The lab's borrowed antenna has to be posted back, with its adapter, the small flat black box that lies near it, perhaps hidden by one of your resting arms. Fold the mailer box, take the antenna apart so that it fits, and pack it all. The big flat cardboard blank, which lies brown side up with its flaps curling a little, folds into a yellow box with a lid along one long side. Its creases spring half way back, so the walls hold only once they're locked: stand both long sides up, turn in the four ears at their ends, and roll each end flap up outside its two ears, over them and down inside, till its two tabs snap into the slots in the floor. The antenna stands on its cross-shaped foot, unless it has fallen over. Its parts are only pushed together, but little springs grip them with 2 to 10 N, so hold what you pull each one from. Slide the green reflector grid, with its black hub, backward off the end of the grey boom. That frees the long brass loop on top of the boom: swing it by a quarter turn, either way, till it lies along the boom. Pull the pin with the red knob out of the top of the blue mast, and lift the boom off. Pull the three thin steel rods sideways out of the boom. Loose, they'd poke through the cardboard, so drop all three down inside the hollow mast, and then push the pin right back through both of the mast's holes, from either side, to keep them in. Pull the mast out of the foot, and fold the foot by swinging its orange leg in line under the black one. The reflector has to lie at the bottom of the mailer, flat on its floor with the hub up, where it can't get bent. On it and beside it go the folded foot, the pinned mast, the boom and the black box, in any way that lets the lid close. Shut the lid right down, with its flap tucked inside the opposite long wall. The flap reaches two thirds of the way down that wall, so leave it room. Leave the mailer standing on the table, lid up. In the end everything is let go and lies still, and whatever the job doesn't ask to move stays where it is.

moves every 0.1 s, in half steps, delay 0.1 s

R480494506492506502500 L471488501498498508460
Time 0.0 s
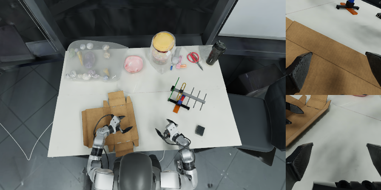C566 R532746311443542571578501563086e564735236 L482758317581534548556477420085e439740250

R459488513485510505500 L443478501497494517460
R442484511479510508500 L426466502496492518460
R461496502482506506500 L455472501498496511460
R463500496479506504464 L452486501495496511462
R458496500479510504464 L438492502497494517479
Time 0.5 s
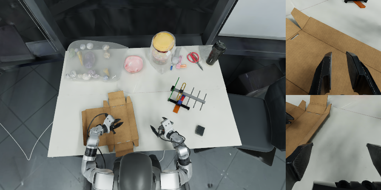C566 R524744315446546571582510556079e559738246 L471755317575544549561482423012e433736249

R443490501478512505479 L420492505497492520500
R449502492475512503500 L415500505496490521500
R443504482474508505500 L412506505495490523500
R435502477476506509500 L410508506495490523500
R449498480483500508500 L439504505498492515500
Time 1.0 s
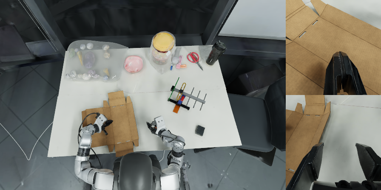C566 R514743315454555570588520542051e550740258 L455755317565557550567489426000e427730249

R449496483483504508494 L439506505498492515500
R441496485480508509494e510486518 L427508505497492520500
R435496484479508511500e523478521 L417512506498490522500
R437504480480508509500 L447526505501494514500
R438506479482508510500 L476538504500498507500
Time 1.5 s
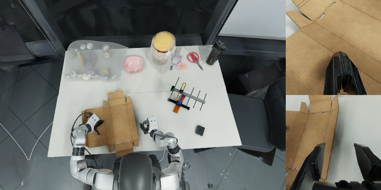C566 R504743313457562565590529532046e550738261 L442758318554566552571496430000e424726249

R444506480482506510500 L489542503
R465502488488504504500 L490528501
R473504491491504504500 L492516502
R475502492492502502500e494494513 L492508502
R474502493493502503500e496492514 L492508502
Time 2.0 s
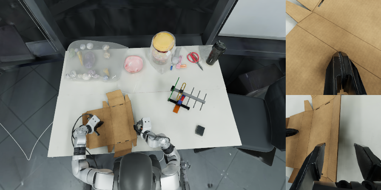C566 R496745310457566561590537523046e546739263 L441765317554567551570497429000e425728249

R478502494493502503500 L492506502
R476502493493502503500 L493508503
R478500494495502501500 L492508502
R480500495496504502500 L492510502
R485500498 L493508500
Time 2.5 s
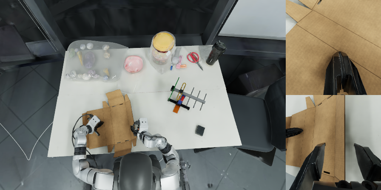C566 R491746308457569558590539519046e544738264 L441766318554567551570498429000e426729249

R491498499e502494508 L493506500
R496498500e508492510 L493504500
R494496499 L493504500
R489492498 L493502500
R491492499 L493502500
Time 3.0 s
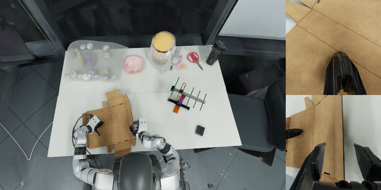C566 R491747308459570558590540517046e544738264 L441767318554567551570498429000e426729249

R496494500 L493502500
R496498500 L493502500
L496500500
hold
hold
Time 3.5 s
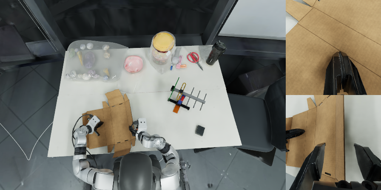C566 R490746308458569559590540518046e544738265 L440767318553567551571498430000e426729249

hold
hold
R492514514498500496500
R482530526500500493500
R478542536500500488500
R480548537501500487500
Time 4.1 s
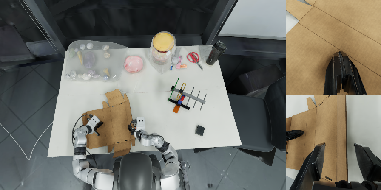C566 R487748310458570558590539518046e542737266 L440768318553567551571498430000e426729249

R490532524501500491500
R498518511
R499502502501500498460
R496498500501500498460
R493496500501500498471
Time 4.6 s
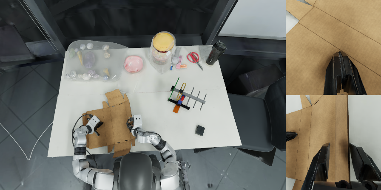C566 R485753314461572558592535518020e540737268 L440767318553567551571498430000e426729249

R491496499501502498490e480506495
Re484508492
R503502502
R517496518505488489500 L509500496501492498500
R523492528507474481500 L519500493502484497500
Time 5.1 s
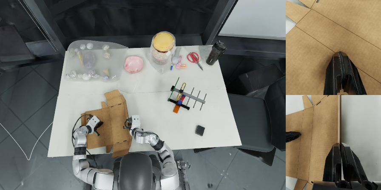C566 R483752314461571558592535519003e537736268 L440767318553567552571498430000e426729249

R524488533507464476498 L527500491500480496500
R519488530506462478498 L531500488500478493500
R518490528506462478498e505460534 L532500489501478494500
R518490525506462478498e499462528 L533500488501478494500
R519490526509462477498 L535500489500480496500
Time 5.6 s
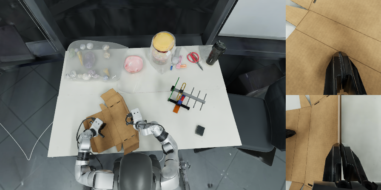C566 R486749321458574553588518545003e541727277 L445768315545566560581498441000e428733243

R524490526512462477498 L537500490500480496500
R521490522516468474498 L534500490500484496500
R516490517519472472498 L531500491500488496500
R510488511524474472498 L530500490502490497500
R511488509524474472498 L531502491502492497500
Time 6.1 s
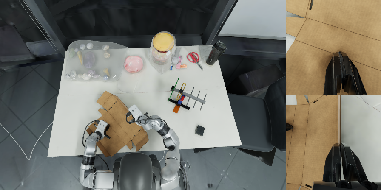C566 R489745326457575550573497568003e542718282 L451767314538564567588498452000e433738239

R512486507526474473498 L531502491502492497500
R512486507527476474498e521462508 L532502489500492496500
R513488506528476477498e524466503 L536506487500492496500
R510488503529476480498 L538506488499494497500
R510488503530474481498 L540506489501494498500
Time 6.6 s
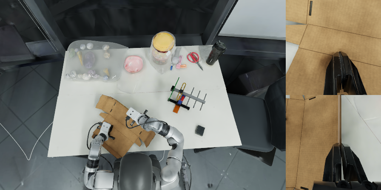C566 R490743326459572556555471578003e546711284 L457767313534561572591496460000e438741237

R511486505532474482498 L537506490501494498500
R514484504534474483498 L538506488501494498500
R514484504534476483498 L540504489501494498500
R515484502534476486498 L541504490501494498500
R515484502536474487498 L541504490503494499500
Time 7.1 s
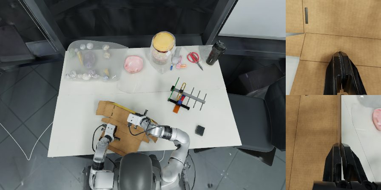C566 R492741326456565562534448578003e552707282 L463767311530559575594496466000e443744235

R517486506537474490498 L544506489502494501500
R519488507536474491498 L547504489503494499500
R521490508536474491498 L547504489501494498500
R522490506537474492498 L548504490501494498500
R518492504538474495498 L543502487503494499500
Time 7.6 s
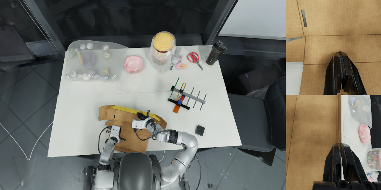C566 R496739326447552567514427567003e560705277 L470767310524557579596497473000e450746232

R514492499538474495498 L541502483503496499500
R511492497539474498498 L538502481503496499500
R512494496539476498498 L536502480503496499500
R507494488540484499498 L527502483503506499500
R504494482543494498498 L516502489501514498500
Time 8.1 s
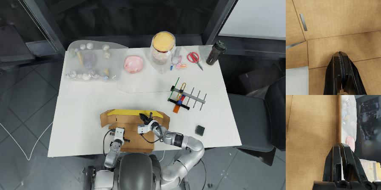C566 R499739324435535567501412547003e566705272 L474767308518554582598498479000e455746229

R503496472545498499498 L514502492501520498500
R504498467545500499498 L511504493500520496500
R504502463545502499498 L514504492500522496500
R505504461545502499498 L512504491501522494500
R504500474529502499498 L499492486507524504530
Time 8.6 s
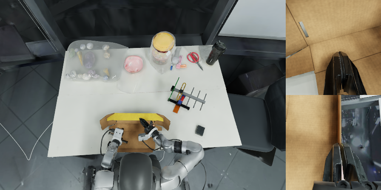C566 R499739317433512574500401516003e568711269 L473767308526553581595502468000e449745228

R505498489514500499498e503518488 L484482481513526513530
R505498499e505510489 L476472478518528520520
R505498503 L475464480523528521500
R504498505 L471464482523528523500
R505498503 L469466481523528523500
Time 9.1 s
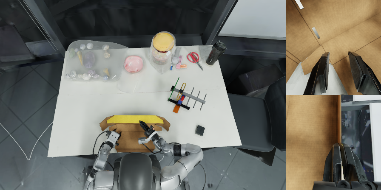C566 R499740314433506574500400508003e568714267 L466763304535549580585519451030e438739224

R505498503 L468466483523528523540
R503498502 L467470482523526523540
L470476488522526525540
L475482492524526526521
L475486494522526525508
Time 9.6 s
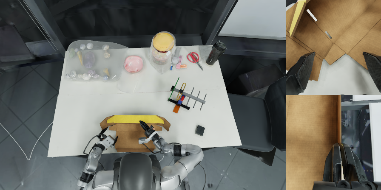C566 R499739314433505574500400507003e568714267 L458756301543543580567544440080e430730219

L475490492521526527500
L475490492521526527500
L475492492519524526500
L473492491519524526500
L471492490518524528500
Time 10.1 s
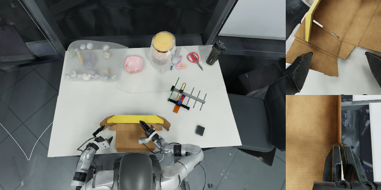C566 R499739314433505574500400507003e568714267 L452752300550539577543567439084e426725220

L475494492518526528500
L478496494518524528500
L482496499519524526500
L483496501521524527500
L488500500513514517500
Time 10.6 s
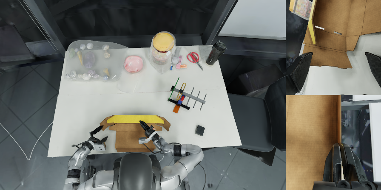C566 R499739314433505574500400507003e568714267 L448750300557538573514583445084e422722223

L487502499511514516500
L486498503514518520500
L487500502510512515500
L487502499511514516500
L486498501515516518500
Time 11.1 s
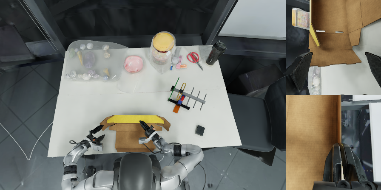C566 R499739314433505574500400507003e568714267 L447748301561539568494589455084e421721228

L487500502510512515500
L491504499503504507500
L494504499
L496502500
L496502500
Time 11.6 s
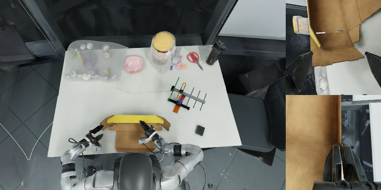C566 R499739314433505574500400507003e568714267 L446748302563540566483590461084e420721230

L495502501
L496502500
hold
hold
hold
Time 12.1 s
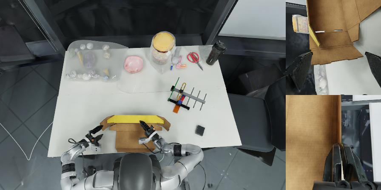C566 R499739314433505574500400507003e568715267 L445748301563540567484590460084e420721230

hold
R501500491
R500502481
R499502474 L519500514505508508500
R501506472 L540500531511516516500
R499510478 L543520526510518518500
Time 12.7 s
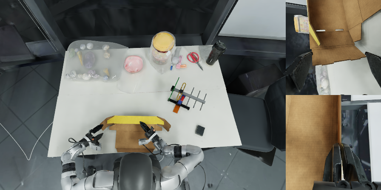C566 R500738312434503575501400505003e568715266 L446747304564539567482591464084e420722231

R498512487 L529538513505512515500
R498512492 L515552502499506509500
R497512493 L507556497499504506500
R497512493 L512542503497504505500
R497510493 L520526510497504505500
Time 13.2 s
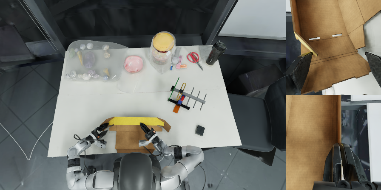C566 R500738311434503575501400505003e569715266 L452754307565539565475592469084e423727236

R497510493 L527514517
R499508495 L526510518
R498506496 L527506509498502503476
L526502499498502503476
L529496492499504502460
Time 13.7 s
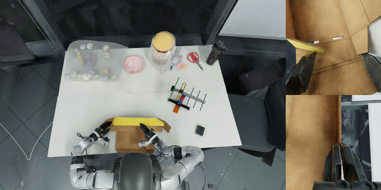C566 R500739310434504575500400506003e568715266 L455756310564541565473591468068e425729238

L531492488500504500466
L524494491501504498480
L519492495
L492482479499504497510
L471472459499504497510
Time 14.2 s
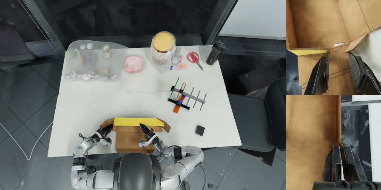C566 R499740310434505575500400507003e568715266 L458756309564543564473590467031e425729236

L460462454500502496505
L464466466493496484500
L467474473482490475500
L471486482477484469500
L477494488472482469500
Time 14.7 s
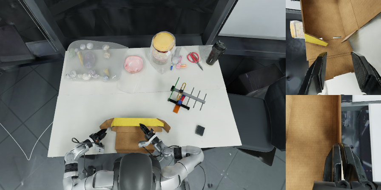C566 R499740310433505574500400507003e568716266 L449751300565542563483589459038e421723230

L484500492472482469500
L484506492469484470500
L484508492469484470500
L484508492468484469500
L484510492468482469500
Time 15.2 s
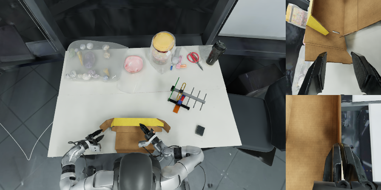C566 R499740310433505574500400507003e568716266 L445751298566540563509580440038e420719229

L483508494468482469500
L484510492468482469500
L483508494469482470500
L483510501469482470500
L482510510469482470500
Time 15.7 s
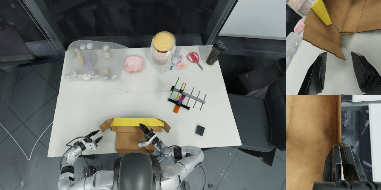C566 R499740310433505574500400507003e568716266 L441752297566539564535559427038e419717229

L482512515468484469500
L482512515467484470500
L482512515467482470500
L483512513467482470500
L483510513470484472500
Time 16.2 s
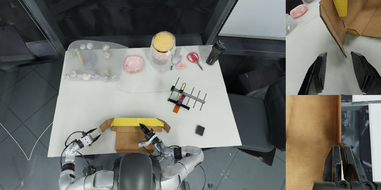C566 R499740310433505574500400507003e568716266 L438754301567537564556531423038e419718232

L484510511474488477500
L487510511476490481500
L488508509478490482500
L489510507478490482500
L488508509479490480500
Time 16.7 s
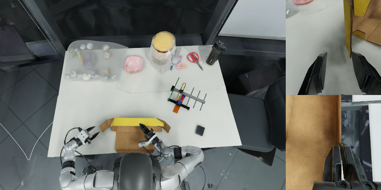C566 R499740310433505574500400507003e568716266 L434755304566537565568507427038e419719235

L491506506487492487500
L495506501491496495500
L499504497
hold
hold
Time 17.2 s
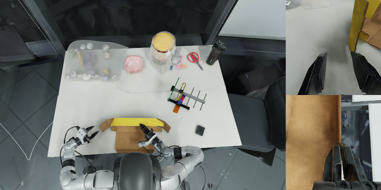C566 R499740310433505574500400507003e568716266 L433756305566537565571496430038e419719236

hold
hold
hold
L512500523494502499500
L522500549489500498500
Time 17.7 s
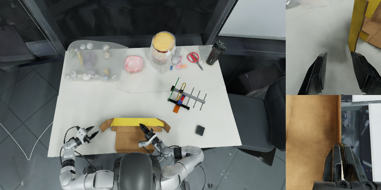C566 R499740310433505574500400507003e568716266 L433756305566537565571496430038e419719236

L539504528488508500500
L549512492490516501500
L563508470495530501500
L566500468498536499500
L563502477498542499500
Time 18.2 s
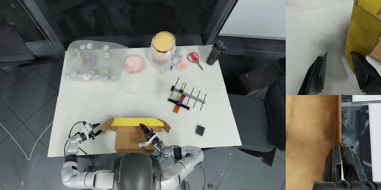C566 R499740310434505575500400507003e568715266 L443755308574539555563491423038e419719241

L557502490501544498500
L551506496500532500500
L548510494497522501500
L545506492497500501500
L543502495499482502500
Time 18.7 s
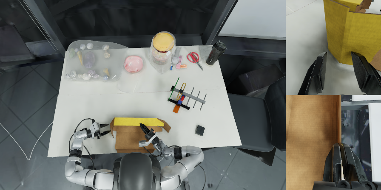C566 R500740310434505575500400506003e568715266 L455755306585538537543490410038e420721245

L537498497502468504500
L534486506506462501500
L530484512506460501500
L527484514506458501500
L524484515505458503500
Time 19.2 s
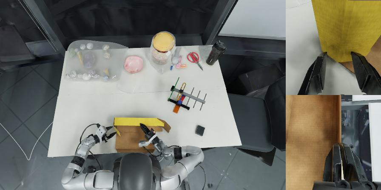C566 R500740310434505575500400506003e568715266 L461757304572542555564490424038e419720237

L522482514506458501500
L522484514506458501500
L521484515508458502500
L519486514506458501500
L520490510505460503500
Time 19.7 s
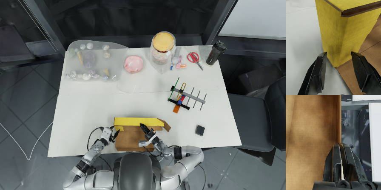C566 R500740310434505575500400507003e568715266 L465757307548544576586494450038e421723233

L513492513503464502494
L507494516502470504494
L504494516503474502500
L504496516502474501500
L500496516502476501487
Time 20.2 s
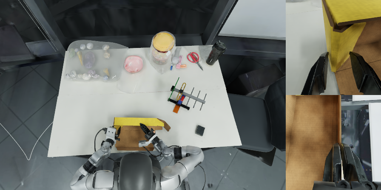C566 R500740310434505575500400506003e568715266 L465756310524544586597497475033e426730235

L498496515502476501488
L501494510503486499493
L501494510503486499500
L497494512503484502500
L500494512504486500500
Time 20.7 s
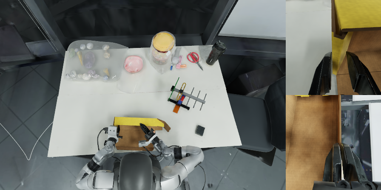C566 R500740310434505575500400507003e568715266 L464757313510545589599499490022e430735237

L493494508503486502488
L489494503503486502488
L491492504504490500492
L496492502504494500487
L498492503504496500487
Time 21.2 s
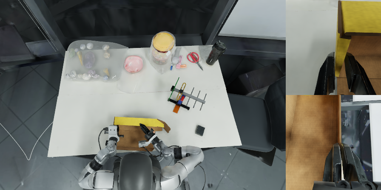C566 R499740310434505575500400507003e568715266 L463757313502545589600499498011e432737238

L499494502504496500492
L499494502504498500492
L501494503504498500492
L501494503
L501494503
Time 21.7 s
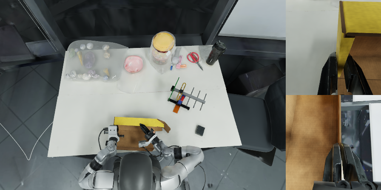C566 R499740310434505575500400507003e568715266 L463757313502544590600499499009e432737237

L499494502
L499496502
hold
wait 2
R500500500500500500528 L499498502500500500517
R500500500500500500528 L499498502500500500517
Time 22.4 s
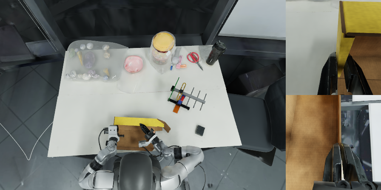C566 R499740309433505574501400507007e568715266 L462756314500543590600499500011e432737237

R507500504501502498519 L505502499498502499512
R508500507 L505506496
R508500507 L505506496
R504500505 L504504498
R504500505 L502504497
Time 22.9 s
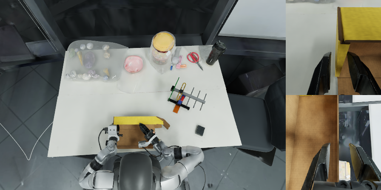C566 R499740309433505574501400508030e569715265 L462756314500543591600500501024e432737237

R516498486501502498510 L502490471497502501506
R529496471501502498510 L501476444498502499506
R527496463502500501506 L502468443
R528496454499496502540 L511454455511508509500
R532496447499496502540 L517444464518516520500
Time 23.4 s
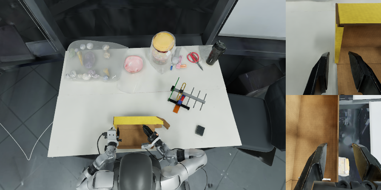C566 R505740306435506576499400507047e572712261 L463752305501544590600500499030e430735232

R533506438491494492530 L522448471525522529505
R527516432482492484512 L522458479525524529505
R527524432475492480500 L523474488523524531500e475472506
R527528432473492479500 L525480494525524529500e477474514
R531532446471492478500 L528486496526526527500
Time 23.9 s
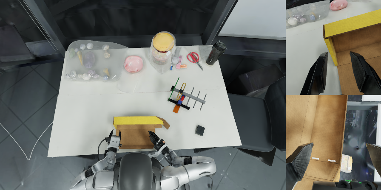C566 R514742295435520574487402515085e577703253 L466744301509530595596523484034e425729230

R533532457471492475500 L524492496525524529500
R519524472477494484500 L524494496523524531500
R504514479486496496500 L524492496523524531500
R495508485492498502500 L524494496523524531500
R499508490 L524494496523524531500
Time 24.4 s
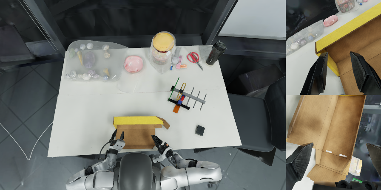C566 R519746289436537568474407527085e578695247 L472741300522516596584547473034e422725233

R501506491 L524494496523526531500
R501508491 L522494495523526531500
R500506493 L522496495523524531500
R500504496 L524496496523524531500
L524500498522524532500
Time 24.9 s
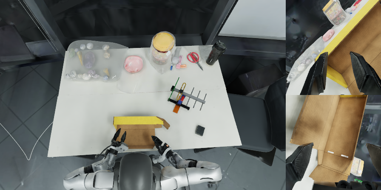C566 R519746288436538567474408528085e578695247 L476739300537505593566569469034e420722237

L523504500522526532500
L522506502522526532500
L522508502522526532500
L523508500523524531500
L522508502525524532500
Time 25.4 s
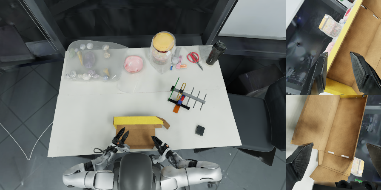C566 R519746288436538567475408529085e578695247 L482739301554500584542586473034e419720242

L522508502524524533500
L522508502524526533500
L519508500521524531500
L516510500518522528500
L513508501514516523500
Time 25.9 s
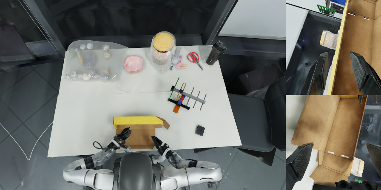C566 R519746288436538567475408529085e578695247 L487739302568500573518597484034e420719246

L512508503514516523500
L512508503516516524500
L511508502517516522500
L506508501510510515500
L501506503505504508500
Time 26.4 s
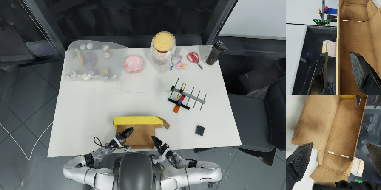C566 R519746288436538567475408529085e578695247 L490740302577503564502600493034e420718249

L496504502
L496502502
hold
L496502502
L498502503
hold
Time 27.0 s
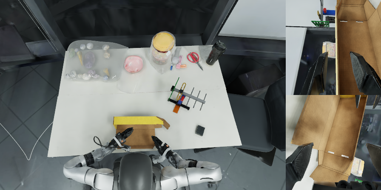C566 R519746288436538567475408529085e578695247 L490740302577504563500600494034e420718250

hold
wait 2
L511500513
L524500526500498500500
L530502535
L529506537499494502500
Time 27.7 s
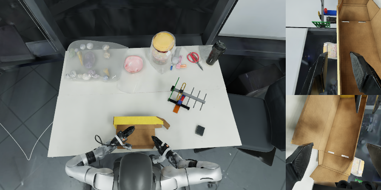C566 R519746288436538567475408529085e578695247 L493740305578503563500600495034e422720252

L528506538499494502500
L528506538499494502500
L515504525499496502466
L503504514499496502466
L498502503499498502481
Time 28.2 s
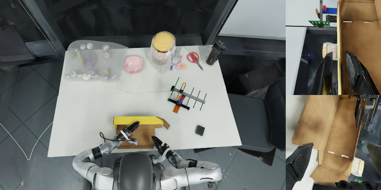C566 R519746288436538567475408529085e578695247 L499740311576503565500600495011e427725257

hold
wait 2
R497512510500498500500
R492526521501496498500
R490534529 L502474501
R492534533504496498500 L500448500
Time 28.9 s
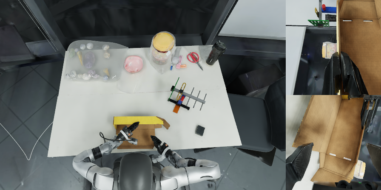C566 R517750289435538565474408529085e578697249 L499740312576504565499600495002e427725258

R499520525 L499426502
R501508517 L501416503
R502498508 L503442502501500494498
R499498506 L503466499501500494498
R527486505 L502504501
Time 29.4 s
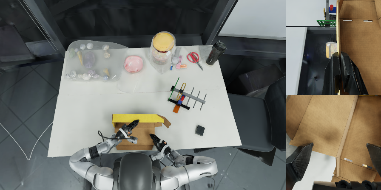C566 R517753292434539565473408528085e577701252 L499729312576506565497600494002e424720258

R555474506 L502524501
R559470503 L499536502
R553476509 L499542502
R557482521 L500542500
R568484530 L500546500
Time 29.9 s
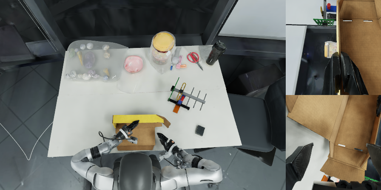C566 R529749294435539565472408527085e578692247 L499735312575504566499600494002e426723258

R569488540 L498530499
R569490549 L498514499
R550492540
R507496546
R470498557
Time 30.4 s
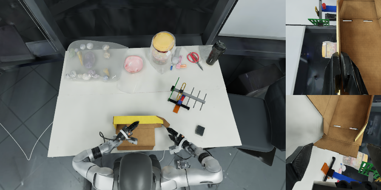C566 R541748301434539564472408528085e578691247 L499740312575504566499600494002e427725258

R471496548
R486506538505506499500
R486518534505504499500
R491532527
R505540519504504498500
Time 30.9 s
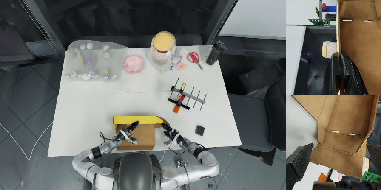C566 R533752307432538563474408528085e577696253 L499740312575504566499600495002e427725258

R504526521504504498500
R495512527503504495500
R487500529e498516508
R480494532e497516510
R479484527506502501475
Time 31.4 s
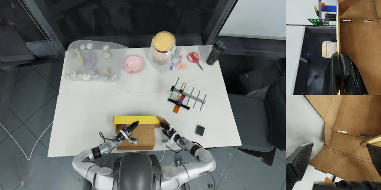C566 R532758311434540564472408529085e576701257 L498740312575504566499600495002e427725257

R481480519506502501475
R481482507504502500460
R477482503504502500466
R484484507506500501480
R494486510505502503495
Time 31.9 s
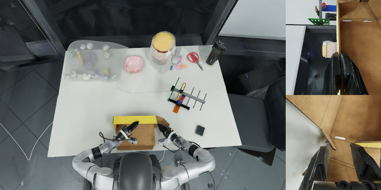C566 R528757311435540564472408529031e576701257 L498740312575504566499600495002e427725257

R519476493503502502509
R538464472502502504510
R543460460503500507506
R530472462491504518500
R530486469480510525500
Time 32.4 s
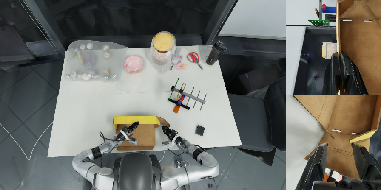C566 R534752306435539566475408530038e578697252 L499740312576504565499600495002e427725257

R528492482472516530500
R529496492472518530500
R524500496471518532500
R524502498471518532500
R522504499471518532500
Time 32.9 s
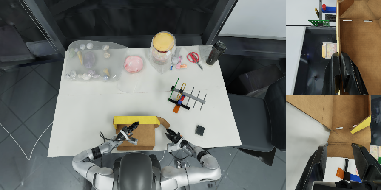C566 R539752301433538564498413550038e578695249 L499740312576504565499600495002e427725257

R522502499471520532500
R523502500471520532500
R523502500472520530500
R525502501472520530500
R524500503472520530500
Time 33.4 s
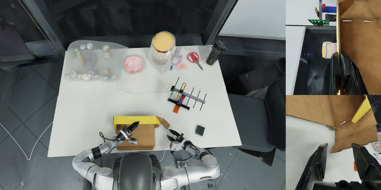C566 R543753300433537564525430567038e578698250 L499740312576504565499600495002e427725257

R524500510471520532500
R524500519471520532500
R527502526474520531500
R528500527475522529500
R531500526473522528500
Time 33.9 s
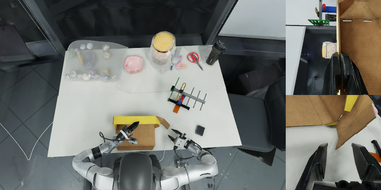C566 R546755302432536563547456576038e578701252 L499740312576504565499600495002e427725257

R531500526472522530500
R528500527476520528500
R527498526481518524500
R525502520482516517500
R524504519482514517500
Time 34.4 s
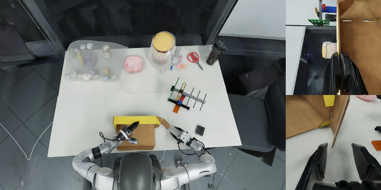C566 R550756305432535564563483576038e577704253 L499740312576504565499600495002e427725257

R521502520482514517500
R521500520482514517500
R518498516488512512500
R511496513497508505500
R508494510
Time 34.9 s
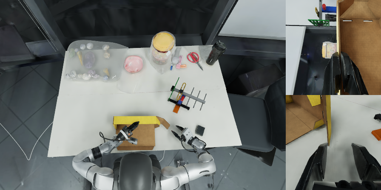C566 R552757307433535565570501571038e577705254 L499740312576504565499600495002e427725257

R506494509
R506494509
R508496507
R508496507
R504496505
hold
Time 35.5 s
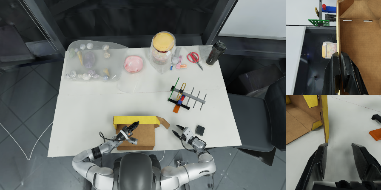C566 R553757308434535566571501570038e577705254 L499740312576504565499600495002e427725257

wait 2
R490502524499498502500
R478504548
R467504543496492502500
R458504523497488501500
R447502496497478501500
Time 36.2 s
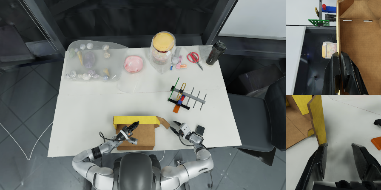C566 R549757315431534564569502573038e575707258 L499740312576504565499600495002e427725257

R435502477500468500500
R432502473500460500500
R432502477499454502500
R439500489500460500500
R445500497500466500500
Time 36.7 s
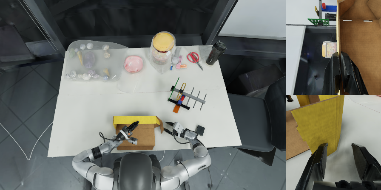C566 R536757312418534546549502587038e574707261 L498740312575504566499600495002e427725258

R450500498500490500500
R454498498500512500500
R459496494500530500500 L505500496
R459498491499536502500 L505500496
R462498493501538503500e510496480 L505500496
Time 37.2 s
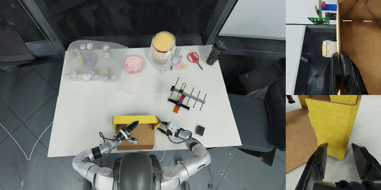C566 R528757312421536550554502584038e573706262 L498740313574504567499600495002e427725258

R465498495501538503500e507502485 L505500496
R467494501502538501500 L504500498
R469490505502540501500
R470492503502540501500
R470492503501540503500
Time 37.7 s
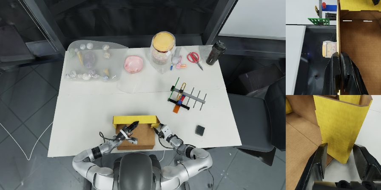C566 R524758312442537573579501562038e574706260 L498740313575504566499600495002e427725258

R472492504502540501500
R472492504503540502500 L502500497
R479490508503534502493 L502500497
R487490513503528502493 L503500495
R492488516502524504495 L503500495
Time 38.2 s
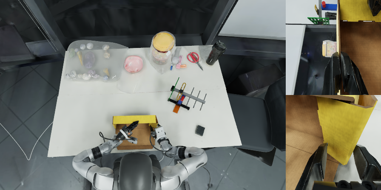C566 R521758314469538587594500534037e571712264 L498740313574504567499600495003e427725258

R493490519502526504500 L503500495
R499490518502526504486 L502502497
R503492518502524501487e486524503
R500492512503514502492e494516499 L496502502
R499490513502514504500 L496502502
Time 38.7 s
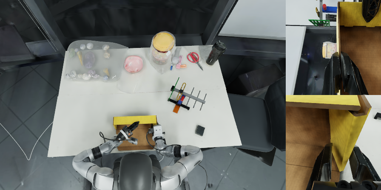C566 R522758317487538592599500515022e567717266 L499740312576504565500600495002e427725258

R501490514503516502500 L496502502
R500490512502514504500 L495502504
R505490508503512502489 L494502506
R511490505503514502489 L494502506
R506492501503510502494 L494502506
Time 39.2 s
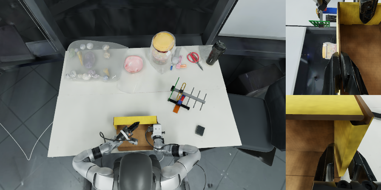C566 R524758319496538593600500505015e566719267 L499740311576503565500600495002e427725258

R503492502503508502487 L494502506
R503492502503504502487 L495502504
R499492502503502502492 L496502502
R499490502503502502492 L496502502
R499492502503502502492
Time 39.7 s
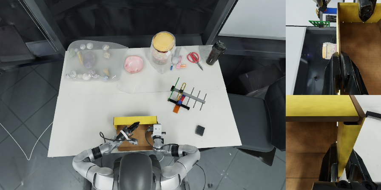C566 R524758319499537593600500502009e565719267 L499740311576503565500600495002e427725258

R499492502
R497492501 L498502503
R497494501 L498502503
R496494502 L498502503
R496496502 L496502502
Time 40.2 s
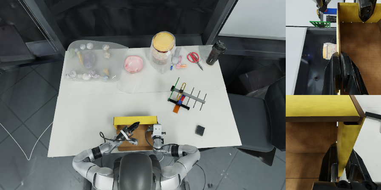C566 R525757319500537593600499501009e565720267 L500739311576503564500600495002e427725258

R497496501 L496502502
R497496501 L496502502
R497496501
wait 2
R497498501499500502517
R499498502499500502517
R500504500499498497512
R501514494496498495500 L508496495
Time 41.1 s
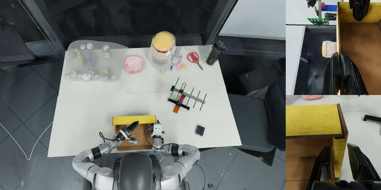C566 R524755320500535594600503499024e565719267 L498740312575504566499600495002e426725257

R500512496496498495500 L508496495
R499512495495498497500 L508496495
R500508496 L507496497
R500494469 L504496498
R500482442 L504496498
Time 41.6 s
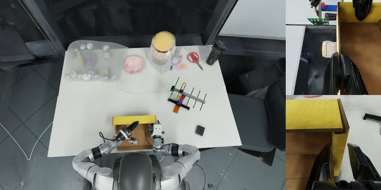C566 R525756319500536593600501500025e566719267 L498740312575504566499600495002e427725257

R497474440 L504496498
R492476448502484501475 L503496499
R490480454503474499475e532482463 L503496499
R492486460503464499489e538472457
R484486465503456502492 L493500508
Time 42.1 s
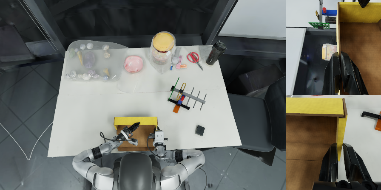C566 R526753308493537593600499507009e571716261 L500740310578504563500600494002e427725258

R474486466502450504492 L487500513503492502498
R469492458499450506492 L486504515502492504498
R467498461498448508492 L486506515501492503498
R466504463498446508492 L486506515501492503498
R487510478499456502500
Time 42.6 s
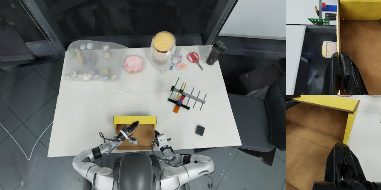C566 R523751302462535585591500541000e576707254 L499740312575504566499600495002e427725258

R488514481500456500500
R490516485502456501500
R493518484501458503500
R497516486500458500500 L498492515484500500498
R496516488500458500500 L497484528468502499498
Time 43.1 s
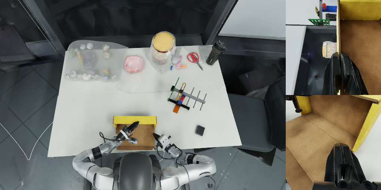C566 R520754298435535567571500570000e577705253 L499740312575504566499600494002e427724258

R496516488500460500500 L498482538454502498498
R498516487499460502500 L500484538453502497498
R500510493499476502500 L498494541453500497498
R503506499500492500500 L495502544452498499498
R495496490 L491504530453502497498
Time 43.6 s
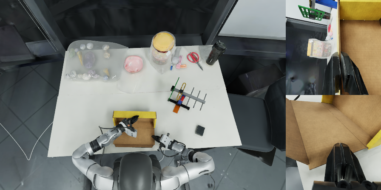C566 R518757295418535546549500587000e576706255 L498737321575525561499593464002e427719264

R486490477 L487504518453504497498
R480488467 L487506511453506497498
R479490466 L487506511454506498498
R480492464 L488508509454506498499
R478494463 L489510507454506498499
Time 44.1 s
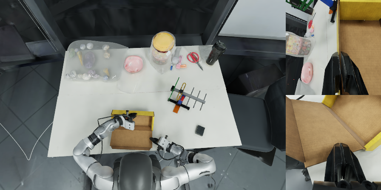C566 R514754291418533547550499587000e577704254 L495741324577545546496574433002e429716268

R480496464 L490512505454506498498
R479496466 L491514504454504498498
R480496467 L490518501454504498498
R480498467 L492524498453506500498
R480500467e503508488 L491526495453506500498
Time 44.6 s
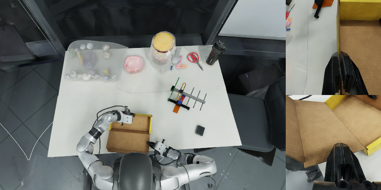C566 R509752285418533547550499587000e577704253 L492746324577559524492547412002e433715273

R480500467e503510488 L491526495455506501498
R479494473 L491530492454506502498
R477488477 L489530491454504502498
R513484487 L491526488460504504498
R548478499 L491522488466504503498
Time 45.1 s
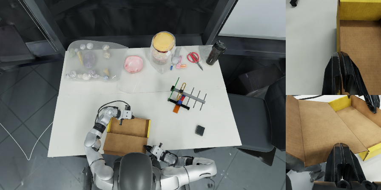C566 R506750280419534547550499587000e578704251 L491754322576565499487514402002e441716278

R570472508 L491520488470504503498
R545476506497500505500 L492514493480502502498
R540488527493514508540 L489508484492504502498
R543500545489526507540 L489504472497506501498
R539504540490524505540 L497502475498506499498
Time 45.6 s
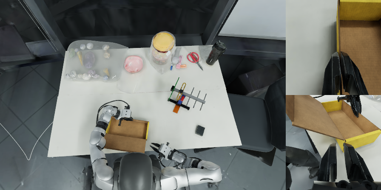C566 R517747282420535549552500586021e579695246 L488759319574565487485497401002e446717280

R537508546488528504540 L503502472498508499498
R542512558486534503530 L498504468500508500498
R535510547489528503515 L498502473500506500499
R538514549487530502500 L502500485
R542514558486536503500 L503498495
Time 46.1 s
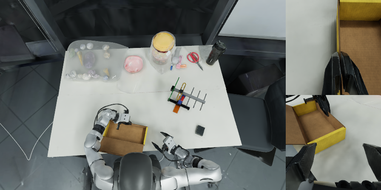C566 R524748293430538561568508573074e578696247 L487760313574566484480498402002e440718277

R535512547489530503500 L502500497
R538514549489532503500 L502500497497500498529
R544514559487536502500 L501500498497500498529
R535510550490528501500 L501498498498500499519
R538510545490528501500 L478480505
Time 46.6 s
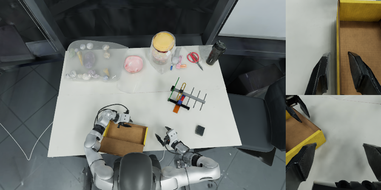C566 R532751304445542572582515555075e578697249 L487760313574565484481497402029e440718277

R541510544490530501500 L456458511
R540508546492530502500 L452452513
R555508533490534501500 L452452518501490494515
R570504524488540500500 L448452520505480489515
R581502521489546498500 L444452522506470483508e456474473
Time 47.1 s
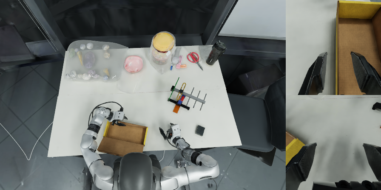C566 R540754311461548579592519534075e578697251 L478753315575565486484497401041e436714276

R579500520488546500500 L450456521507464481500e456478468
R577500519488546500500 L453462520505462480500
R581500517488546500500 L457462521506462478500
R581502517488546500500 L453454527509460477500
R584502516489546498500 L450454528509460477500
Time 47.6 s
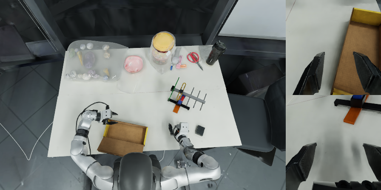C566 R556755314488556582598521500075e578696249 L465745319583555510512501401045e426710268

R585500514488546497500 L448454527508460479500
R588500509487546499500 L448454527510460480500
R579472508490536497500e510558434 L452456525509462482500
R578432522500528496500 L455458524509466482500
R581430509499522490500 L462464519507472485500
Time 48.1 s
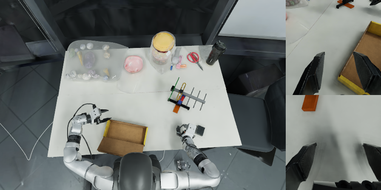C566 R572764309512572569593517466075e579703242 L454738323582543537540502409045e421708261

R574440498495518490500 L460466520507472485500
R568464481488518493500 L459468517508472486500
R564478471484518492500 L459470517507472488500
R545482483490512494500 L473474514507482492500
R537486485490510497500 L478476513506486494500
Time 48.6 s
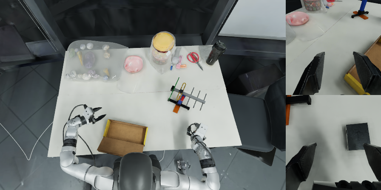C566 R587757305526577559587507452075e579708234 L447733326577534554558500418045e419707256

R535488484492510498500e497516498 L478480510504486493500
R534490483492510498500 L474482508504484493500
R530490485493508496500 L479484508503486495500
R527488491496508495500 L481484507504490498500
R524488491497506498500e496516502 L482486506504490498500
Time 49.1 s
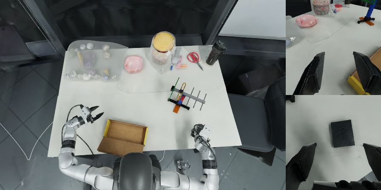C566 R593757301530581551585503447075e579710233 L444731328573529561565498424045e418706255

R521488492497506498500e495520504 L481488505504490498500
R522490490495506497500 L482486506504492498500
R524490491496506495500 L484484507504492498500
R518490494 L484488507503492499500
R512488500e497514505 L486490503503494499500
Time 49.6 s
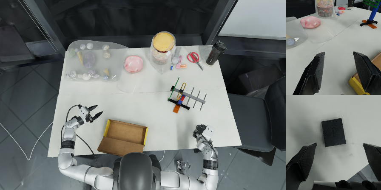C566 R596757298532583547583500444075e578713234 L442729329571527565568498427045e418706254

R509490501e497514505 L490494501
R509490501 L490494501
R510490499 L492492502
R508490502 L492492502
R503494502 L492496502
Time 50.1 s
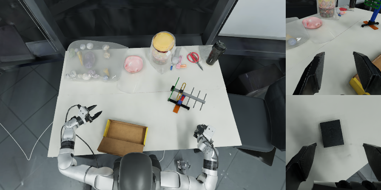C566 R597756298532582547582500443075e578714234 L441729329570527566569497428045e418706254

R503496502 L495498501
R501496503 L496498500
hold
hold
hold
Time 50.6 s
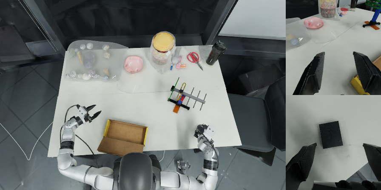C566 R597756298533582547582500443075e578714234 L440728329569527567570498428045e418705254

hold
R495516511499484502493
R491532523499470502493
R495548523497470498500
R500556519495476497500
R508556521497488498500
R513558522496494500500
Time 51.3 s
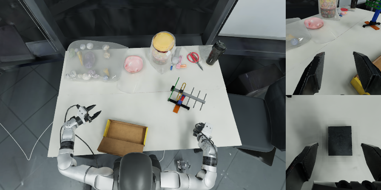C566 R596762304524581553591501458069e577715238 L440728329569527567570498428045e418705254

R510542511496498500460
R508524498495500497460
R501512494497500498460
R499508497498500499460
R498508496498500499460
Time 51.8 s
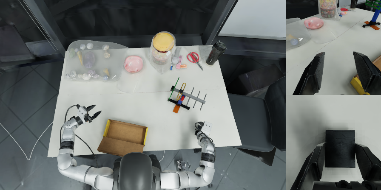C566 R598767307523582552591500459044e577717242 L440728329569527567570498428045e418705254

R498508496498500499460
R472476497497490501490
R447446496497480501490
R421442503501472503490
R413452515505468503490e500502496
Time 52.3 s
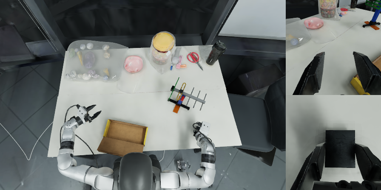C566 R593763305521583551594498465044e577716241 L440728329569527567570498428045e418705254

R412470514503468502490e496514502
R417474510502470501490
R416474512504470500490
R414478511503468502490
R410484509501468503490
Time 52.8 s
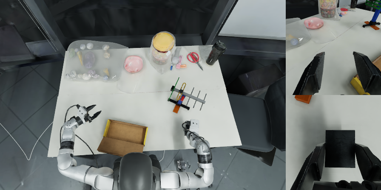C566 R575757308508582556599498488044e577717241 L440728329569527567570498428045e418705254

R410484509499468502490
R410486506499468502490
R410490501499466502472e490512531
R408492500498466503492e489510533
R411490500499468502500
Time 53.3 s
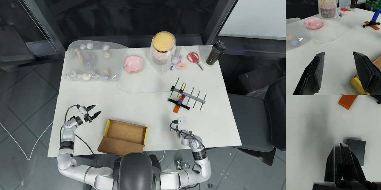C566 R556754311494582558599499512000e576718247 L440728329569527567570498428045e418705254

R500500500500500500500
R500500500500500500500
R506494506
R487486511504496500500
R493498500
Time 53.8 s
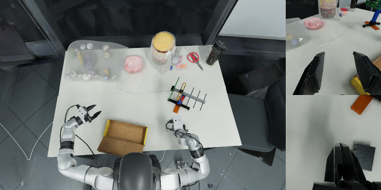C566 R551753311492581557598498518000e575718250 L440728329569527567570498428045e418705254

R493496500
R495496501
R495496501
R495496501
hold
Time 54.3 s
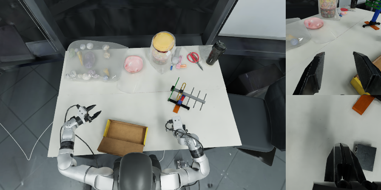C566 R551753311491582557598498519000e575718250 L440728329569527567570498428045e418705254

hold
hold
hold
R518504490500506500540
R537510478499512502540
R549508474502518501540
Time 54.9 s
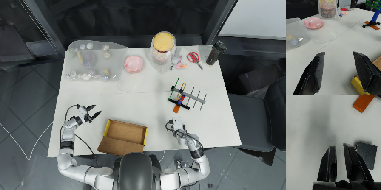C566 R552754309491583556598499517021e575718248 L440728329569527567570498428045e418705254

R555500479505520499539
R554500481505518499525
R554500481505518499510
R548506490505516499500
R542514497504516500500
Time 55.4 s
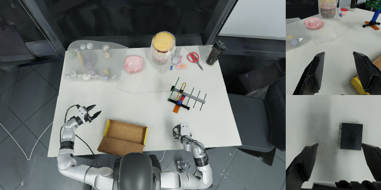C566 R562757302497583555600501504069e576719239 L440728329569527567570498428045e418705254

R528530515503510499500
R518544528502506497500
R511550532
R508552529
R508534517499502497460
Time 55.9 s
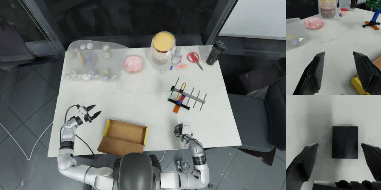C566 R565764307499582557600502499069e574722240 L440728329569527567570498428045e418705254

R507518504499500497460
R505506499499500497460
R505502499499500497460
R505502499499500497460
R504502498499500497460
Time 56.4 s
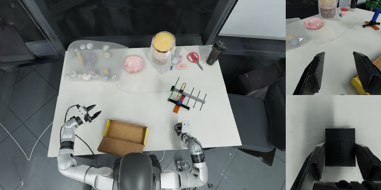C566 R566767309500582557600501499044e574723242 L440728329569527567570498428045e418705254

R485474498499494497490
R466444498498486499490
R436438501501476503490
R424450505502472504490
R425468501501474503490
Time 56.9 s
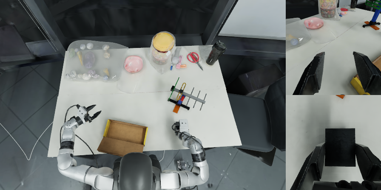C566 R560760309496582557600499507044e574722244 L440728329569527567570498428045e418705254

R423478500499472502490
R417482498499470502490
R416482500499470502490
R414482499496470502490
R414484499496468502490
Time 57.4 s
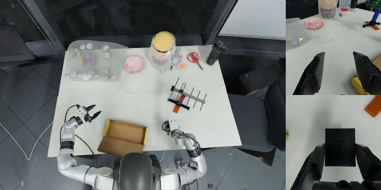C566 R543754311484581556596499528044e573721252 L440728329569527567570498428045e418705254

R416486496496468502490e491474546
R417490494497470501490e495466544
R414492495496468502490
R416498491495470504490
R421500492495472501490
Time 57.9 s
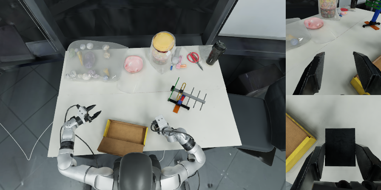C566 R525750312472581551586498551044e570716263 L440728329569527567570498428045e418705254

R420498493497470501490
R426496495496472502490
R427496493497472501490
R428496496498470499490
R431494498500472500490
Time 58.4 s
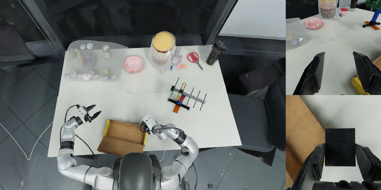C566 R507749310460582541572501569044e562715273 L440728329569527567570498428045e418705254

R434494500501474498490
R427492500501472498490
R431492502501472498490
R432496501501474498490
R428498498503474499490e447480526
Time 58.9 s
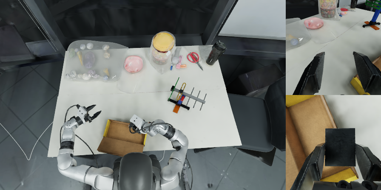C566 R491748309452582531555501583044e550714281 L440728329569527567570498428045e418705254

R425498496503474499490e445476525
R422500497503474499490
R419502495502474501490
R424502498502476501490
R447498503503484502490
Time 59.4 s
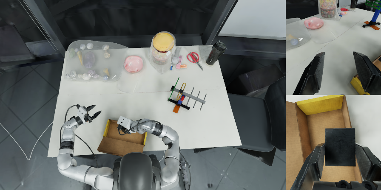C566 R474749307447582520536501593044e538710286 L440728329569527567570498428045e418705254

R456496503504488500490
R457496502503488502490
R454494498503486502490
R464494501503490502490
R468492502503492502490
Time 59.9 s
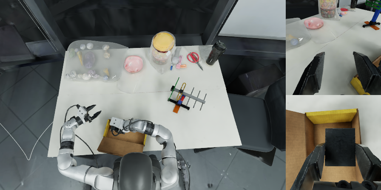C566 R465750306445582514526501597044e529707286 L440728329569527567570498428045e418705254

R473492502503492502490
R476492502503492502490
R476492502503492502490
R476490502503494502490
R476490502503494502490
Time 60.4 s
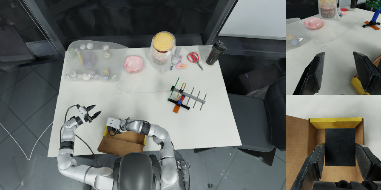C566 R460751306444582511521501598044e525706286 L440728329569526567570498428045e418705254

R483490501
R489490503
R492490502
R492490502
R492490502
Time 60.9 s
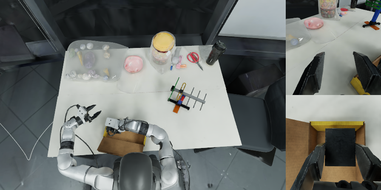C566 R459751306444582510520501598044e523705286 L440728329569526567570498428045e418705254

R492490502
R495492501
R496494500
R498496499
hold
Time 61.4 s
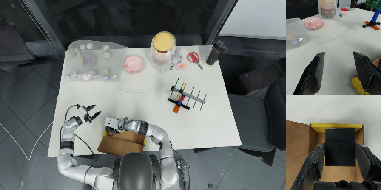C566 R458750306443582511519500598044e523705286 L440728329569526567570498428045e418705254

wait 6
R497530501
R497560501498502499490
R496574502
R498570503
R497558505
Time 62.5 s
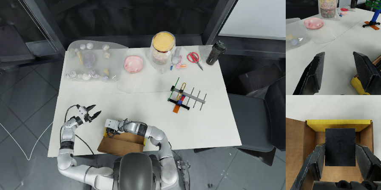C566 R457758306443582511520501598044e522709285 L440728329569526567570498428045e418705254

R498554503
R499534502
R502520501
R501510498501498498514
R500508496499498497511
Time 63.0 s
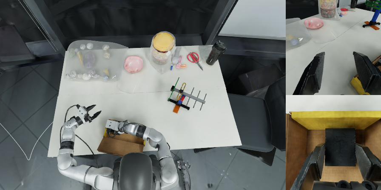C566 R456765307443582512520500598045e520713283 L440728329569526567570498428045e418705254

R500508496499498497509
R502508497
R501504498
hold
R507462497
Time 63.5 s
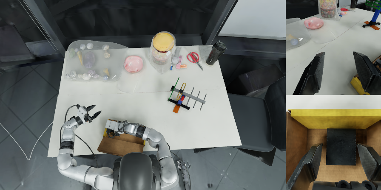C566 R456766306444582511519500598054e520712283 L440728329569526567570498428045e418705254

R513424498
R514396492
R513394487496500502500
R535428500501510505500
R556462515506520509500
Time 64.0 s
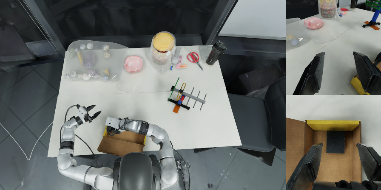C566 R460750308445582514521497598054e525706286 L440728329569526567570498428045e418705254

R564482522510522511500
R563482524513522510500e564536492
R563480527515522509500e559534487
R563480531515522509500
R567478536518524509500
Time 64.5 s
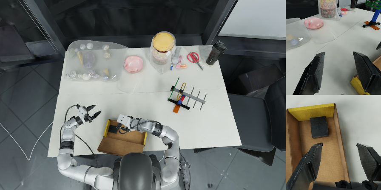C566 R476747314445577531539492592054e540711285 L440728329569526567570498428045e418705254

R566480533517524510500
R563480531516524512500
R564480530518526513500
R567482529520530512500
R547484519517522510500
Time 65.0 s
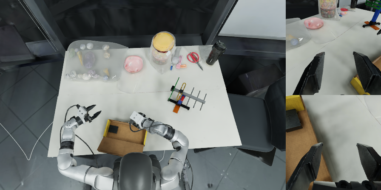C566 R493746321450570551558483580054e553715279 L440728329569526567570498428045e418705254

R539484512519524511500
R548488510520530512500
R561490511524538515500
R560486513527538514500
R562484514529538513500
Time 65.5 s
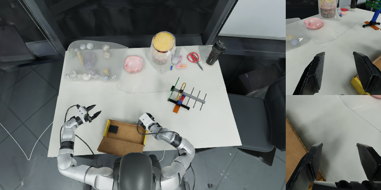C566 R505746323459559570576479562054e561722270 L440728329569526567570498428045e418705254

R563484515528538512500
R566484515528538512500
R566484515529540510500
R569486514529540510500e504532447
R567486513530540512500e499532448
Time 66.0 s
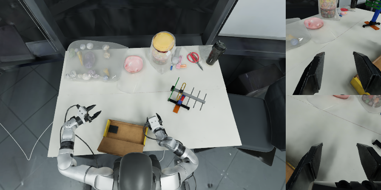C566 R519746325479542588592478533054e565728258 L440728329569526567570498428045e418705254

R570486512529540510500
R572488513529540510500
R571492510527540509500
R572494509527540509500
R576498518525540508500
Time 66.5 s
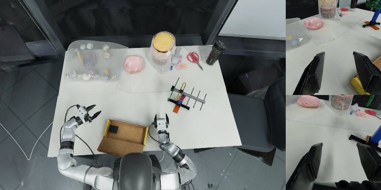C566 R534746327504524597599483500054e564734249 L440728329569526567570498428045e418705254

R579504527525540508500
R556504520516526505500
R554506519514524504500
R553504521516522505500
R555506524516524505500
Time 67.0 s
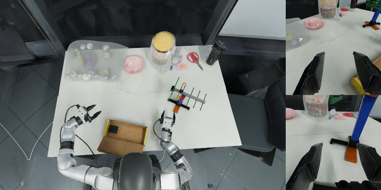C566 R547747332526512596596491475054e560738247 L440728329569526567570498428045e418705254

R536502515511516502500
R529502510509512501500
R527502509508512502500
R528502512508512502500
R524502510506510501500
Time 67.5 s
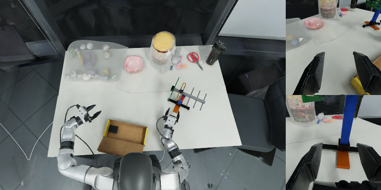C566 R555749336538506592593496462054e556740250 L440728329569526567570498428045e418705254

R519500507506508501500
R517500506506506501500
R515500507506506501500
R515500507505506499500
R511498505504506500500
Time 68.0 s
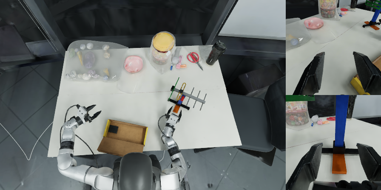C566 R559750338544503590590499456054e554740252 L440728329569526567570498428045e418705254

R508498502
hold
hold
R498496499
R498496499
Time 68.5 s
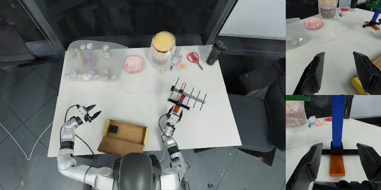C566 R560750338546502589589500454054e553740253 L440728329569526567570498428045e418705254

R497496501
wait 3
R510500525501498498494
R522500553501498498494
R531506564
R536514560
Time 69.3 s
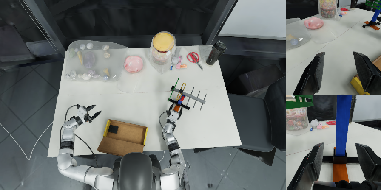C566 R561748345544499590590499456049e551739258 L440728329569526567570498428045e418705254

R535516547495502501500
R533516541
R521514522496502502460 L511496497512504507505
R515512507496502502460 L524492496527508514505
R498492496499496502466 L533486492538514518500
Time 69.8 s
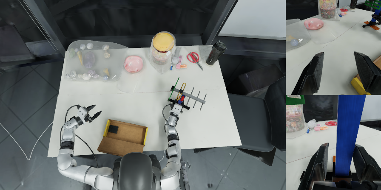C566 R567749354544500590590499456028e547734268 L441728329570525567569502428048e418706253

R480474497499488502479 L536482491541514521500
R455472494499474502479 L537482492541514521500
R432472492503464502479 L538482491541516521500
R418470492506454501490 L538482491541516521500
R414468492508452502490 L537486490541514521500
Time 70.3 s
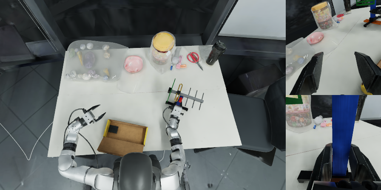C566 R562749351532505595595498468022e553736262 L448726327573517566559533426050e418708252

R419468491507454504490 L538486488540514519500
R420470489509454505490 L538486488540516519500
R420470489509454505490 L538486488540516519500
R423470488509456505490 L537488490540514519500
R424472486509456505490 L534486490541512521500
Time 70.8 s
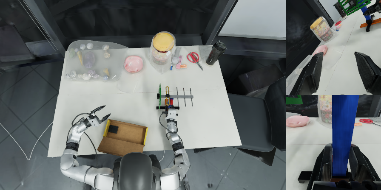C566 R545749348497506600600498503022e557736257 L456723325578509562544561435050e419711253

R427472486510456506490 L534486490541514521500
R428470484510456506490 L542490488540514519500
R429470482510456506490 L550496484540514519500
R429472482509456508490 L558502482539514521500
R426472483509456508490e491502511 L564502480541516521500
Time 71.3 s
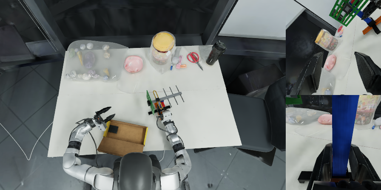C566 R529749343465506593593499536022e559735256 L464722323582504557528584453050e420713255

R428476484508458507490 L566504480540516519500
R432478484509460505490 L564500480540514519500
R459476494509474505490 L543498487527510514500
R464480494509476505490 L540498489525508513500e511520505
R465484495509478505490 L538500491524508510500e513522506
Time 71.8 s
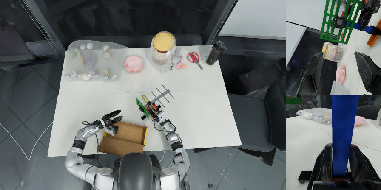C566 R516749339440505580580501560022e557736259 L476723319587503549512596474050e422717256

R464486494506480506490 L540498489526508511500
R476486497506488506490 L526500492516506508500
R487488499504492505490 L523496493516506505500
R490492501504496505490 L523496493514506504500
R490494501502496504490 L526496492514506504500
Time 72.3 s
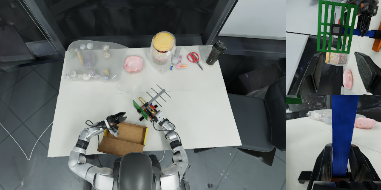C566 R511749338432503573573500568022e555736260 L481724318589502545504599487050e423720257

R492498502 L523496493514506504500
R492500502 L523494493514506504500
R493502500 L523494493513506506500
R493504500501496503490 L520494494512504503500
R493502500 L515494495507504500500
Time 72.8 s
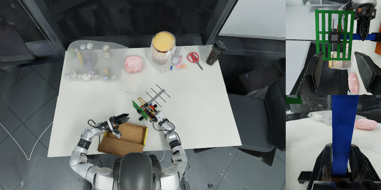C566 R511749338431501573573500569022e554736261 L485724316591503542499600496050e424721258

R496502500 L509494496
R496502500 L508494498
R496502500 L507494500
R496502500 L505494499
R497502498 L505496499
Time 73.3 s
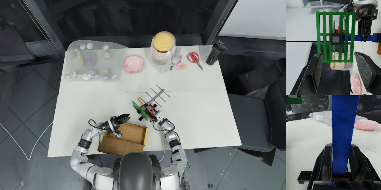C566 R510749338430501572572500570022e553736262 L486724316591502542499600498050e425721258

L505498499
L504498498
hold
hold
hold
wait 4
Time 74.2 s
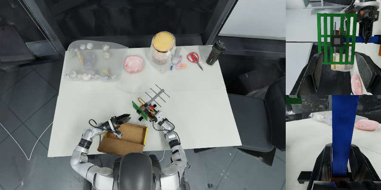C566 R510749338430501572572500570022e553736262 L487723316591501541499600498050e425722259

L522500511500500500496
L545498523
L555500529499502502500
L551506528
L540510527
L536510522
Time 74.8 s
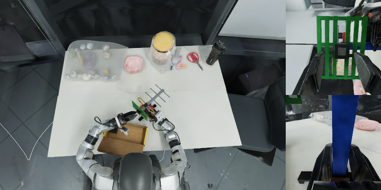C566 R510749338430501572572500570022e553736262 L497722320592500539501600498046e430724264

L519508514498498503460
L508506507498498503460
L500504504499498502470
L500500504500500500475
L501500503500500500475
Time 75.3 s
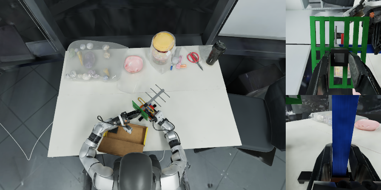C566 R510749338430501572572501570022e553736262 L500723322592502539500600497026e433725267

L501500503500500500475
L491500495
L483500485
L466498468
L454496456
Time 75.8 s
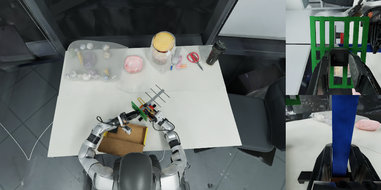C566 R509749338430501571571500570022e553736262 L498724320592502539499600497026e431724265

R502500504 L466504460489496507490
R502500504 L485502470478492510490
R503500502 L500502477469490512490
R503500502 L501510482466488514490
L503514480465488516490
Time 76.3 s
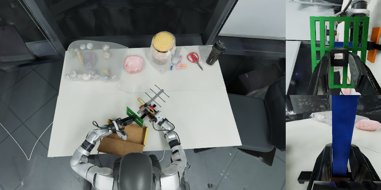C566 R509749338430501571571500570022e553736262 L492727314588517544490598482026e424721257

L501518479462488517490
L500522477461488518490
L500524477461488518490
L500524477462488519490
L499524478462488519490
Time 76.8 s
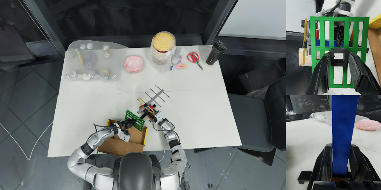C566 R509749338430501571571501570022e553736262 L492731310579542544480586454026e423718257

L498526480460486520490
L498530480460486520490
L497532482460486520490
L497534482461488521490
L496534484461486521490
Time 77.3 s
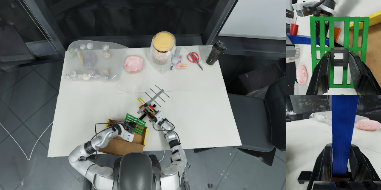C566 R509749338430501571571501570022e553736262 L492736306567565535473566430026e425716263

L496536484461486521490
L496536484459486522490
L493536484460486523490
L491536488460484523490
L491536488460484523490
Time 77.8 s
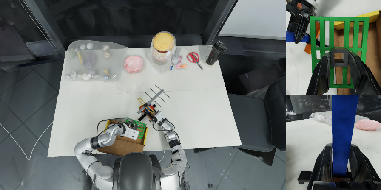C566 R509749338430501571571501570022e553736262 L493742302553583519472538412026e431714271

L494524491475490515490
L492522493478490513490
L494518494478490513490
L498518496478490513490
L496518495478490513490
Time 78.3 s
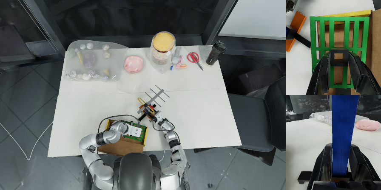C566 R509749338430501571571501570022e553736262 L492747299542591504476516404026e436713277

L496518495478492513490
L496516495478492513490
L497512498482494510490
L498506499490496505490
hold
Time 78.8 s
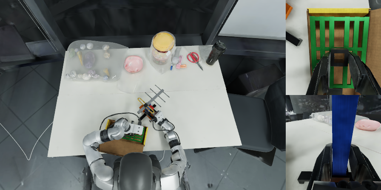C566 R509749338430501571571501570022e553736262 L491751298534594492481499402026e440712280

hold
L501498505
L501498505
L501498503
hold
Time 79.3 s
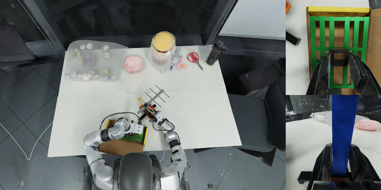C566 R509749338430501571571501570022e553736262 L491751298533594491481498402026e440712280

hold
L504518500
L510540499500502496490
L507562500
L501568505
L499558506
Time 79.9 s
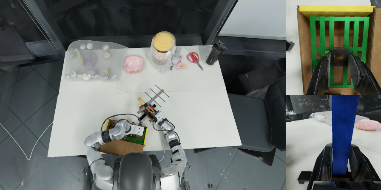C566 R509749338430501571571501570022e553736262 L493758297535593489480496402026e441716278

L497548505
L497528505
L498514503
L499506502502500501515
L499504502502500501515
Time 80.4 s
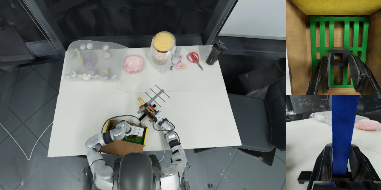C566 R509749338430501571571501570022e553736262 L493765297535593490480497402027e441720277

L497504501502500501512
L498504499
hold
hold
hold
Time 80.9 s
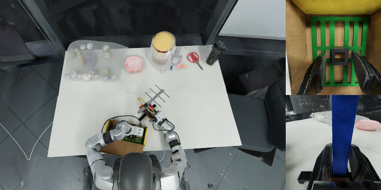C566 R509749338430501571571501570022e553736262 L492766298535593491480498402039e441719277

L497470501
L495440501
L496432500
L498428499498498496540
L497424501498496496540
L498430503499496495531
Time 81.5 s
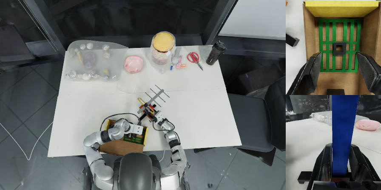C566 R509749338430501571571501570022e553736262 L491754299534594493481500402064e440714279

L505434515502488492512
L511430528507480488500
L512430533510478487500
L512430533511476486500
L513428536512476484500
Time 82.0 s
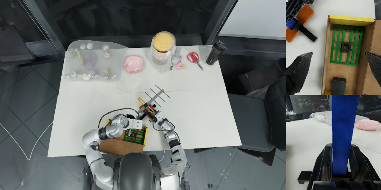C566 R509749338430501571571501570022e553736262 L492740304540592503492507401085e440707281

L512432533511476486500e506464509
L512432538512474484500e509466508
L513432541513470482500
L509452531509476485500
L508452533511474486500
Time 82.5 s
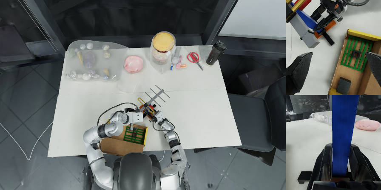C566 R509749338430501571571501570022e553736262 L495726312547586520511517402085e443701283

L508446540515470483500
L523452554515472483500
L531466564513476487500
L544486566507484492500
L548498567505492496500
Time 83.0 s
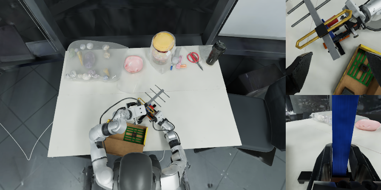C566 R509749338430501571571501570022e553736262 L501718321551579535528523407085e450700286

L539508554
L534506551
L535498550
L535496554
L527496559
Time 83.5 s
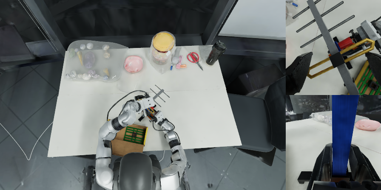C566 R509749338430501571571501570022e553736262 L512719332552578536530522407085e462698288

L512496566
L498496569
L489502540499484495485
L485506510493470489485
L488502488490462482477
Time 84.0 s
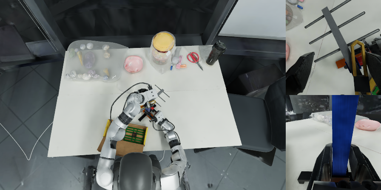C566 R509749338430501571571501570022e553736262 L515720342551577538535521409075e472694287

L491500480489460479484
L494500480489462479477
L496500476489462479484
L497498477489462479480
L495498478487462478487
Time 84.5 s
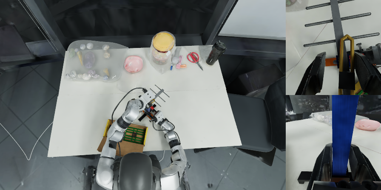C566 R509749338430501571571501570022e553736262 L514724337550574545562505422038e470702287

L492492490495474485465
L503492483495494490471
L502492492499500497481
L500492496500502500481
L502492497500502500481
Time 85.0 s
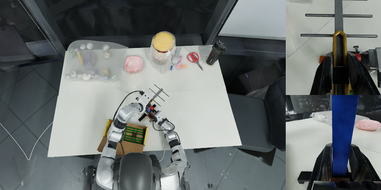C566 R509749338429501571571500571022e553736262 L513724336548572550573498432020e469705287

R501500503500502500517 L501492498
R501500503500502500517 L501494498
R500500500500502500513 L503494499
R493494496 L504494500
R492490498 L504494500
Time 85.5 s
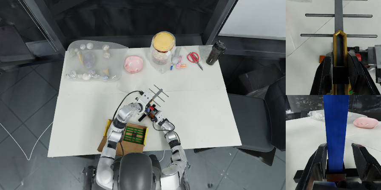C566 R511751338431502573573501569038e554736261 L512724335548573549573497432020e468705287

R494492499 L504496500
R494494499 L504496500
R515494479 L504496500
R538494457 L504496500
R536494461 L502496501
R534472464 L502496501
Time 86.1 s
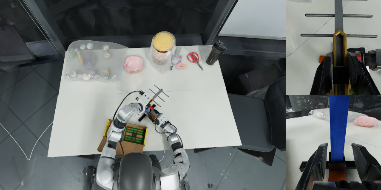C566 R514751333430503572572500570038e557736257 L513724335548573549573498432020e468705287

R540460461 L502496501
R535468470
R521450480499500502494 Le486492503
R517440487496500500494 Le485490502
R518438485494502499500 L503498499
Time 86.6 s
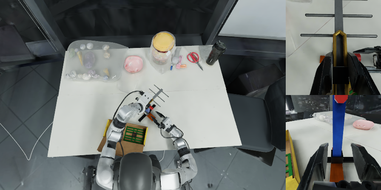C566 R521743326429502571571499571034e566732250 L512724335548573549573498432020e468704287

R507448492492502498500 L504498500
R503456499491502495500
R501464505491502495500 L498498503
R501470505493502496500
R504478505493502496500 Le483488501
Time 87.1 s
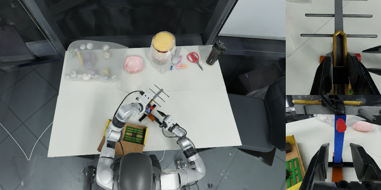C566 R521733325429509570570500571033e572724249 L513724335549572549573498431020e467704287

R506480506495502497500 Le480488502
R506480506
R506480506497504498500 L502504497
R506480506495504497500
R506484506 L496500502
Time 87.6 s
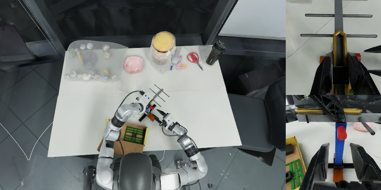C566 R520729325429513569570500571033e573721251 L513723335549572549572498431020e465702288

R509490505 L495500504
R509494505 L496500502e488492500
R510494506 Le490492501
R509496505
R509494505
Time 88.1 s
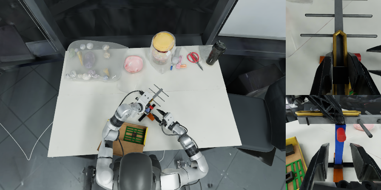C566 R520728325429515569570501571033e574719251 L512723336548572550573498432020e463701288

R509496505
R505500503
R503500502
hold
hold
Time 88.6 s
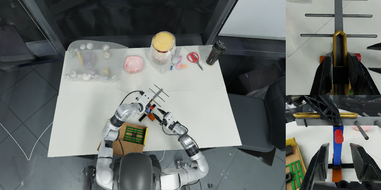C566 R521727326430515570571501570033e574719251 L513723335548572549573498431020e463701288

hold
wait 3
R487504513501498498500 L500504500
R473506526499494497500 L500506500
R466512529498494496500 L500506500
R472520523496494495500 L501506498
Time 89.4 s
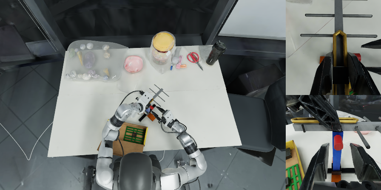C566 R519726329429513570570501571033e572720254 L513723336548572549573498432020e463701288

R479516515 L501506498
R484512511 L501506498e488494500
R488508504499498497468 L501504498e488492500
R492506502499500497468 L501504498
R494502499501500498483
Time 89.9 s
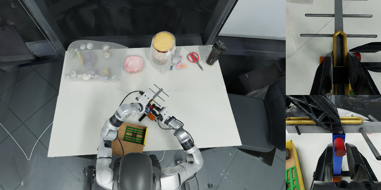C566 R515728332428515568569501572017e570722259 L513724336548572550573499432020e462700288

R496502500501500498485 L498502499
R496502500501498498485 L497502498
R496502500501498498485
R504502493
R511502486
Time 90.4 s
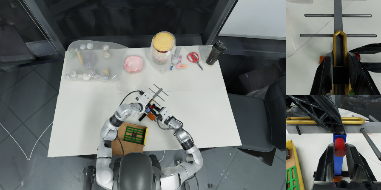C566 R515728332428515568569500573016e570721259 L513724336548572550573498432020e462700288

R522502476
R528500473
R527500474 L495502504
R517500484 L495500504
R513500487 L495500504e491490499
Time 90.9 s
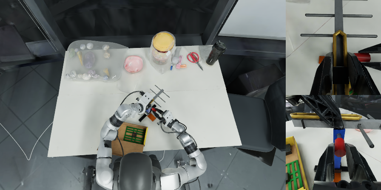C566 R519728328428515568569499573016e573720254 L513724335550572548572497431020e462700288

R514500488 L495502504e490490501
R516500486
R511492486 L505506496
R510488487 L502504497
R512488488 L502504497
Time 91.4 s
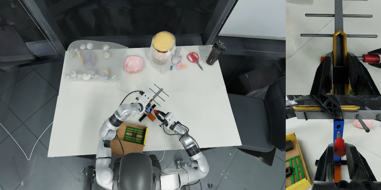C566 R523730325429518568569500572016e574719251 L513723336548572550573499432020e461699288

R508490491 L502502497
R505490496
R501490498
R501492498
R501494498
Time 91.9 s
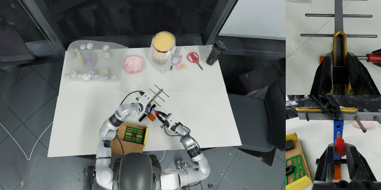C566 R524729324429517568569500572016e575718249 L513724335549572549573498432020e461699288

R501494498
R500496500
hold
hold
hold
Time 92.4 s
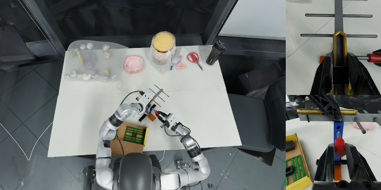C566 R524729324428516568569500573016e575718249 L513724335549572549573498431020e461698288

R517520484492500493490 L500488500
R532542470485500486490 L500476500
R535546465484500483490 L498474499
R527550472488500486490 L498460499
R523560477489500487490 L498446499
R520560482491498488490 L497448501
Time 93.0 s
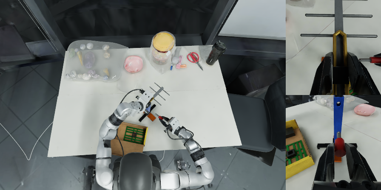C566 R530738318431529566569501572016e577715244 L513717336548571551573499432020e462693288

R522570479488498488490 L497452498
R525578475487500487490 L496448500
R522572476487500487490 L492456502
R521572477488498486490 L476482504510502511490
R522578476488498486490 L465502504523508516490
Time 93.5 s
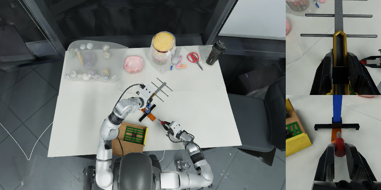C566 R535751314434540563569501572016e577717242 L514703335550570550572498431020e464682285

R518568478488500488490 L471506501524510515490e451508500
R509558485491500492490 L472500499528512515490e447504496
R503554490496498495490 L472502497531514514490
R500542493 L471502494538518518490
R501522494 L468500495540518519490
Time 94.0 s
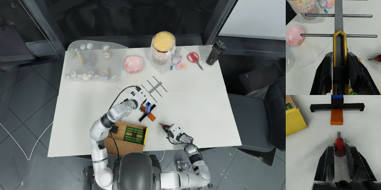C566 R538763311436546561570501572016e575721241 L506702336548564560565520427020e453684285

R499510495498498496515 L467494501542518519490
R498508496498498499515 L463494503542516519490
R505478489498498499512 L467494504542516516490
R510450483 L472494504538514514490
R509442485 L482492503530512512490
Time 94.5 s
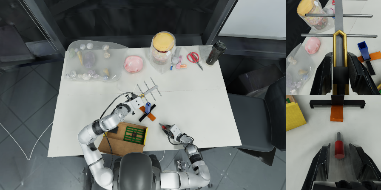C566 R539763310436548561569499573030e575720241 L497702335549552570551548429020e441687281

R487438506506504509506 L485494505530512512490
R471434520514510516506 L484498507534512514490
R472448518512508514500e497508493 L486498508529508510490
R470450522514510516500e495518497 L490496505531508510490
R465448530517512518500 L489496507531510510490
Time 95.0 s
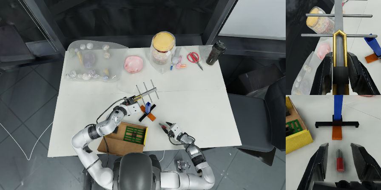C566 R536749312435538566571499570035e577715239 L495702334553541574539566436020e434689277

R463452529517510515500 L484496507530508512490
R461448530518510516500 L487494506531510510490
R460446532519512519500 L487496506533510511490
R461454525516510517500 L487496506530510512490
R459456524516510517500 L488494504532510513490
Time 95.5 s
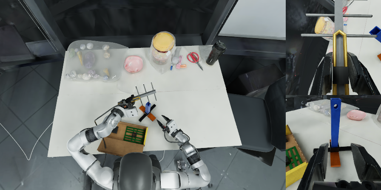C566 R527736320438518576577499563035e575721242 L492703335556530577529580448020e429692273

R457454528517510518500 L486496503535510512490
R459458524517508515500 L486496503531508510490
R462460531510506506500 L488494504531510510490
R465460535 L488494504529510510490
R466466533500500500500 L484496507527506509490
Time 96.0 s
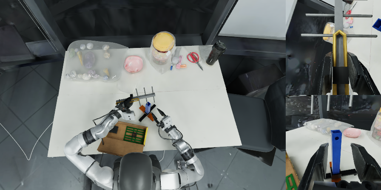C566 R519724327442500582582500558035e571726248 L490703334562519576517591463020e426694270

R474482524 L486496508524504507490
R486498512 L484496507529506510490
R492506505 L478498505538510514490
R496508500 L475500506543512517490
R496504500 L476502504543514517490
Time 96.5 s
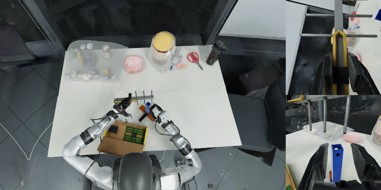C566 R516720331442500582582500558035e569726255 L488703334567508574508598482020e424695267

R496502500 L484508504530508512490
R496502500 L488514504516502505490
R496502500 L492516505506498501490
L494514506
L492516505
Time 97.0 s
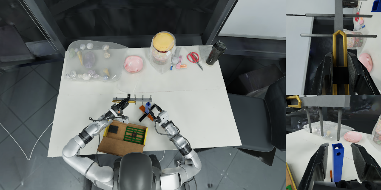C566 R515721331442501581581500558035e569726255 L486706334571502570501600496020e424697266

L491516506
L491512506
L493506508
L493500508
L493500508
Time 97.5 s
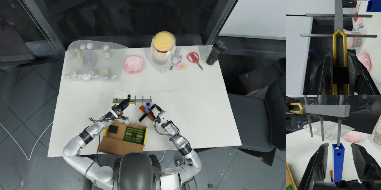C566 R515721331442501581581500558035e568726255 L486708334571502570501600496020e424698267

L492500505
L492500505
L495498504
L497494505
L498494503
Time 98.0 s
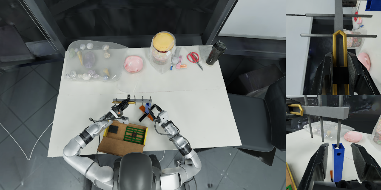C566 R515721331442501581581500558035e568726255 L486709334571502570501600497020e424698267

hold
hold
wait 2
L495498504
L492494509503498499490
R490502513500500500489 L493510508
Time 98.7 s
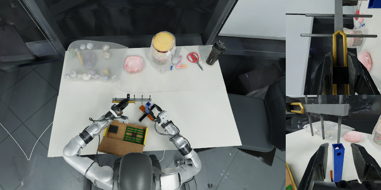C566 R515721331442501581581500558035e568726256 L485708335570501571501600498020e424699267

R480502525500500500489 L499526502
R475506534500502500494 L500540500
R476512535 L499546502
R486512522 L499530502
R497510510 L500516500
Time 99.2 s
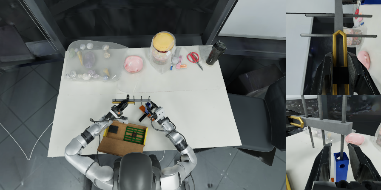C566 R510721337442500581581502558025e564728261 L484714336570499572502600499020e424701267

R502506501499500497475 L501506498
R500500500501500498475 L501506498
R500500500501500498490 L500506500
L501506498
L501504498
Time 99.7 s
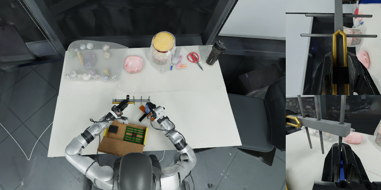C566 R510722338443501582582501557005e563728262 L484715336570499572502600500020e424702268

hold
L500488500
L500472500
L500444500
L500420500
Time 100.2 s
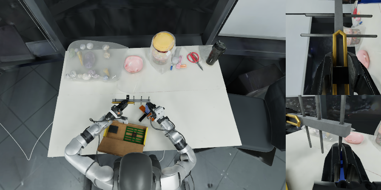C566 R510722337443501582582501557005e563728262 L484713336570502572499600499020e424700267

L502432501
L503434499
L500424500
L501430498
L501432498
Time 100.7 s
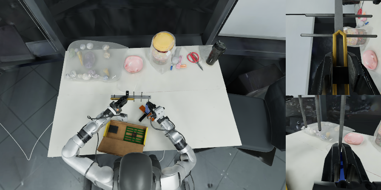C566 R510721337443500582582500557005e564728262 L484699336570501571499600499020e424695266

L500428500
L498438499
L496468502
L493490503
R502500501499500502521 L496490502
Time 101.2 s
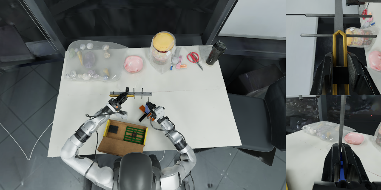C566 R510721337442501582582500558005e564728262 L485690336570501571500600499020e424692266

R500500500500500500521 L497490501
R502500501500500500513 L496490502
L497492501
L497494501
hold
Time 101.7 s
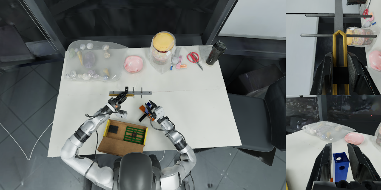C566 R510721337442501582582500558024e564728261 L484689336570500572501600499020e424692266

hold
R508498491500500500512 L526516499
R515498479500500500512 L549534500
R515496476499500502507 L555540498
R514490473 L537552501e514532523
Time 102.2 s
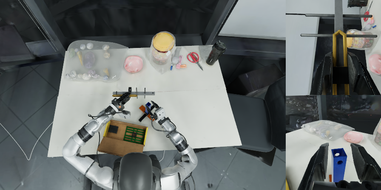C566 R512722335442502582582500558035e565727260 L490691336571499571503600498020e425693268

R515490476 L520552503e508534514
R516492477 L513542501
R509492485 L511514497508502502490
R504494493 L507518497
R501496498 L504526498
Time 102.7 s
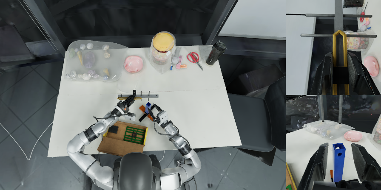C566 R515721331442502582582500558036e568726255 L494699336570500572502600498020e427698272

L504530498
L502526497
L502524497
L504524498
L504522498
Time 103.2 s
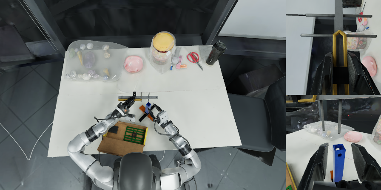C566 R515721331442501582582501558036e568726255 L494704336570500572502600499020e427700272

L503520499
L501514498
L504510498
L503508495
L502508497
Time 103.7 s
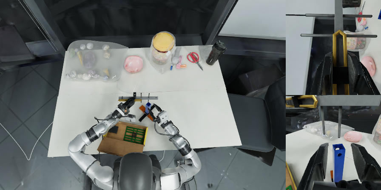C566 R515721331442501582582501558036e568726255 L494706336570500572502600499020e428701272

L502506497
L501506498
L502506497
L501504498
hold
hold
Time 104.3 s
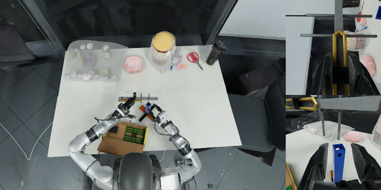C566 R515721331442501582582501558036e568726255 L494706336570500572501600499020e428701272

hold
L505502496497500501490
L509502494
R491502511500500500488 L509518494
R481504524500500500488 L505532496
R475508534501500498494 L503540499
R476514535 L500540500
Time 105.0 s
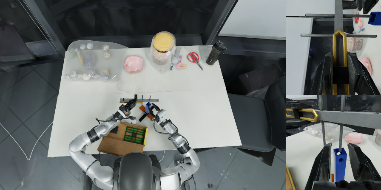C566 R513720333442499581581502558025e567727257 L496710334571501571501600498020e428702272

R486514522 L499524502
R494512510 L499510502
R496508502498500496476
R495504501499500497476
R493502500499498497490
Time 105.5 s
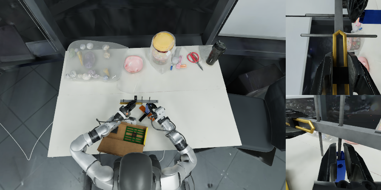C566 R511721337443500582582501557008e564728261 L495714335570501571500600498020e428704272

R495500501
R496500500
hold
L501484498
L501470498
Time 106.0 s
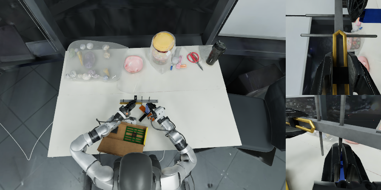C566 R511721337443501582582501557005e564728261 L495714335570501572500600498020e428704272

L501442498
L503418499
L504436498
L501438498
L501428498
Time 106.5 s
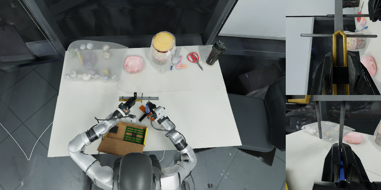C566 R511721337443501582582501557005e564728261 L495704335570502572498600498020e428699272

L501436498
L501440498
R503500502 L500434500
R505500503 L497444501
R503500502 L493474503
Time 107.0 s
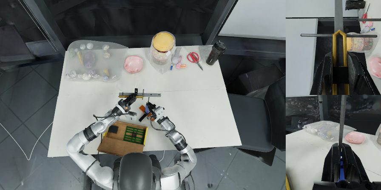C566 R510722337441501581581501559005e564728261 L496689335571501571499600500020e428694272

R503500502 L493496503
R503500502502502501520 L493494503
R503500502502502501520 L493496503
R502500501500502500514 L496496502
hold
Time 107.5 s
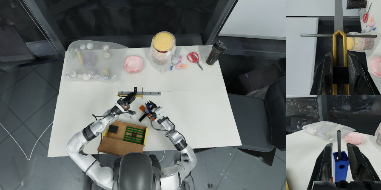C566 R510722337442501582582500558023e564728261 L495688335570501571500600499020e428693272

hold
hold
hold
R506498490500498500512 L523516500
R514498481500500500512 L549534500
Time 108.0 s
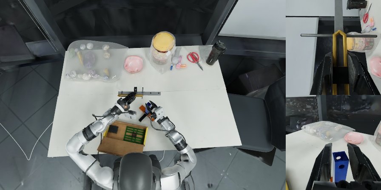C566 R510722337443501582582500557026e564728261 L496688335570501571500600498020e429693272

R516496477499500502507 L555540498
R516490474 L538548500
R516490477 L518548501
R515490479 L513548501e509532508
R510490487 L511530497e506526506
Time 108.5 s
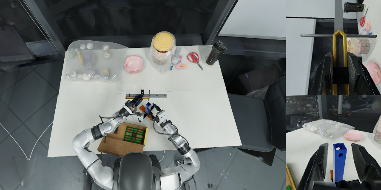C566 R514722332442502582582500558036e567727256 L504697335570502571501600496020e433697277

R506492494 L507520497
R503496499 L502512497
L502518497
L504520498
L505522496
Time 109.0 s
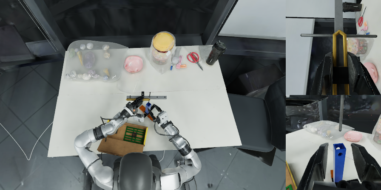C566 R515721331442501582582500558036e568726255 L505701335570501571501600497020e434701277

L505522496
L505522496
L505518496
L505512496
L502506497
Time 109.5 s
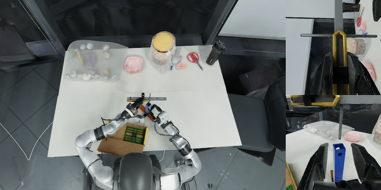C566 R515721331442501582582501558036e568726255 L505705335570501571501600497020e434703277

L502504497
L503504495
L502504497
L502504497
L504502498
L504502498
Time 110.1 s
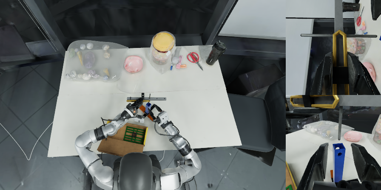C566 R515721331443501582582501557036e568726255 L505705335570501571500600498020e434703277

hold
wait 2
L501510498499500502490
L500522500
R490500513500500500488 L500528500
R480502525500500500488 L499530502
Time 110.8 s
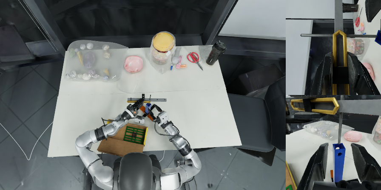C566 R515721331443501582582501557033e568727255 L506708334571502571500600497020e434704277

R472508534501500498494 L498528503
R474516535 L498530503
R484514523 L498518503
R492508509 L498508503
R495504501499498497476
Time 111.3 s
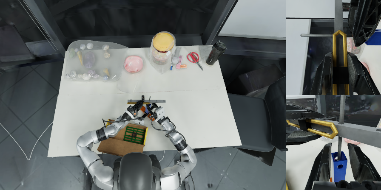C566 R511721337443500582582502557025e564728261 L505714335570502572500600497020e434707277

R493500500499498497476
R493500500499498497489
R494500499
R494500499
R494500499
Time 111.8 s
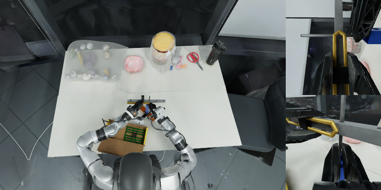C566 R511722337443501582582501557004e564728261 L505714335570502572499600498020e434707277

R497498498 L501484498
L501470498
L501442498
L503416499
L503434499
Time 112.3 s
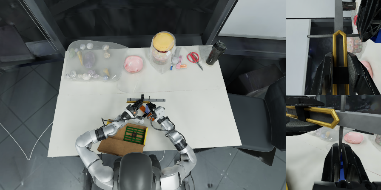C566 R510722337443501582582501557005e564728261 L505708335569503572497600498020e434704277

L501436498
L501428498
L501436498
L500438500
L500430500
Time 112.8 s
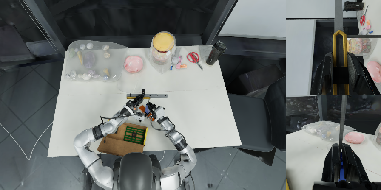C566 R510722337442501581581501558005e564728261 L505695335570502571498600499020e434698278

R503500502 L496444502
R503500502 L492474505495496497490
L492496505494496499490
R502500501502500501521 L493494503
R502500501502500501521 L496494502
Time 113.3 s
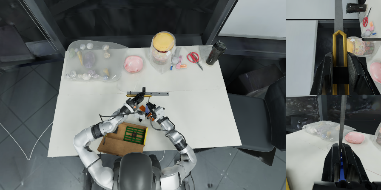C566 R510722337442501581581501558007e564728261 L506687335570503571498600498020e435694278

R502502501500500500514 L496494502
L496496502
hold
hold
hold
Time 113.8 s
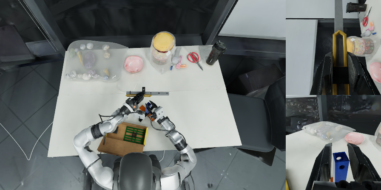C566 R510721337442501582582501558024e564727261 L506687335570503571499600497020e434694277

R516494482498500499506 L474506489500506500490
R531486460498498496506 L446514477497512501490
R539474444497496498500 L434520467496516500490
R528466454494492494500 L444518457497522498490e451512442
R520464468488488488500 L444516457497522498490e460508443
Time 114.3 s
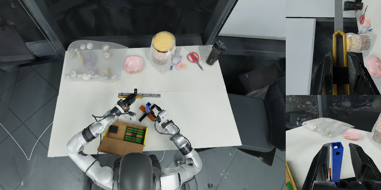C566 R516721331442506581581498558029e570724256 L494690332572505569498600495020e427694270

R519468476485486486500 L442512457498522499490
R519472476482484484500 L458530461498520499490
R521474477482484484500 L480556460495520497490
R520474479482486484500 L491572462495518497490
R524478480482488484500 L487580464495516501490
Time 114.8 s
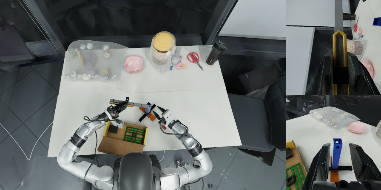C566 R521715325435524572573494568029e576711254 L484697324581505558499600493020e420696260

R524478480482488484500 L487582464495516501490
R526476481482488484500 L487582464495516501490
R510484480479486480500 L496582467495514501490
R497496477474484477500 L509580470495514501490
R488512474468482471500 L531564479495510501490
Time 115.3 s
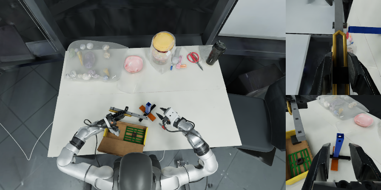C566 R523710320432542560563492577029e577699255 L482713317587507549497600491020e419699257

R492520474465484469500 L543552487495504501490
R494522475466484468500 L532532494
R496522476466486468500 L513522494
R496518476466488468500 L501516494
R496516476468488469500 L501514494
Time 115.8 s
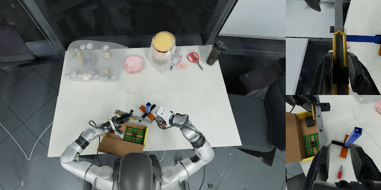C566 R518710313436568537546496589029e571692266 L488719316588507547497600491020e420704260

R494520482469488470506 L502514492
R491524488474490473506 L501514494
R494522491480494479500 L501510494
R494518494484496483500 L500506496
R495512497488496486500e480472506
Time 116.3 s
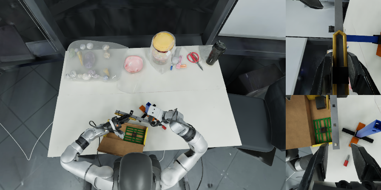C566 R514713309449584516535504593035e563684273 L488721315588508547496599489020e420704260

R494508499489496487500e480472506
R490510497487496490500
R489512495486494492500
R493504500494496494500
R500498504
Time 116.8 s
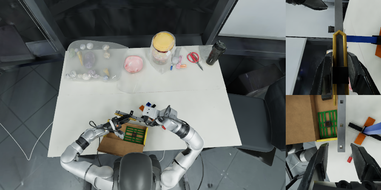C566 R512716307457590505531509595035e558680276 L488721315588509546496599489020e420704260

R501496505
R499494506
R499494506
R499494506
R500496504
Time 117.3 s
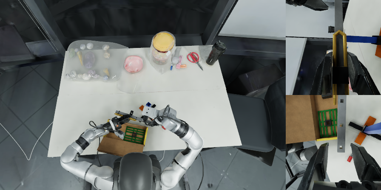C566 R512716307458591505530509595035e558680276 L488721315588509546496599489020e420704260

R500498504
hold
hold
hold
hold
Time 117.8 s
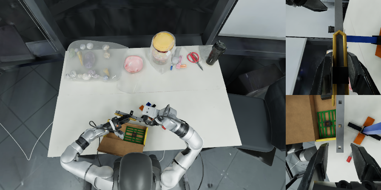C566 R512716307457590506531509595035e557680276 L488721315588509546496599489020e420704260

R493514500498500499495
R487528502496500500495
R483538501493500500500
R482538503495500501500
R487524499496500502470
R494508499497500501470
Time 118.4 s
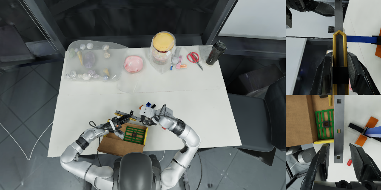C566 R509723308459591504530510595023e556683279 L488721315588509547496599489020e420704260

R498500499499500502485e499492497
R499500497499500502487
R501500498499500502487
R501500498499502502487
R500504500
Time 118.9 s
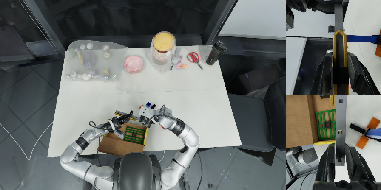C566 R509723308458591503530511595014e556683279 L488721315588509547496599489020e420704259

R500508500
R500506500 L502498501501500498526
L502496501501500498526
L502498501503500499520
hold
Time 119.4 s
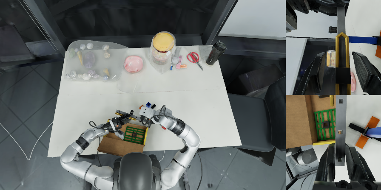C566 R509724309458591504532510594014e556684279 L488721315588508546497599489043e420704260

hold
hold
hold
L473498486
L447496472
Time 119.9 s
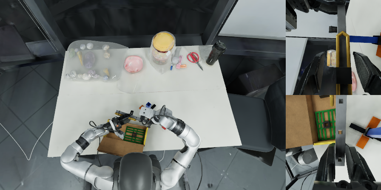C566 R509724308458591503531511594014e556684279 L488721315588508547497599490045e420703259

L431494460
R492522490498498499490 L435476479487500490500
R483544478497496501490e502516504 L437464504475494483500
R485536479e503510502 L457466513478494482500
R477540472497494501490 L467478515475492483500
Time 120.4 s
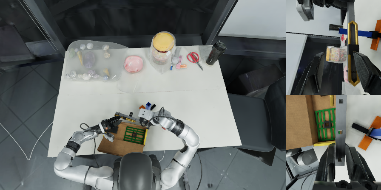C566 R508728306458591502530511595014e556686279 L474717311588507547501599483045e417697252

R475556468497494501490 L472484516472490481500
R478544470496494502490 L477488514475490483500
R473536467498492503490 L486494512479490485500
R466540463499492502490 L494500513479492485500
R460550450496490502490e490526508 L496500514477490484500
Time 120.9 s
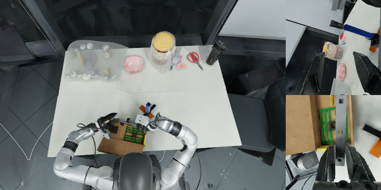C566 R503739301457591499527514595014e556692280 L471714313586506551513594468045e417696252

R459550452498490503490e488526509 L499500513475490483500
R462556451495490504490 L499502513473490483500
R464558448493490503490 L496502514475490483500
R478562468497494501490 L498504515470488480500
R489568484 L500504516467488477500
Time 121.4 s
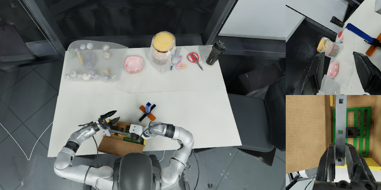C566 R495751290455589494521517596014e554700282 L471714316583505555526585454045e417697253

R498566496 L501504517463488475500
R499558502 L501504517463488475500
R500548500 L501506517462488474500
R500544500 L501506517462486474500
R498528499 L501506517463486475500
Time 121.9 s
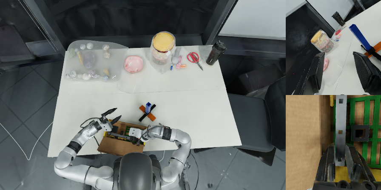C566 R494764289456589493521518596014e553708282 L472714319579505561543565438045e418697253

R498514496 L501506517463488475500
R499504495500498500514 L501508517463488475500
R499504495497498501512 L501508517462488474500
R503474495498498499509 L501506510474492484500
R508444495 L500506504486496492500
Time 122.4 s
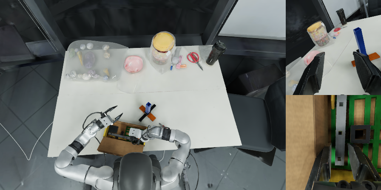C566 R494765290455589494521517596025e553709281 L473715323575507566559539429045e418697254

R507434492 L497504501
R511434493499500502511e514472497
R519430495501502503511e521470492
R515444498501500503506
R536470503505506508500 L523516505490496494500
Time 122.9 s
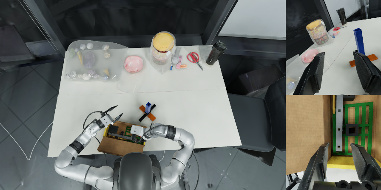C566 R497752291454589496522516596035e557702280 L473715323575508566560536428045e418697255

R558490509510514511500 L549528509481494489500
R564494518513518513500 L558532509478492486500
R557492518517516515500 L558534509475492487500
R562492521518518516500 L560534509475492487500
R557492521517516515500 L559532508478492486500e521542534
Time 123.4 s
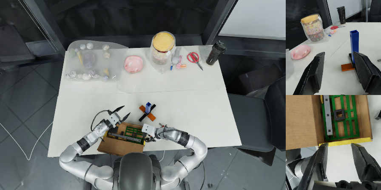C566 R511749294448585508535512593036e569700269 L484720325573510568566519427045e420702260

R555492522518514516500 L551534508482492491505e523544531
R560494525520516517500 L549528511486494492505
R558496524519516514500 L542522512492494493500
R551508524520516517500 L539530512493494496500
R553526525522522518500 L543538510495496497500
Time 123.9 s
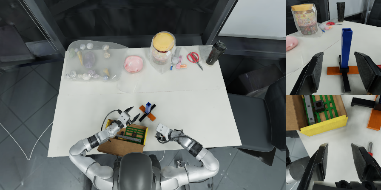C566 R525749298442577526548506588036e577696253 L496728326571513570570503428049e427712267

R542524516517518515500 L532532505
R539524517518518513500 L528528508500498500500
R542526516516518512500 L531528507500498500500
R547532515513518513500 L537528504498500499500
R530520509509512508500 L518516504
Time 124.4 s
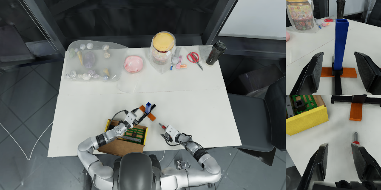C566 R535755302439565545560502580036e578696247 L505735327570515570571498430049e433718271

R526518504506510506500 L508506502
R525518501504510505500
R527520502504510505500 L504496498
R523518500503508502500 L505496496
R520518498502506504500 L505496496
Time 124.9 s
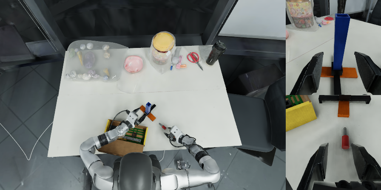C566 R541758304439559554566500575036e579699246 L506737328569516571572498430049e435719272

R518518497501506503500 L505496496
R518518497501508503500 L505496496
R516516496501506503500 L504498498
R515514495
R510512495
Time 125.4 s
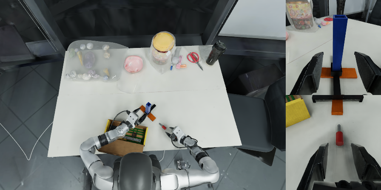C566 R544760306440555558570500572036e579702246 L506737328570515570571499430049e435719272

R505510491e501506491
R503510490
R503506495
R502502497
R502506492
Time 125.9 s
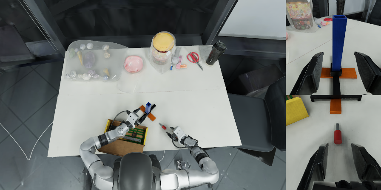C566 R544761306440554559570500571036e579703245 L506737328570515570571499430049e435720272

R501506494
R501504494
hold
hold
hold
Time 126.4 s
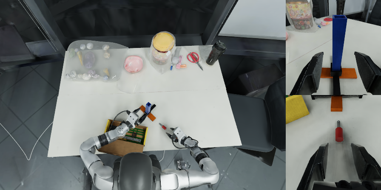C566 R545762305440556558570501571036e579704245 L506737328570515570571499430049e435720273

hold
hold
R487512513500500500494 L514500516500500500493
R472522527500500500494 L529500529500500500493
R469526532 L532504540
R475526529 L526508542
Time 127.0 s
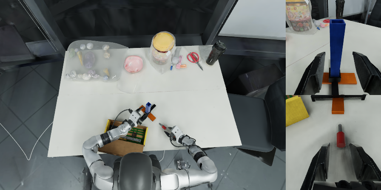C566 R541763307439554558569501572031e578707247 L510736330570514570571499429043e438720275

R481526524 L521508539
R482524522 L519508535
R490516513499500497470 L509506524499498502460
R497508505501498498470 L501502514499498502460
R499502502500498500485 L496498507500500500473
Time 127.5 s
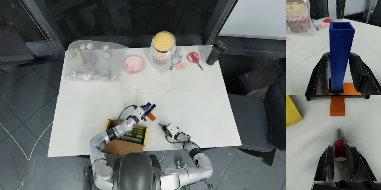C566 R537768312440555558570501572016e576713250 L515738336569515570571500430025e446721278

R499502502500500500485 L499498502500500500479
R497502501500500500485 L499498502500500500479
L499498502498500499479
R497474501 L499482502
R497448501 L499464502
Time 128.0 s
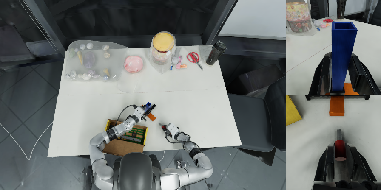C566 R537768312440556558569500572016e577712250 L515738337569515570571500430022e445721278

R489410510504500505490 L505442503
R478388521508502510490 L513420506503502495490
R473378526509502512490 L518404509505502491490
R471378525508502514490 L518400509505502491490
R475390522507502511490 L513428506505502491490
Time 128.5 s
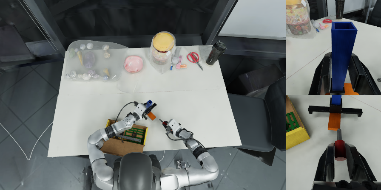C566 R535748315440553560570499572016e578700249 L516729337570519569570501428022e445715281

R479402520505502510490 L507454504504500493490
R482416517505502510490 L502472504504500493490
R484416518506502509490 L501470505505498491490
R484414518505502508490 L501466505508500491490
R487422518504502505490 L501466505508500491490
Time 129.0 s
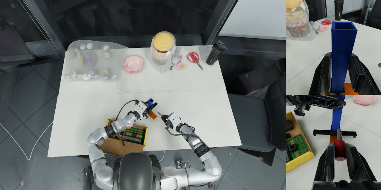C566 R532729319438547563571500571016e578693249 L517726337571520568569500428022e445712282

R489432514504502505490 L502472504506500494490
R492442514504502505490 L501482503
R493446515504502505490 L502490501
R494454513504502505490
R495460511
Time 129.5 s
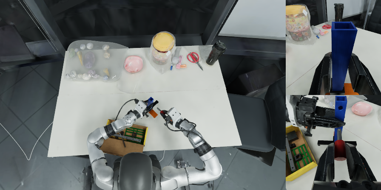C566 R529717321437545563571500571016e577691250 L517722338571516569570500428022e445712282

R498472508
R495480511
R492486514e499520518
R489484519e498522522
R493484519
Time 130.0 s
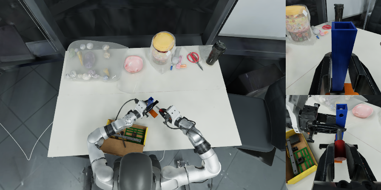C566 R527714323436545562570502571016e577692253 L517722338571516569570500428022e445712282

R495482520504502500490
R494486517
R497488512
R503492507
R501490505
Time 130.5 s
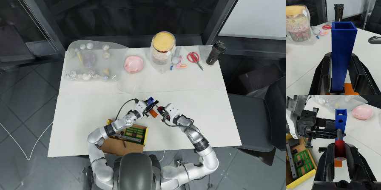C566 R525714325436544563570502571016e576695256 L517722338571516569570500428022e445712282

R501488505
R501490505
R501492503
R499492502
R499492502
R499494502
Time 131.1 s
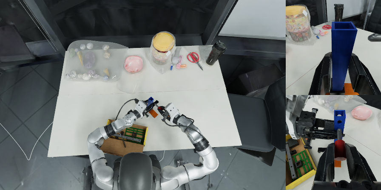C566 R525713325436544563571501571016e576695257 L517722338571516569570500428022e445712282

R499496502
hold
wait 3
R493502508
R485506517
R487510518
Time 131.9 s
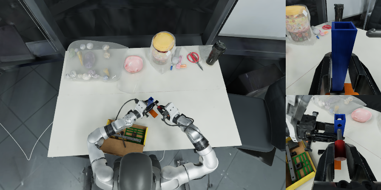C566 R524711327435542564570501571016e576695258 L517722338571516569570500428022e445712282

R493514515
R493510515
R488510516
R485510517
R484510518 L508500491
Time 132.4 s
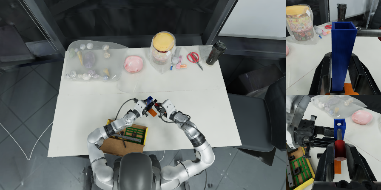C566 R520712330435542564570501571016e573697263 L516722340568516571572501431022e445712282

R487508518 L512498488
R490508517 L519498484499508497490
R491506515 L524496480500512496490
R490506517 L529496475500514496490
R490504517 L533494473500516496490
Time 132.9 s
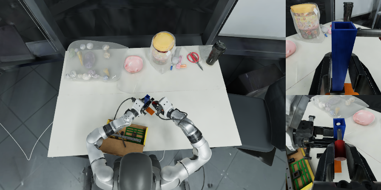C566 R517713333435543562570502571016e571698267 L512723342564518575576501435022e444711282

R489502519 L537492471500516496490
R492500514 L540492468500520496490
R494500510 L542492465500522496490
R496498507 L546492463499522495490
R494498506 L546492463499522495490
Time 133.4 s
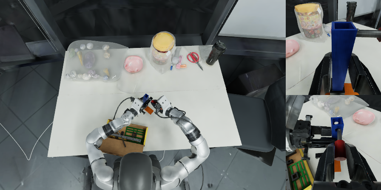C566 R516713335436544563570502571016e570698269 L510723343562518577578502437022e444711282

R495496504 L546494463499522495490
R495496504 L546492463500522496490
R495496504 L546492463500522496490
R495496504 L546492463500522496490
R495496504 L546492463500522496490
R505496496 L546492463500522496490
R514498485 L546492463500522496490
R517496480 L544494466500520496490
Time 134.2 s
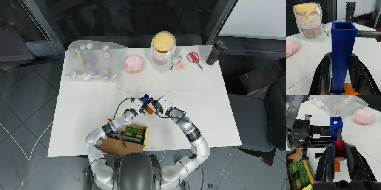C566 R518714334437545563571501570016e570698268 L511723343563518575576501435022e444711282

R511494478 L534494474502516497490
R505494480 L523494481502512497490
R499494486 L517496487503508499490
R497496486 L511498490
R498498487 L506500494
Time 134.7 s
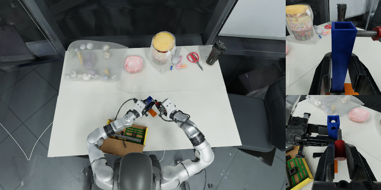C566 R522713332438544565573499569016e573697263 L516722339569516570571499430022e445712282

R500498484 L505500496
R501498482
R500498484
R496498488498496503490 L495502504
R492500493 L491502506
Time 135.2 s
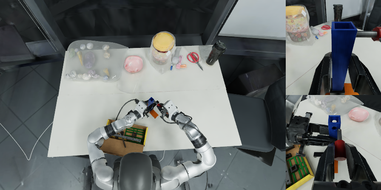C566 R524713329438544565572499569016e575696260 L518721337572516568569499428022e445712282

R496502495 L491502506
R496502495 L492502505
R496502495 L494502506
R498502496 L495502504
L496502502
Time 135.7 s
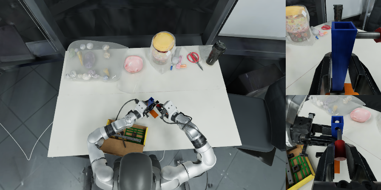C566 R523713329437543564571501570016e575696260 L518721338571515568569500428022e445712282

L496502502
L496502502
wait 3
R498500499503498502490
R495498497506498501490
R493496500506498501490
R492494505
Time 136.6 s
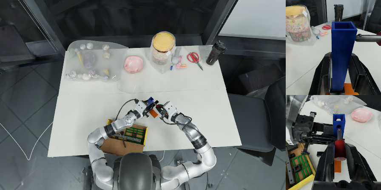C566 R523713328435542564571501571016e575697260 L518721338571516569570500428022e445712282

R497498505
R498498503
hold
hold
hold
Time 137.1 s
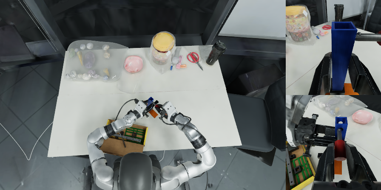C566 R522713328435541564570501571016e575697260 L517722338571516569570500428022e445712282

hold
R500502504
R500502507
R498502508
R497502510
R492502509
R490500513
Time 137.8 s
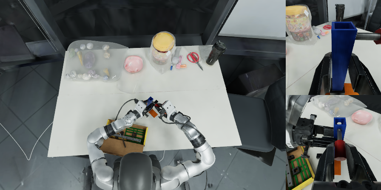C566 R521713330435541564570500571016e574697262 L517722338570516570570500429022e445712282

R491498511
R489498510 L505500496
R489498510
R489498510
R491500511
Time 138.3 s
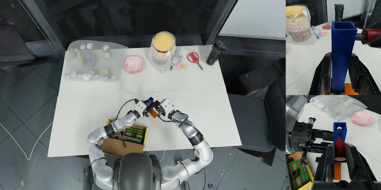C566 R519713332435541564570500571016e573698264 L517722338571516569570500428022e445712282

R491500511
R492500509
R491498511
R488498512 L504498498
R488496512 L505498496
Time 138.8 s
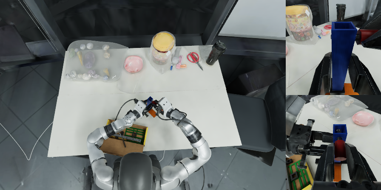C566 R517713334435542564570501571016e571699267 L517722338570516570571500429022e445712282

R494498506
R498496503 L503498499
R498496503 L505498499
R498496503 L504498498
R498496503
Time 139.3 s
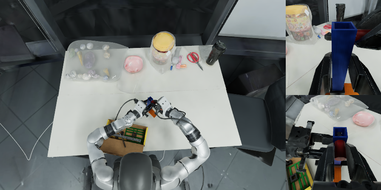C566 R516713335435542563570501571016e570699268 L516722339570516570571500429022e445712282

R499496502
R499496502 L504498498
R499496502 L503498499
R499496502
hold
R499498502502500501515
R499498502502500501515
R500498500502500501512
R498500496
R498500496
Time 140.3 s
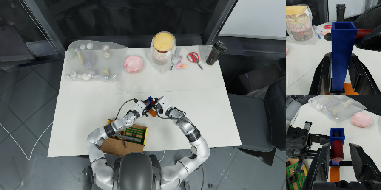C566 R517713336436541565571500570030e570699268 L516722339570516570571500429022e445712282

R496500495
R497500498
R518488478
R537476459
R535476458 L496500502
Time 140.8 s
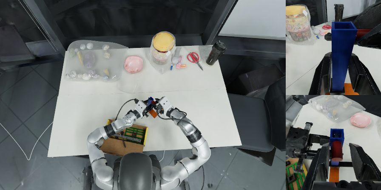C566 R519711334436540566571499570030e571699266 L518722337572516567568499427022e445712282

R518518462499502502500 L486500512500492500490
R511554467501504505500 L488502509
R509566466503508507500 L492502505
R505558468508508507500 L495502504
R507560469510508506500 L496502502
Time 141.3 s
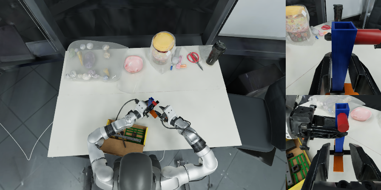C566 R523720325437538567573502568030e577699255 L518722338571516568569499428022e445712282

R510560471510508503500
R499564483510508503470
R487574490508510502470
R484574495506508501485
R486580496504510498500
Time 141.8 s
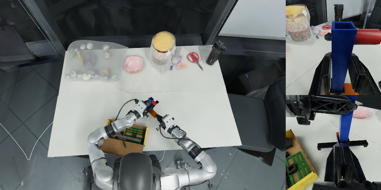C566 R522733321439528574577503563000e577707251 L518722338571516569570499428022e445712282

R488586497503510499500
R489578495501508498500e479568492
R487574499500506496500e475562494
R482568506502506497500
R503552518502504497500
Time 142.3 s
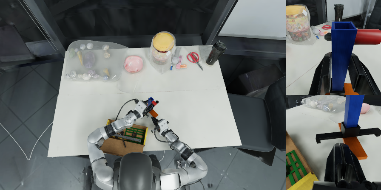C566 R517747322443523579581504558000e573722251 L518722338571516569570499428022e445712282

R527536526502502497500
R540520531
R544516539501502498500
R543514545502502501500 L502502497
R544512550502504501500 L502502497
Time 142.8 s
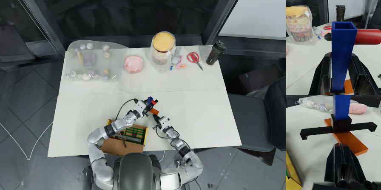C566 R521751329442519579581502559000e569726253 L517721339570515570571499430022e445712282

R537512551500502500500 L506502494
R526512549498498499500 L506502494
R514512546497496498500 L505502496
R509510543497494498500 L504500498
R497510536497494498500 L504500498
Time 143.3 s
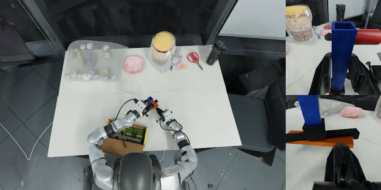C566 R525751340439516578579501561000e564728261 L517722339570516570571499429022e445712282

R488512530495492497500 L504500498
R488512516495494497500 L504498498
R492512505495496497500 L506498494
R514508473 L510498492
R532504452 L509496494
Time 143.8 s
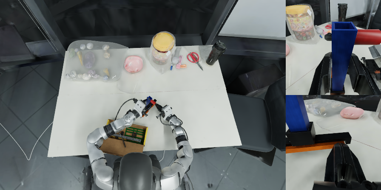C566 R525752345438516577578501563000e560728266 L516722339569516571572500430022e445712282

R525500455 L503496499
R497486458505494508540 L489498510502494501490
R486480458509492512540 L484502514501492503490
R487484464508494510540 L489502510501494503490
R482482472506494509520 L493502508
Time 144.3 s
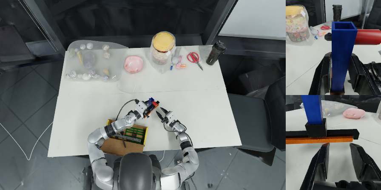C566 R528750335435512575575501566038e566727258 L518722337572515568569499427022e445712282

R480488479505494508507 L495502504
R479492480505494508500
R483494482504496505500
R484498483502494504500
R486500484
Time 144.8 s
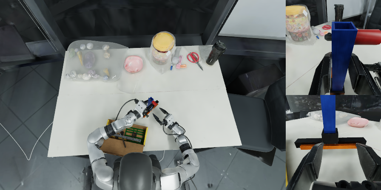C566 R524746332432503573573501568052e566728256 L517722338571516569570499428022e445712282

R488502486501496503500
R484504483e496510488
R488504486499496502500
R492506490
R496510495
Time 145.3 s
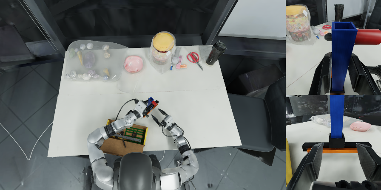C566 R522744330431498572572501569052e566730254 L517722338571516569570499428022e445712282

R494514494
R496514495
R497512493
R499510495
R498508496
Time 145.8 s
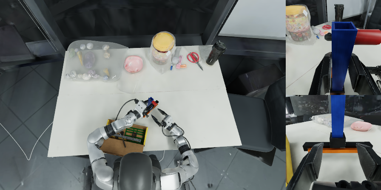C566 R522744330430499571571502570052e566730254 L517722338571516569570499428022e445712282

R499506497
R499504497
hold
hold
hold
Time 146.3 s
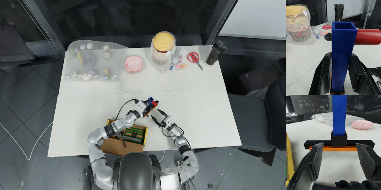C566 R521745329430500571571502570052e565730255 L517722338571516569570499428022e445712282

hold
R479504520500498500494
R460506539501496498494
R457508544
R468510534
R483508520498502499460
R494504510500500500460
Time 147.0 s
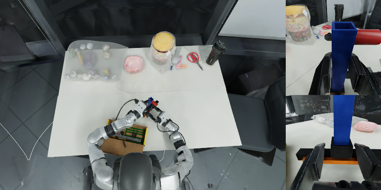C566 R514746336429500570570502571039e560732261 L517722338571516569570499428022e445712282

R496500502500500500469
R496498502501500498469
R497498501501500498469
R497500501499498497490 L500490500
R497500501498498496490 L500484500502500497490
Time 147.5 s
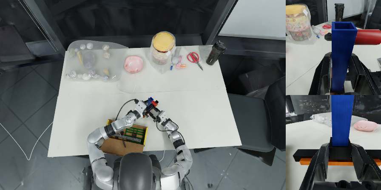C566 R514746337429500570570502571032e559732261 L517722338570516569570500429022e445712282

R497504501494500494490 L499478497
R498508499492500493490 L499472497
R500512500494500494490 L501466498
R503516502493502496490 L503460499
R504520500495502497490 L505458499503502495490
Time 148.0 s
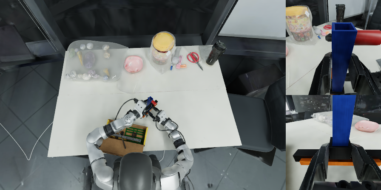C566 R513746337428504570570501572032e560731262 L516719338570516570571500429022e444710282

R503512499 L504464498
R498484503507500504490 L498502499495500504490
R499480506510500506490 L495506501494498506490
R499482506510500506490 L496504502494498506490
R500482504512500507490 L496500502494500506490
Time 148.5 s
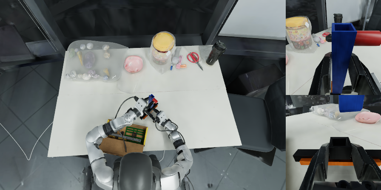C566 R514751336429509570570503571032e560731262 L518710338572511569569500428022e444707283

R500480504510500506490 L495504504494498506490
R500480504512500507490 L495506504492498505490
R501482505512500507490 L494506506491498506490
R501480505511500509490 L494506506492498505490
R503478507510502506490 L494512506494498506490
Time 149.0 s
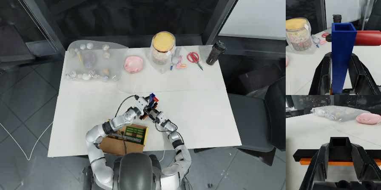C566 R513752336428506569570503572032e558733262 L519706337572512568569500427022e445704284

R501476505510502506490 L492518505494496506490
R501476505509502505490 L491520506494496506490
R501478505509502505490 L492520505495498504490
R500482504507500504490 L493518503495498504490
R500486504 L492518505495498504490
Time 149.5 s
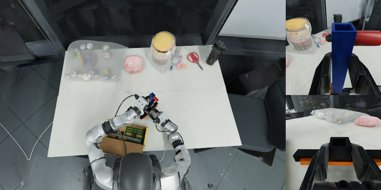C566 R514751336429502570570502571032e557733262 L518706338572513569569500428022e445704284

R499494502 L494516506495498504490
R499494502 L495512504
R499494502 L497508501
R499496502 L500504500
hold
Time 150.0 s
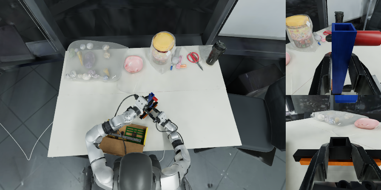C566 R514750336429501570570501571032e557733262 L517708339571515569570500429022e445704284

hold
hold
hold
L473504491499504506490
L444508480496506514490
L428510472494508517490
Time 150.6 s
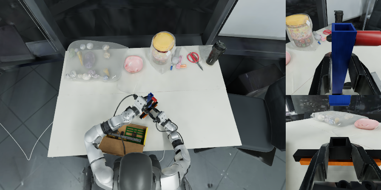C566 R514750337429500570570501571032e557733262 L514708338570518569570501428022e442703283

L462506474494510510490
R500494496502494492490 L462508474494510510490
R500488493505486484490 L448510473494512513490
R499486490506480478490 L427510474494510517490
R495498490501484482490 L457508478494508510490
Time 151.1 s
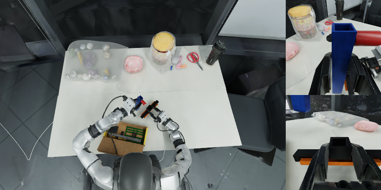C566 R514747337426502567567496574032e559731263 L499710334571528564566506425022e431698275

R496500488501484482490 L457508478494508510490
R497496489503482480490 L447510475493510512490
R499490490506480475490 L424512475494508517490
R500498493501488482490 L453510481495506511490
R500498488501484479490 L452514483494510517490
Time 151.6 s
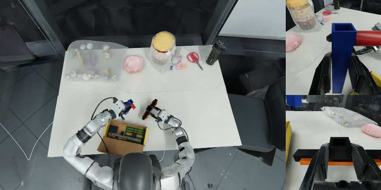C566 R514744335418510557555484582032e562727265 L487711329572538558560508421022e424694267

R501492487504478474490 L441520481492514525490
R503492490505482477490 L443518489493508524490
R500494488506482475490 L442526488491508527490
R499494486506478471490 L436530482487514532490
R493492481507472465490 L419534483488514539490
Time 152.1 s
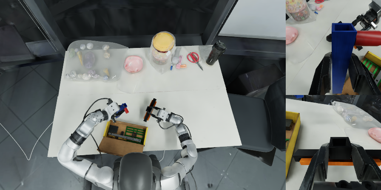C566 R513741332413521545539473588032e564722267 L477713324571552547549512414022e422691262

R485498479507472465490 L415536481485514540490
R482504475506472464490 L415538481484514542490
R482504475507474462490 L414536480484514542490
R483502478508474463490 L413536482486514543490
R483504478508474463490 L412536479487514541490
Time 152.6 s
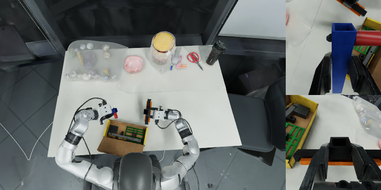C566 R508738327412541526507459591032e564715271 L461719319559574531532514406022e422688261

R485504479508474463490 L418536481487514541490
R486502480508474463490 L423534481485514540490
R488502481508476463490 L440530487485514540490
R485502482507476465490 L454530491484514542490
R484502481507476465490 L463528492486516543490
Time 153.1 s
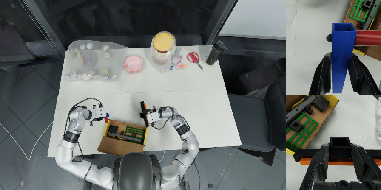C566 R503736321421561509474454585032e562708276 L448724315539591517514512402022e422687261

R485500482509476466490 L461528490486514543490
R486508484510478464490 L461528490487514541490
R483518485510478464490 L463528492485514540490
R481526486510478464490 L463526492484514542490
R481528489510478464490 L462526493486514543490
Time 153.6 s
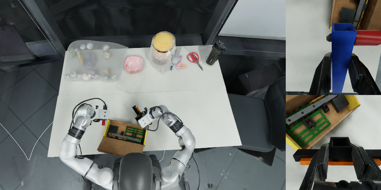C566 R497736315438579498443458571032e556703281 L442729313512599504496505400022e425687266

R481528489510478464490 L471518494491508530490
R482526491512480465490 L479510496495500516490
R484528492513480463490 L488504497499498506490e505482499
R481526493513480463490 L491504499e505480499
R481526493513480463490 L493510496
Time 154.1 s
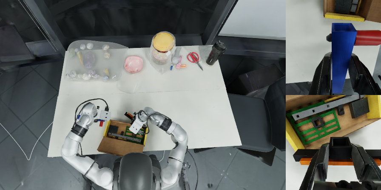C566 R489741309462592493419470550032e546701285 L439730313497600501489501401022e427686268

R484526495512482465490 L491516492493496500490
R487524499513484468490 L494506499
R488522500512486472490
R492516505512490477490e458476500 Le505482499
R499510509508498484490e474474501 Le507480500
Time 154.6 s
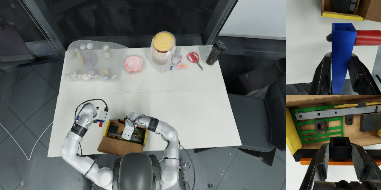C566 R483746304485599495405487529032e533698287 L438732312497600499491498400022e427685268

R502510508505502489490 L499502497
R498514503502500489490 L498508496
R494510506506498487490
R495508509508498486490 L501496503
R498508511508498486490e471484494 L502496501
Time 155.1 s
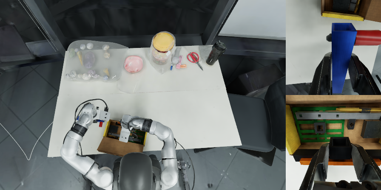C566 R481748302495600496402496520032e527695287 L438732312497600498491498400022e428683268

R500506512508502491490e477482495
R504504512503506495490 Le505486499
R506506513502508497490 Le505486499
R505502515503508499490 L499502497
R505500515503510499490 L498506496
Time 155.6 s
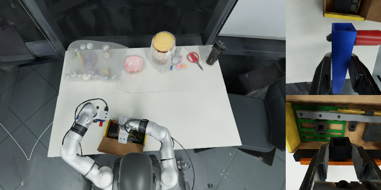C566 R480749301500600499401501516032e523693286 L438731312497600499491499400022e428681268

R505500515504510500490
R504500512503508499490
R502500508
R501500505
hold
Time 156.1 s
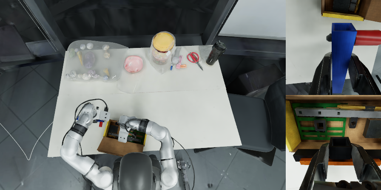C566 R481749303500600500402500519032e523693286 L438732312497600498491498400022e428681268

hold
hold
R501510503
R504520505499502502490
R504538505
R503552502
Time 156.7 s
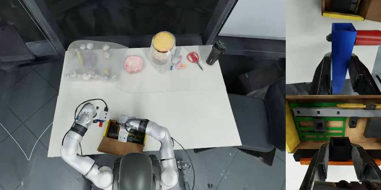C566 R481751303500600499402500520032e523695286 L438732312497600498491498400022e428681267

R502554501
R502550501
R503542502 Le507486500
R503536502 Le507486500
R502522501 L495504497
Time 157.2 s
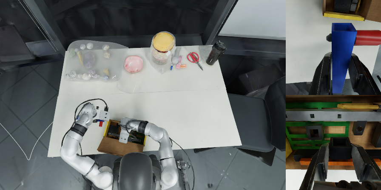C566 R481761303499600499402500521032e522700286 L438731312497600500491499400022e428680267

R503510499 L495506497
R503504499498500499514 L496498502
R501504498498500499511 L498496503
R501504498498500499508
R501504494
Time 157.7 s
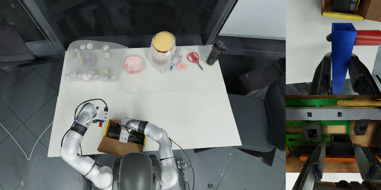C566 R481763304499600500402500522042e522701286 L438732312497600498491498400022e429679267

R500504496
R502504497
R501474498
R501442498
R497432498
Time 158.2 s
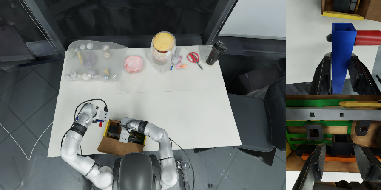C566 R482761304501600500402501521042e523700286 L438731312497600498491498400022e429679267

R510438495498500511488
R527440493500500519488
R547450491503500530494e602456499
R552462485505498538500e616468486 Le506488501
R537482485502498527500 Le507488500
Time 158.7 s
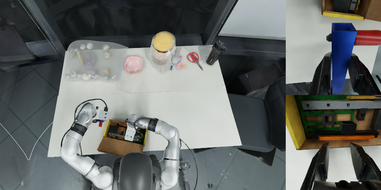C566 R490748305489599502403488523031e536692287 L438731312497600499491499400022e429679267

R538486483502496527500 L499504497
R546480490505496534500 L499506497
R543480495506498529500
R535480489506492529500
R545476492507494535500
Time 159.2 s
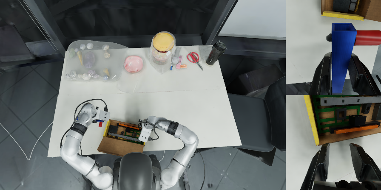C566 R502744304467594504409467524031e557690280 L438732312497600498491498400022e430678267

R542478497507498527500
R521484492505494526500 L529508492
R514488492504494528500 L554516484
R527488498506500529500 L575524473e520482512
R514488499505498519500 L551516482e517486510
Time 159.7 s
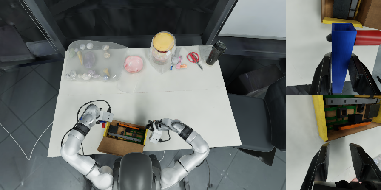C566 R511741303449585508417448523031e567691271 L444733311497600499490499400022e431677268

R507492500506498520500 L549520478
R506494501506500525500 L554526477496496502490
R512496500506500529500 L573526472
R506494501504500521500 L551516482
R506496501504500521500 L547516480
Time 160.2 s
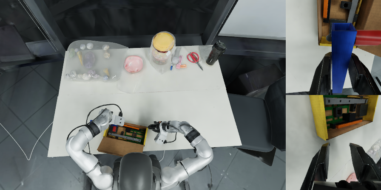C566 R514741303435575510427435521031e571692266 L457737307496600498490498401022e437674272

R506494501506500525500 L556520480
R512496503506502529500 L575524473
R508494502505500519500 L549516481
R511494502505502522500 L546518481
R513494501507502530500 L554526481
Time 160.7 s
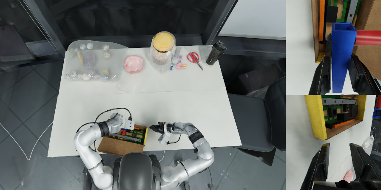C566 R516741302424563512439423520031e573695263 L470742303496600498491498400022e444675278

R515498502504502528500 L552526480
R514494504506502532500 L548526482498498499490e531530526
R515492502507502535500 L548530487e531536526
R513496501507502527500 L538522491
R512494503506500525500e502526497 L534514495
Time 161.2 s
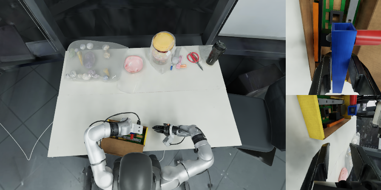C566 R519741302411544515459411518031e574699262 L481749298496600496489496401022e452681283

R512494503504500524500 L529516494
R514492504505502522500 L532520489
R511490505507502519500 L525514494
R506494501503502514500 L516508496
R511496502503502518500 L505502499
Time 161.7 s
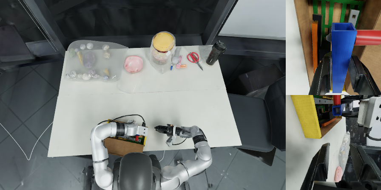C566 R522741302406529517473405515031e574704262 L488753297496600497490497401022e457685286

R515496502503502525500
R518500501505502526500
R519498500505502526500
R521498501505504526500
R522500499504504528500
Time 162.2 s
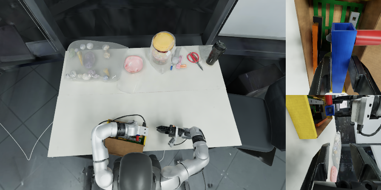C566 R524740303402510518492401513031e572709263 L488753297496600497491497400022e458685286

R516500500503502518500
R512502500502502508500
R505502499
hold
hold
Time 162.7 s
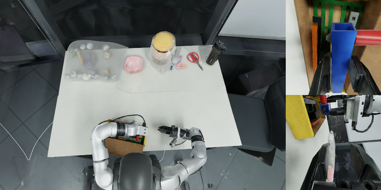C566 R526740303402500519502401511031e571712264 L488753297496600497491497400022e458685286

hold
hold
hold
hold
hold
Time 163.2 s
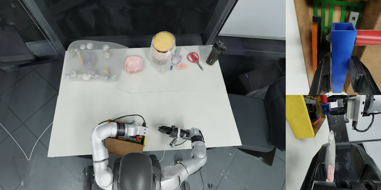C566 R526741303402500520503401511031e571712264 L488753297496600497491497400022e458686286

L502516501
L501532503
L501538503503498499490
L499536509506498501490
L499532509
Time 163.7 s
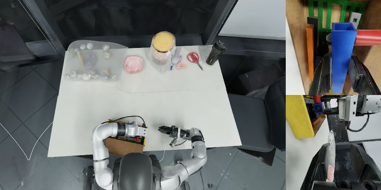C566 R526741303402500520503401511031e571712264 L488758296496600496492496400022e458689287

L499528506
L498516508
L499508506
L500506504502502501514
L500506504502502501512
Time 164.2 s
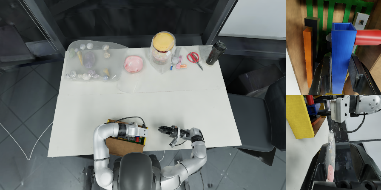C566 R526741303402500520503401511031e571712264 L488762296496600497492497400023e458692287

L498504503502500501509
L499504502
hold
hold
L498476499
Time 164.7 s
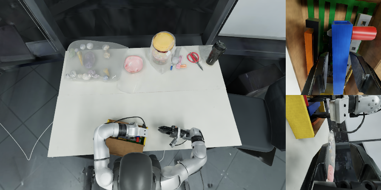C566 R526741303402500520503401511031e571712264 L488762297496600498492498400033e459692287

L498450499
L502432497
L505430491
L474452496499496486500
L445474502502490473500
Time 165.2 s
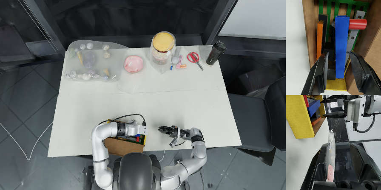C566 R526741303402500520503401511031e571712264 L487751299496600501493501400033e456685285

L448490501502492473500
L453494504507496474500
L444494508508492472500
L445494509507492476500
L452494506507496474500
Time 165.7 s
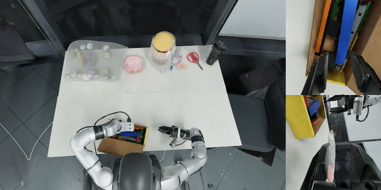C566 R526741303402500520503401511031e571712264 L472748301516599506507505400033e434684275

L443492510508494472500
L445492509508492475500
L449492511508496475500
L442490514509492470500
L444490515508492475500
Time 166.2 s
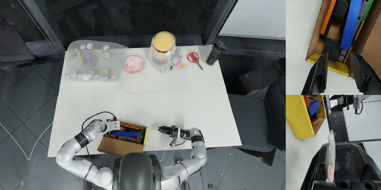C566 R526741303402500520503401511031e571712264 L459747302535593513516507402033e422686261

L447488514509492473500
L440488515509490470500
L442488514508490472500
L457488490511488467467
L464492464512484461467
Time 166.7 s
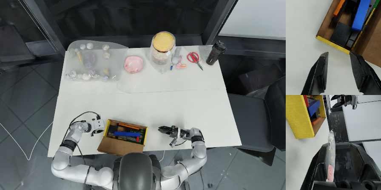C566 R526741303402500520503401511031e571712264 L444746305550584522526509404025e419688251

L470494442512482458483
L483494436514484457500
L492492455512488470500
Re500510496 L491494453512486470500
Re501510494 L485498444512482465500
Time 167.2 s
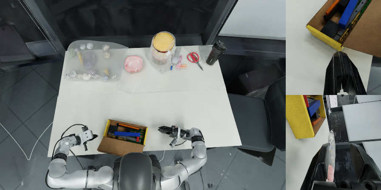C566 R526741303402500520503401512031e571712264 L439746292567567532538506408000e417688242

L484500453508482472500
L487502457510480471500
L489510444511480467500
L498510442511480467500
L506500452514482473500
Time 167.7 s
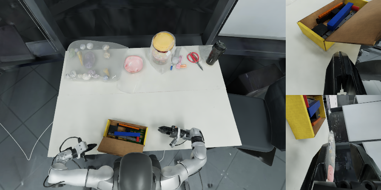C566 R526740303402499520503401511031e571713263 L438749279578546543549499413000e417691244

L532492470510490483500
L555490482506496490500e499494483
L552472503499506497500e503460469
L533458530496510502500
L519456546498508503500
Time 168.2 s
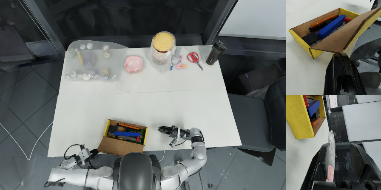C566 R526740303402499520503401511031e571713263 L446745276580536548551500414000e416693243

L515468544491504504500
L511470556489500507500
L508476549491498506500
R485500505501502498500 L509488555488498509500
R469500509501506498500 L510494565487498513500
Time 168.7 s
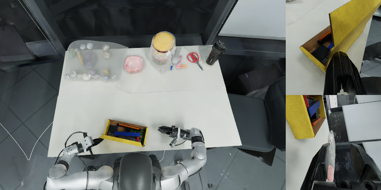C566 R526741303402501520502401512031e571713263 L449738287580542542546500411000e418686239

R465492511501508503500 L509494559489498514500
R466488514502508504500 L508506552488498516500
R470488515503508502500 L509514547489502519500
R471490513503506502500 L508516545488502520500
R477490512502506504500 L500514538490500520500
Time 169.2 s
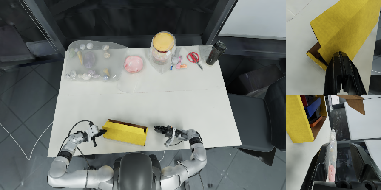C566 R519742304403502524501401512031e571714261 L453739299576554536544498410000e417688244

R485492510 L499514528492500516500
R492492505 L500512523495502516500
R497492505 L500510519494502513500
R498492503 L501508517494500513500
R498492503 L502508515495500511500
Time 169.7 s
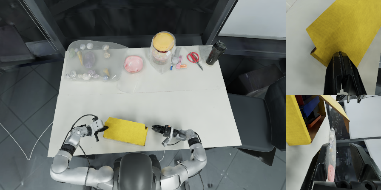C566 R517741305403502525501401512031e571715261 L454742304570565530541497409000e418690249

R500492504 L502508515495502511500
R501494503 L502506515497502510500
L501502510499500506500
L499498506
L500496504
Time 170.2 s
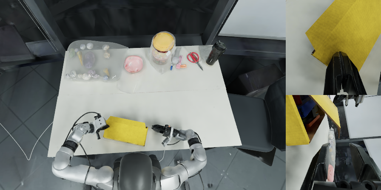C566 R517741305403501526502401511031e571715261 L454744306565571526540497408000e418690252

L500496504
L500496504
L501496503
L501496503
hold
hold
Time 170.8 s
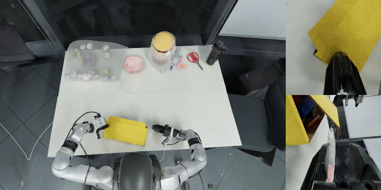C566 R517741305403500526503401511031e571715261 L454744307565571527540498409000e418690252

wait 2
R479500504498500499493
R457500509498498499493
R442500511
R440502510
R462504505498500499476
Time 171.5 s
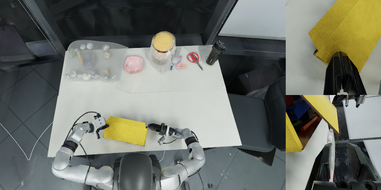C566 R510740307403500525502401511024e570716263 L454743307565571527540498409000e418690252

R483502501498500499476
R494504499498500499490
R497500498
R497500498
R497500498
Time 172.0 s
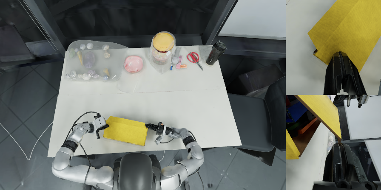C566 R507740308403502526501401511003e569717264 L454743307565571527540498409000e418690252

R497504498484500504498 L510502499497500505500
R497510501467500508498 L519504500495500511500
R500512500456498511498 L516504500497500510500
R500512500454498510498 L508504502
R501512498454498510498 L501504505
R501512498453500509498 L501502505
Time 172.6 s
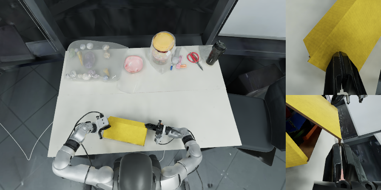C566 R506743308403503525507407536003e567718266 L457744306562575525541497409000e419690253

R501512498453500509498 L499502506
R502514497453500509498 L499504506
R502514497454500510498 L499504506
R502512497454500510498 L499504506
R502512497454500510498 L499504506
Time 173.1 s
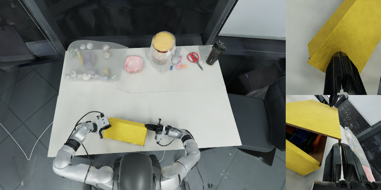C566 R506745308403505524513426566003e565718268 L457745307562575525540497409000e419691254

R502512497454500510498 L499506506
R502512497454500510498 L499506506
R502510497453500509498 L499506506
R500510496453500509498 L498506503
R500510496454500510498e505506491 L498508503
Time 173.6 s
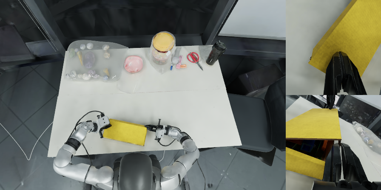C566 R506748308403507522517454587003e564718269 L457746308562574525540498408000e419691255

R502510497454500510498e505508489 L497510505
R501510498455498508498 L497510505
R501510498458498507498 L497510505
R501512498463500508498 L497510505
R501514498471500506498 L499514506
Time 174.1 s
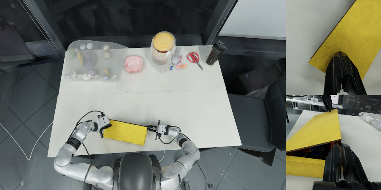C566 R506750307402507520519488597003e565719268 L457747308562574525540498408000e419692256

R502516501479500504498 L499514506
R502514501486500503498 L497512505
R502514501492498502498 L497514505
R502514504495498501498 L497514505
R502512504 L497512505
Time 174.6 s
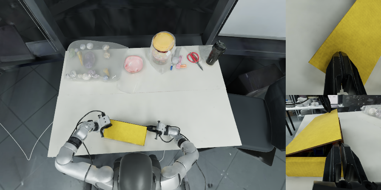C566 R506753307402507519520503598003e564721268 L458749309562574525540498408000e419693257

R502508501 L496508502
L497506501
L497506501
L497504501
L497504501
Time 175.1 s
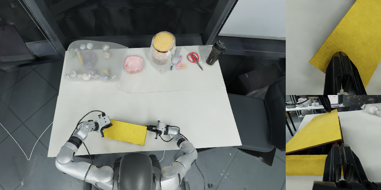C566 R506754308402507519519504598003e563722268 L458750310562574525540498408000e420693258

L497504501
L497504501
L497504501
R501500498499500497514 L496504500
R501500498498500499507 L497504501
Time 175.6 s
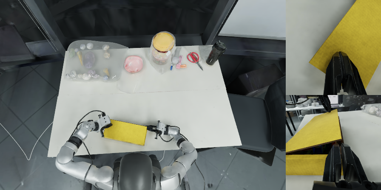C566 R506754308402507519520503598004e563722268 L458750310562574526540498408000e420694258

hold
hold
R498502496
hold
hold
R509500496 L497502501
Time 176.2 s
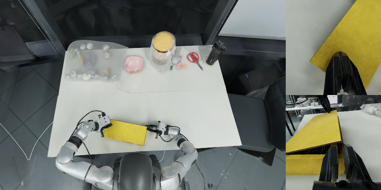C566 R507754308402507520520504598008e563722268 L457751310562575525540498408000e420694258

R522498495 L495504504
R537498492 L498508503
R550496495 L503510502
R562480498503506502532 L504510500
R570464496503504502532 L504508500
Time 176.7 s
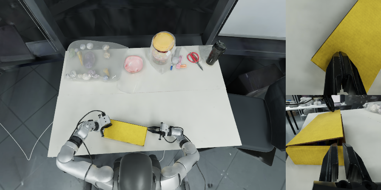C566 R513754305402508517517505598015e565721266 L457752311561575526541498409000e420694259

R574456494503504502519 L507508500
R547468496 L505506499
R542468497501504503531 L505508499
R546462498499504502530 L505514499
R538470500499504502517 L505518499
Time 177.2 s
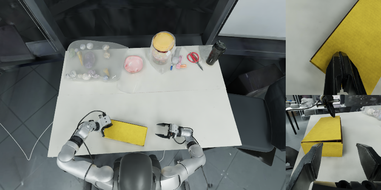C566 R525747303402508517517504598060e571716262 L458754311561575526541498409000e420695260

R517484503 L505520499
R506494506 L503514499
R506498506 L500512496
R506498506 L498512492
R506498506 L498512492
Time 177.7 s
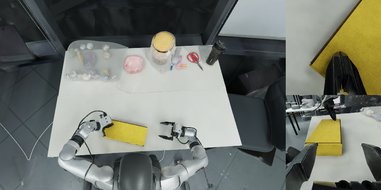C566 R528744303402507517517504598070e572713261 L459755312562573527540500408000e420696260

R504498505 L488484488
R502498504 L480454483
R503500502 L481436481
L488428486500502496540
L488432488500502496540
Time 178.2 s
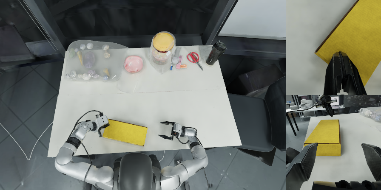C566 R528744303402507518518504598070e572713261 L453749310559576527542499409006e419692256

L488440488501502494528
Re503506490 L494450491501502494508
Re503506490 L497462493
L499466495500502496531
R496498500 L499470495500502496531
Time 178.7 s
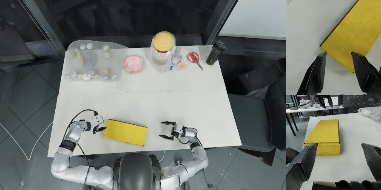C566 R529744303402506519519504598070e573714259 L449739308559576527543499410046e418688251

L499470497502502497517
L499474497
L498476499505502496500
L498476499
L498474499504504498500
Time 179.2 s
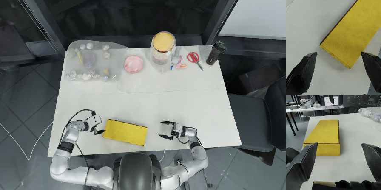C566 R528744304402507518519504598070e573714260 L447736306560576526543498410070e418687249

L499478502
L501486503
L503490502
L503490502
L503490502
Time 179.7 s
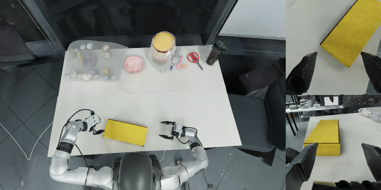C566 R528744304402507519519504598070e573714259 L447734306560575526542497409070e418687249

L503490502
L503494502
L503496502
hold
hold
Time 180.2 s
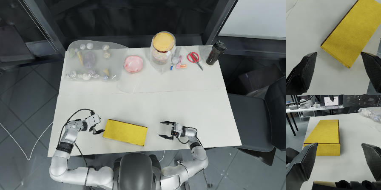C566 R528744304402507519519504598070e573714259 L447733306561575526542498409070e418687249

hold
hold
hold
hold
hold
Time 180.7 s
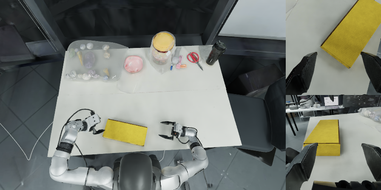C566 R528744304402507519519504598070e573714259 L447733306561575527542498409070e418687249

hold
hold
hold
hold
hold
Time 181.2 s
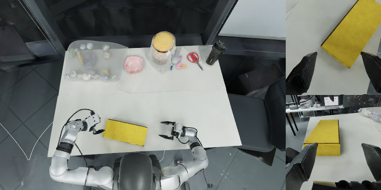C566 R528744304402507519519504598070e573714259 L447733306561575527541498409070e418687249

done
